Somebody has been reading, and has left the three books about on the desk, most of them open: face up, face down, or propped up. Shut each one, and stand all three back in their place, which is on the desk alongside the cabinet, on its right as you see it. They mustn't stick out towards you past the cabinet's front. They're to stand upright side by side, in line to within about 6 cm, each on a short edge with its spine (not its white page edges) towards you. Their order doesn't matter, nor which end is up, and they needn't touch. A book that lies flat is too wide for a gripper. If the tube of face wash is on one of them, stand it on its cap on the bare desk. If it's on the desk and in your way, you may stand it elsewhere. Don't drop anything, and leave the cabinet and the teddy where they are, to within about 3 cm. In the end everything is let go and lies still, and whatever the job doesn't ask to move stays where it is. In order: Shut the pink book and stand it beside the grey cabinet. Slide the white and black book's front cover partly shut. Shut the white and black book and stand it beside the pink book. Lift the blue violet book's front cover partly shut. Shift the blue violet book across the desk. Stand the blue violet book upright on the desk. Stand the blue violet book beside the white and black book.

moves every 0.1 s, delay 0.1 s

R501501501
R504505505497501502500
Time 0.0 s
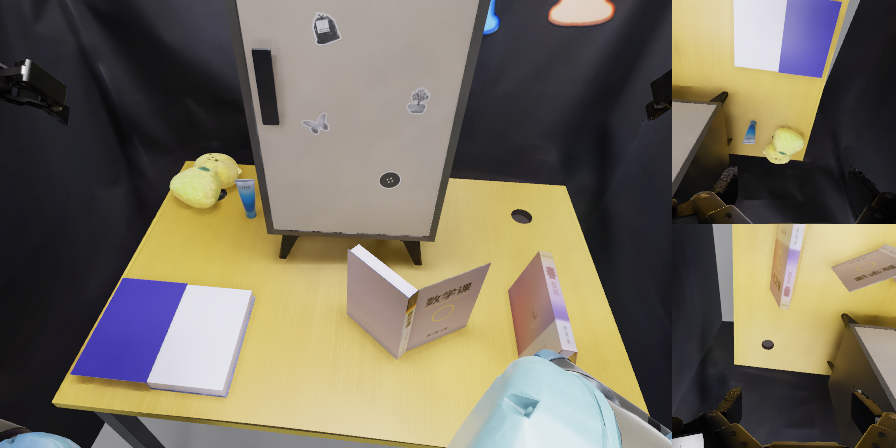C547 R609580374499587550400501497087 L400580374500587550400501498087

R509511511493501504500
R514519517489502507500
R517526522486502508500
R519534527483503509500
R520542532480503509500
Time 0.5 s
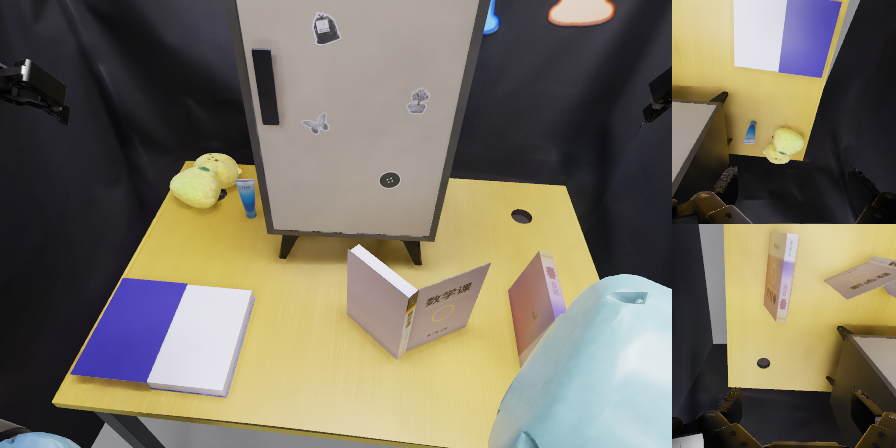C547 R615590382491594534400491501087 L400580374500587550400501498087

R520551535478504509500
R517561537475503508500
R514569537473503507500
R509578537472502506500
R505584535472501504500
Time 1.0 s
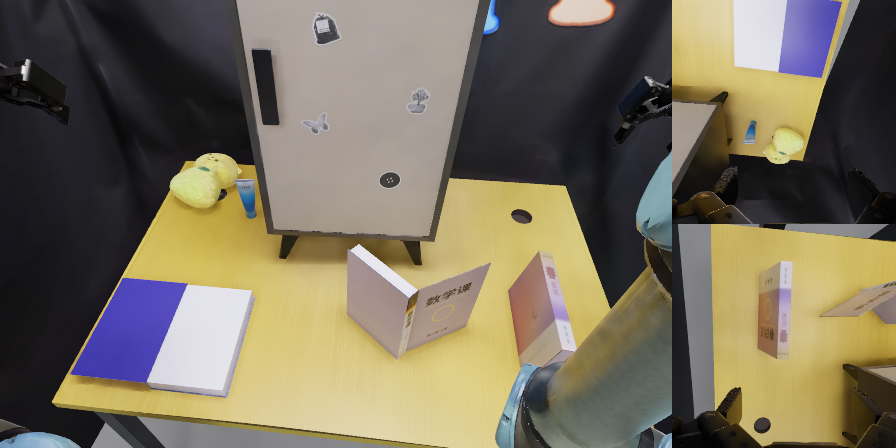C547 R622614397481598500402482511087 L400580374500587550400501498087

R500590532472500502500
R496592527472499500500
R492593521473498498500
R489591515474497497500
R487587510476496496500
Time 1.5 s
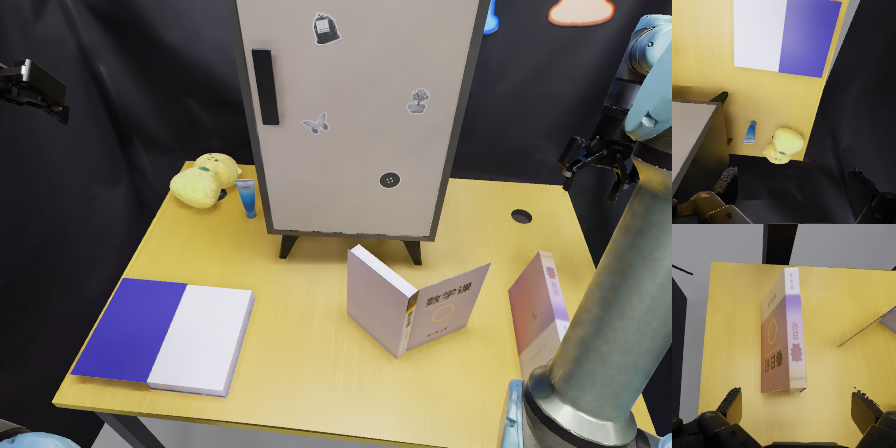C547 R621656409481589458402487517087 L400580374500587550400501498087

R486580505479496496500
R486570501483496496500
R488557498486497497500
R491543498490497497500
R494527498494498498500
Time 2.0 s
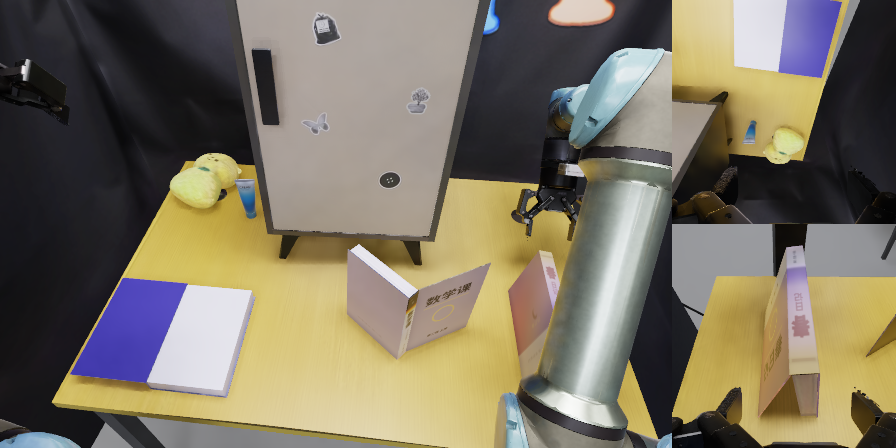C547 R615690411490572431401499513087 L400580374500587550400501498087

R497512499497499499500
R499503500
hold
hold
hold
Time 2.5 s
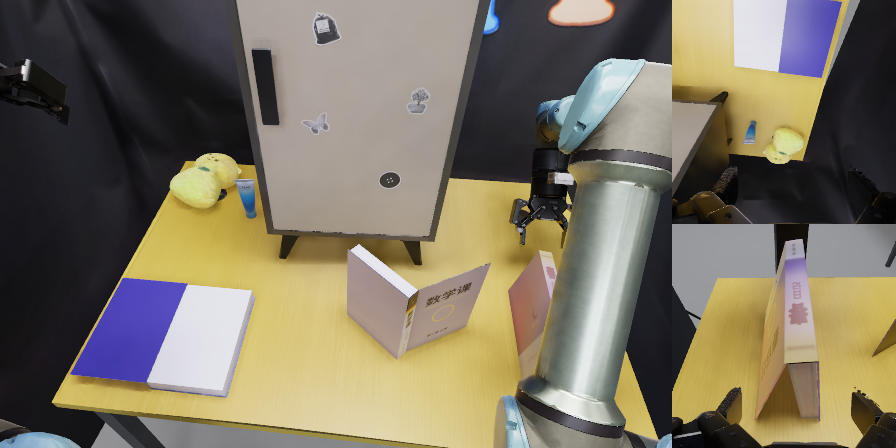C547 R614693410491570430401500513087 L400580374500587550400501498087

R499505496
R499509492
R498512489
R499510490
R500509490
R500508490
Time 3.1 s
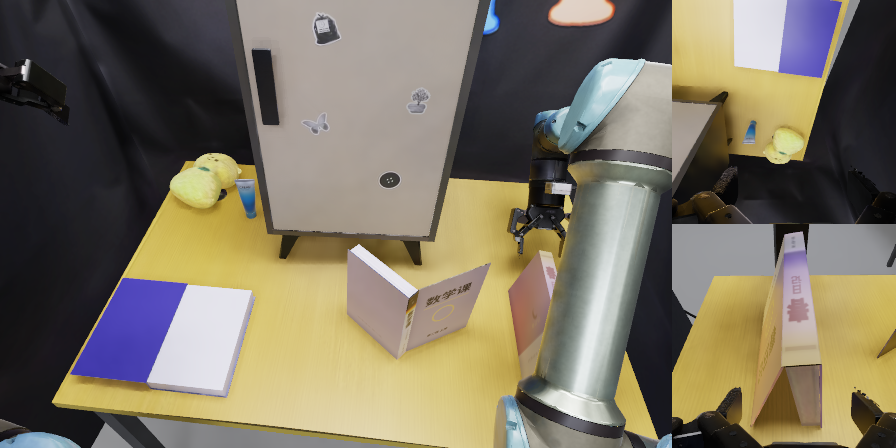C547 R613698406491570429401500513087 L400580374500587550400501498087

R500508490
R499508490
R500505494
R500504494
R501505494
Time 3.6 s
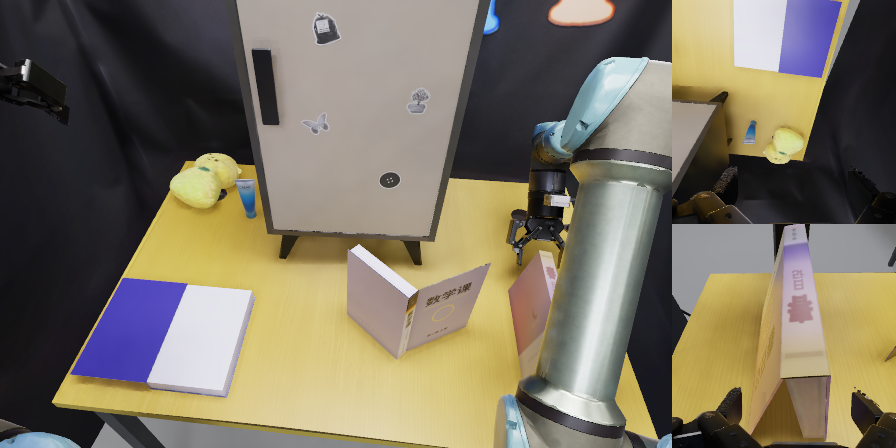C547 R613701402491570429401500513087 L400580374500587550400501498087

R500505493
R500505495
R500504495
R500503495
R499502497501500500492
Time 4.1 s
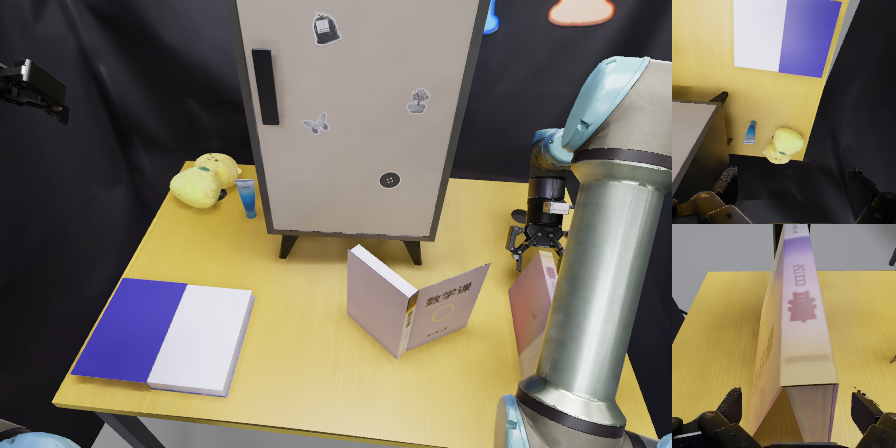C547 R612704400491570429401500513087 L400580374500587550400501498087

R497500499501500500492
R495499500500500500481
R493498501500500500488
R494498501500500500489
R496499501
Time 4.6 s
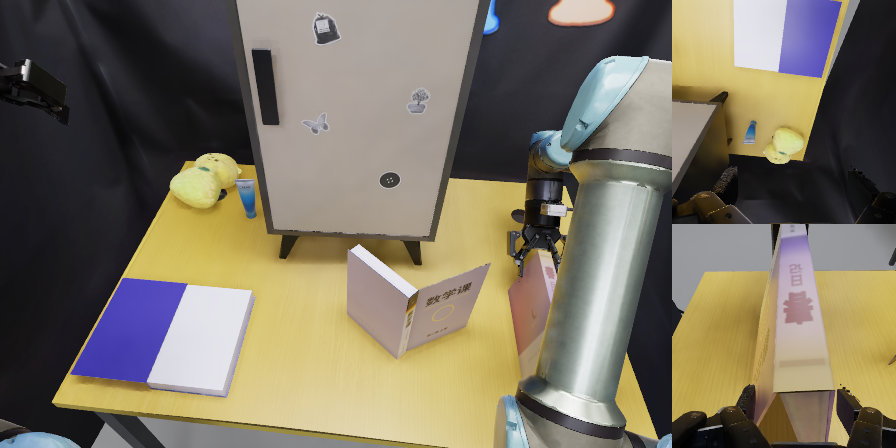C547 R611705399491570429401500512068 L400580374500587550400501498087

R497499501500500500489
R496499501500500500489
R495499501500501500489
R496499501
R497499501
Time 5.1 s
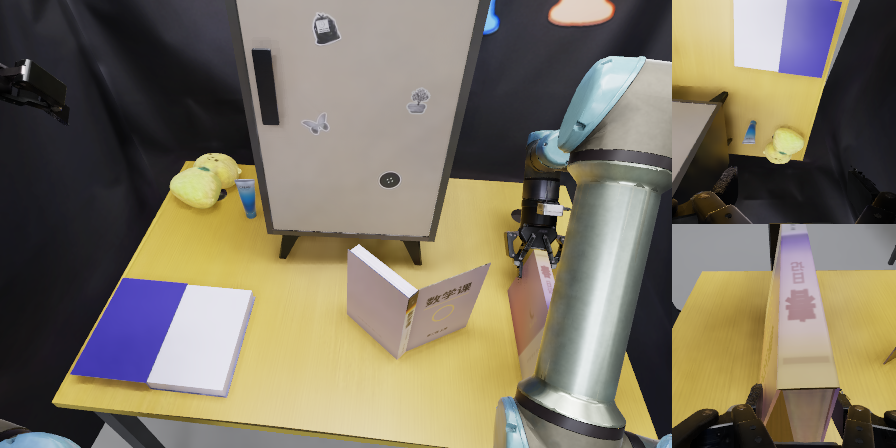C547 R609705399491570430401500513056 L400580374500587550400501498087

R497499501500500500489
R497499501500500500489
R497499501500500500490
R497500501
R497500501
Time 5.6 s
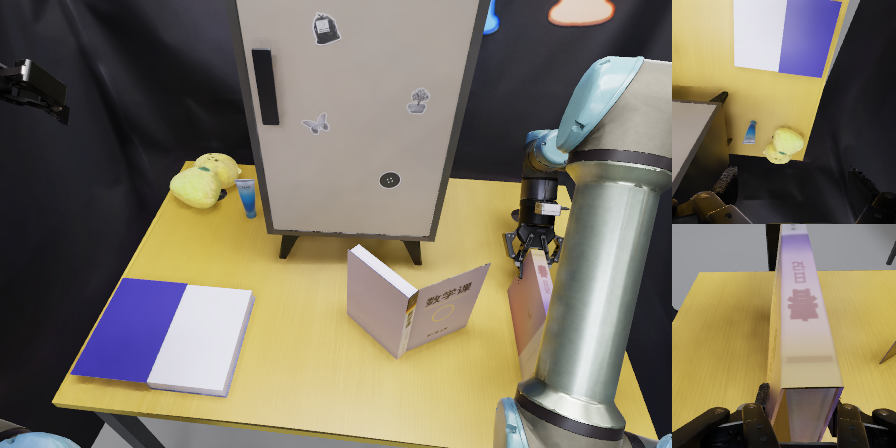C547 R608704399491570429401500513045 L400580374500587550400501498087

R497500500
hold
R498500500500500500490
R497499501500500500490
R497499501500500500491
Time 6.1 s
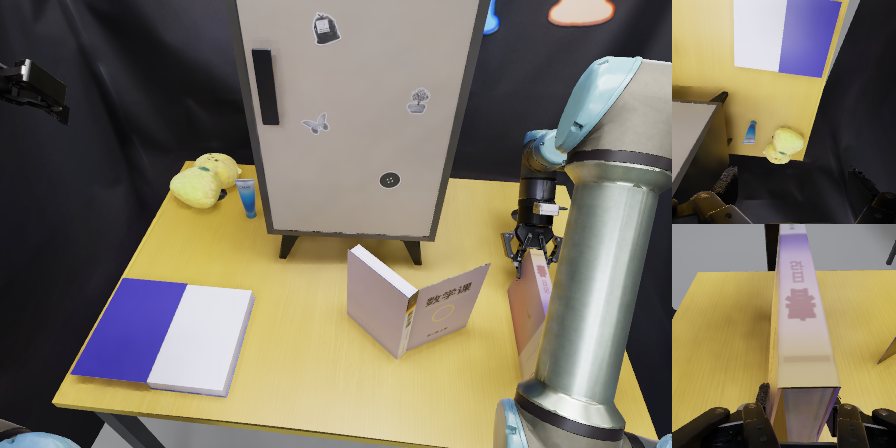C547 R607704400491570429401500513040 L400580374500587550400501498087

R497499501
R497500501
R498500501
R499500500501500500464
R500500500500500500464
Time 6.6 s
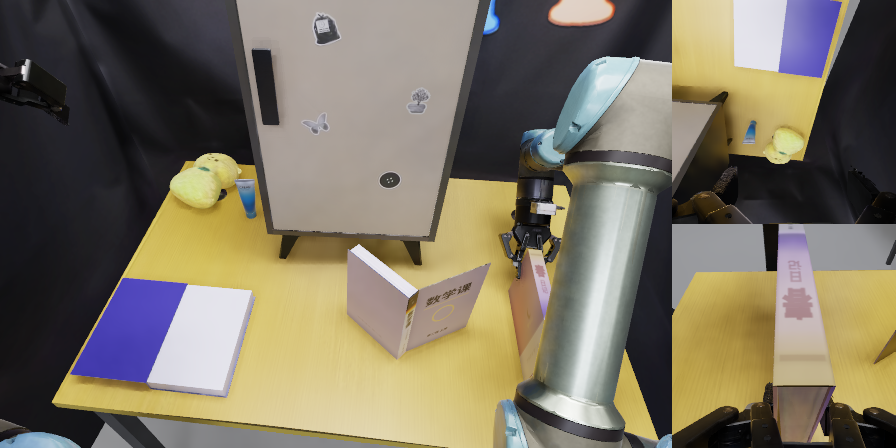C547 R606704400491570430401500513034 L400580374500587550400501498087

R500499500500500500466
R500497501500500500470
R500498501500500500470
R500498500500500500470
R500499500
R500499500
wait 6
R499496499502500500490
R499492498504500500490
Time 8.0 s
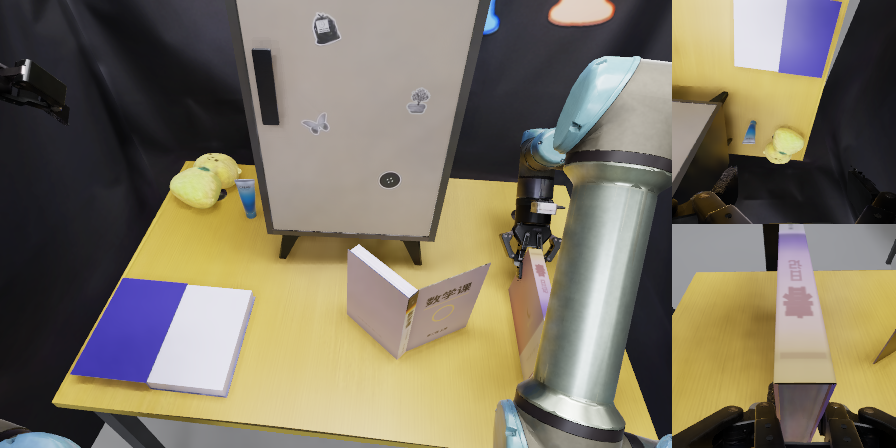C547 R606704400491571430401500513030 L400580374500587550400501498087

R499486497508500499490
R500482497510500499490
R501476496513500498490
R501473495515500498490
R500470494517500497490
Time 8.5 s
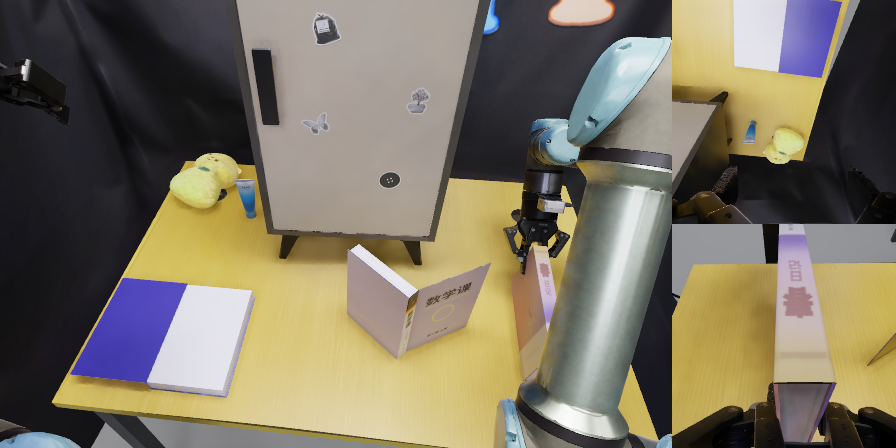C547 R605695398493582443401500513030 L400580374500587550400501498087

R500469495518500498490
R500468499520500497490
R501468502521500497490
R502470507522500497490
R503472510521500497490
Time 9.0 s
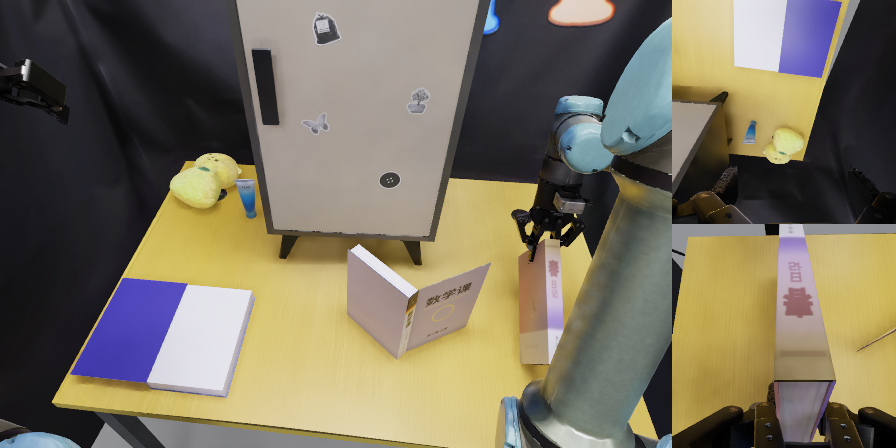C547 R605680397496596471401500513030 L400580374500587550400501498087

R503475514521500497490
R503477517521500497490
R504480520522500497490
R504481522522500497490
R504482524522500497490
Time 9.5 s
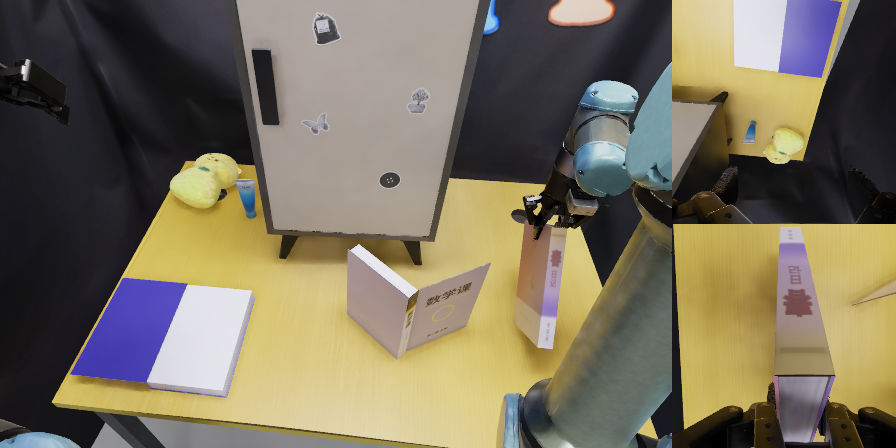C547 R606671404500600502401500513030 L400580374500587550400501498087

R504483525521500497490
R504485523521500497490
R504487519521500496490
R504488517522500496490
R504489517522500497490
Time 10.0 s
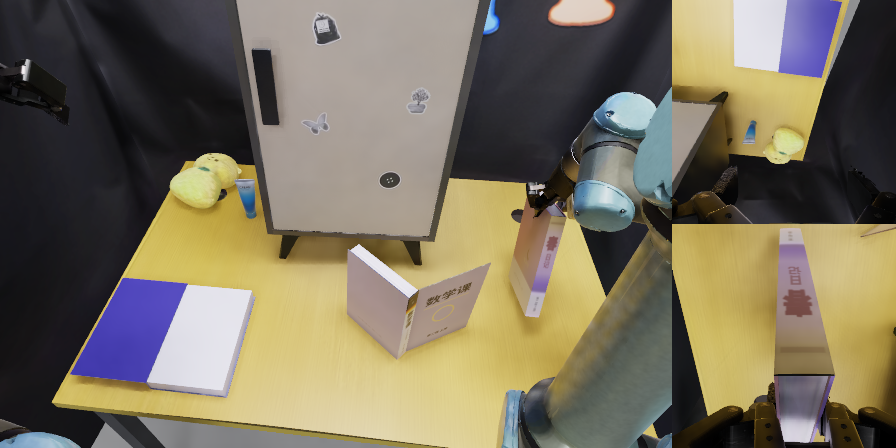C547 R607664415505592539401500513030 L400580374500587550400501498087

R503493513517500498490
R502497509511500499490
R501499506507500499490
R502499506506500499490
R502499505506500499490
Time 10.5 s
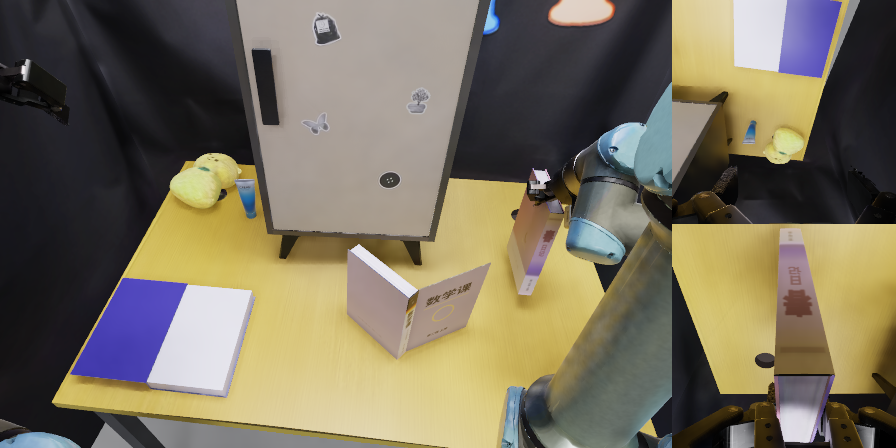C547 R608661419507583555401500513030 L400580374500587550400501498087

R502499504505500499490
R501499504505500499490
R501500504504501499490
R501500504504501500490
R501500503504500500490
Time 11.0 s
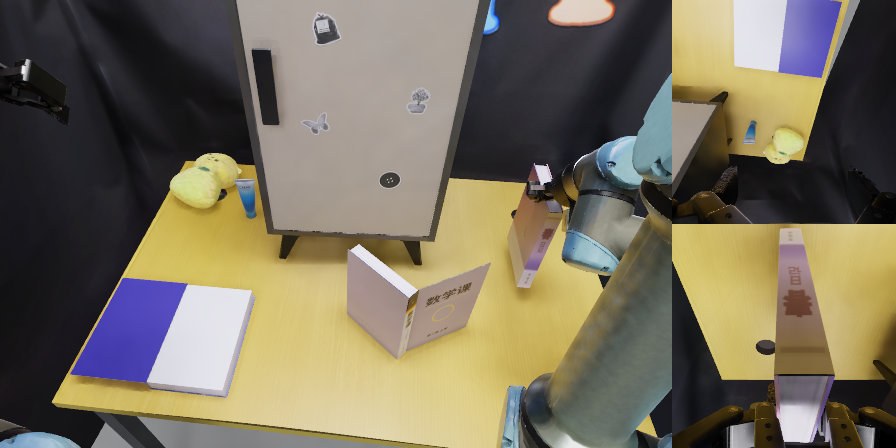C547 R608660421508579561401500513030 L400580374500587550400501498087

R501500503504500500490
R501500503504500499490
R501500504503500499490
R501500503
R501500503503500500490
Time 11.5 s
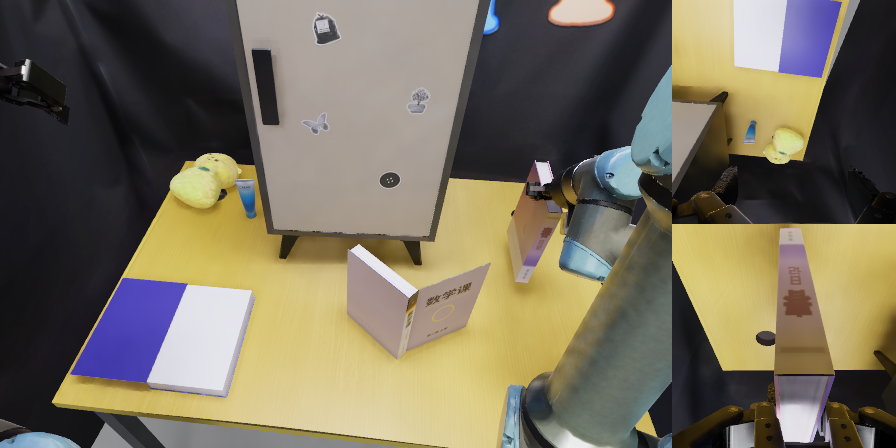C547 R608660422509575566401500513030 L400580374500587550400501498087

R501499503504500500490
R501500503504500500490
R501500503503500499490
R501501503
R501501502
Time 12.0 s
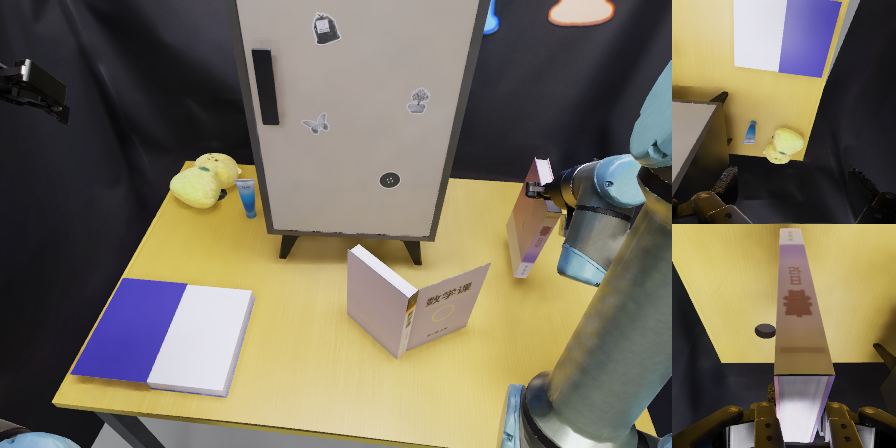C547 R609660423509572569401500513030 L400580374500587550400501498087

hold
hold
hold
R494502509
R476508528499498501490
R450516550496496501490
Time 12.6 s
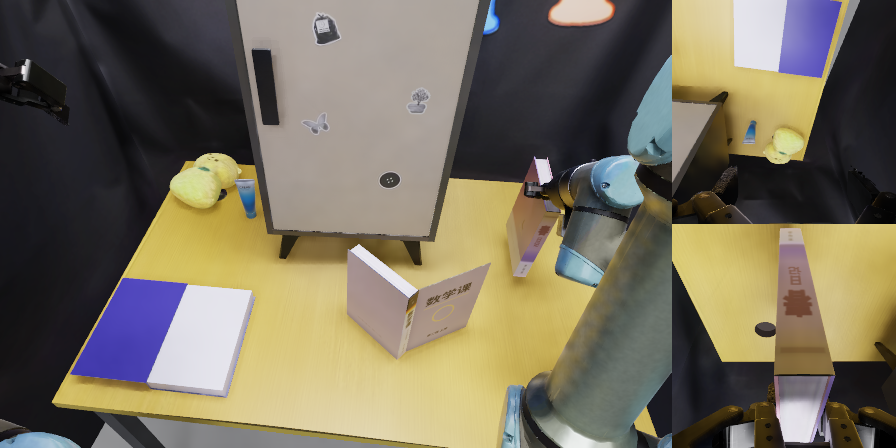C547 R606661427509571569401500513030 L400580374500587550400501498087

R430523561494495501490
R425525555495495500490
R442519537497497500490
R471510516
R493503504
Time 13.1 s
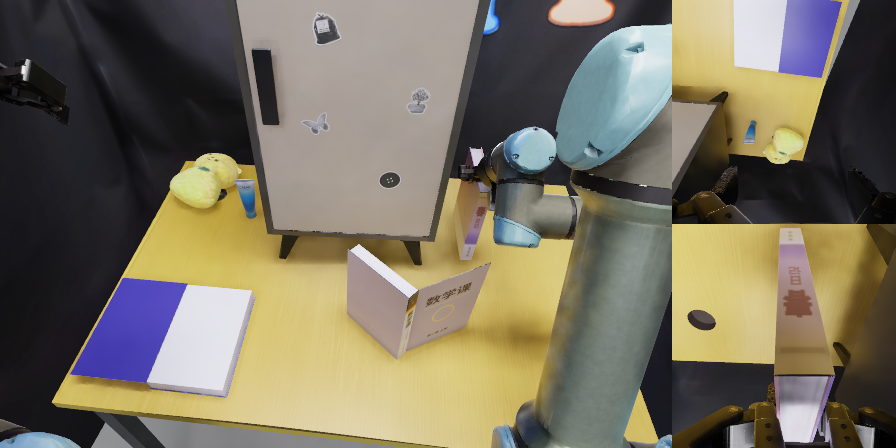C547 R579669447504576565400500507030 L400580374500587550400501498087

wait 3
R500503500
R500505500
R500507500
R500506499
R500506499
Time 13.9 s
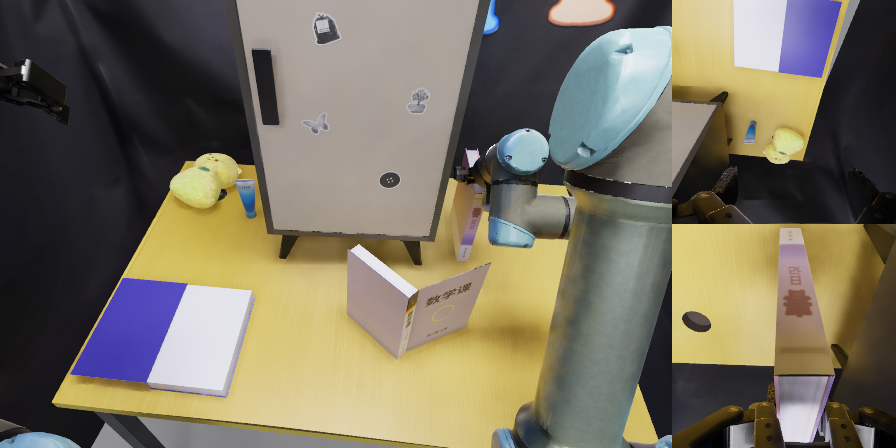C547 R579672447505576565400500507030 L400580374500587550400501498087

R500505499
R500504500
R500502500
R500502500500500500514
R500502500499500500513
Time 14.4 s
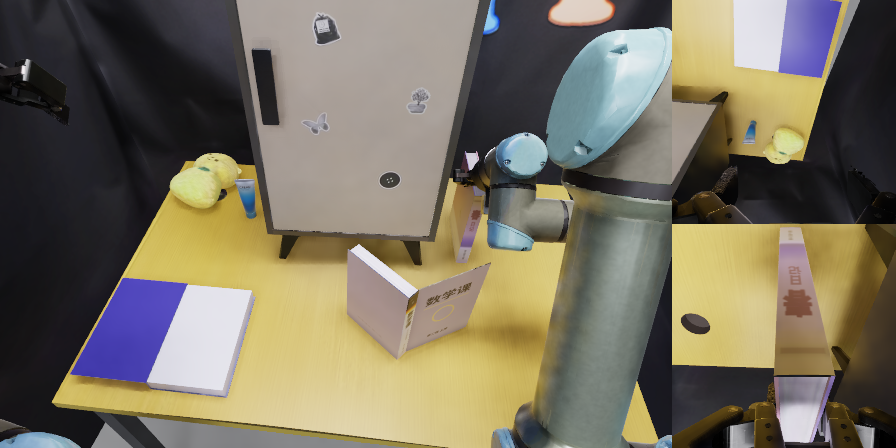C547 R579673447505576565400500507030 L400580374500587550400501498087

R500502499499500500513
R500501499500500500507
R500499500
hold
R500493500
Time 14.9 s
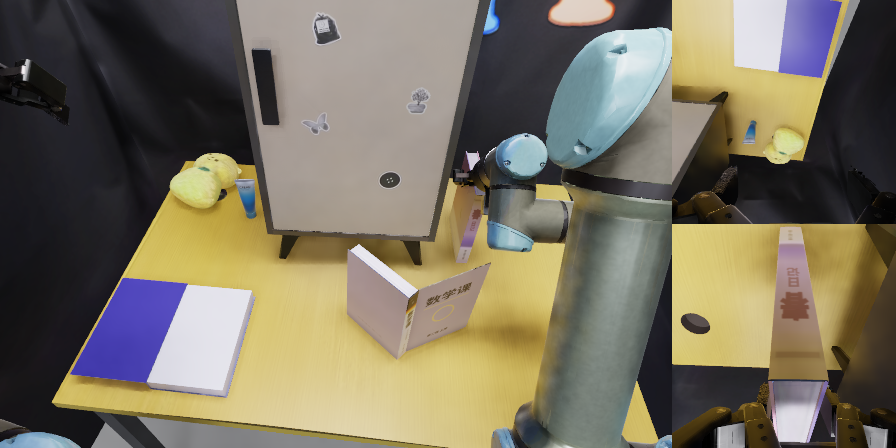C547 R579673447505576565400500507043 L400580374500587550400501498087

R500486500
R500468501
R500458501
R500449501500500500521
R500451500500500500521
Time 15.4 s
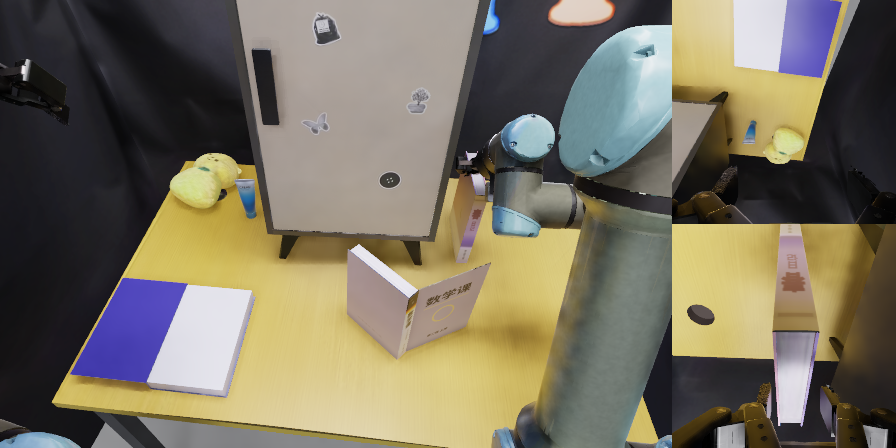C547 R579660447504576565400500507044 L400580374500587550400501498087

R500468500500500500519
R500486500501500500507
hold
hold
hold
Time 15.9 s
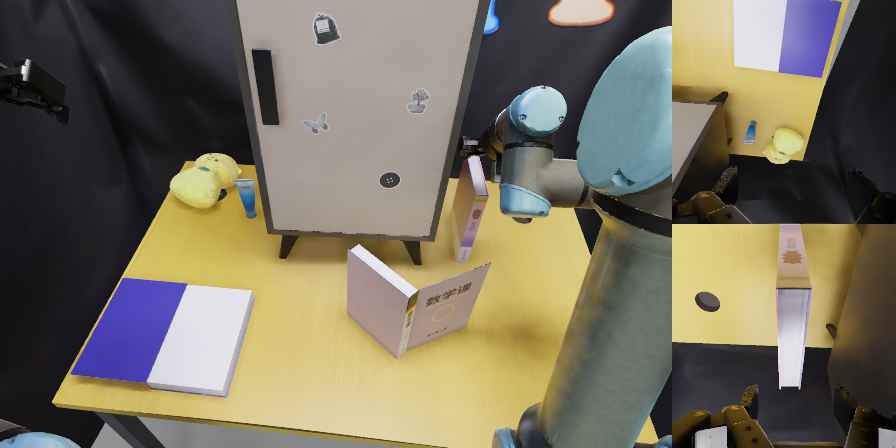C547 R579652447504576565400500507064 L400580374500587550400501498087

hold
R501500496499502501500
R503499484496507502500
R506496467491515504500
R508493451488522504500
R510492440487526503500
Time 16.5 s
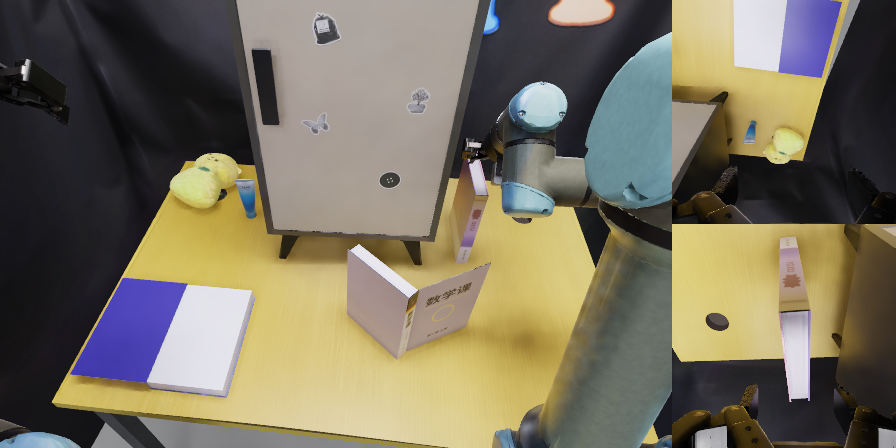C547 R581652439510581558402498519064 L400580374500587550400501498087

R511491434488526501500
R511490436490524500500
R510490446492520499500
R507493465495513499500
R503496484498506499500
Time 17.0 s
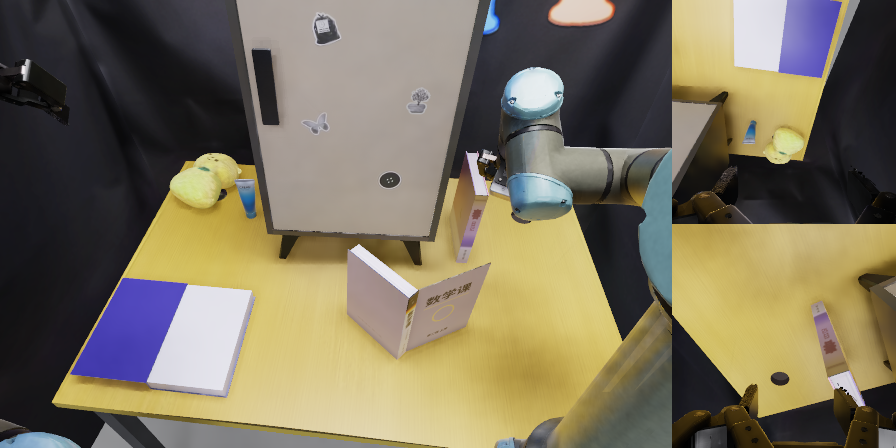C547 R587648411528589535417504555064 L400580374500587550400501498087

R500499496
hold
hold
hold
R496502497500501502500
R488508489498506506500
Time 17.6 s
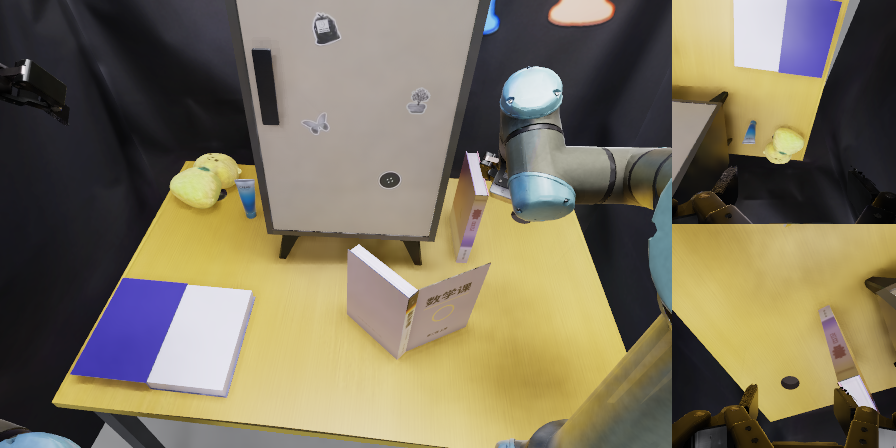C547 R587648410528589535417504556064 L400580374500587550400501498087

R477515477495512512500
R468521466492518516500
R462523456490522519500
R459522451488525519500
R460519448487526517500
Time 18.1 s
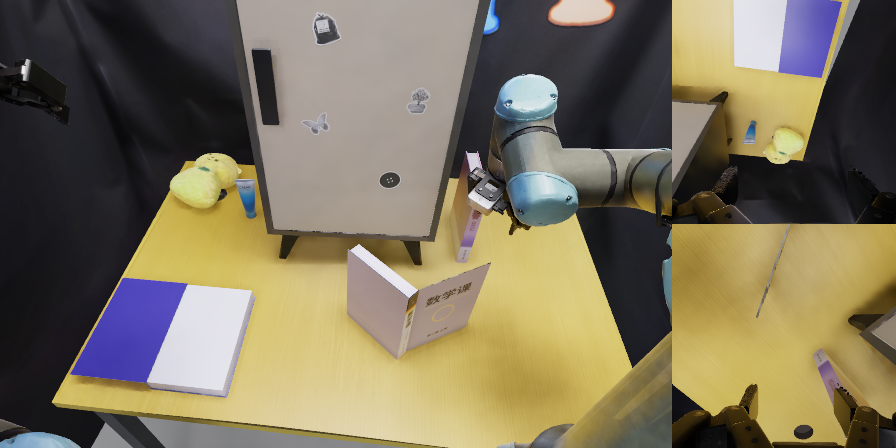C547 R575656396515597519434495575064 L400580374500587550400501498087

R464515452487524514500
R471510460489520510500
R481505474493513506500
R492502488497506502500
R498501497
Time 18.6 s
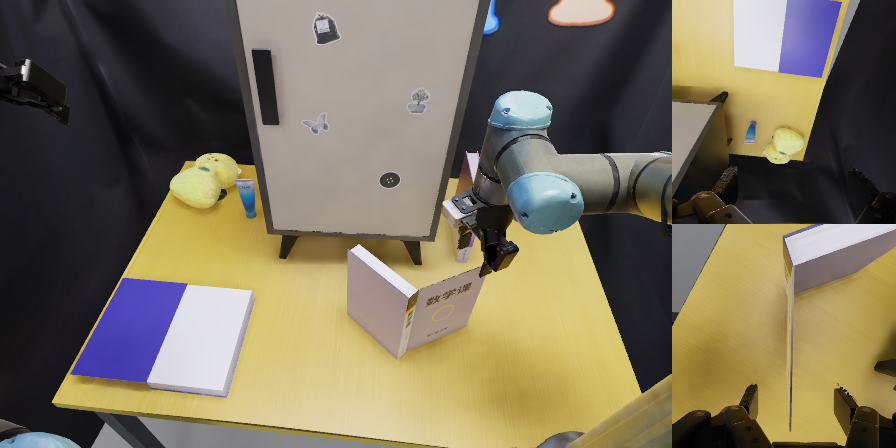C547 R561661378501600500460500592064 L400580374500587550400501498087

hold
hold
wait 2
R500506499500500500471
R499511499500500500471
R499515498499500500472
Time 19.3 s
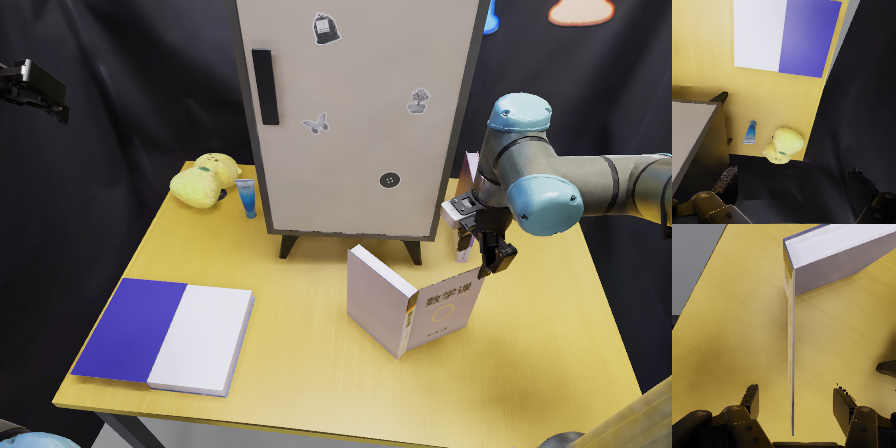C547 R561663377500600500461500592046 L400580374500587550400501498087

R499515499499500500489
R500516500500500500496
R500516500
R500514500500500500491
R500512499500500500495
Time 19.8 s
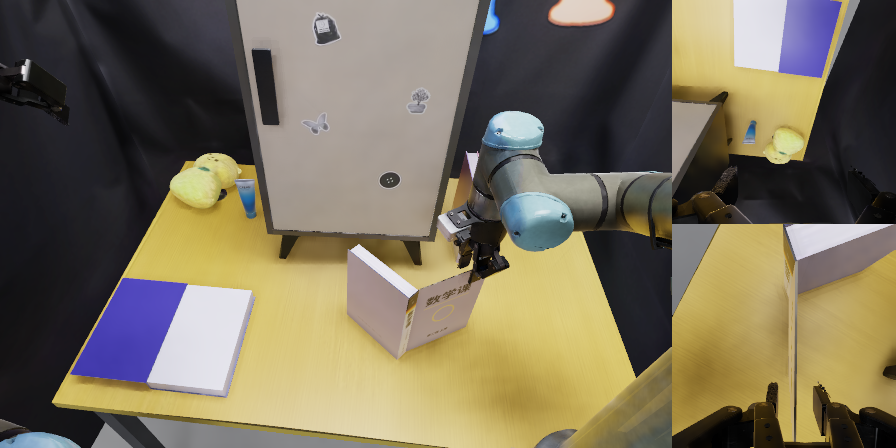C547 R561669377500600500461500592031 L400580374500587550400501498087

R500509500500500500491
R500507499
R500504500499500500474
R500502499500500500478
R500500500500500500480
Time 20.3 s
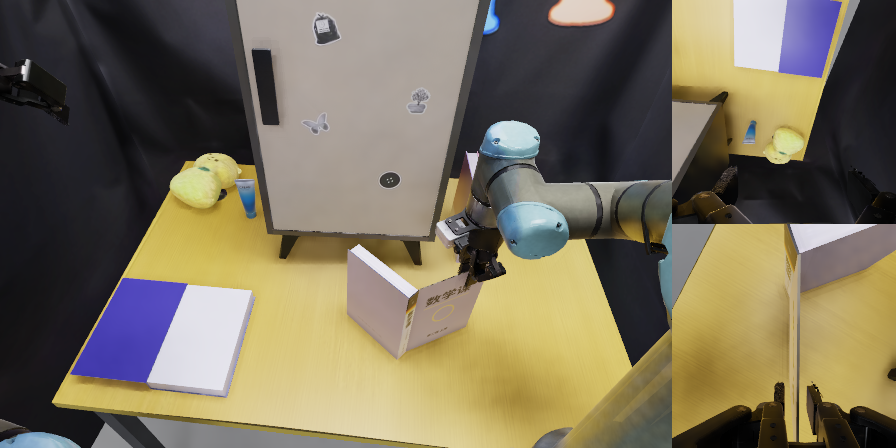C547 R561673377500600500461500592012 L400580374500587550400501498087

hold
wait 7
R500498501
R500497500
R498497505500495500497
R496499509500489500497
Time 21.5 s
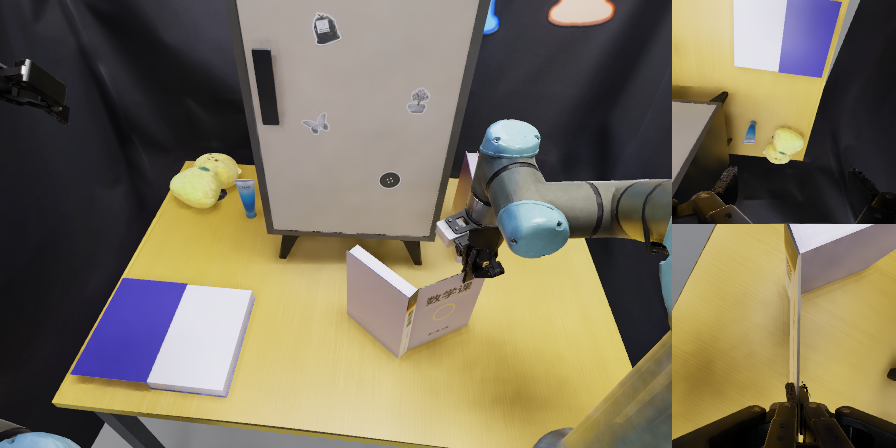C547 R561672377500600500461500592003 L400580374500587550400501498087

R494501513500485500497
R493502511499485500497
R493501512500486500497
R492501511500486500497
R492501511500486500497
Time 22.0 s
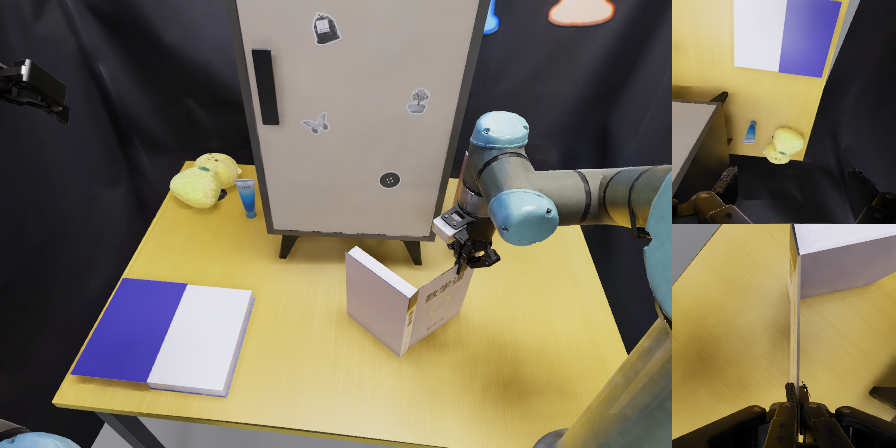C547 R558672383500600500442500581003 L400580374500587550400501498087

R491501511499485500497
R490501510499485500497
R490501509500485500497
R490501508500486500497
R490502508500486500497
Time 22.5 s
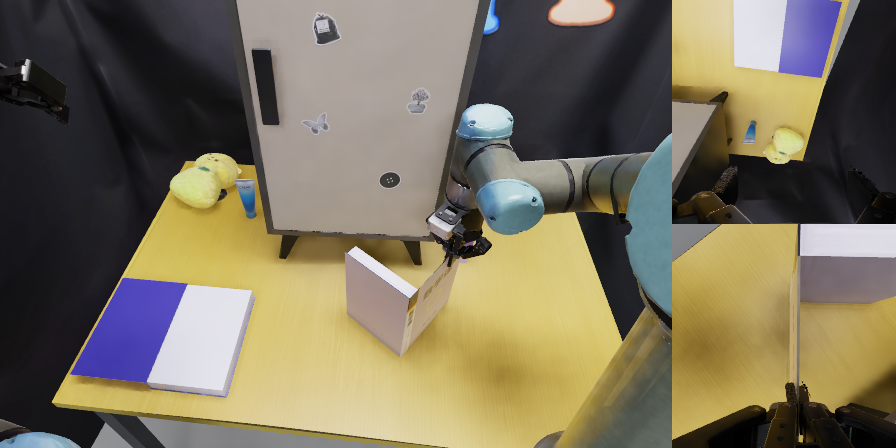C547 R554671387500600500425500566003 L400580374500587550400501498087

R489502508499486500497
R488502508500485500497
R488502507499485500497
R488501506500485500497
R488501505499486500497
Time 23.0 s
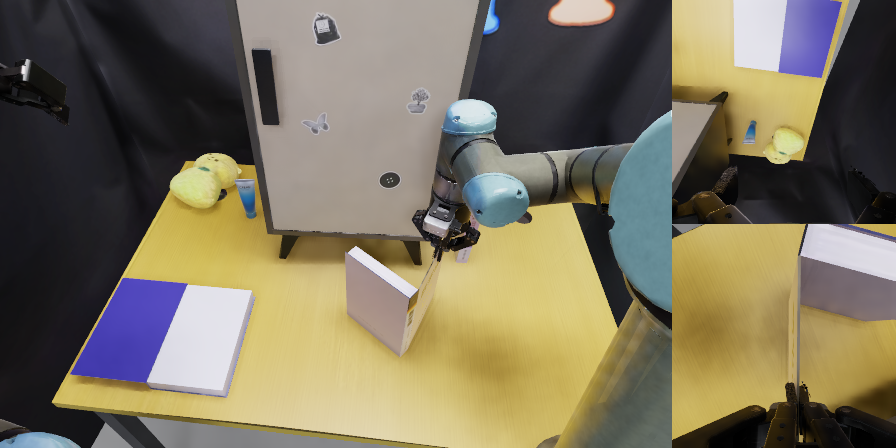C547 R549672391500600500412500547003 L400580374500587550400501498087

R487501505500486500497
R487502505500486500497
R487502504500485500497
R487502504500485500497
R486502503499485500497
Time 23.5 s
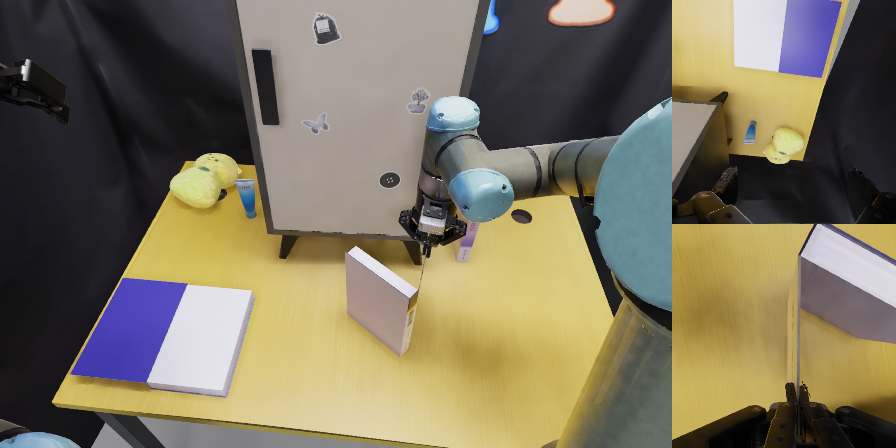C547 R542672393500600500403500523003 L400580374500587550400501498087

R486501502499486500497
R486501501499486500497
R486501501500486500497
R486502500500485500497
R486502500500485500497
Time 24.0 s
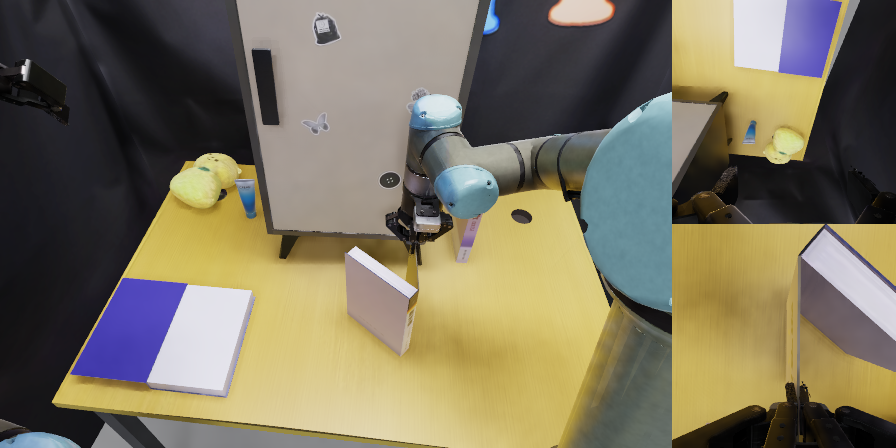C547 R536671394500600500400500500003 L400580374500587550400501498087

R486502499500485500497
R486502499500486500497
R486501498500486500497
R487501497500486500497
R487501497499485500497
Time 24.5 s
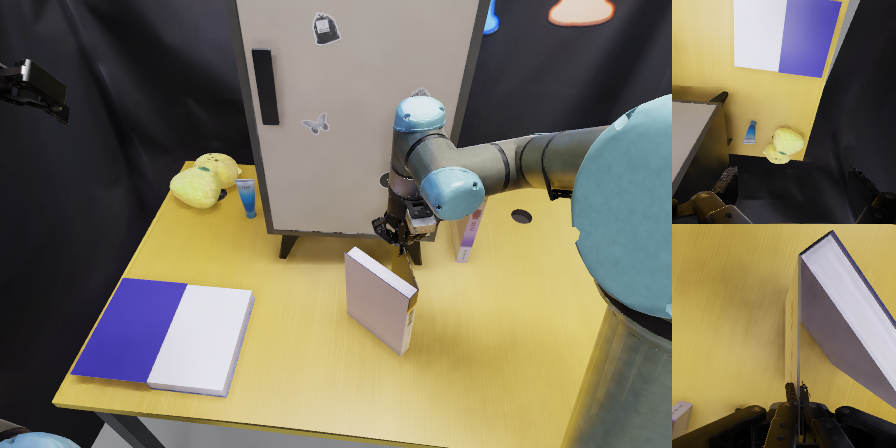C547 R530672394500600500402500480003 L400580374500587550400501498087

R487502496499485500497
R486502496499485500497
R491502496500491500514
R496503499500496500512
R500503500500500500512
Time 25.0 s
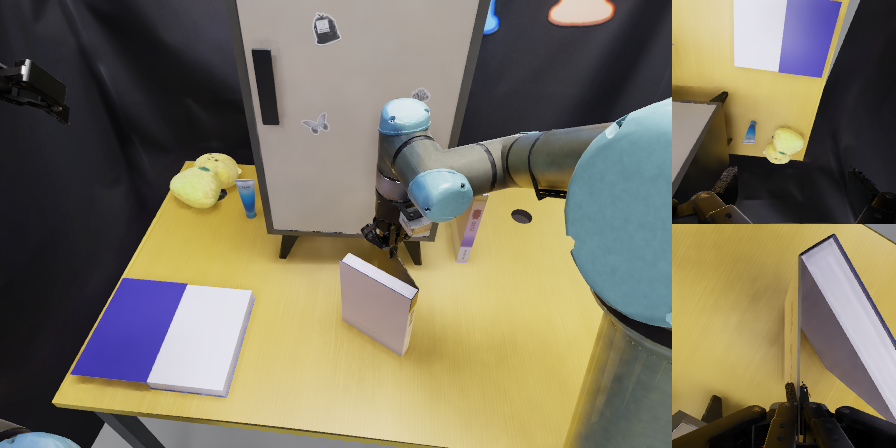C547 R525672392500600500408500461015 L400580374500587550400501498087

R500503499
R500502499
R500502499
R500493499
R500483499
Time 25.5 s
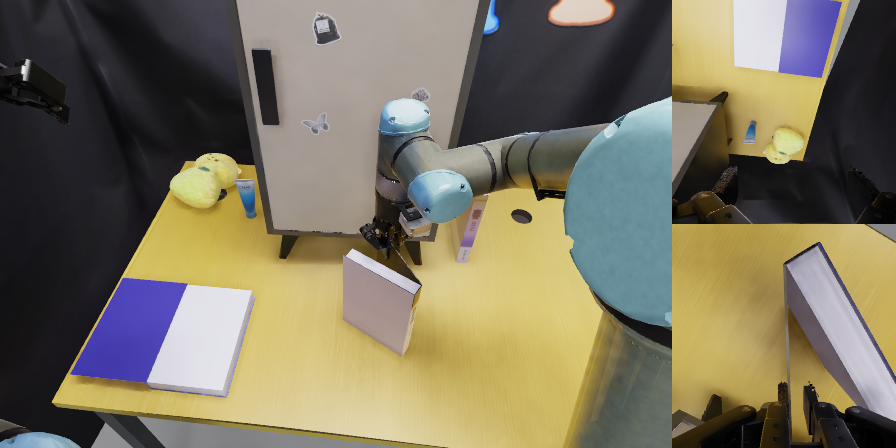C547 R525672392500600500408500461015 L400580374500587550400501498087

R500475500
R500474501
R500475500500500500540
R500475500500500500540
R500484500501500500540
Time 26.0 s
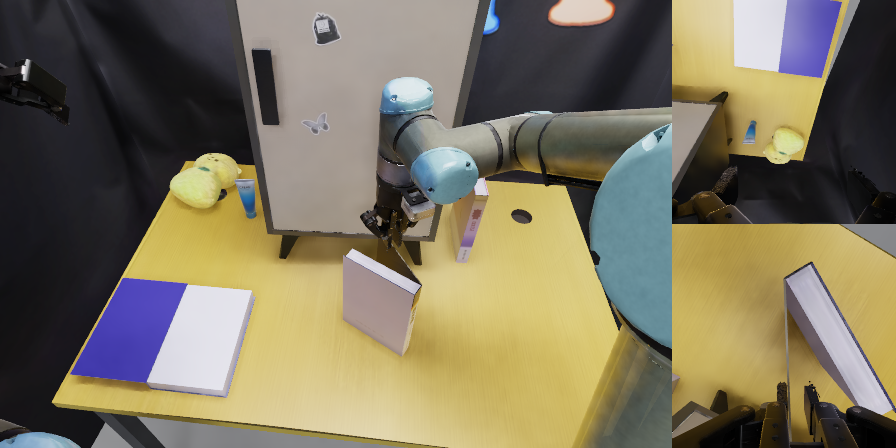C547 R525661392501600499408500461029 L400580374500587550400501498087

R500492501501500500540
R500498501500500500540
R500499500500500500533
R500499501500500500520
R500500500500500500508
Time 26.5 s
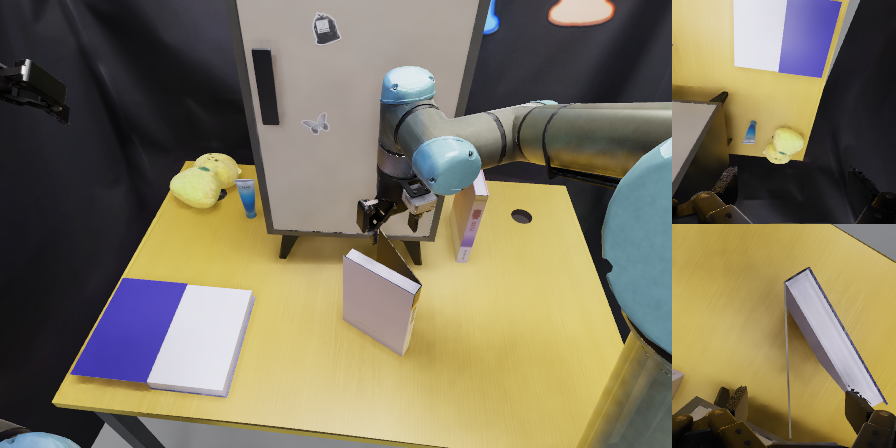C547 R525659392500600500408500461084 L400580374500587550400501498087

hold
hold
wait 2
R500500498500498500500
R501501493500492500500
R501501487500484500500
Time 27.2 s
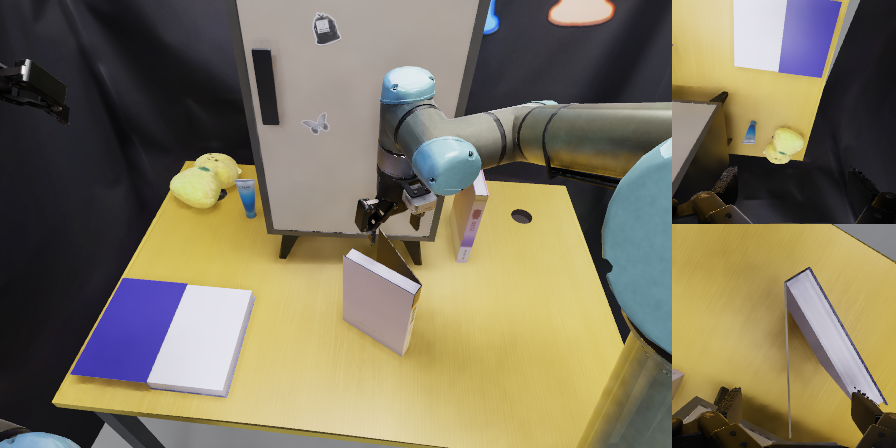C547 R525659392501600500409500459088 L400580374500587550400501498087

R501502481500478501500
R502502477500474501500
R502502476500473500500
R502502477501475500500
R502502481500479500500
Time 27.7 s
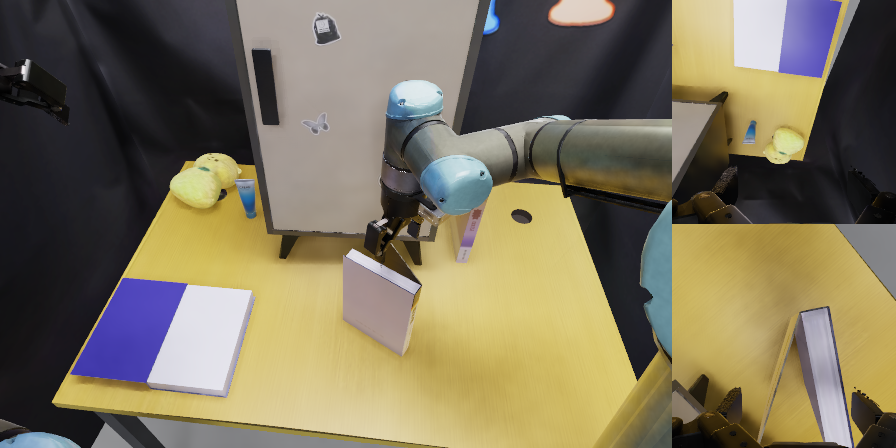C547 R526660382500600500432500427088 L400580374500587550400501498087

R502502487500486500500
R500501495500493500500
R500501498
hold
hold
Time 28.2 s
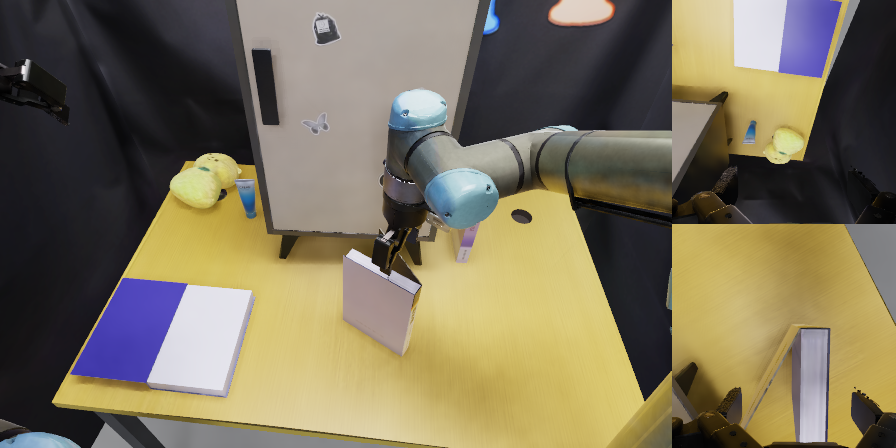C547 R526660379500600500442500419088 L400580374500587550400501498087

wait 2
R500505500
R500510500
R500514500
R500515499
R500515499
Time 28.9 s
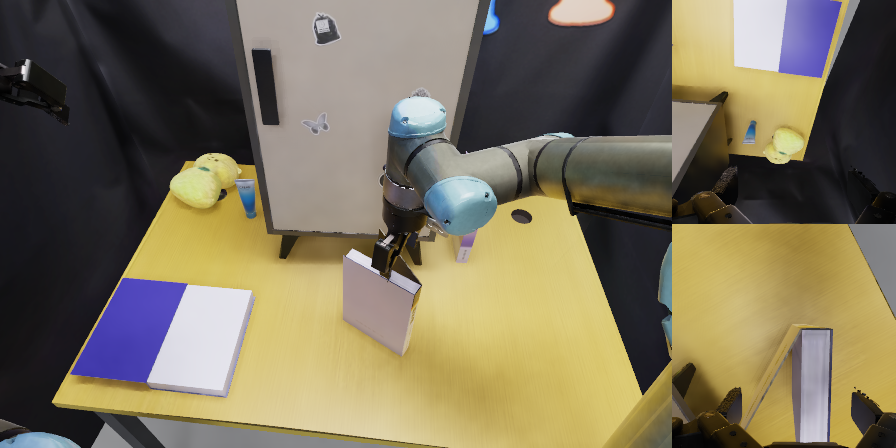C547 R526664379500600500442500419087 L400580374500587550400501498087

R500515499
R500515500
R500515500
R500514499
R500513499
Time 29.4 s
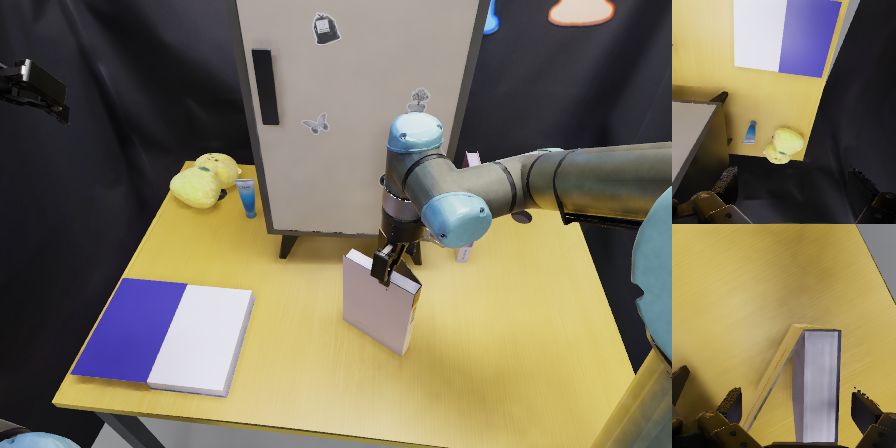C547 R526670379500600500442500419087 L400580374500587550400501498087

R499509499500501500492
R497506500500501500492
R494503499499500500482
R493502499499500500489
R492501499500500500480
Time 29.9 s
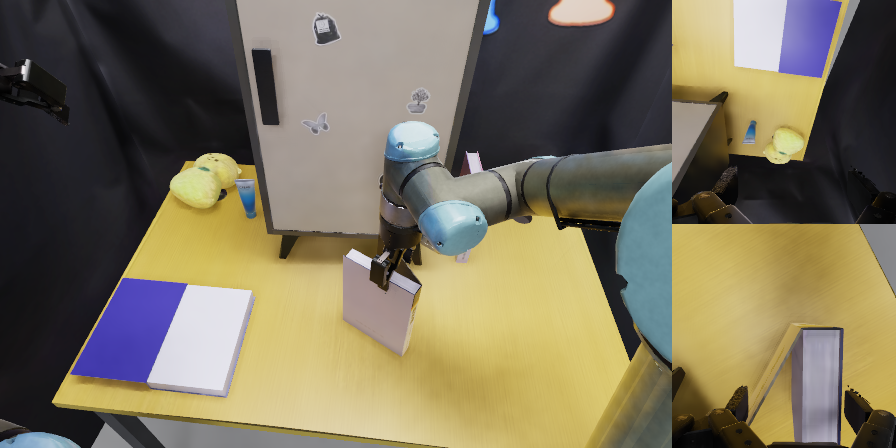C547 R525673379500600500441500419074 L400580374500587550400501498087

R492501498500500500489
R492501498500500500479
R492500498500500499488
R492501498500500499479
R493501499500500500490
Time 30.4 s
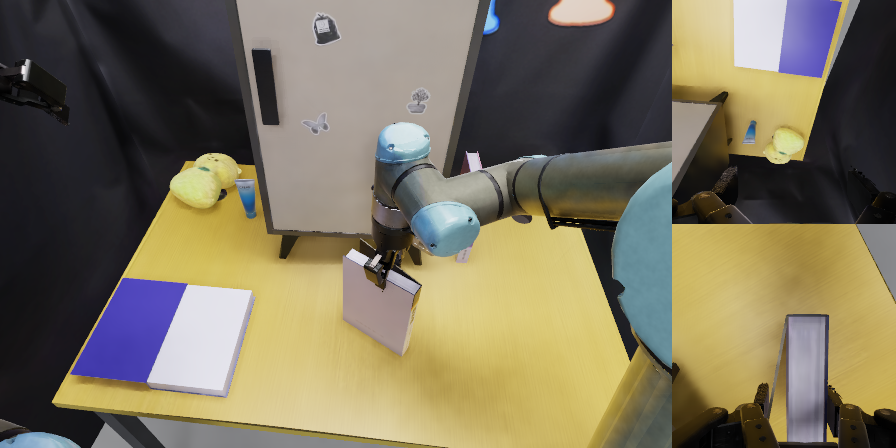C547 R521673378500600501441501419046 L400580374500587550400501498087

R496501499499500500460
R498500499500500500463
R499501499500500500465
R500501500500500500470
R499501500499500500470
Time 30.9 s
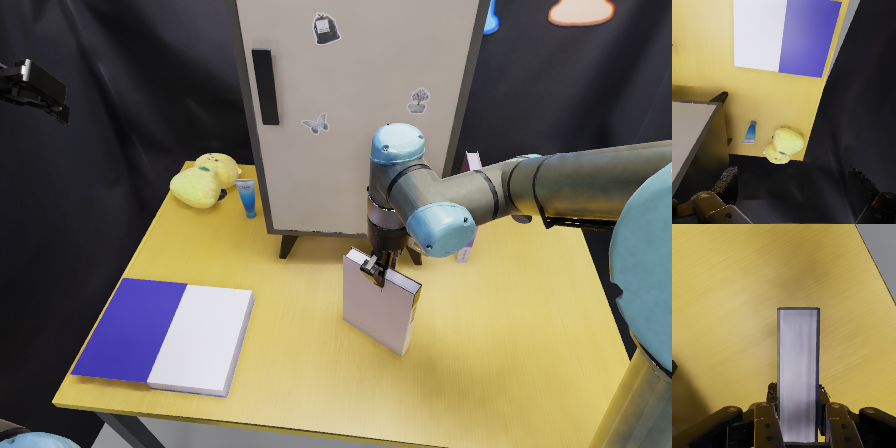C547 R520673377500600501441500419031 L400580374500587550400501498087

R500501500499500500470
hold
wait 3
R500496500
R500491500
R500477500
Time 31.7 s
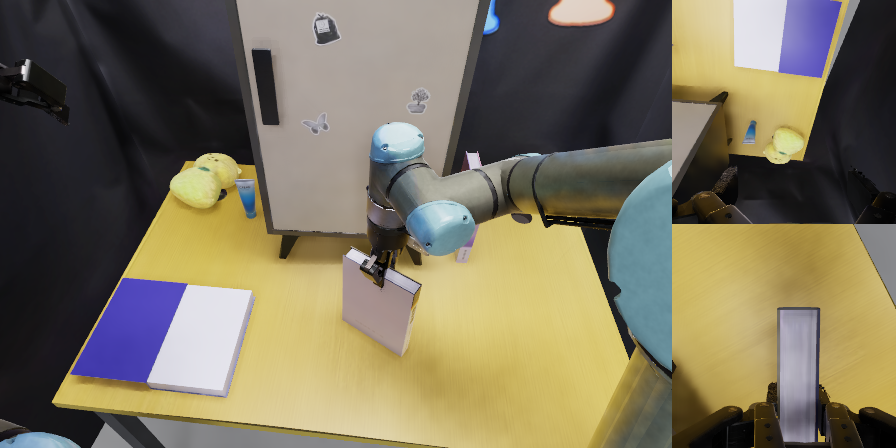C547 R520672377500600499441499419031 L400580374500587550400501498087

R500466501
R500457501
R500456501
R499471502
R499487502
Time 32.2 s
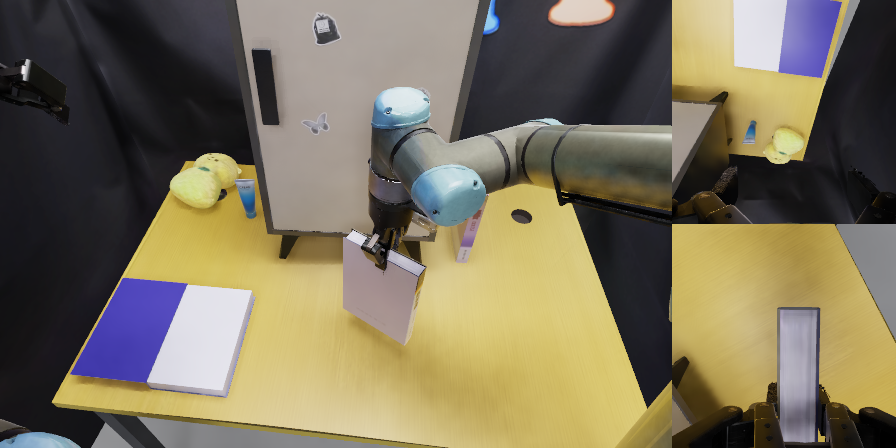C547 R520657377500600499441499419031 L400580374500587550400501498087

hold
hold
R507500504501504500490
R527501513501515500490
R556502524501530499490
R582503530500543499490
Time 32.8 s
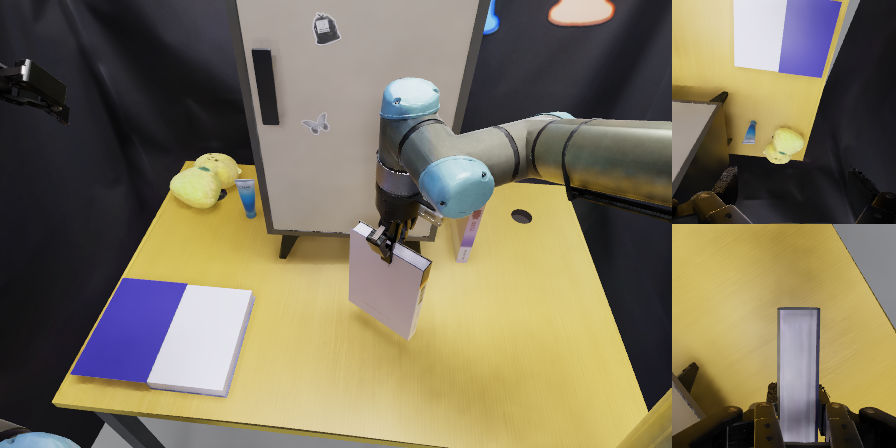C547 R529656381500600500429500430031 L400580374500587550400501498087

R599504528500552499490
R607504520501556500490
R605504511501556499490
R594504503501550499490
R575504498500541499490
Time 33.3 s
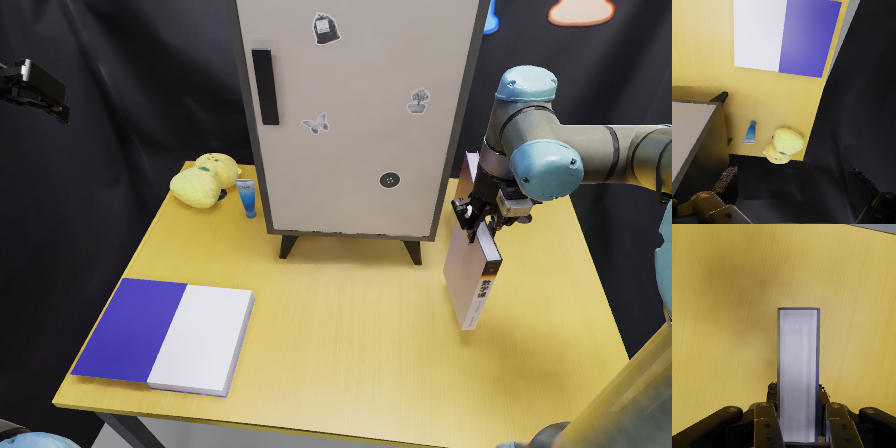C547 R571658390501600500400501499031 L400580374500587550400501498087

R548502497501526500490
R521501498500512500490
R505500499
R500499500
hold
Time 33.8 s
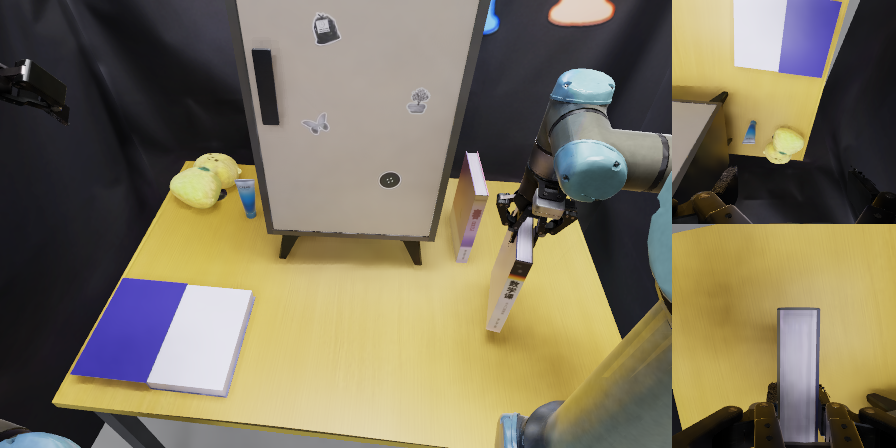C547 R587659389501600499405502530031 L400580374500587550400501498087

hold
R502499508501499500490
R506498530501496500490
R511499559500493500490
R514504584500490501490
R515512595500489501490
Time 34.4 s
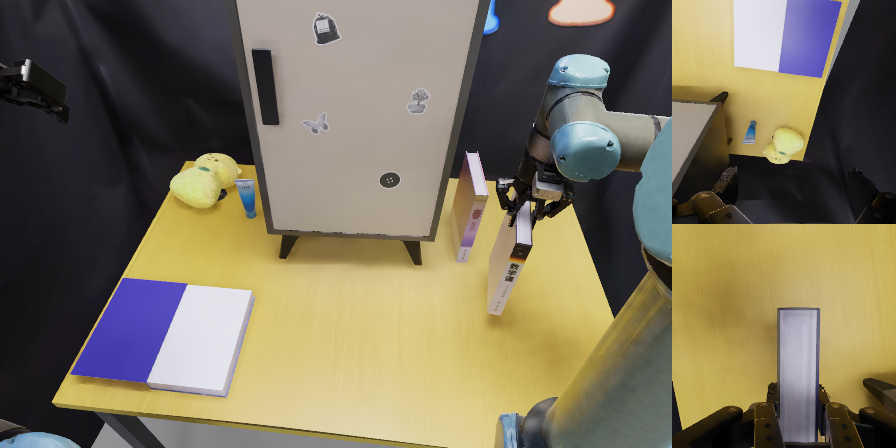C547 R590659407501600500403501523031 L400580374500587550400501498087

R515520597500488501490
R514525589499489500490
R511526571499490501490
R507520545500494501490
R503510519500497501490
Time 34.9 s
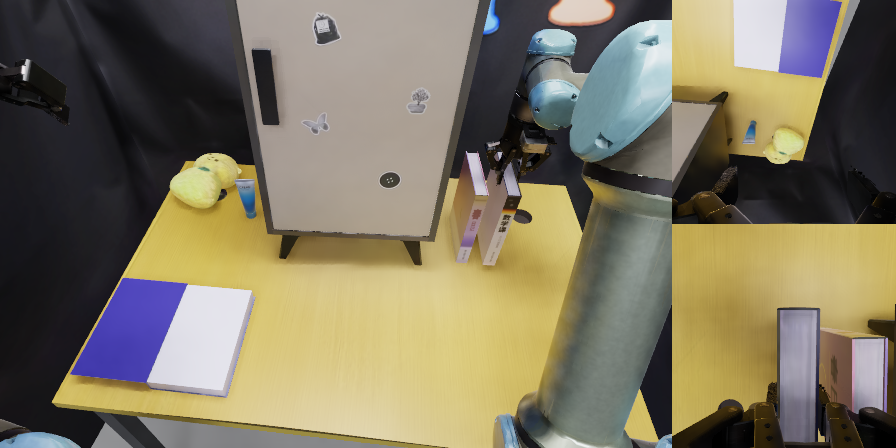C547 R595669444500600500400500507031 L400580374500587550400501498087

R501503504
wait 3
R500503500
R500506500
R501508500
R500507500
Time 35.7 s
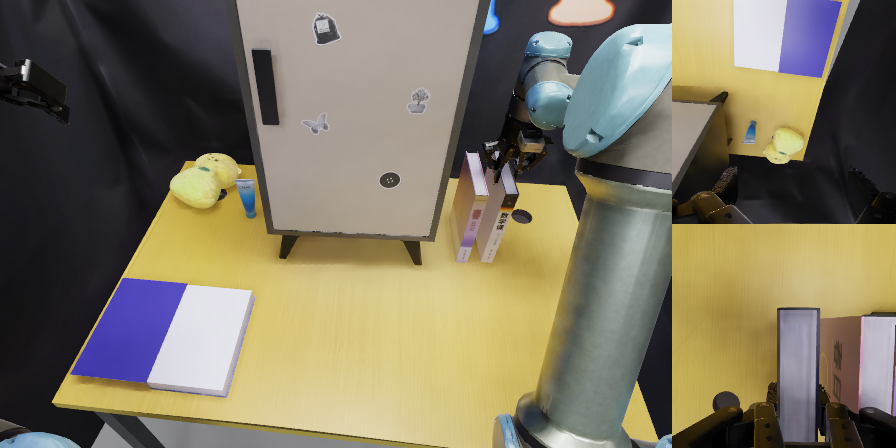C547 R595670445500600500400500506031 L400580374500587550400501498087

R500506500
R500505500
R500504499
R500503500
R500503499500500500514
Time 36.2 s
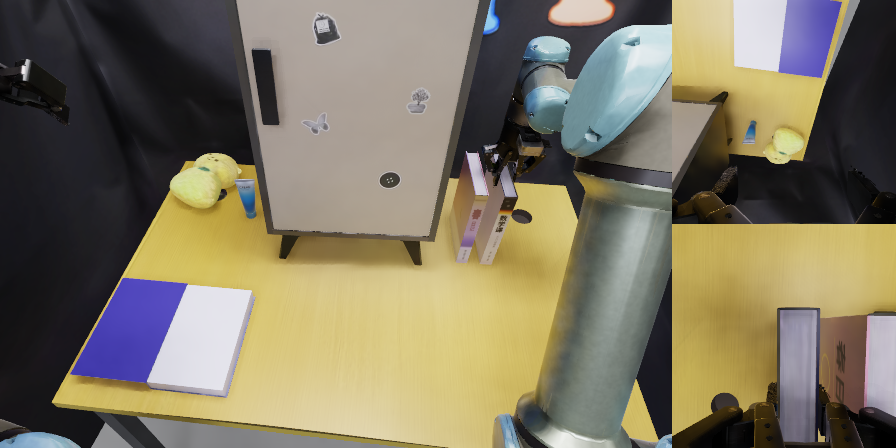C547 R595672445500600500400500506031 L400580374500587550400501498087

R500502500500500500512
R500501500500500500512
R500500500500500500506
hold
R500499500
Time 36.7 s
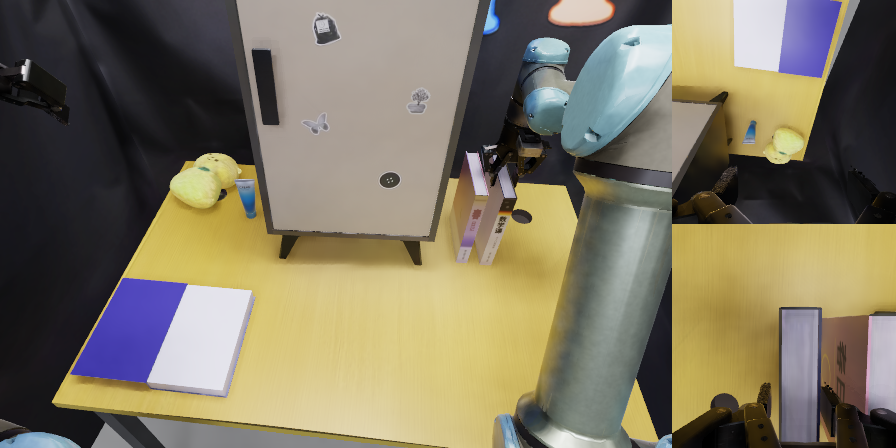C547 R595673445500600500400500506043 L400580374500587550400501498087

R500492500
R500485500
R500469500
R500458500
R500451500500500500521
R500452501500500500521
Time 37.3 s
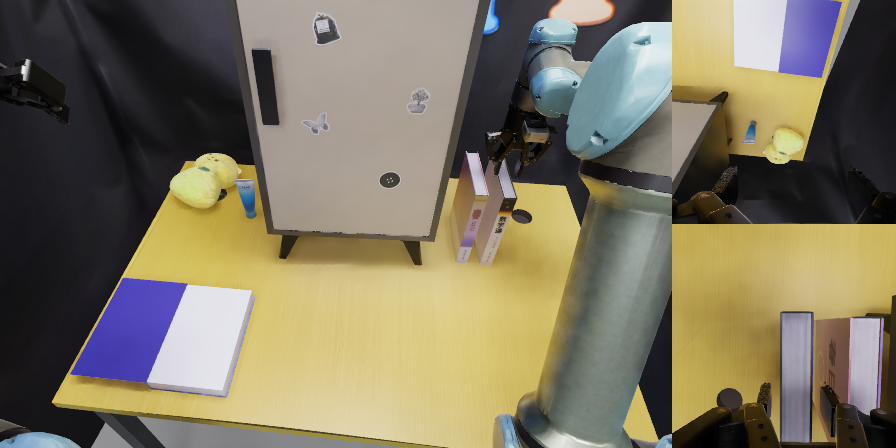C547 R595662445500600499400500506043 L400580374500587550400501498087

R500469501500500500520
R500486500501500500507
hold
hold
hold
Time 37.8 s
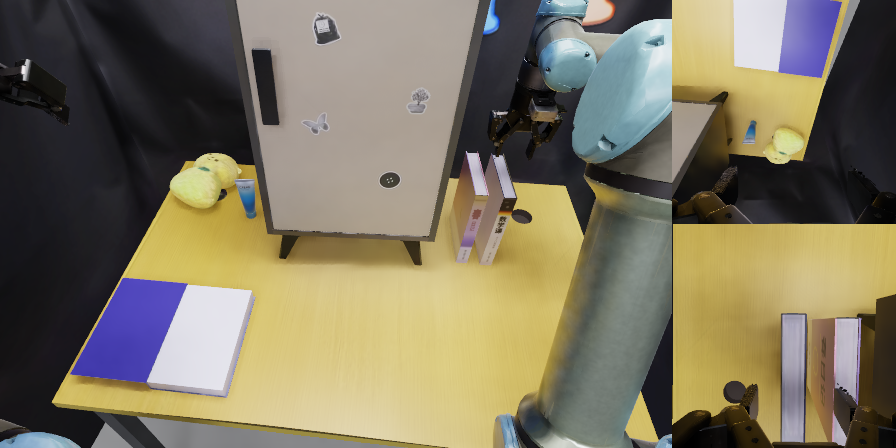C547 R595652445500600500400500506064 L400580374500587550400501498087

hold
L500503502499500500500
L500513508496502501500
L499527517492503501500
L497543526488505501500
L493558531484506499500
L488572534481508497500
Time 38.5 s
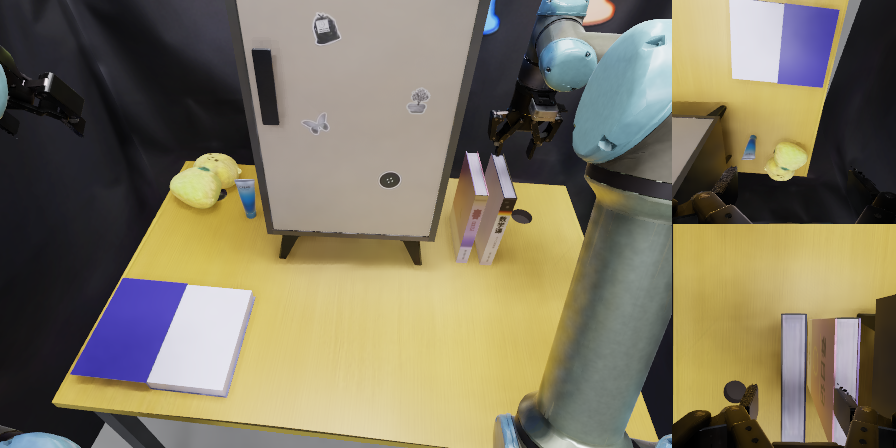C547 R595652445500600500400500506064 L399594382502593538400501504087

L482585533479508494500
L475594530480508491500
L469603523480508488500
L465609515482507484500
L463613505484505481500
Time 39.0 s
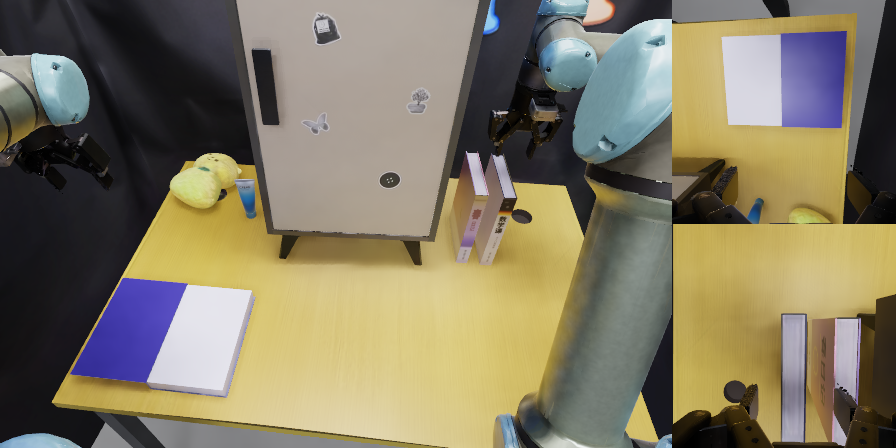C547 R595652445500600500400500506064 L387638394521598505403520514087

L462611496487503479500
L464607486490502478500
L468600480493500478500
L474589476496498479500
L479577474498497481500
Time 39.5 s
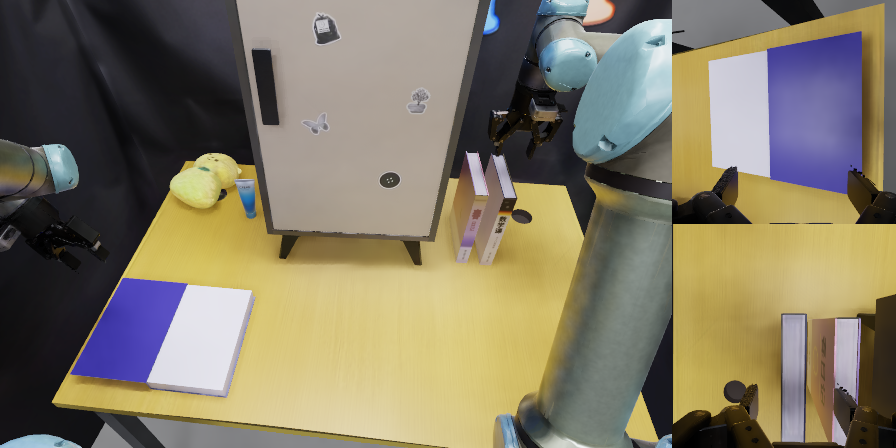C547 R595652445500600500400500506064 L373682389550586491414551511087

L485562476499497484500
L489546481500497488500
L494527488500498493500
L497512495
L500503499
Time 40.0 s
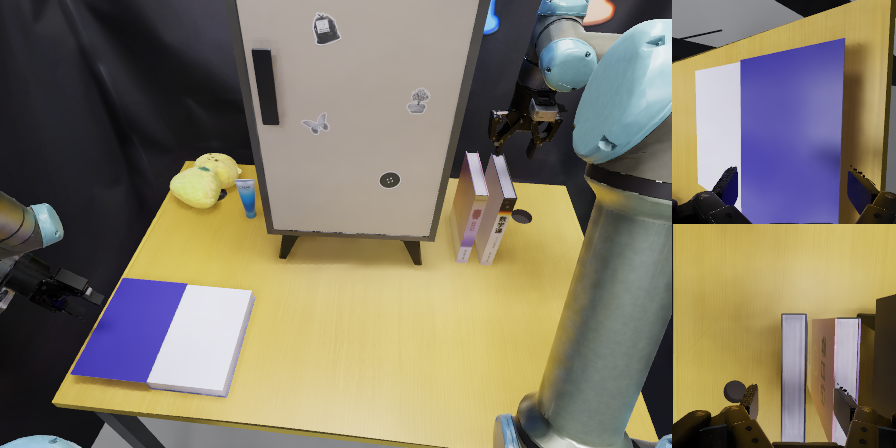C547 R595652445500600500400500506064 L367705380567574493426567508087

hold
hold
hold
L497506501500500500476
L495511502500500500476
L494511502500500500477
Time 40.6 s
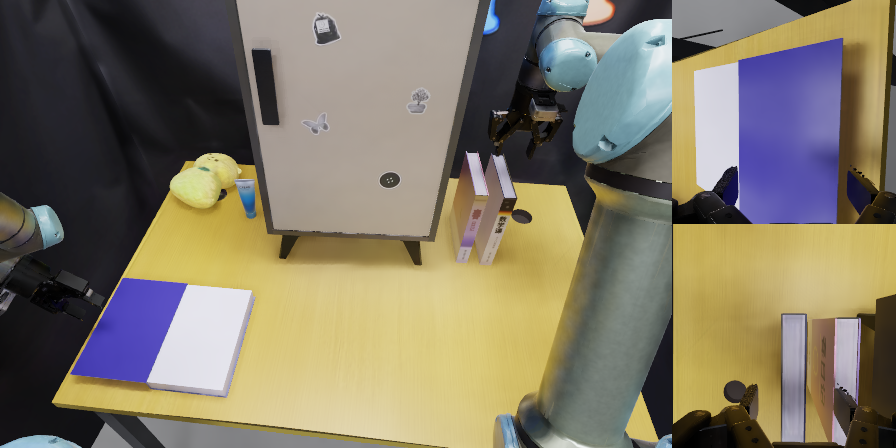C547 R595652445500600500400500506064 L367707380567574493426567508070

L497511501500500500494
L499513501
L499516500
L499515500
L499514500
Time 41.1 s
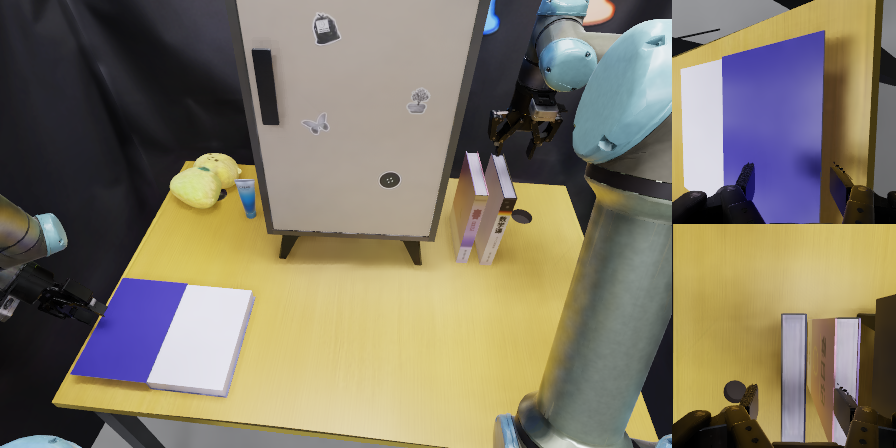C547 R595652445500600500400500506064 L366713380567574493426567507064

L499513501
L503510500
L506507499
L510503498
L510501499
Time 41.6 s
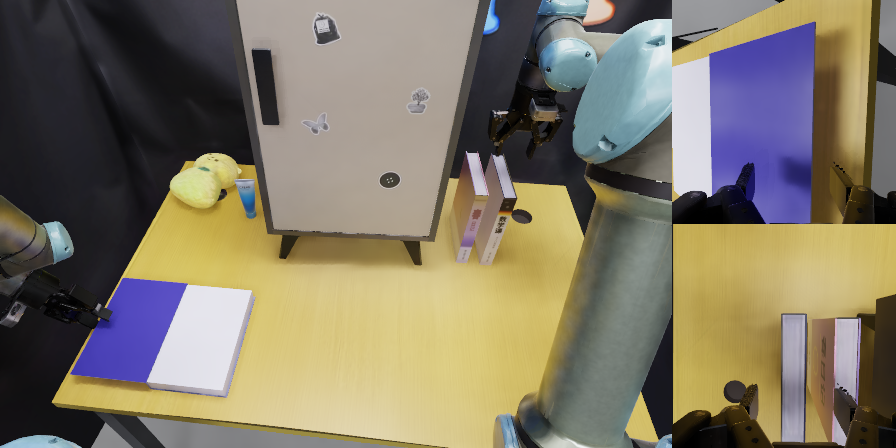C547 R595652445500600500400500506064 L367717380567574493426567508064

L510497499
L510494500
L510482499
L509472500
L512458499
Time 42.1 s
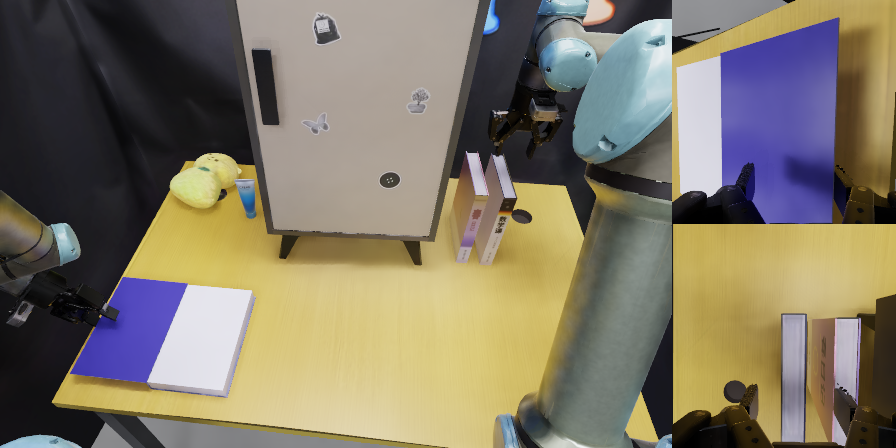C547 R595652445500600500400500506064 L372713379567574493426567507064

L515454499
L522451497
L525453497
L531456496
L534459497
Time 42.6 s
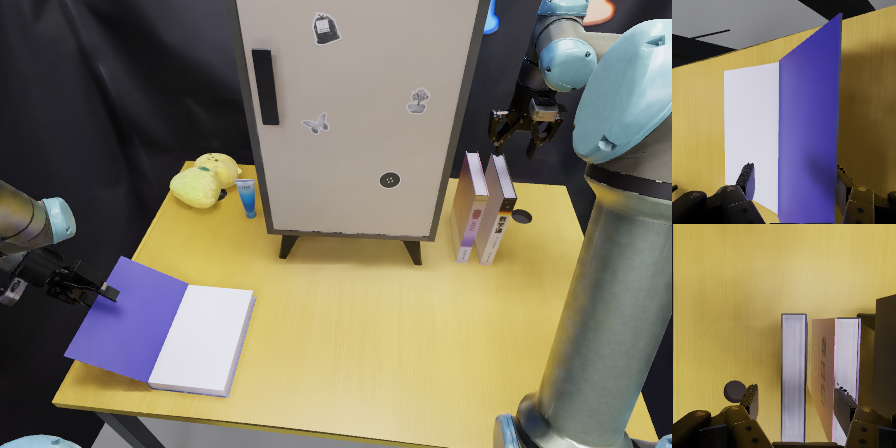C547 R595652445500600500400500506064 L380693378567574493426567507064

L529474497501500502500
L521487498501500503500
L515497498501500504500
L515497498500500503500
L513498498500500503500
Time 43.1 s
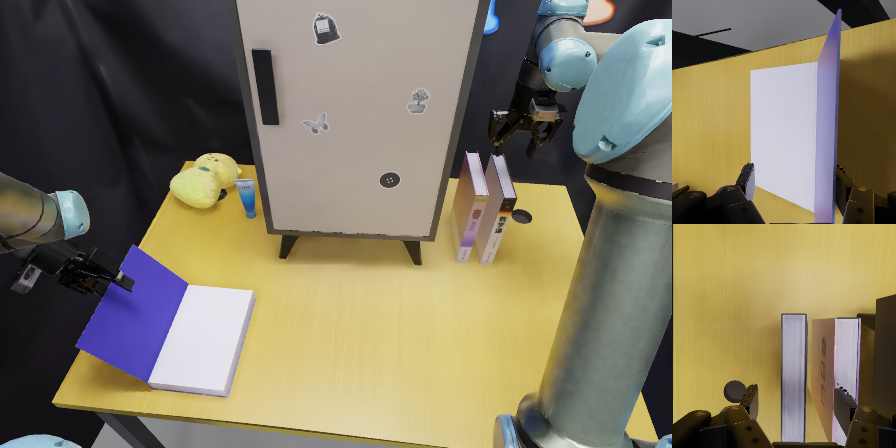C547 R595652445500600500400500506064 L391684377564576493424565508064

L513498499500500504500
L514499499501500505500
L516499498501500505500
L516499498501500505500
L513498499501501504500
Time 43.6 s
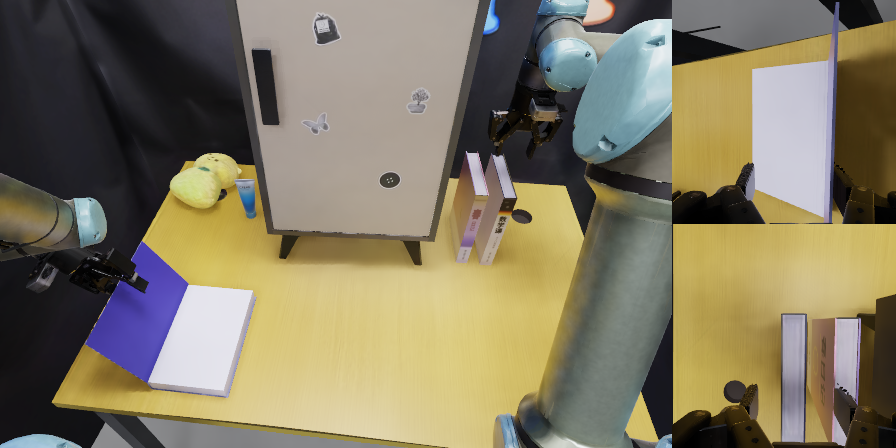C547 R595652445500600500400500506064 L398684377559580494420559508064

L513499499501501504500
L513500498501500504500
L516500498500500505500
L515500498500500505500
L512500499500500504500
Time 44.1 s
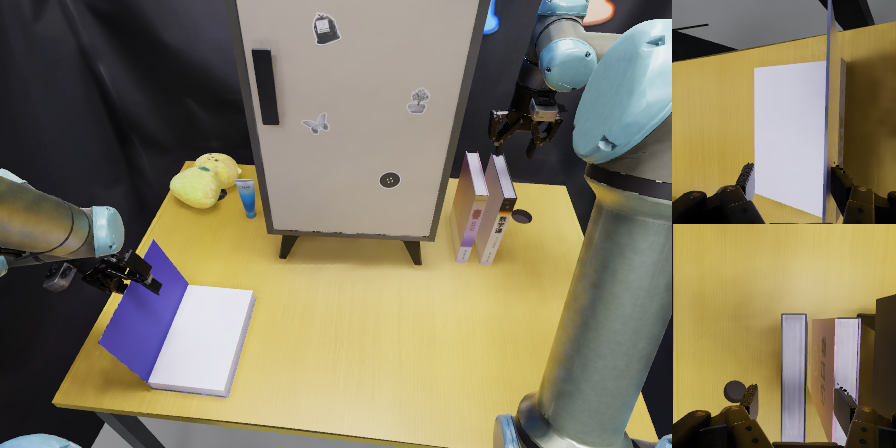C547 R595652445500600500400500506064 L405684376553584494416554509064

L511500499501500503500
L511500499501500503500
L512500498501500504500
L511500498501500504500
L510500499501500503500
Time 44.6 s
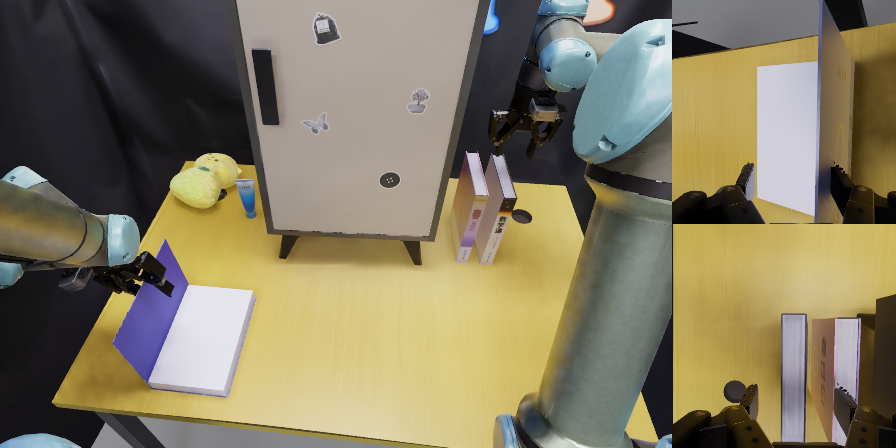C547 R595652445500600500400500506064 L410684375548587495413549509064

L509500500500500503500
L508500500
L512490499501500505500
L517481497501500506500
L513483498501500505500
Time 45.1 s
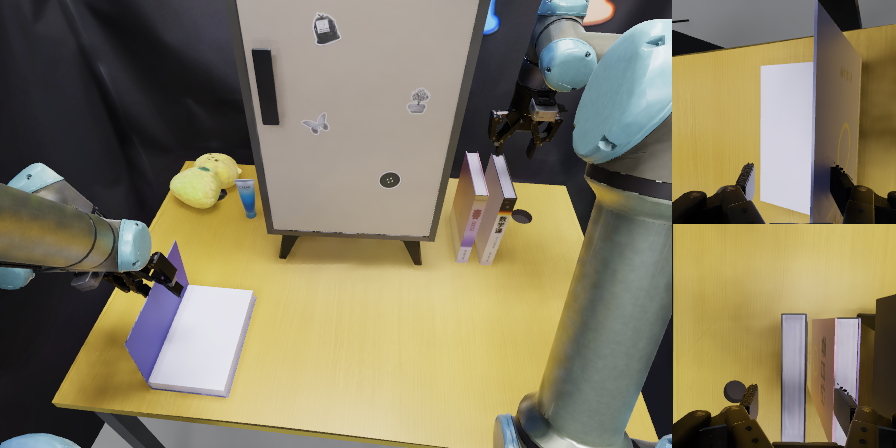C547 R595652445500600500400500506064 L415682375543590495410544509064

L506493499
hold
hold
hold
hold
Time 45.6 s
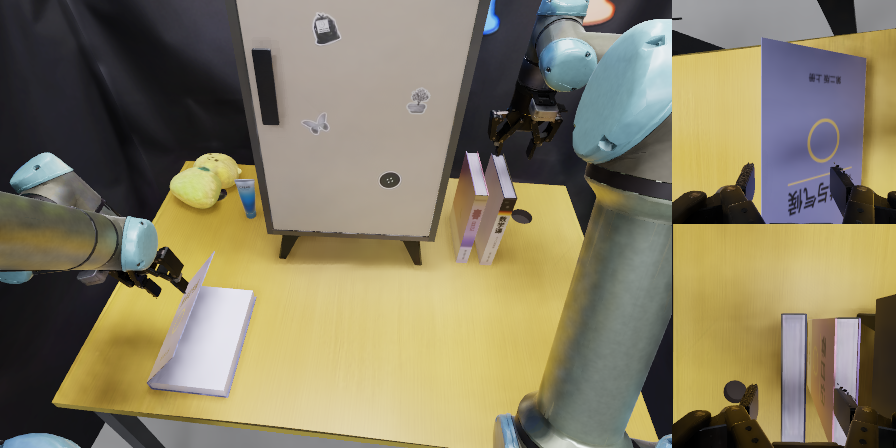C547 R595652445500600500400500506064 L417679375541591496409541509064

hold
hold
hold
L500503505501500499500
L499511519502498497500
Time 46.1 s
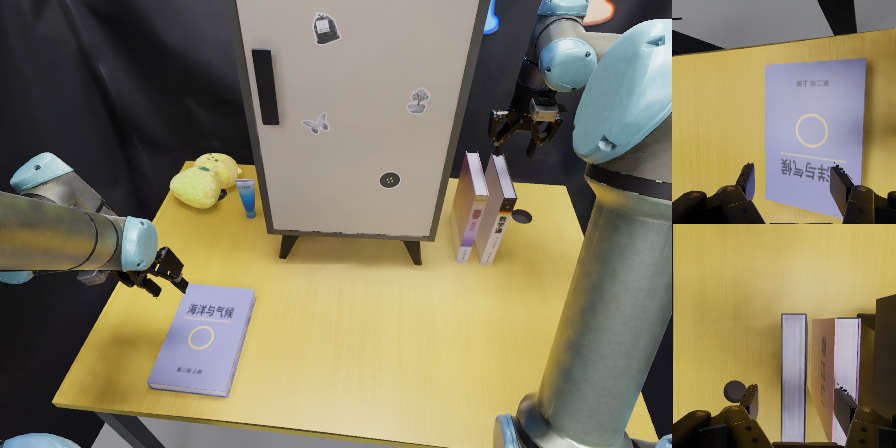C547 R595652445500600500400500506064 L417679375541591496409541510064

L497523537504496493500
L493536551506494490500
L488546555507493489500
L484552551508493489500
L483552542508493490500
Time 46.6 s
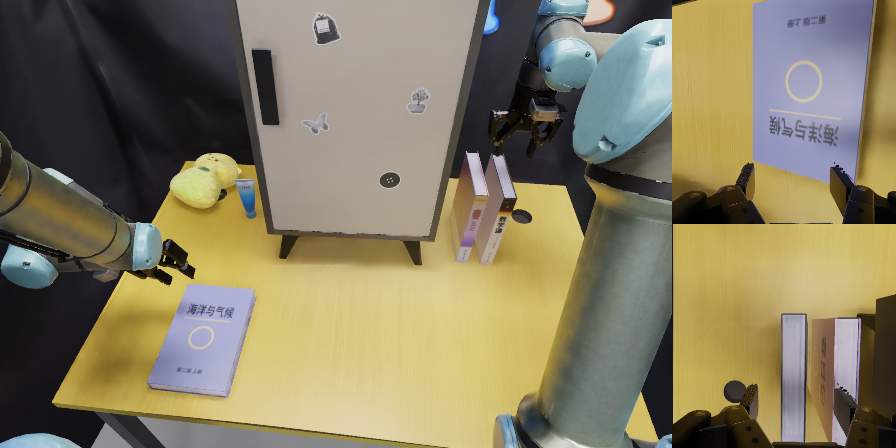C547 R595652445500600500400500506064 L414693394552585507414551507064

L484545529507495492500
L489531517504497495500
L494514507502499497500
L498504502
hold
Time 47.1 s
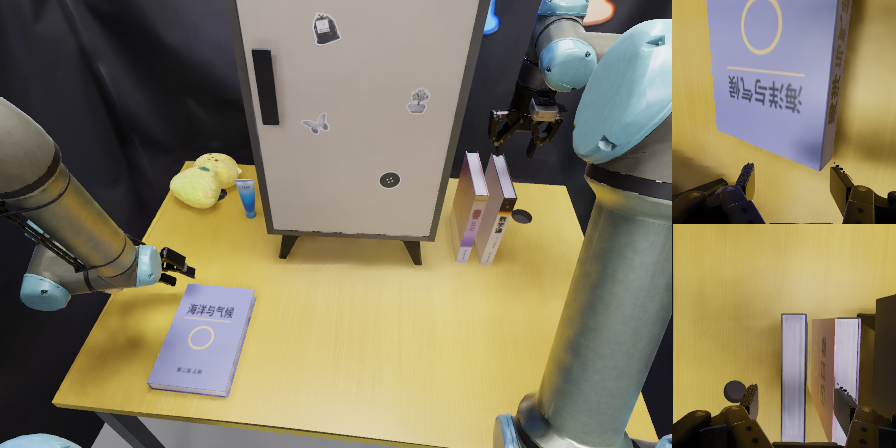C547 R595652445500600500400500506064 L409708404559579517419559506064

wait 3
R499500499
R496501494501499501500
R491503487503497502500
R486504479506495503500
R482505472507494503500
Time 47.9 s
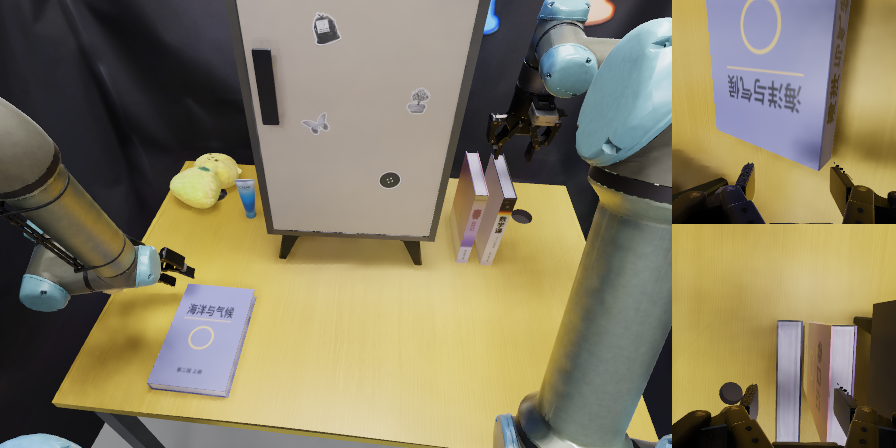C547 R593653442498600502400498504064 L409708404559579517420559506064

R478507465509493504500
R475509458510492505500
R471510451511491505500
R470511446511490505500
R467512442512489504500
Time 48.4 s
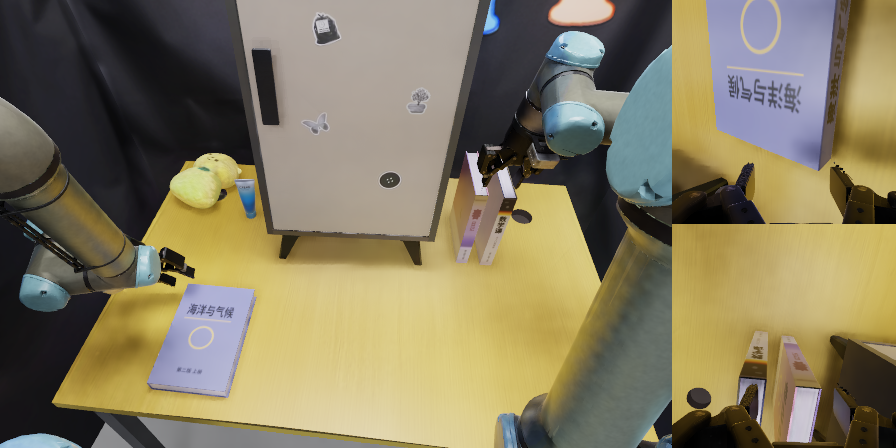C547 R581657421489598518401491489064 L409708404559579517420559506064

R466513439513489504500
R466513437513490504500
R467514437512490504500
R469513440512490503500
R471513444511491502500
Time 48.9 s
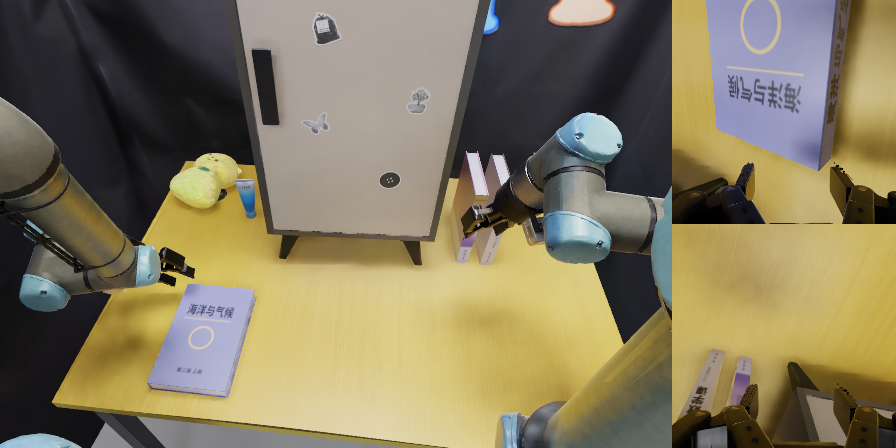C547 R566663392478592534405488471064 L409708404559579517420559506064

R474511450510492502500
R479510458508493501500
R484507468506495501500
R491505480503497500500
R496502492
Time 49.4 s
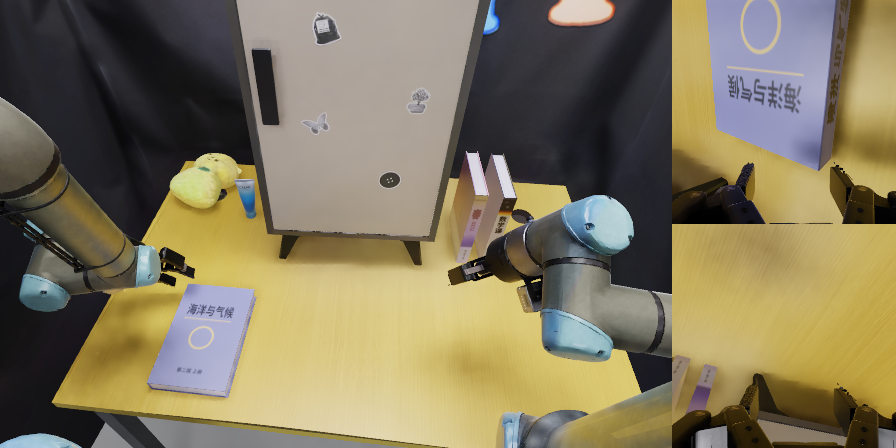C547 R557668374473587542409490461064 L409708404559579517420559506064

hold
hold
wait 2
R498499502
R495498508500501501500
R489496516499503503500
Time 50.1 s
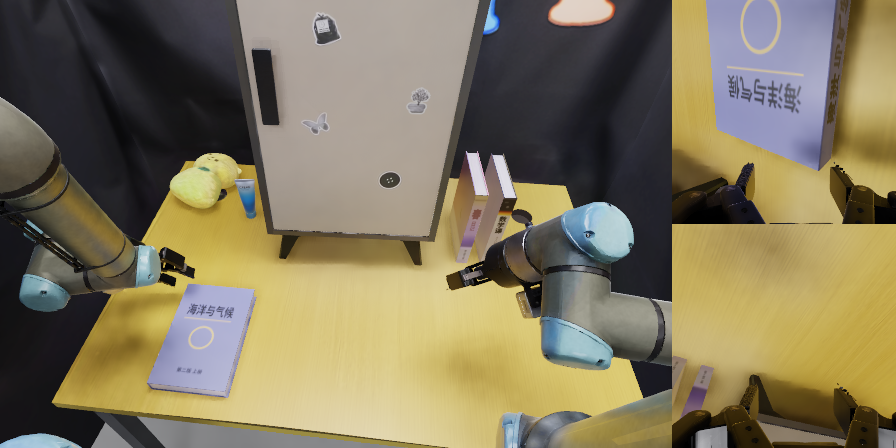C547 R557667374473586542409490460064 L409708404559579517420559506064

R483495525498504505500
R475495532497505506500
R467497538497506507500
R457501543496507508500
R448505545496508509500
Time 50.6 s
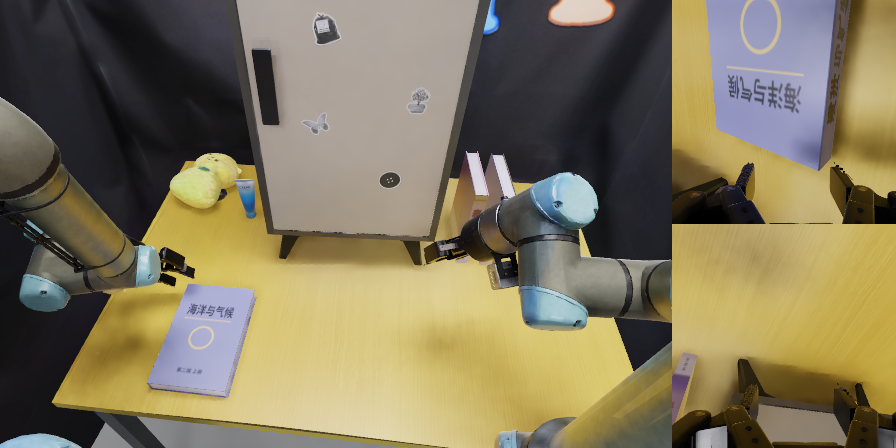C547 R544666389468585541407480469064 L409708404559579517420559506064

R437511546495508510500
R427517543494509510500
R418524539493509510500
R411530531492509511500
R405536522492508511500
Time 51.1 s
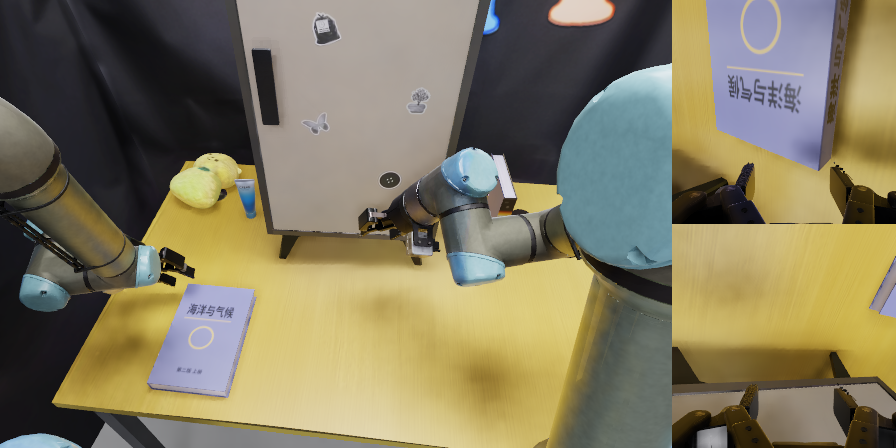C547 R514672406461584538408465483064 L409708404559579517420559506064

R402541513492508511500
R402545503492508510500
R407548494492508509500
R413548486492507509500
R422546481492506508500
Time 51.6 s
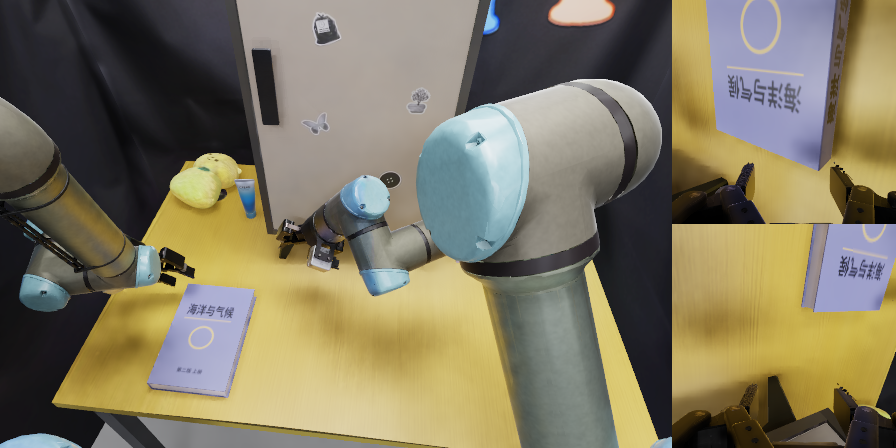C547 R470691409452581533414449500064 L409708404559579517420559506064

R433541479493505507500
R446535479494504505500
R461527483496503504500
R476517488497502502500
R490508495
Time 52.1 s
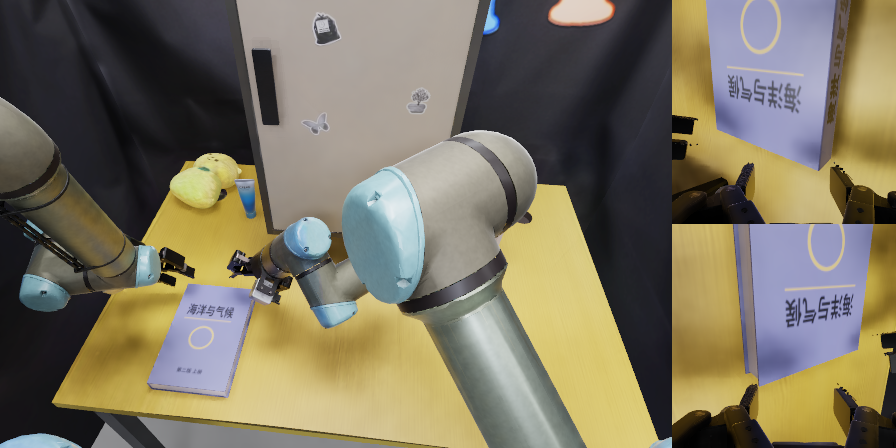C547 R444707401447579529419442511064 L409708404559579517420559506064

R498503498
hold
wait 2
R501505501 L502504499
R502509501 L504508499
R501507502 L504507499
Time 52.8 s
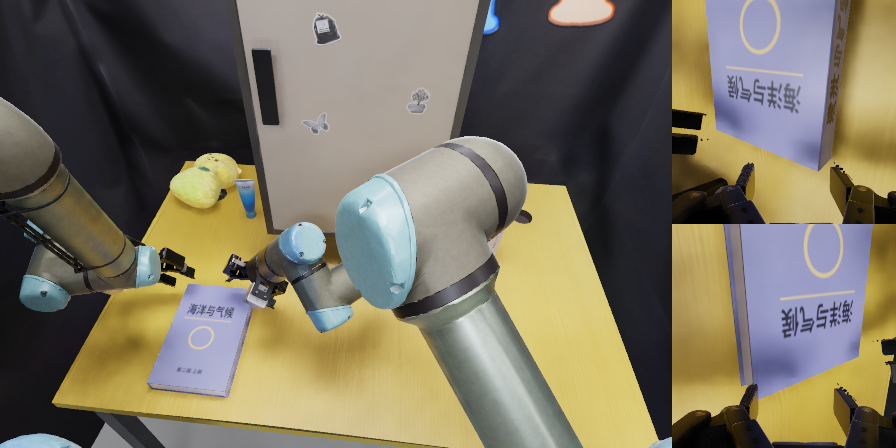C547 R443710400447580529420442512064 L409709404559579517420559506064

R500507501 L502507500
R500507501 L501507500
R500509500 L501509500
R500507501 L501508500
R500507501 L501507500
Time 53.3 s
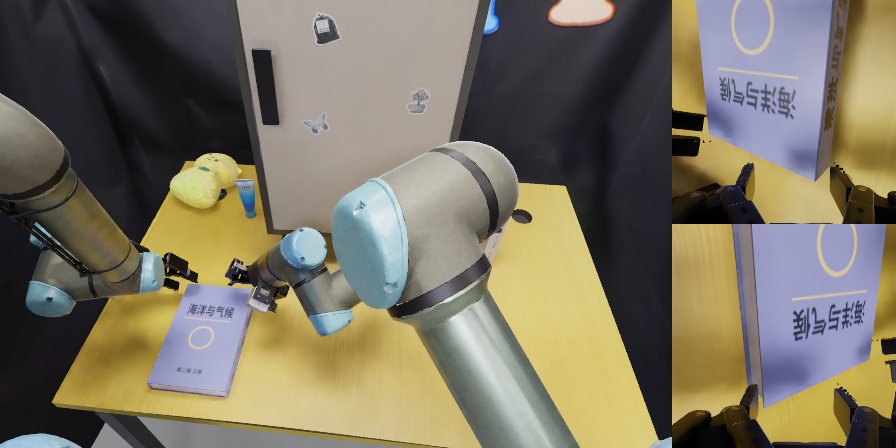C547 R443713400447580529420442512064 L410712404559579517420559506064

R500507501 L501507500
R500506501 L501505501
R499505501 L501505501
R499504501 L501504501
R499504501 L501505500
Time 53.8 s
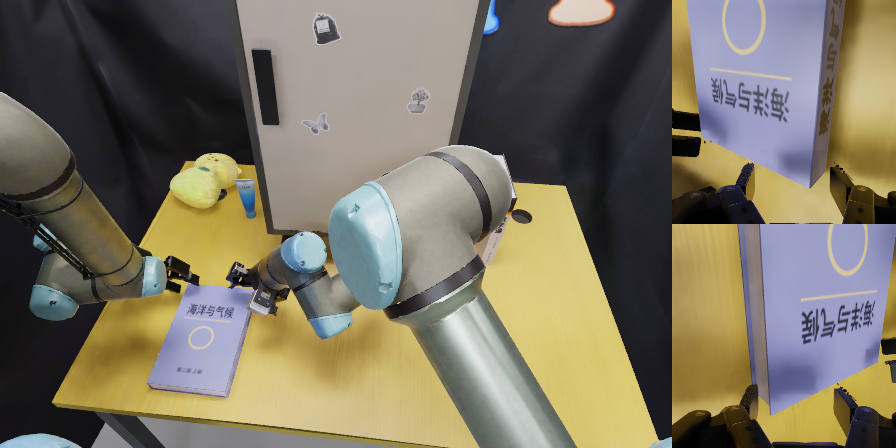C547 R443716400447580529420442512064 L410715404559579517420559506064

R499504500 L501504500
R499503500 L501503500
R498502500 L502502500
R498502500 L502502500
R497503500 L503502500
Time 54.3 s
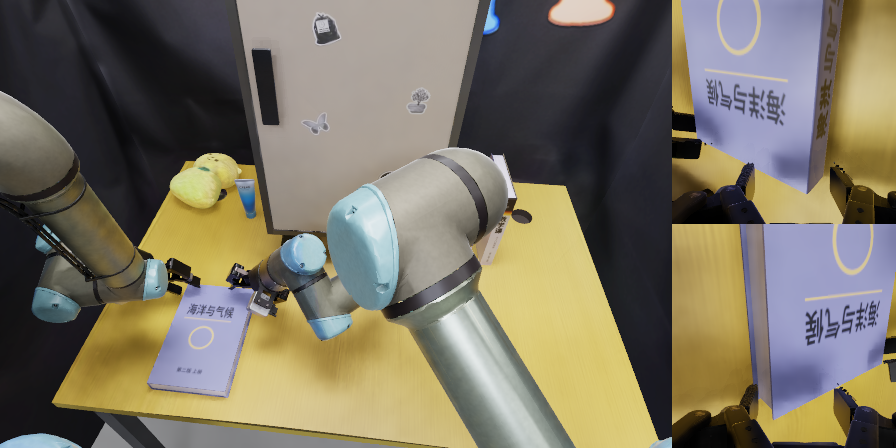C547 R442717400447579529420442512064 L410717403559579517420559506064

R498503500 L502502500
R498502500 L502502500
R498501500 L502502500
R497500500 L503501500
R496500500 L503501500
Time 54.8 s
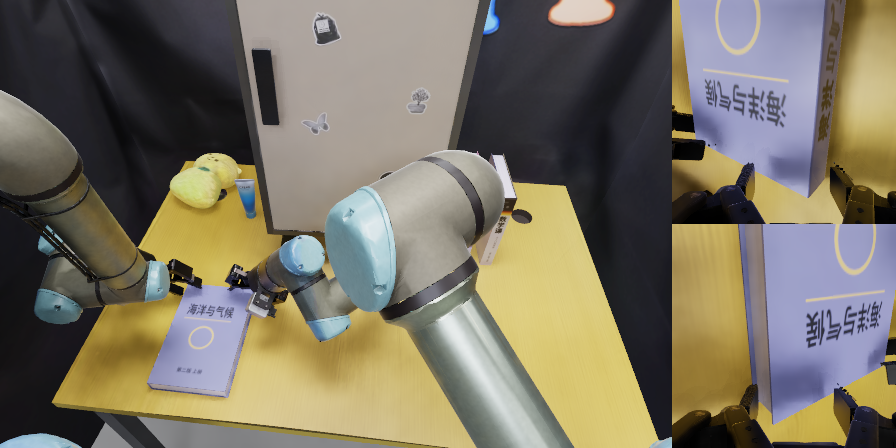C547 R441718400447579529420442512064 L411718404559579517420559506064

R498501500 L502500500
R498501500 L502500499
R498501500 L503500499
R498500500 L503500500
R497500500 L503499500
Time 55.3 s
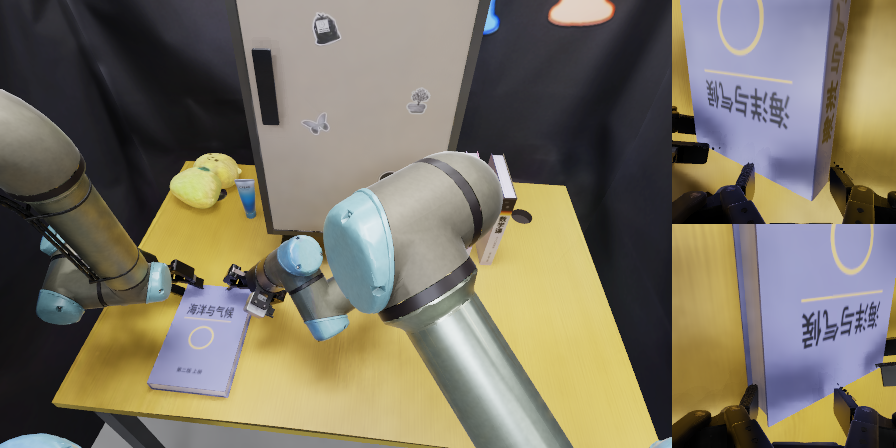C547 R440718400447579529420442512064 L412718403559579517420559506064

R497500500 L503500500
R497500500 L502499500
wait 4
L501500500
R499500500
hold
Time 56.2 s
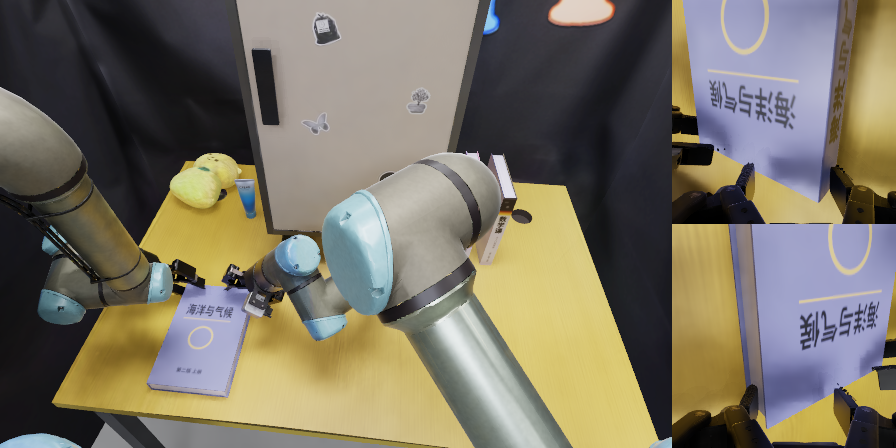C547 R440718400447579529420442512064 L413718403559579517419559506064

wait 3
R499499500 L502499500
R498498500 L502498499
R498496500 L503496499
R498494499 L503494499
R498489499 L503491499
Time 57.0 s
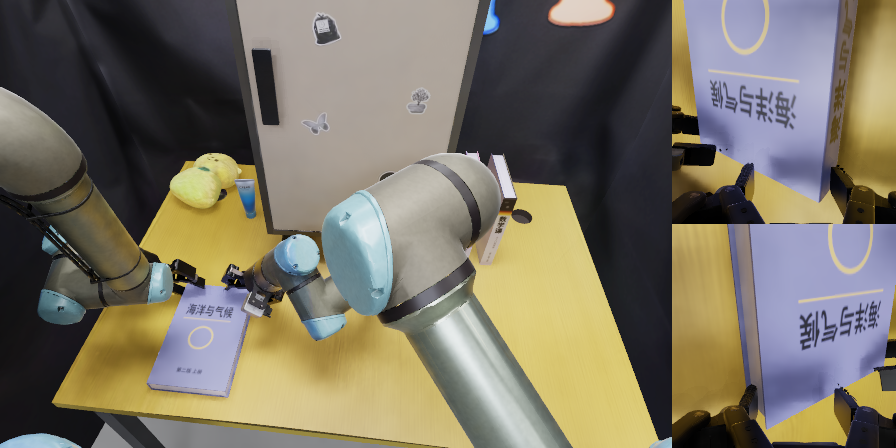C547 R440718400447580529419442512065 L413717403559579517419559506064

R497484499 L502488498
R497480498 L502485498
R496479498 L502483497
R497484498 L502489498
R497490499 L502495499
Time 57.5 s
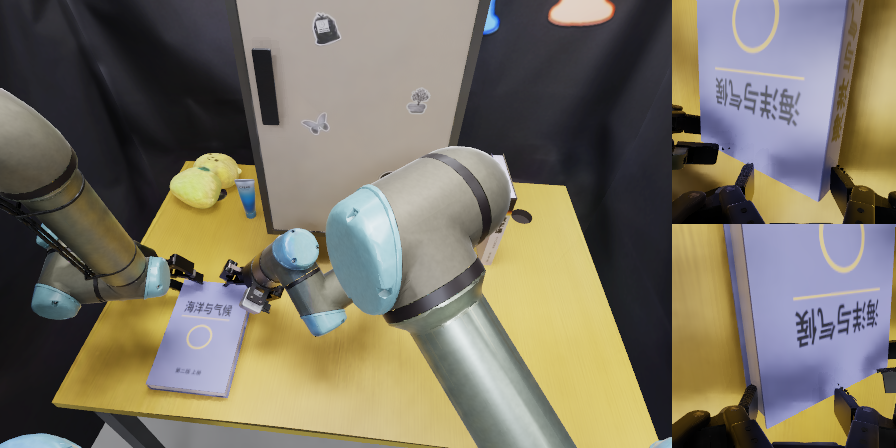C547 R440713400447580529419443512065 L413711403559579517419559506064

R497494500
R497494500
R497494500
R497495500
R497495500
R497495500
R496490499 L502495499
R496485498 L501490498
R496479496 L501484496
R496476495 L501481495
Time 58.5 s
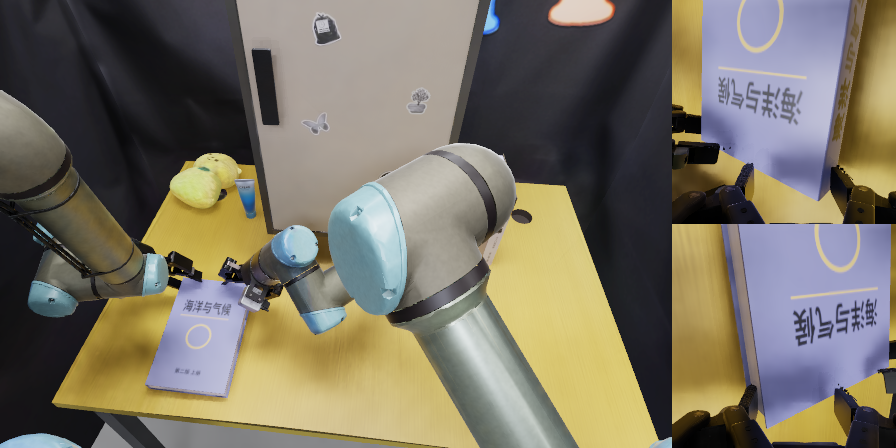C547 R440711399448580529419443513065 L413709402559579517419559506064

R496475494 L502480494
R496475494 L501480493
R496476493 L501481492
R495476492 L501481492
R496476492 L501482492
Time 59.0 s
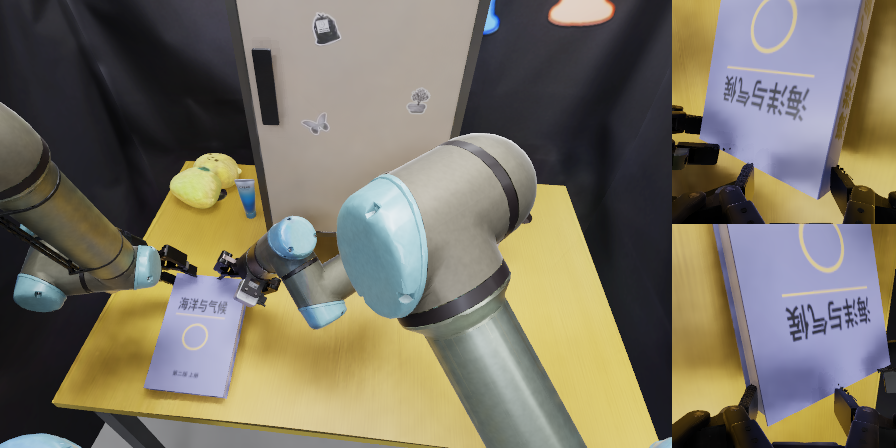C547 R439702396448580529419443513065 L413699399559579517419559506064

R495476491 L501481492
R496476490 L501482491
R495477490 L501482490
R495477489 L501483489
R495478489 L501482489
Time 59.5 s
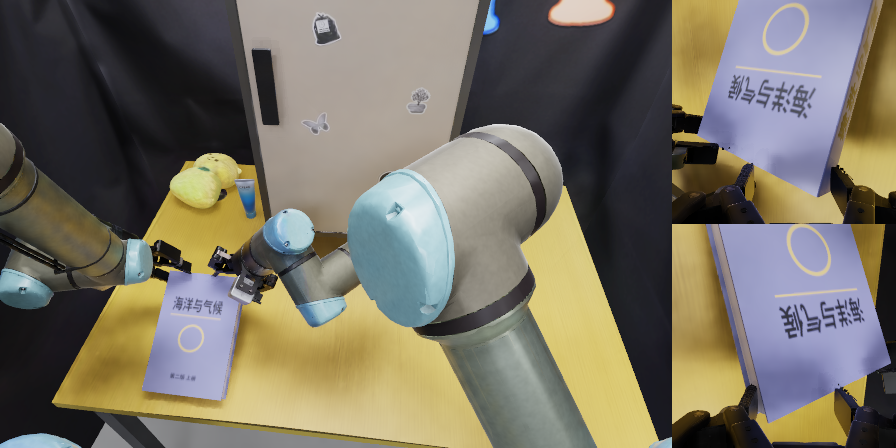C547 R439694392448580529419443513065 L412692395559579517419558506064

R495478488 L501483488
R495478488 L501483488
R495478487 L501484487
R495478487 L501484487
R495479486 L501485486
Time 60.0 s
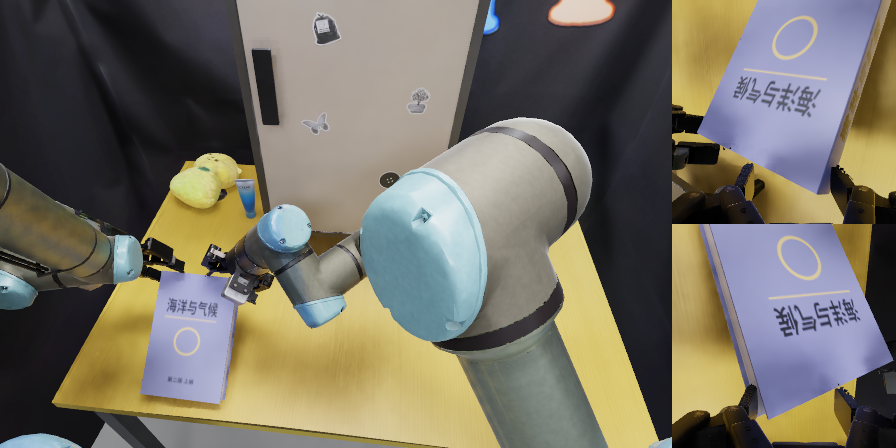C547 R438687388448580529419443513065 L412685390558579517419558506064

R495479486 L501485486
R500500500500500500500 L500500500
R500500500 L500500500
R505514509 L500502501
R500497500 L501496496
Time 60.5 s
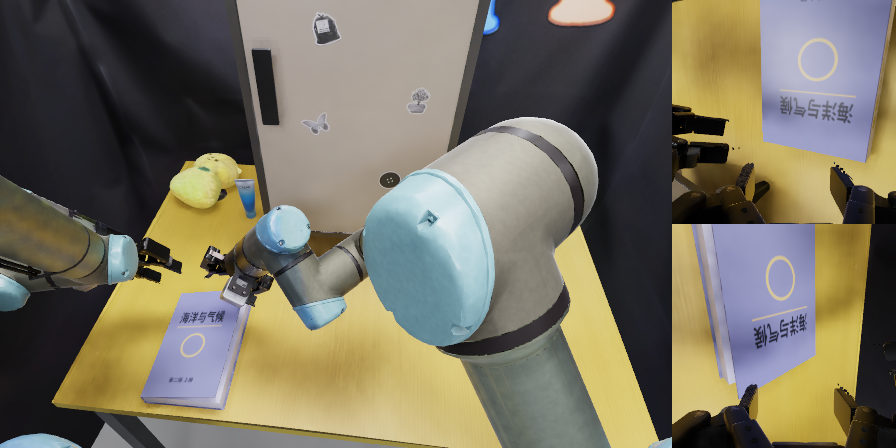C547 R438687386448581528419443513064 L412682388559579517420559506064

R500498500
R500498500
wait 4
R501504502 L499506502
R501509504 L498512504
R502511504 L497512505500499500500
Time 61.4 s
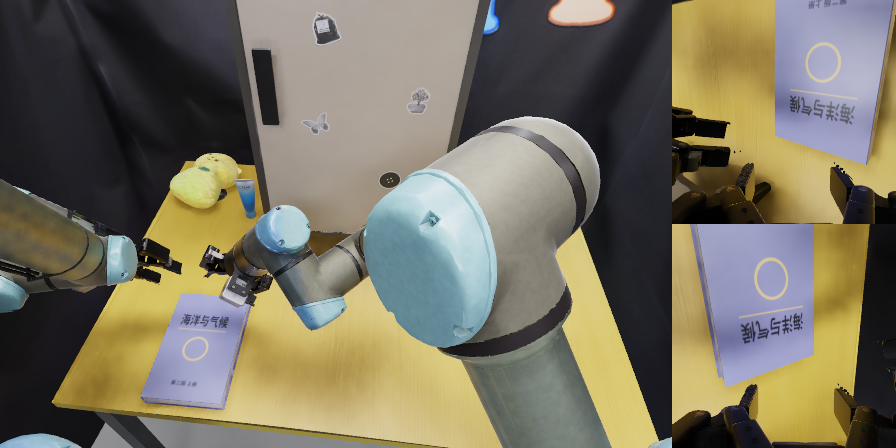C547 R438687386448580529419443513064 L412683388559579517420559506064

R502512505 L497512505
R502512505500500501500 L497512506
R501515505 L496515506500498500500
R501515505 L496515506
R501511504 L497510504
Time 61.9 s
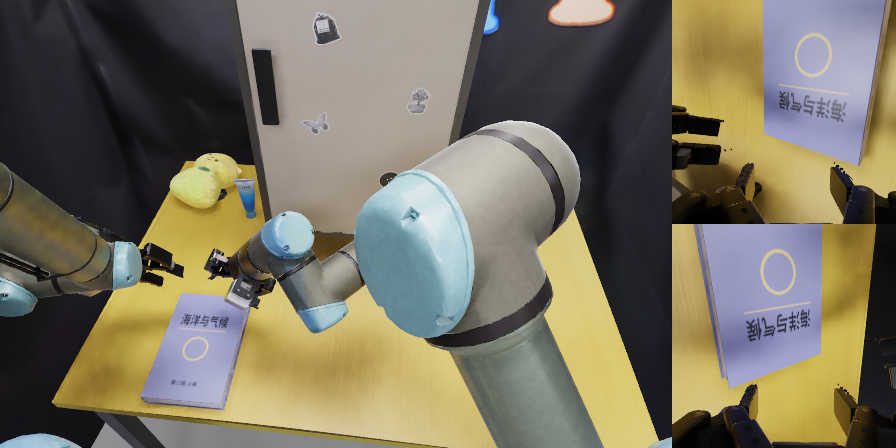C547 R439692388447580529420442513064 L411689390559579518419559504064

R502510505 L498511504
R502511505501501500500 L497511505500499500500
R502514505 L496516506
R502514505 L496514506
R501510503 L498510505500499500500
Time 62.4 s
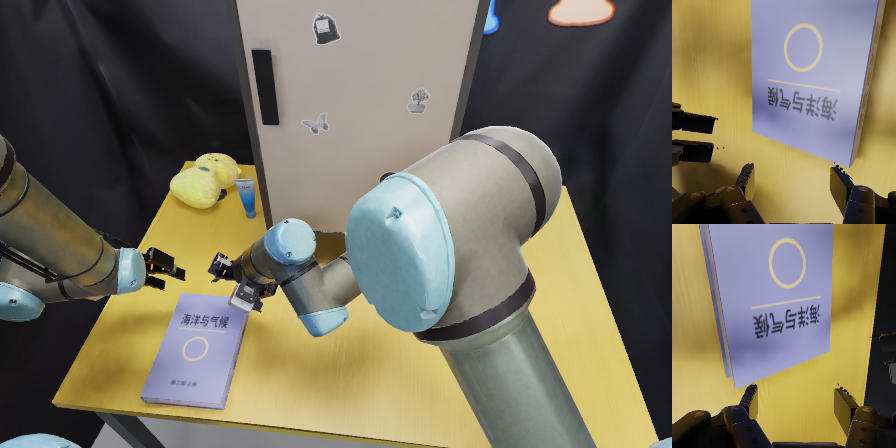C547 R439696390447579530420442513064 L410694392559579518419559504064

R501510504 L498509504
R501510504 L498510504
R501512505500500501500 L497511504500499500500
R502510504 L497510504
R501509504 L497509504
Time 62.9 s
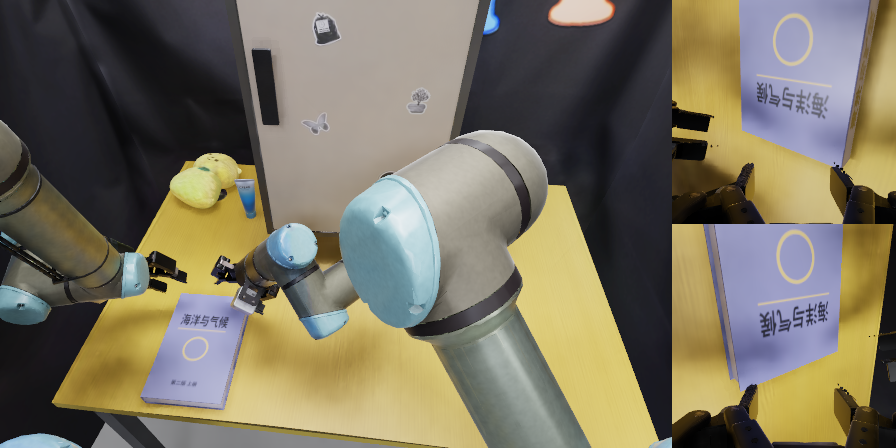C547 R440700392446579530420441513064 L409699394559579519420559502064

R501508503 L498508504500499500500
R501508503 L498506503
R501507502 L498506503
R501507503 L498506503
R501506502 L498506503
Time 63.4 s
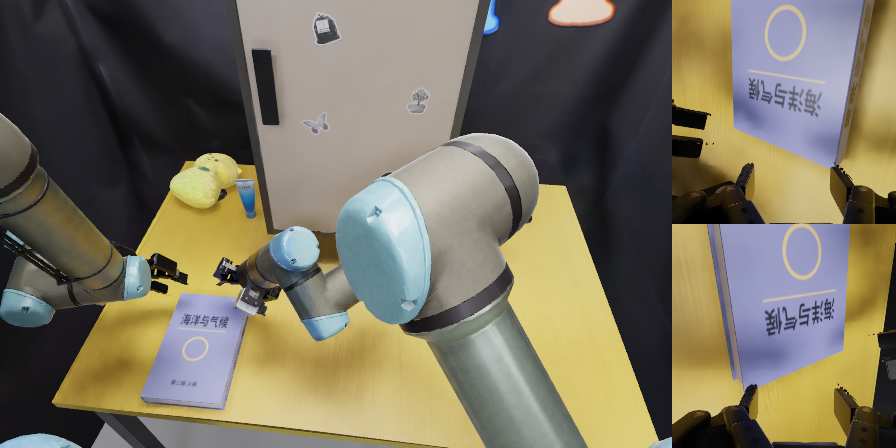C547 R440703392446579530420441513064 L408702395558579520420559501064

R501506502 L499505502
R501506502 L499504502500499500500
R501506502 L499504502
R501505502500501500500 L499504502
R501505502 L499504502
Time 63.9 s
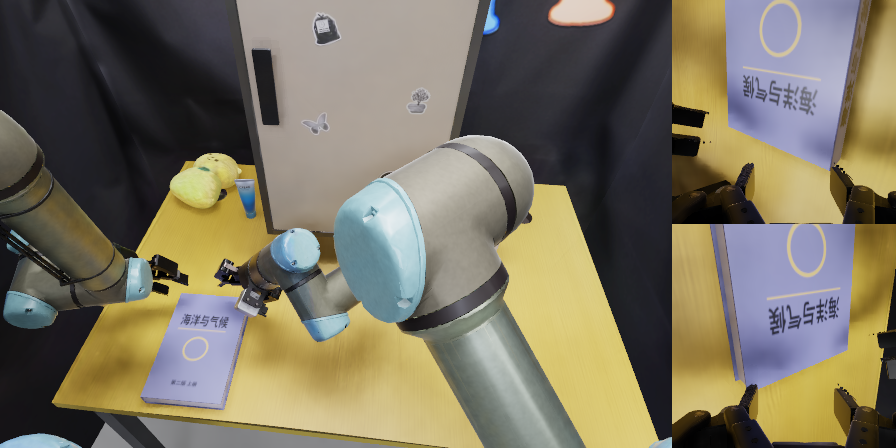C547 R440704393446579530420441513064 L408704396558579520420559501064

R501505502 L499503501
R500505501 L498503501
R501504501 L498503501
R501504501 L498503502
R501504501 L499502502
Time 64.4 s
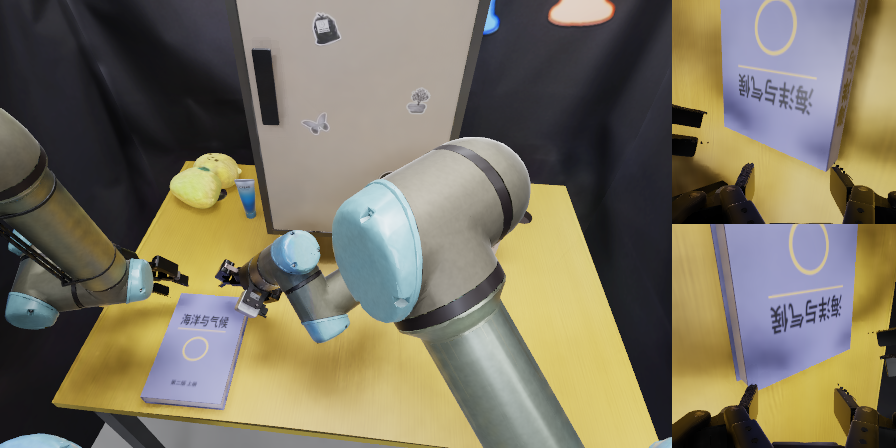C547 R440705393447579531421441513064 L408706396558579520420559501064

R501505501 L499502501
R501505502 L499503501
R501505502 L499503501500499500500
R501504502 L499503502
R501504501 L499502501
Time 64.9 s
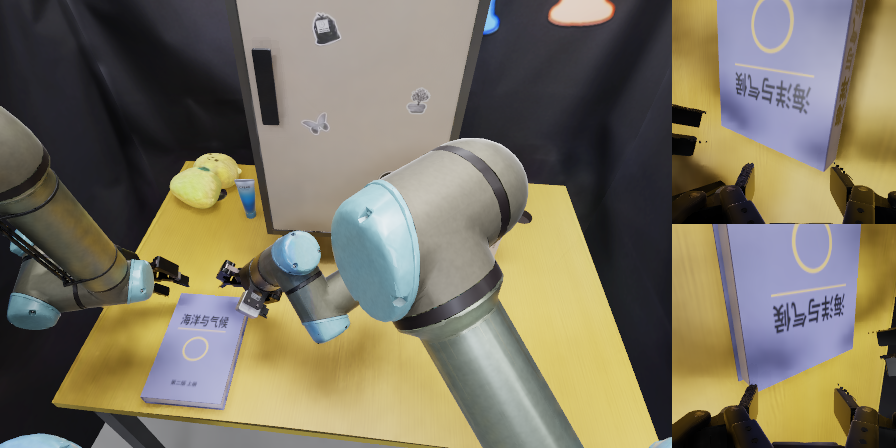C547 R440706394447579531420441514064 L407707397558579520420559500064

R501504501 L499503501
R500504501
R500503501
R500502501
R501502500
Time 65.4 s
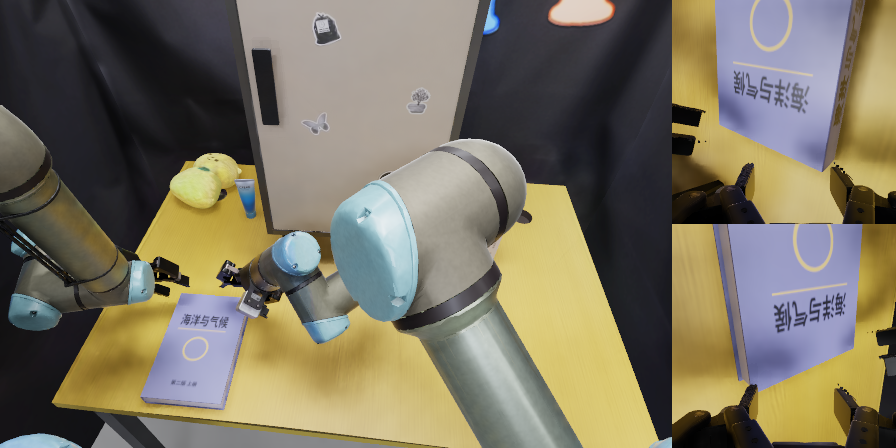C547 R440707394447579531421441513064 L407708397558579520420559500064

R501502500
R501502500
R501502500
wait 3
R500505500 L501504500
R500509500 L502508499
R500508501 L502508499
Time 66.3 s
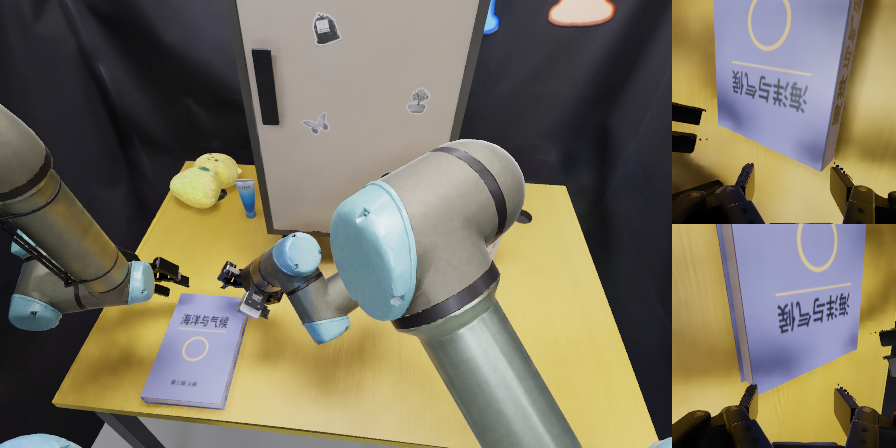C547 R441708394447579531420441514064 L407708397558579521420559500064

R499506501 L501508500
R499507501 L501508500
R499508500 L500509500
R500508500 L501508500
R499507500 L501507500
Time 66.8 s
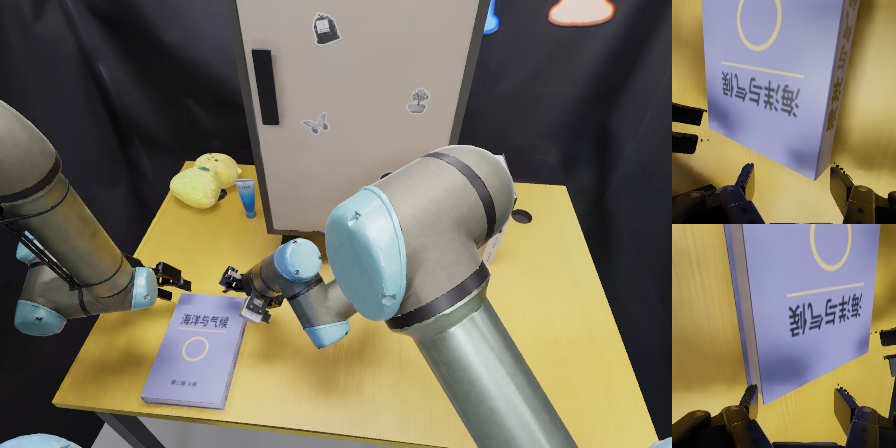C547 R441713394447579530420441514064 L407713397558579521420559500064

R499506500 L501507500
R499504501 L501505500
R499504500 L501505500
R498504501 L502504500
R498504500 L502505499
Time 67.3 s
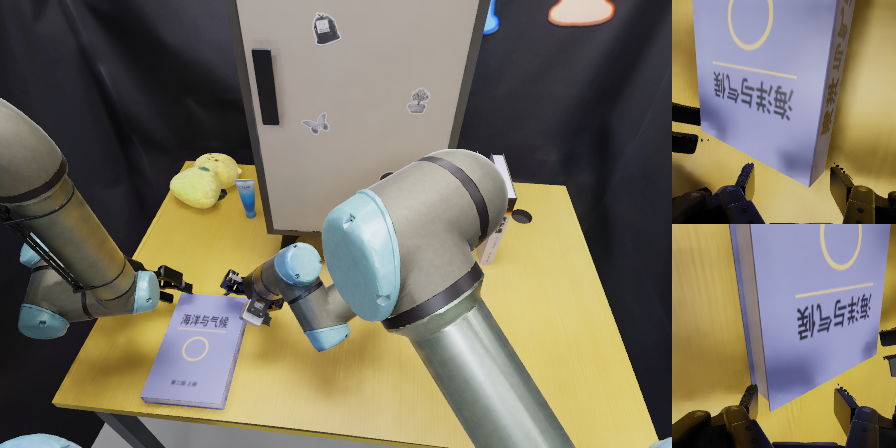C547 R441715394447579530420441514064 L408715397558579521420559500064

R498503500 L502504500
R499502500 L501503500
R498502500 L502503500
R497502500 L502502499
R497502500 L503502499
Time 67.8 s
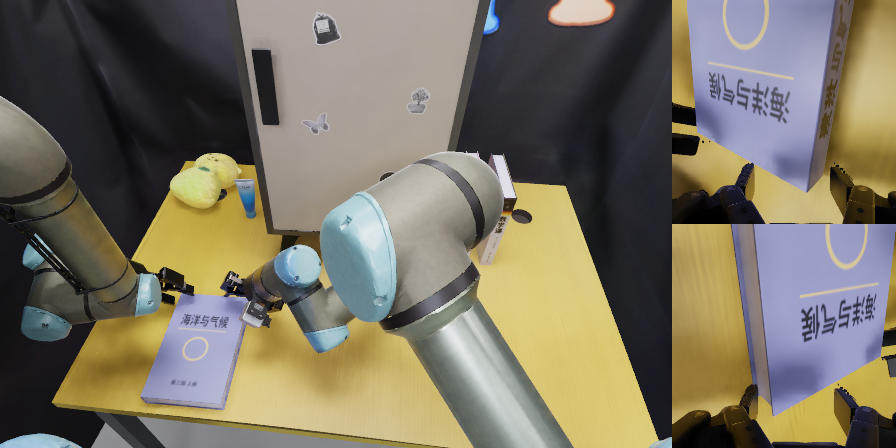C547 R440717394447579530420441514064 L408717397558579521420559500064

R497501500 L502502499
R498501500 L502502500
R497501500 L502502499
R497501500 L503501500
R496500500 L504501499
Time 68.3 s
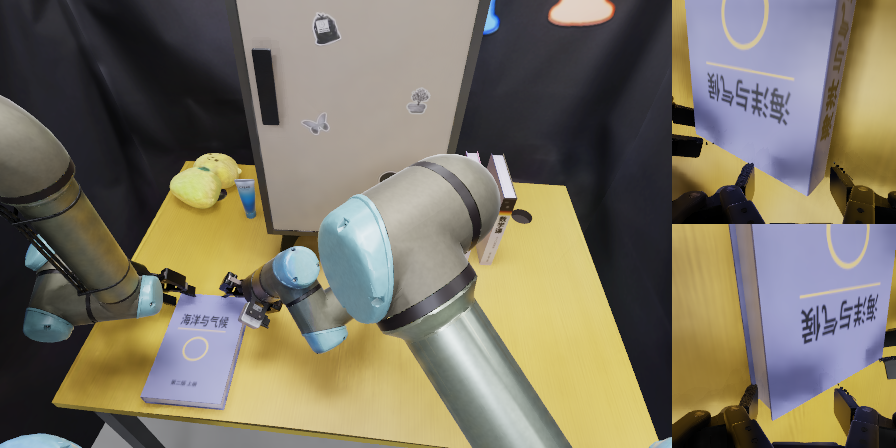C547 R439717395447579531420441514064 L409717397558579521419559500064

R497500499 L503500499
R497500499 L503500499
R497500500 L503500499
R497500500 L503500499
R497499500 L503500499
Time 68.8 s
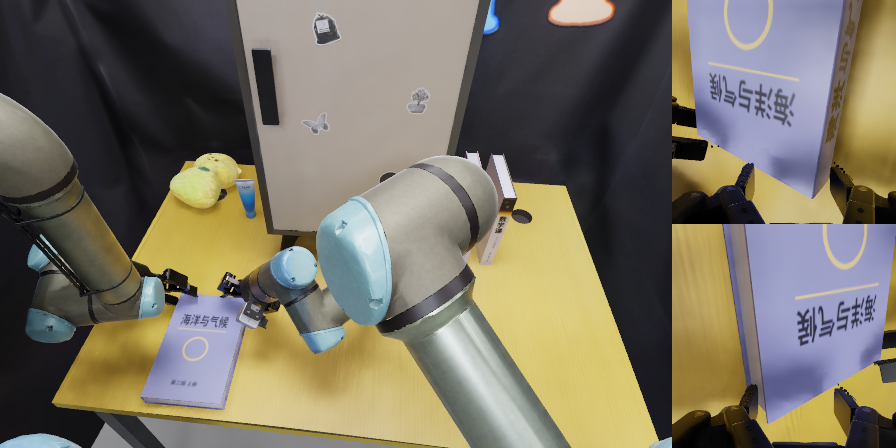C547 R438717395447579531420441514064 L410717397558579521420559500064

R497499499 L503500499
R498499500 L502500499
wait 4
R498500500 L501500500
R498500500 L502500500
hold
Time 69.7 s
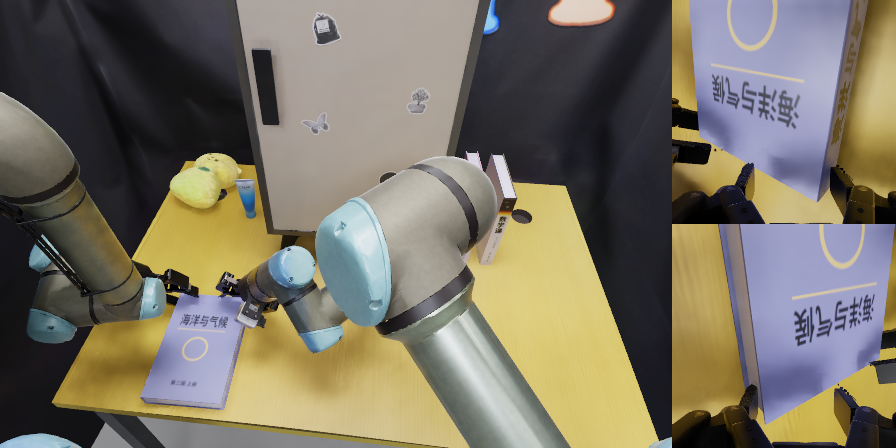C547 R438717395447579531420441514064 L410717397558579521419559500064

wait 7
R499499499
R499498499 L502498500
R499496499 L502496500
R498494499 L502494499
R498489498 L502490499
R498485498 L502487499
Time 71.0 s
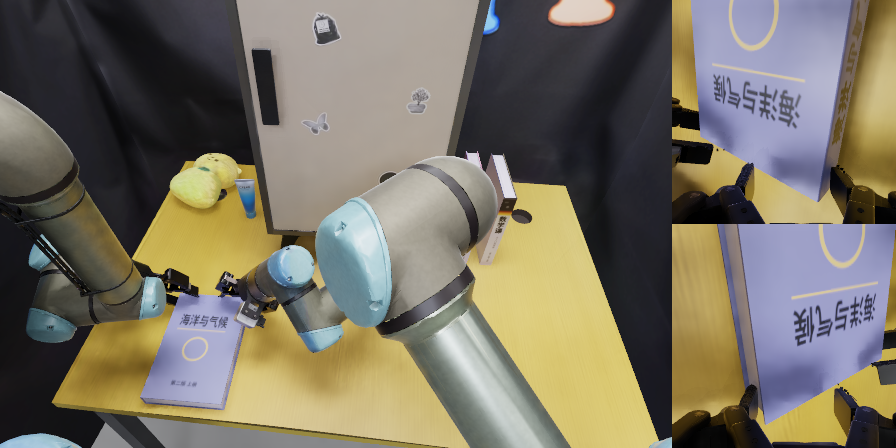C547 R438717394447579530420442514064 L411716396558579520419559500064

R498481498 L502484499
R498481498 L502482499
R497486498 L501488499
R498492499 L501494500
R497496499 L501499500
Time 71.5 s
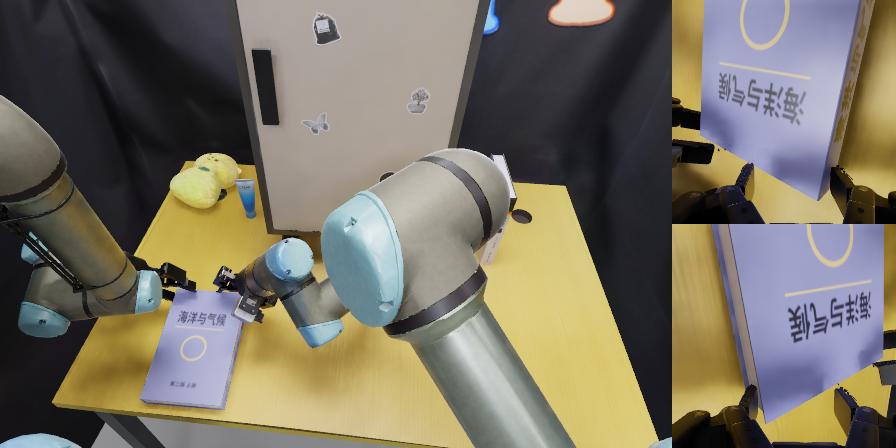C547 R438711394447579531420442514065 L411711396558579520419559500064

R498496499 L502498500
R498496499 L502498500
R498496499 L502499500
R498496500 L502498501
R498496500 L502498501
R498491499 L501494500
R497486498 L501489499
R497480496 L501483497
R497478495 L501480496
R497477493 L501479495
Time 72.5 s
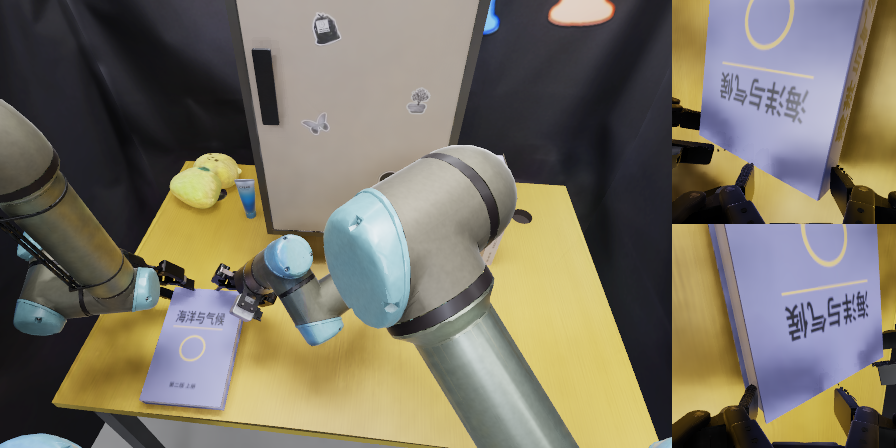C547 R438707393447579531420442514065 L411706394558579520419559500064

R497477493 L501479494
R497477492 L501479494
R497477492 L501479493
R497477491 L501480493
R497478491 L500480492
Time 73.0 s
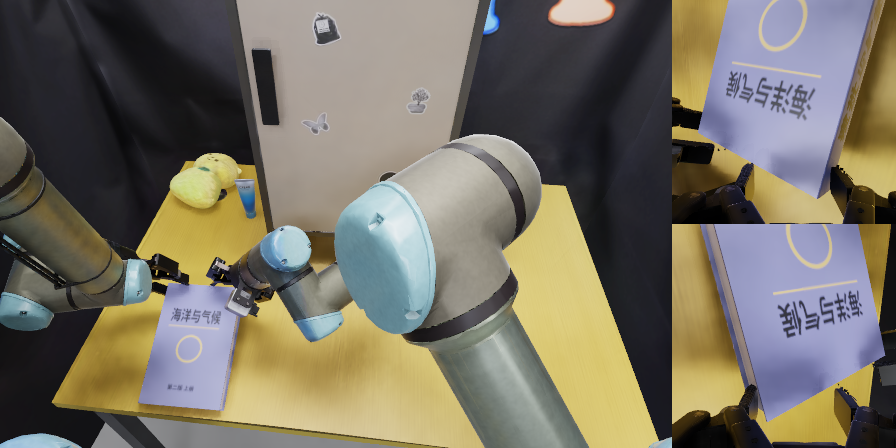C547 R437698390447579531420442514065 L410698391558579520419559500064

R497478490 L500481491
R497479489 L500481491
R497485492 L501487494
R497492496 L501493498
R498497499 L502498500
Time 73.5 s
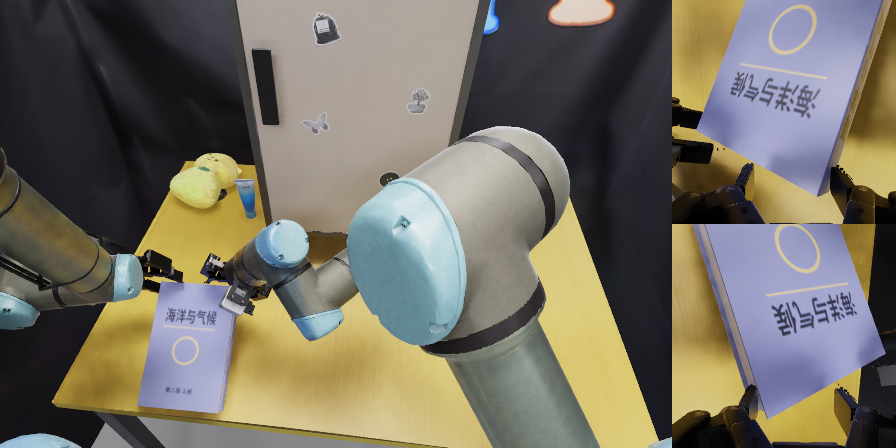C547 R437692386447579531420442514065 L410692388558579520419559500064

R498497499 L502499500
R498497499 L502499500
R498497499 L502499500
R498497499 L502499500
R498497499 L502499500
R498492497 L501494498
R497488494 L501490495
R497484491 L501486492
R497483489 L501485490
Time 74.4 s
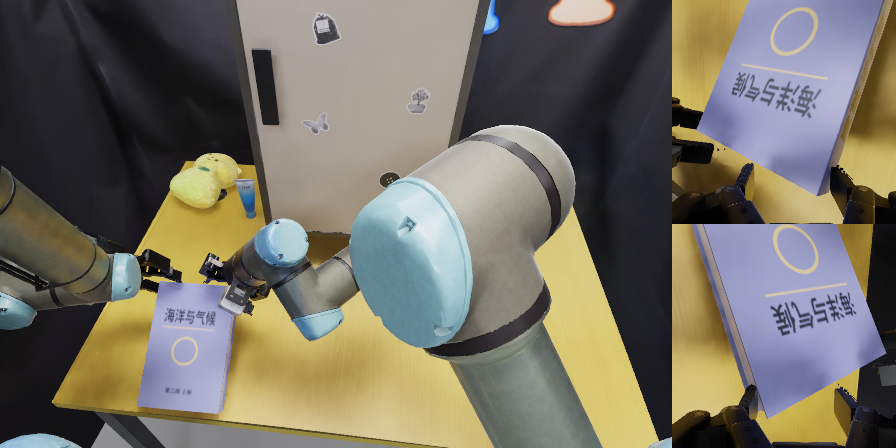C547 R437690385447579531420442514065 L410689387558579520419559500064

R497482488 L500484489
R496481488 L500484489
R496482487 L500484489
R497483487 L501485489
R497483486 L500485488
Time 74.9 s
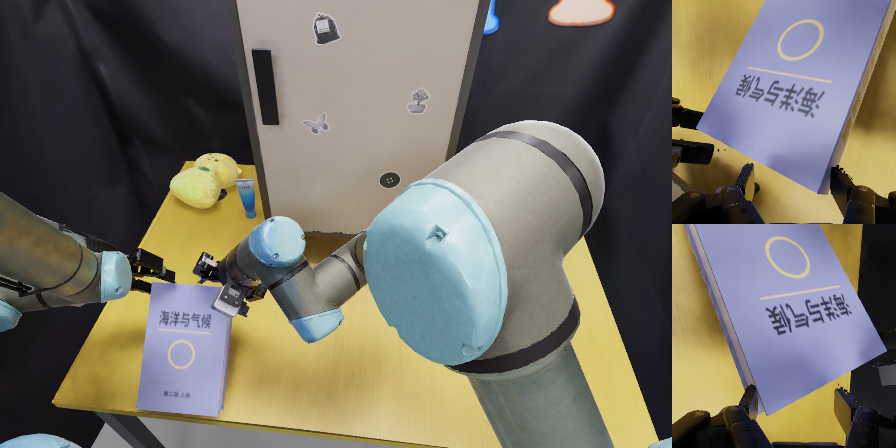C547 R436683380447579531420442514065 L409683381558579520419559500064

R497483486 L500486487
R496484485 L500486487
R497485486 L501486487
R497485486 L500487488
R497485487 L500487488
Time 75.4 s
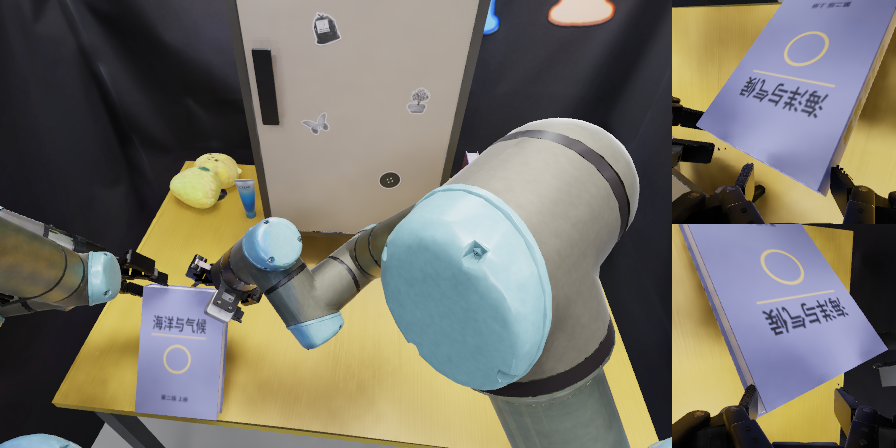C547 R436678374447579531420442514065 L409677376558579520419559500064

R497485491 L501488493
R498486496 L502488497
R498489499 L502492500
R498493500 L501495500
R498496500 L501498501
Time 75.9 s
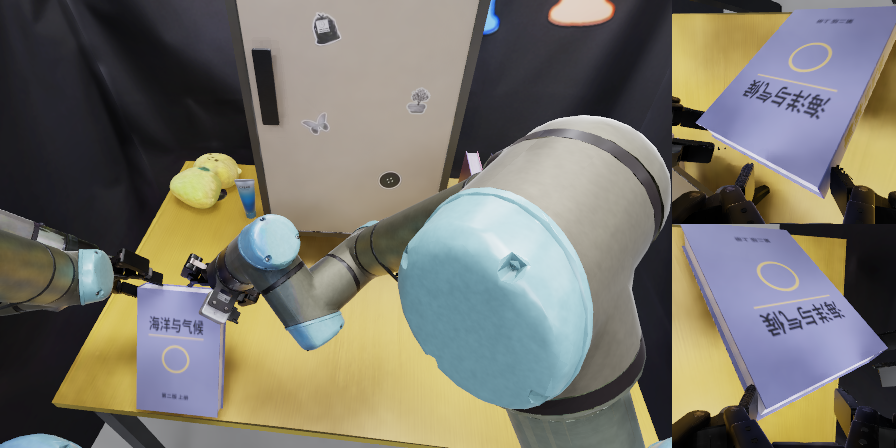C547 R436674372448579530420442514065 L409674374558579520419559500064

R498496500 L501498501
R498496500 L502498501
R498496500 L502498501
R498496500 L502498501
R498496500 L502498501
R498493500 L502496500
R498491500 L502493500
R498486500 L502489500
R498483500 L501486501
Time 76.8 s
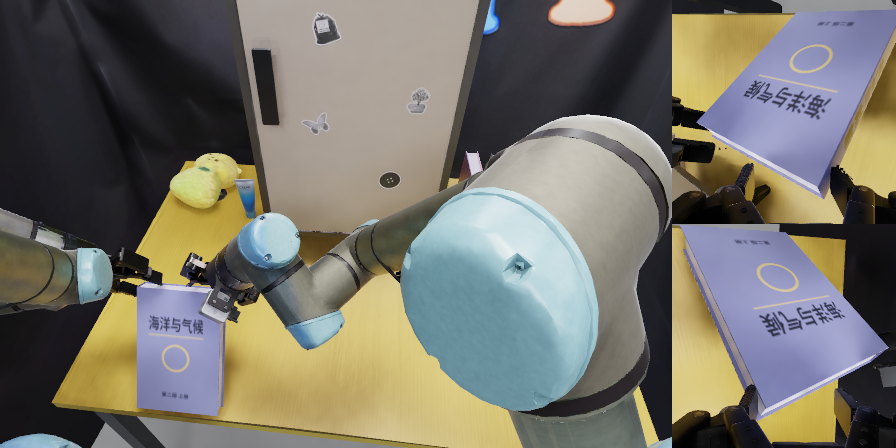C547 R436673371448580530420442514065 L409672373558579520419559500064

R497481500 L501485501
R497481500 L501485501
R498482500 L501485501
R498482500 L502485501
R498484500 L502487501
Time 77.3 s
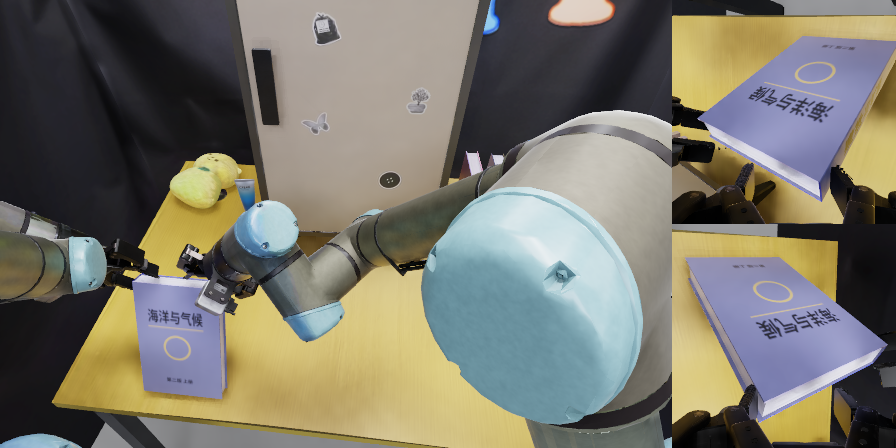C547 R436667371448580530420442514065 L409666374558579520419559500064

R498485500 L501488501
R498485500 L501489501
R498485501 L501489501
R498488500503500501500 L501491500503500499500
R498490500506500501500 L501492500506500499500
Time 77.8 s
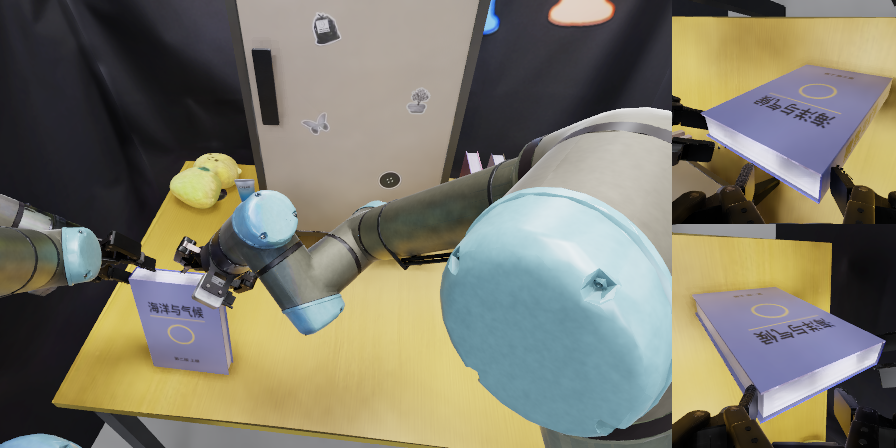C547 R436663371448579531420442514065 L409662374558579521419559500064

R498491499508500501500 L502494499508500499500
R498492498508499500500 L502494499507500499500
R498493498507499500500 L502495499507500498500
R497493498507499500500 L501495499507500498500
R498495498507500501500 L502496499507500498500
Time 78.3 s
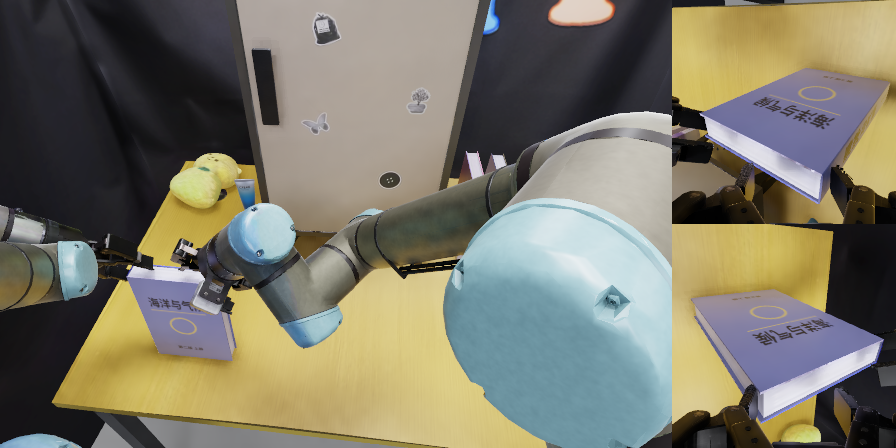C547 R436660371448576540420441507065 L409660373558575530420560506064

R498496497507500500500 L502497499507501499500
R498497497507500500500 L502497499507501499500
R497497497507499500500 L502498499507501499500
R498498498507499500500 L502499499507500498500
R498498498507499500500 L502499498507500498500
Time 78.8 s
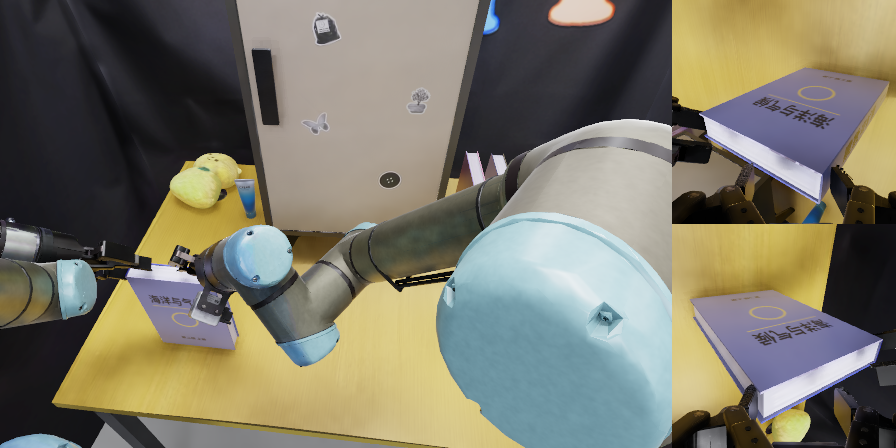C547 R436660371448571548419441501065 L409660373559572538420559513064

R498498498505499500500 L502499499504500498500
R498498498 L502498499
R498498499 L502498500
R498498498 L502498500
R498498499 L502498500
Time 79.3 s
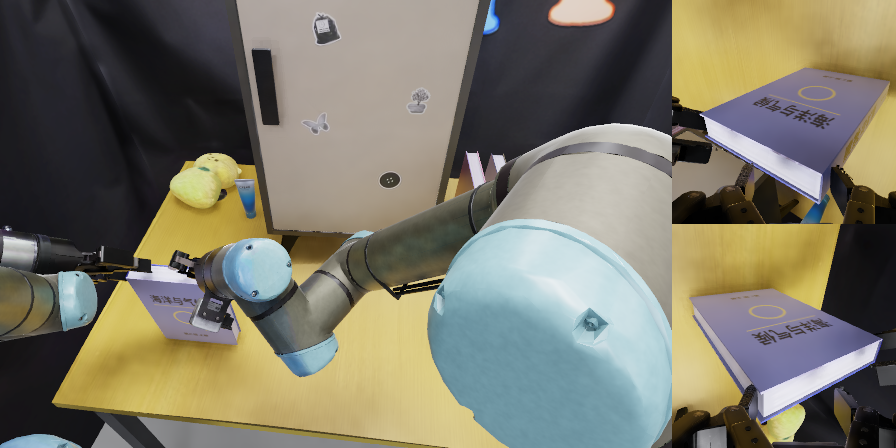C547 R436660371449569550419441498065 L409660373559570540421559515064

R498498499 L502498500
R498498499 L502498500
R498498499 L502498500
R498500499499500501500 L502500500499501500500
R498502499497500501500 L502502501
R498503499496500501500 L502503501497500500500
R499503500496500501500 L501503501497500500500
L501502501
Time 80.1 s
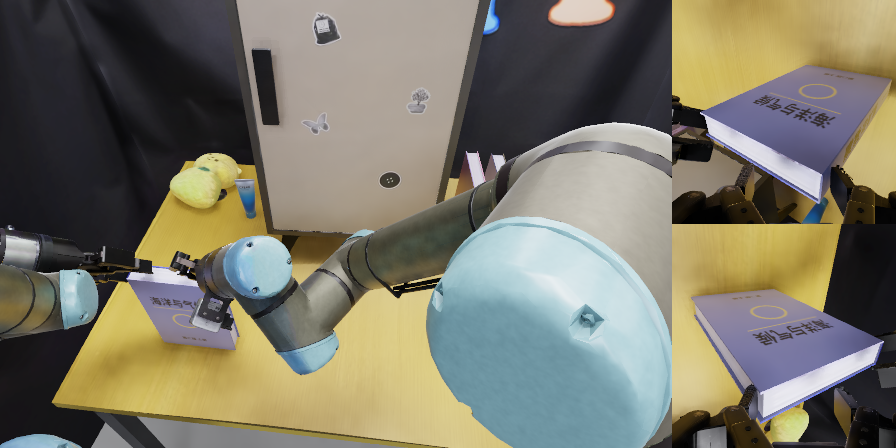C547 R436661370449571548419441500065 L409661373559571538420559513064

R500499501 L500500501
R500498501
R501498501 L499499501
R503498500 L497499501
R505498500 L495498501
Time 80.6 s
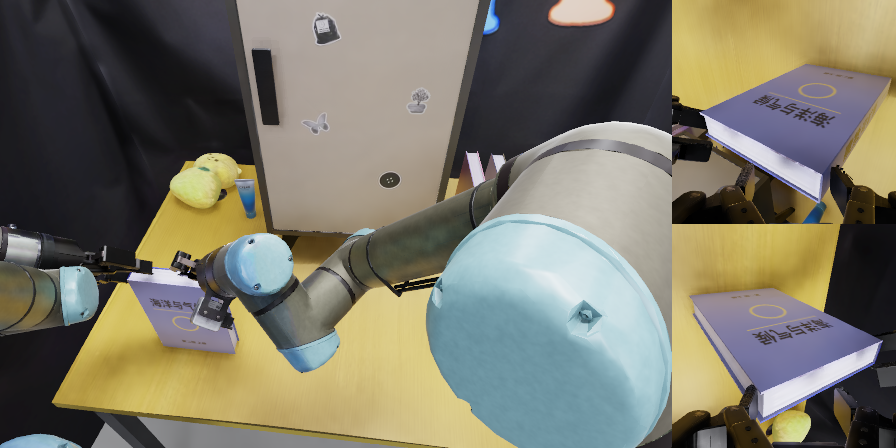C547 R436662370448572547420441501064 L408662373559572537420559513064

R509495500 L492495502
R511491500 L490493502
R510477500 L481476503
R507466500 L473462503
R504458500 L464450505
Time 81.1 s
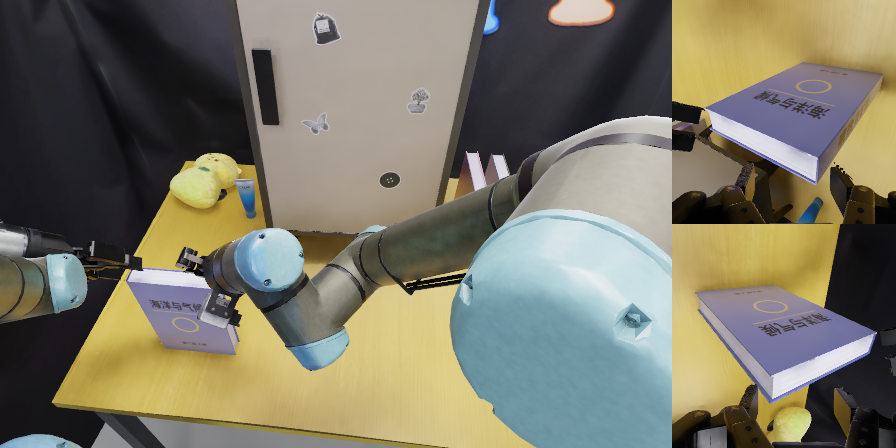C547 R439656370448572547419441501064 L402654373559572537421560512064

R503456501 L461452505
R503456501 L459451505
R503455501 L459451504
R502471501 L474469503
R501486501 L489486502
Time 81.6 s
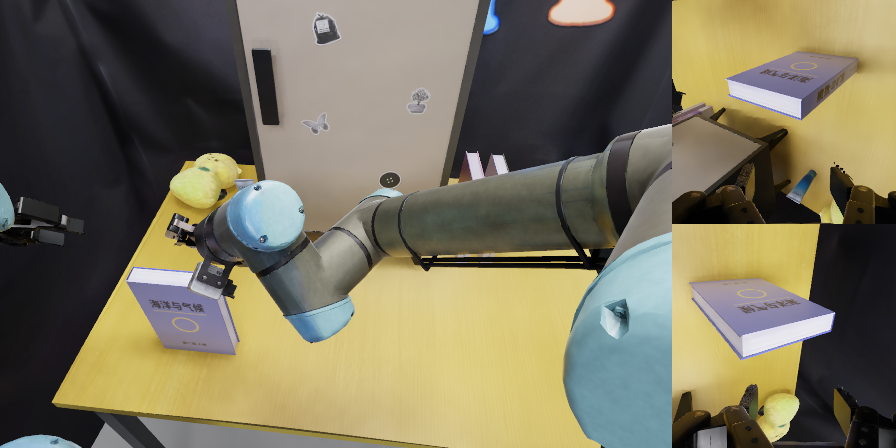C547 R440639370448572547420441501064 L386635375559572537421560513064

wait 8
R499501500
R498502501498502501500
R495505502494504502500
R492508503490507503500
R489511504487510503500
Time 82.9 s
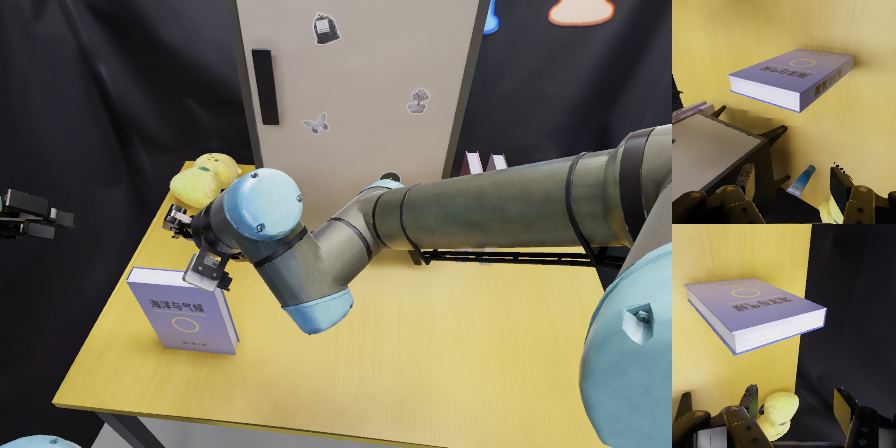C547 R439638370448573545421439508064 L384634375559571537421559513064

R487513505485513504500
R486514505483515504500
R485515504482516504500
R485516504480519504500
R484517503479521504500
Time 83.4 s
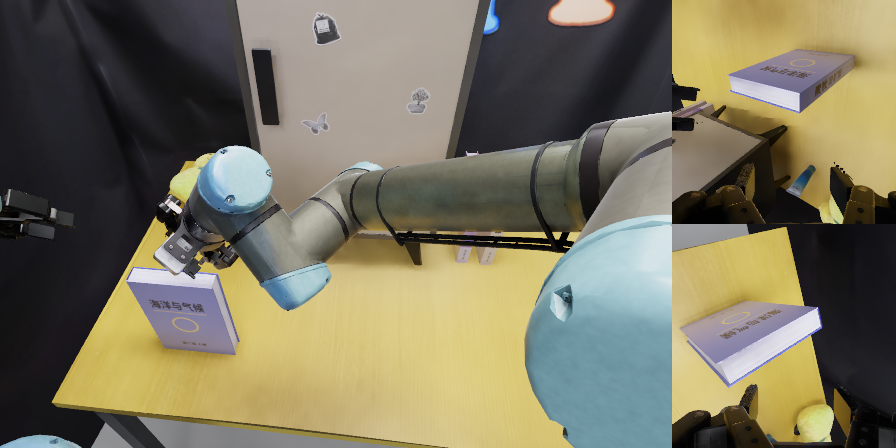C547 R434643372453580537429441539064 L384633375559571537421559513064

R485517502478522503500
R485516502478523502500
R486516501478524501500
R487516501479525501500
R489515499480524500500
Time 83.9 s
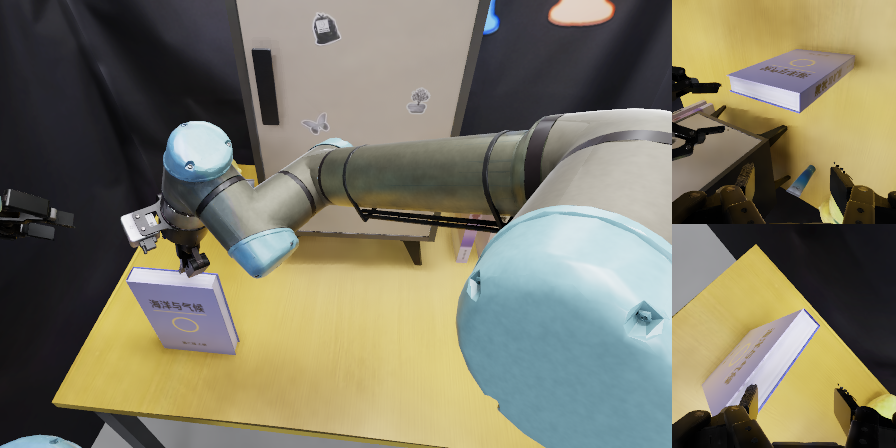C547 R427649374461589524453459578064 L384633375559571537421559513064

R490514499481524500500
R491513498482523499500
R492512498484523498500
R493511498485521497500
R494509498487519497500
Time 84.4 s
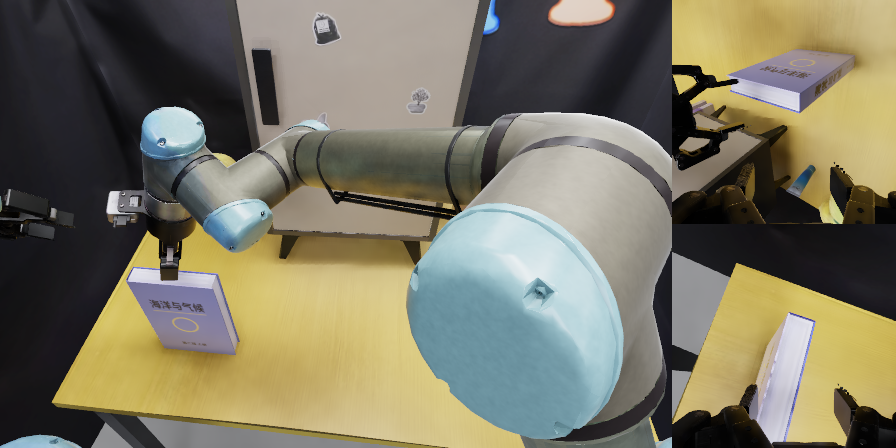C547 R423654373469594511487485598064 L384633375559571537421559513064

R495508497489516498500
R497507497491513498500
R498506498493510498500
R498504499496506498500
R499503500498503499500
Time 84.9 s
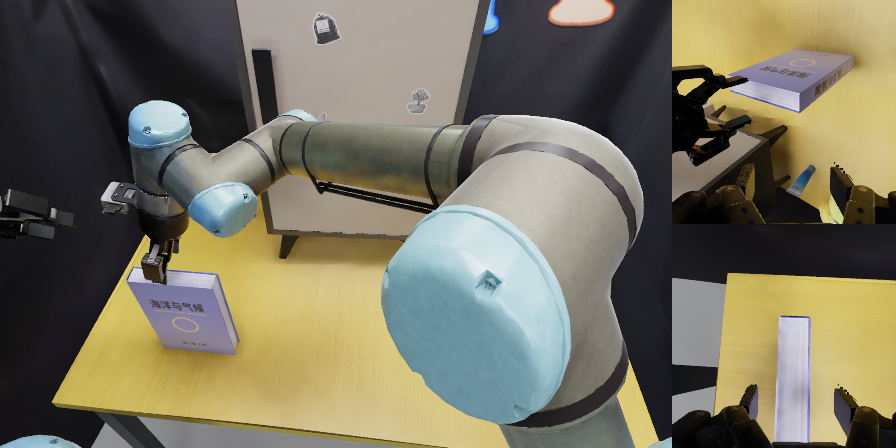C547 R421657372474596503509499600064 L384633375559571537421559513064

R500503499
R500502499
R500502499
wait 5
R500505500
R500509500
R500513500
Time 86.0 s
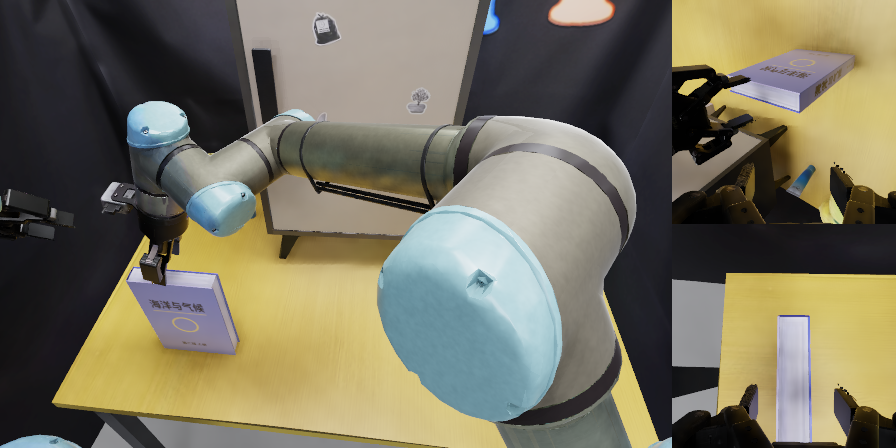C547 R421658372474597502510501599064 L384633375559571537421559513064

R501513499
R501513499
R501513499
R500513499
R500513499
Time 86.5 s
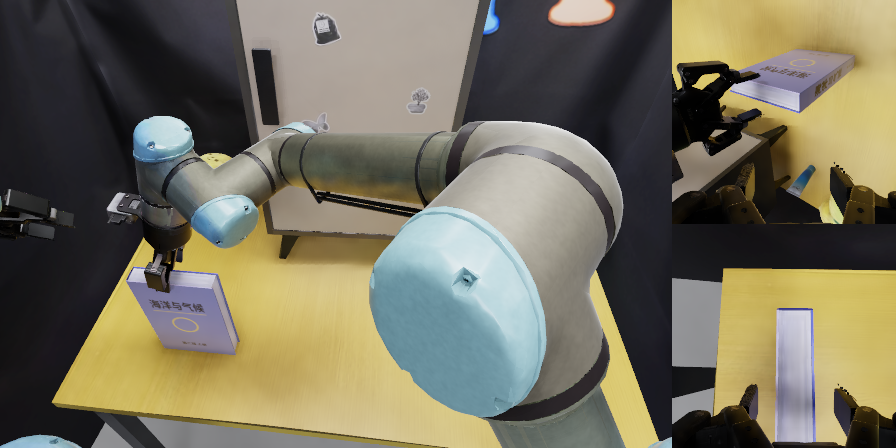C547 R421664372474597502510501599064 L384633375559571537421559513064

R500513500
R501513500
R501513500
R501513500
R501509500500500500460
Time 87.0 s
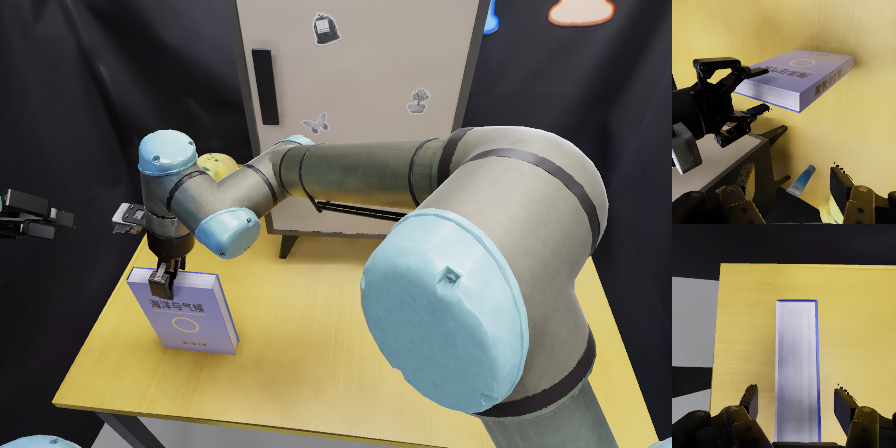C547 R421669372474597502510501599064 L384633375559571537421559513064

R501504500500500500460
R501501500500500500460
R500500500500500500460
R500500500500500500465
R500500500500500500465
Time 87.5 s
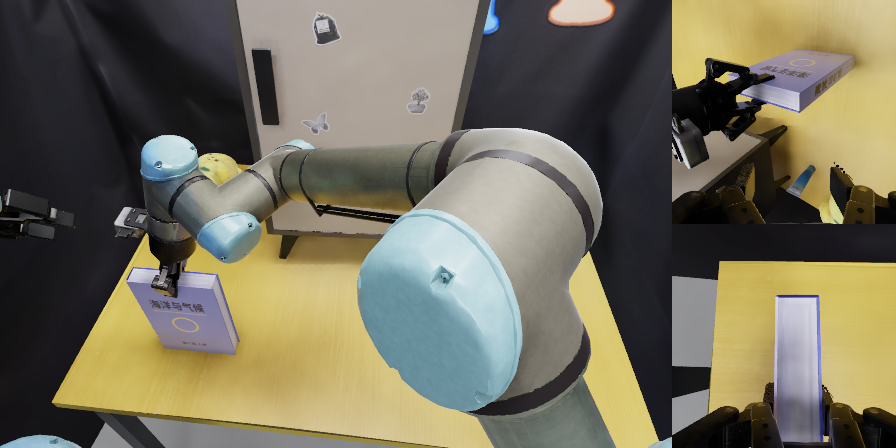C547 R421670371474597502510501599035 L384633375559571537421559513064

R500500500500500500465
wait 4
R500495500
R500490500
R500476500
R499463501
R499454502
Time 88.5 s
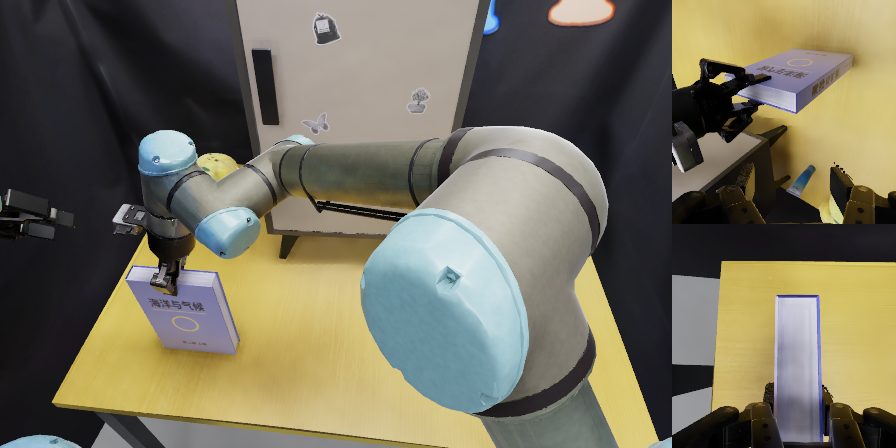C547 R422667371475597501510501599035 L384633375559571537421559513064

R499453501
R499468501
R499484501
R499496501
R499496501
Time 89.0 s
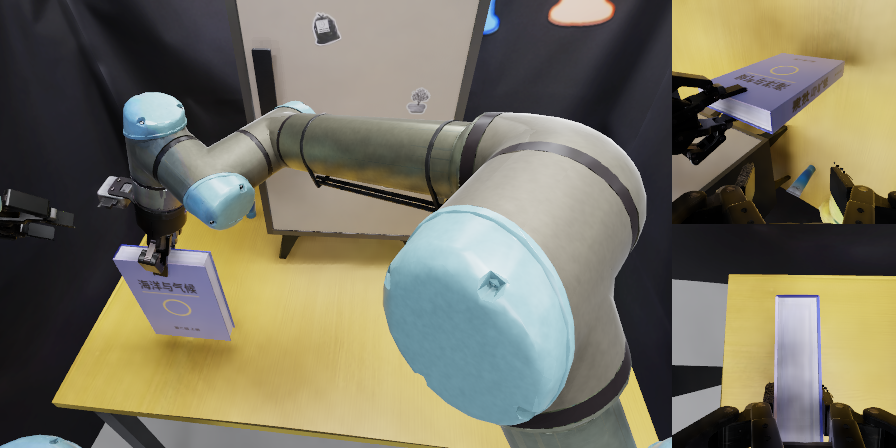C547 R421654371475597502510501599035 L384633375559571537421559513064

R499496501
R499497501
R500497501
R500497500
R500498500
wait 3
R502500501
R506499504501499499490
R514497509501497499490
R523496515502496498490
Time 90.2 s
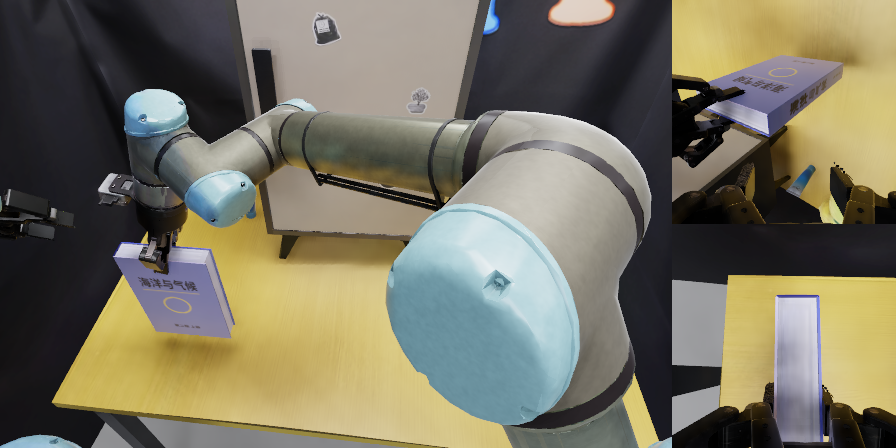C547 R423653373475597503509500600035 L384633375559571537421559513064

R532495519501495498490
R539494522502495497490
R546493524502493497490
R552493525502492497490
R559492525502491496490
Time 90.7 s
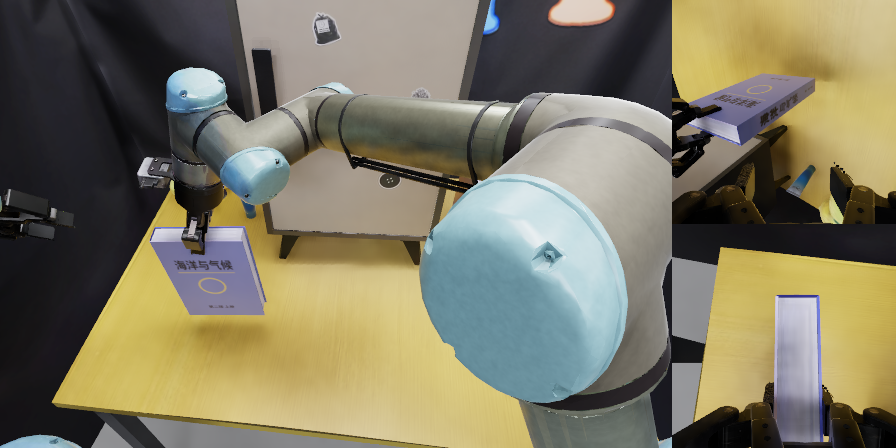C547 R441650383478598503499497600035 L384633375559571537421559513064

R565492525502490496490
R570492523502489495490
R575492521501489496490
R578492517500488495490
R582493513500488496490
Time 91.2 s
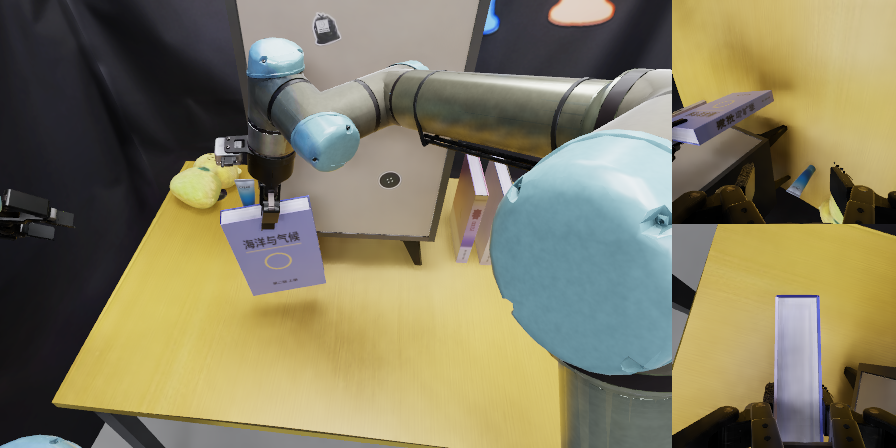C547 R473646394484599502482495598035 L384633375559571537421559513064

R584494508500486495490
R585495503500486496490
R584496498499485496490
R584498492498486497490
R583499486498485497490
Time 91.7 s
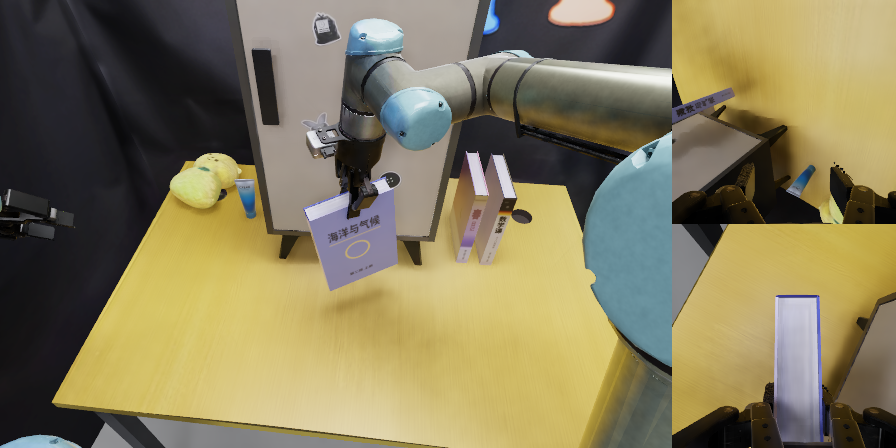C547 R512643396490600499460497591035 L384633375559571537421559513064

R580501481497485497490
R576502476497485498490
R572504472496485499490
R567505468496485500490
R562506465496485500490
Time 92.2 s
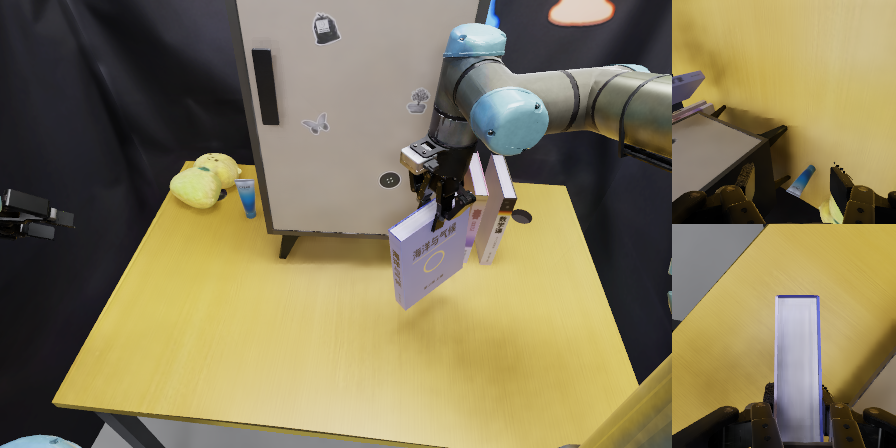C547 R546644385494599492439503579035 L384633375559571537421559513064

R557507463496486500490
R552509461496486501490
R546510460496487502490
R540510459496487503490
R535511460497488503490
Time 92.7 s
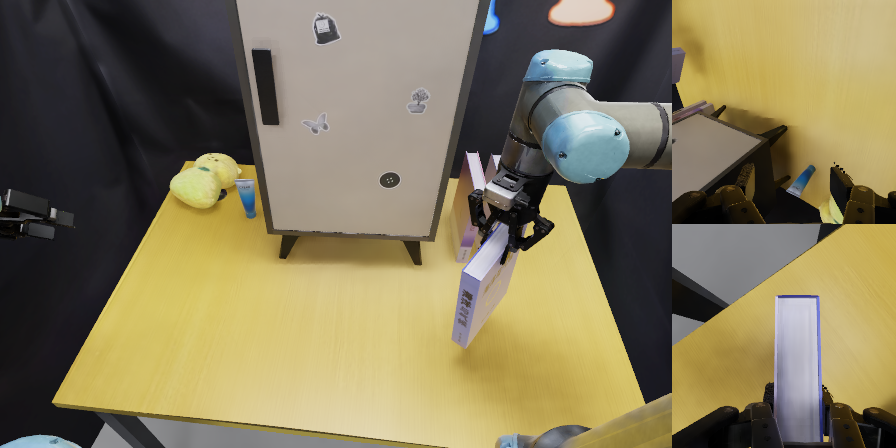C547 R568647370494599486424505565035 L384633375559571537421559513064

R530511462497488503490
R525512464497489503490
R521511466497490503490
R517511468497491504490
R514510472497492504490
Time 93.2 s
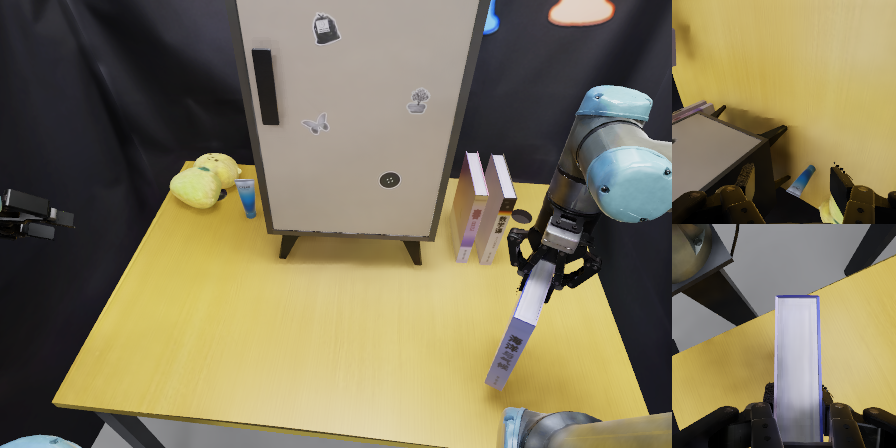C547 R581652353492598480414503550035 L384633375559571537421559513064

R511509475498493503490
R508508479498494502490
R506507483499495502490
R504506488498496502490
R502504492
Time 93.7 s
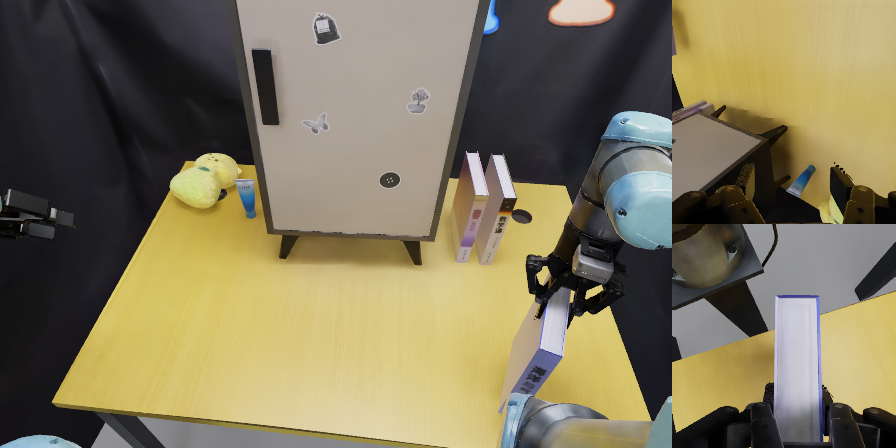C547 R585656343490597477409500541035 L384633375559571537421559513064

R501502496
R500501498
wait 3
R501499503
R505494513500499500490
R511487529500497500490
R517481545500495500490
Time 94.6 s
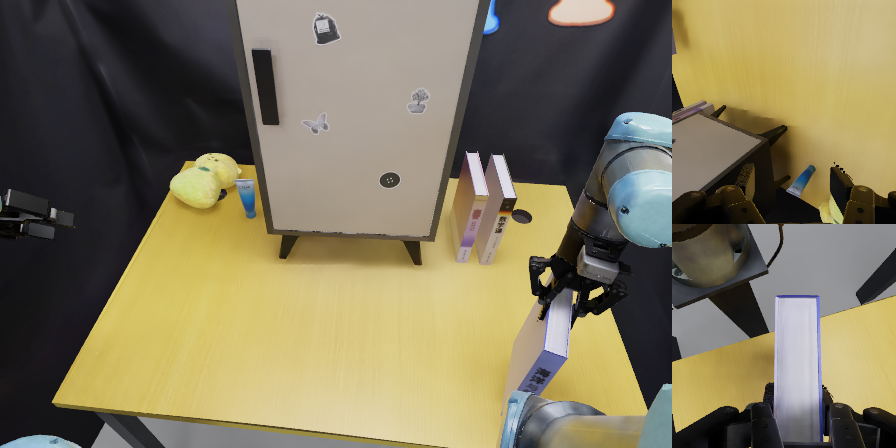C547 R586655345490597476408500540035 L384633375559571537421559513064

R521480559500494500490
R525481571500493500490
R527485581500492500490
R528490590500491500490
R527498595500491500490
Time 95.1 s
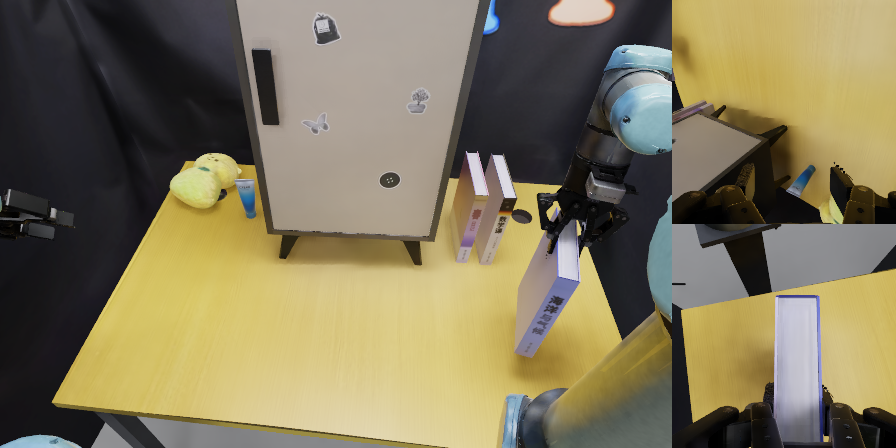C547 R597647376493597475405500530035 L384633375559571537421559513064

R526507597500491500490
R524516595500491500490
R521524591500491500490
R517530584499492500490
R513534575499492500490
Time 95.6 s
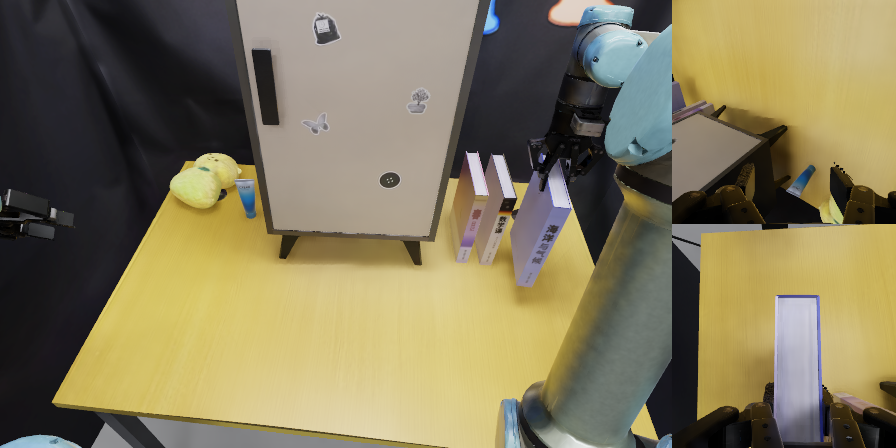C547 R607652420496597475401500516035 L384633375559571537421559513064

R510534564499493500490
R507532551500494500490
R505526537500496500490
R503517522
R501507510
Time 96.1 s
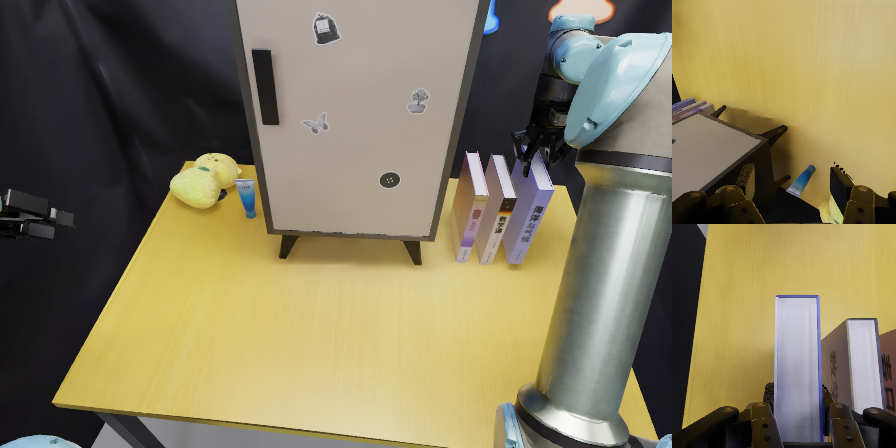C547 R611666445499597474400500507035 L384633375559571537421559513064

R500502502
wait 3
R500503500
R500506500
R500508500
R500508500
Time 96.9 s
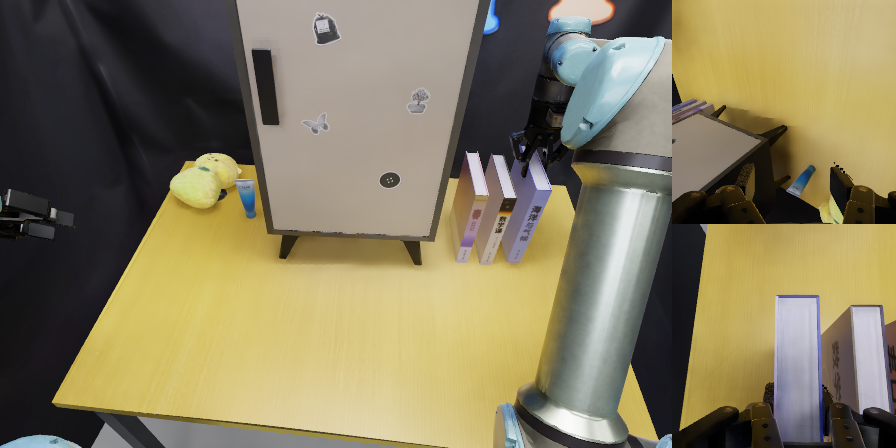C547 R611668446499597474400500507035 L384633375559571537421559513064

R500506500
R500505500
R499504499
R499503499
R499502500500500501514
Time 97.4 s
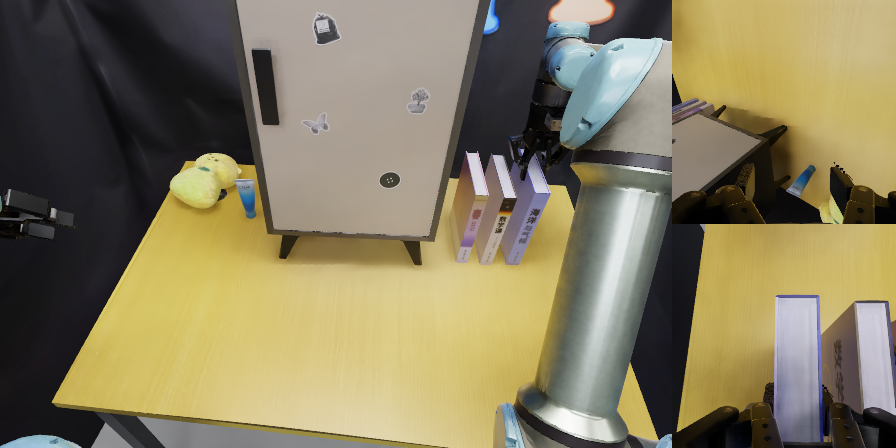C547 R611670446499597474400500507035 L384633375559571537421559513064

R500501500500500500512
R500501500500500500512
R501500500500500500507
hold
hold
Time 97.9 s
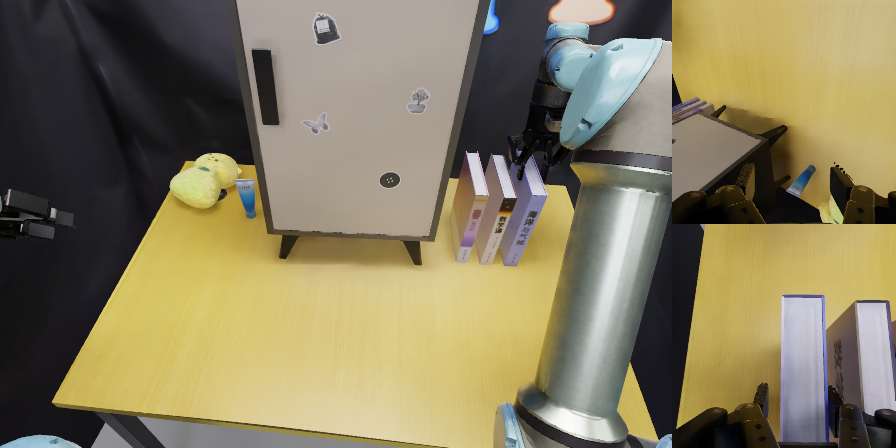C547 R611670446498597474400500506047 L384633375559571537421559513064

R501492500
R501485500
R501469500
R500458500
R500450501500500500540
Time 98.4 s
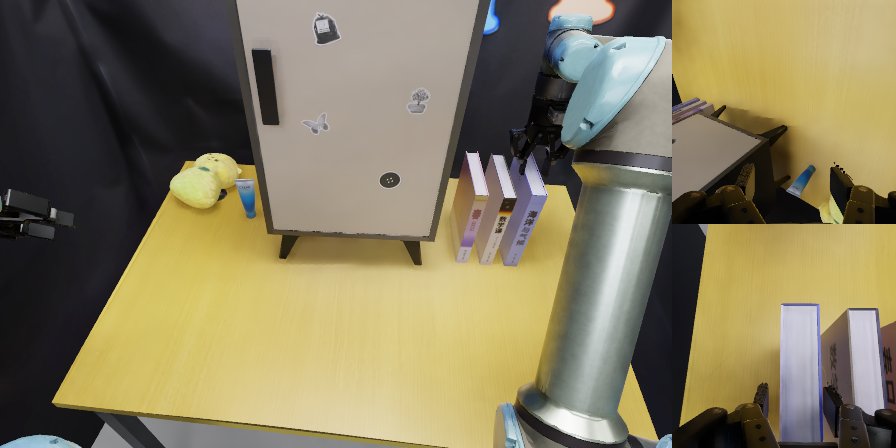C547 R611664446498596474400500506047 L384633375559571537421559513064

R500451501500500500540
R500469501500500500539
R500486500501500500526
R500498500500500500513
hold
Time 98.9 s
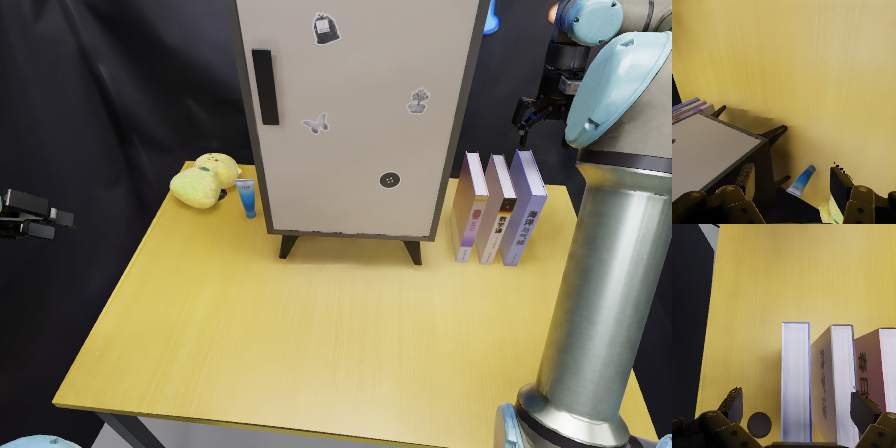C547 R611650446498596474400500506087 L384633375559571537421559513064

hold
hold
hold
hold
hold
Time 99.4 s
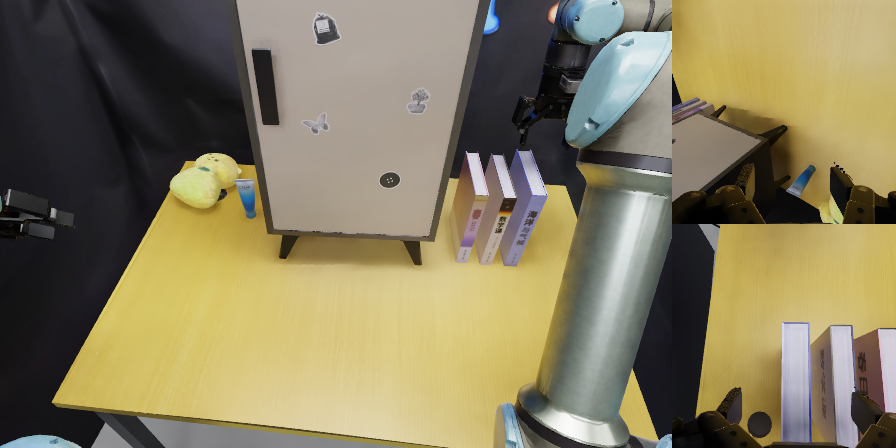C547 R611649446498596474400500506087 L384633375559571537421559513064

hold
hold
hold
hold
hold
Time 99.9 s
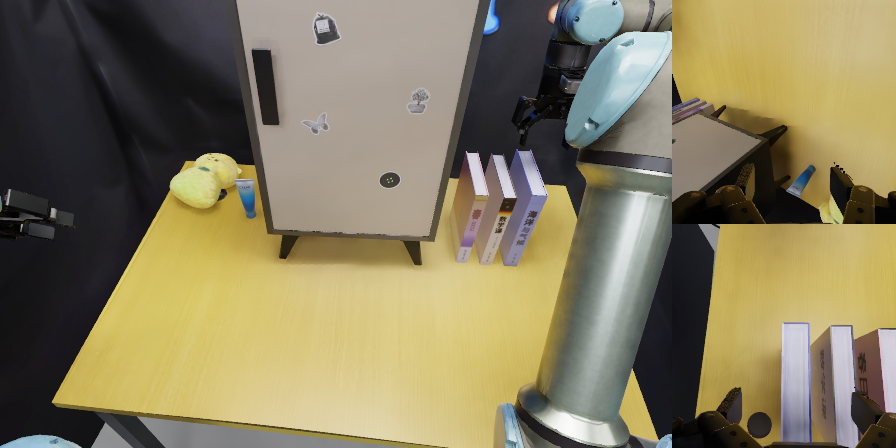C547 R611649446498596474400500506087 L384633375559571537421559513064

hold
hold
hold
hold
hold
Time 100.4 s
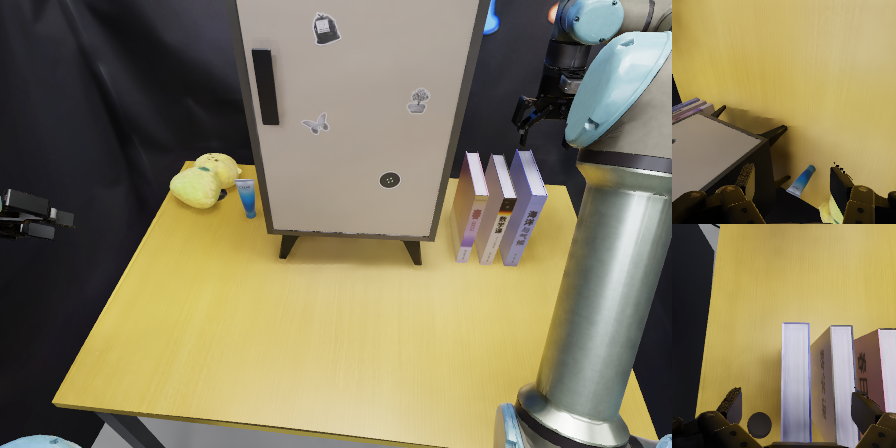C547 R611649446498596474400500506087 L384633375559571537421559513064

done
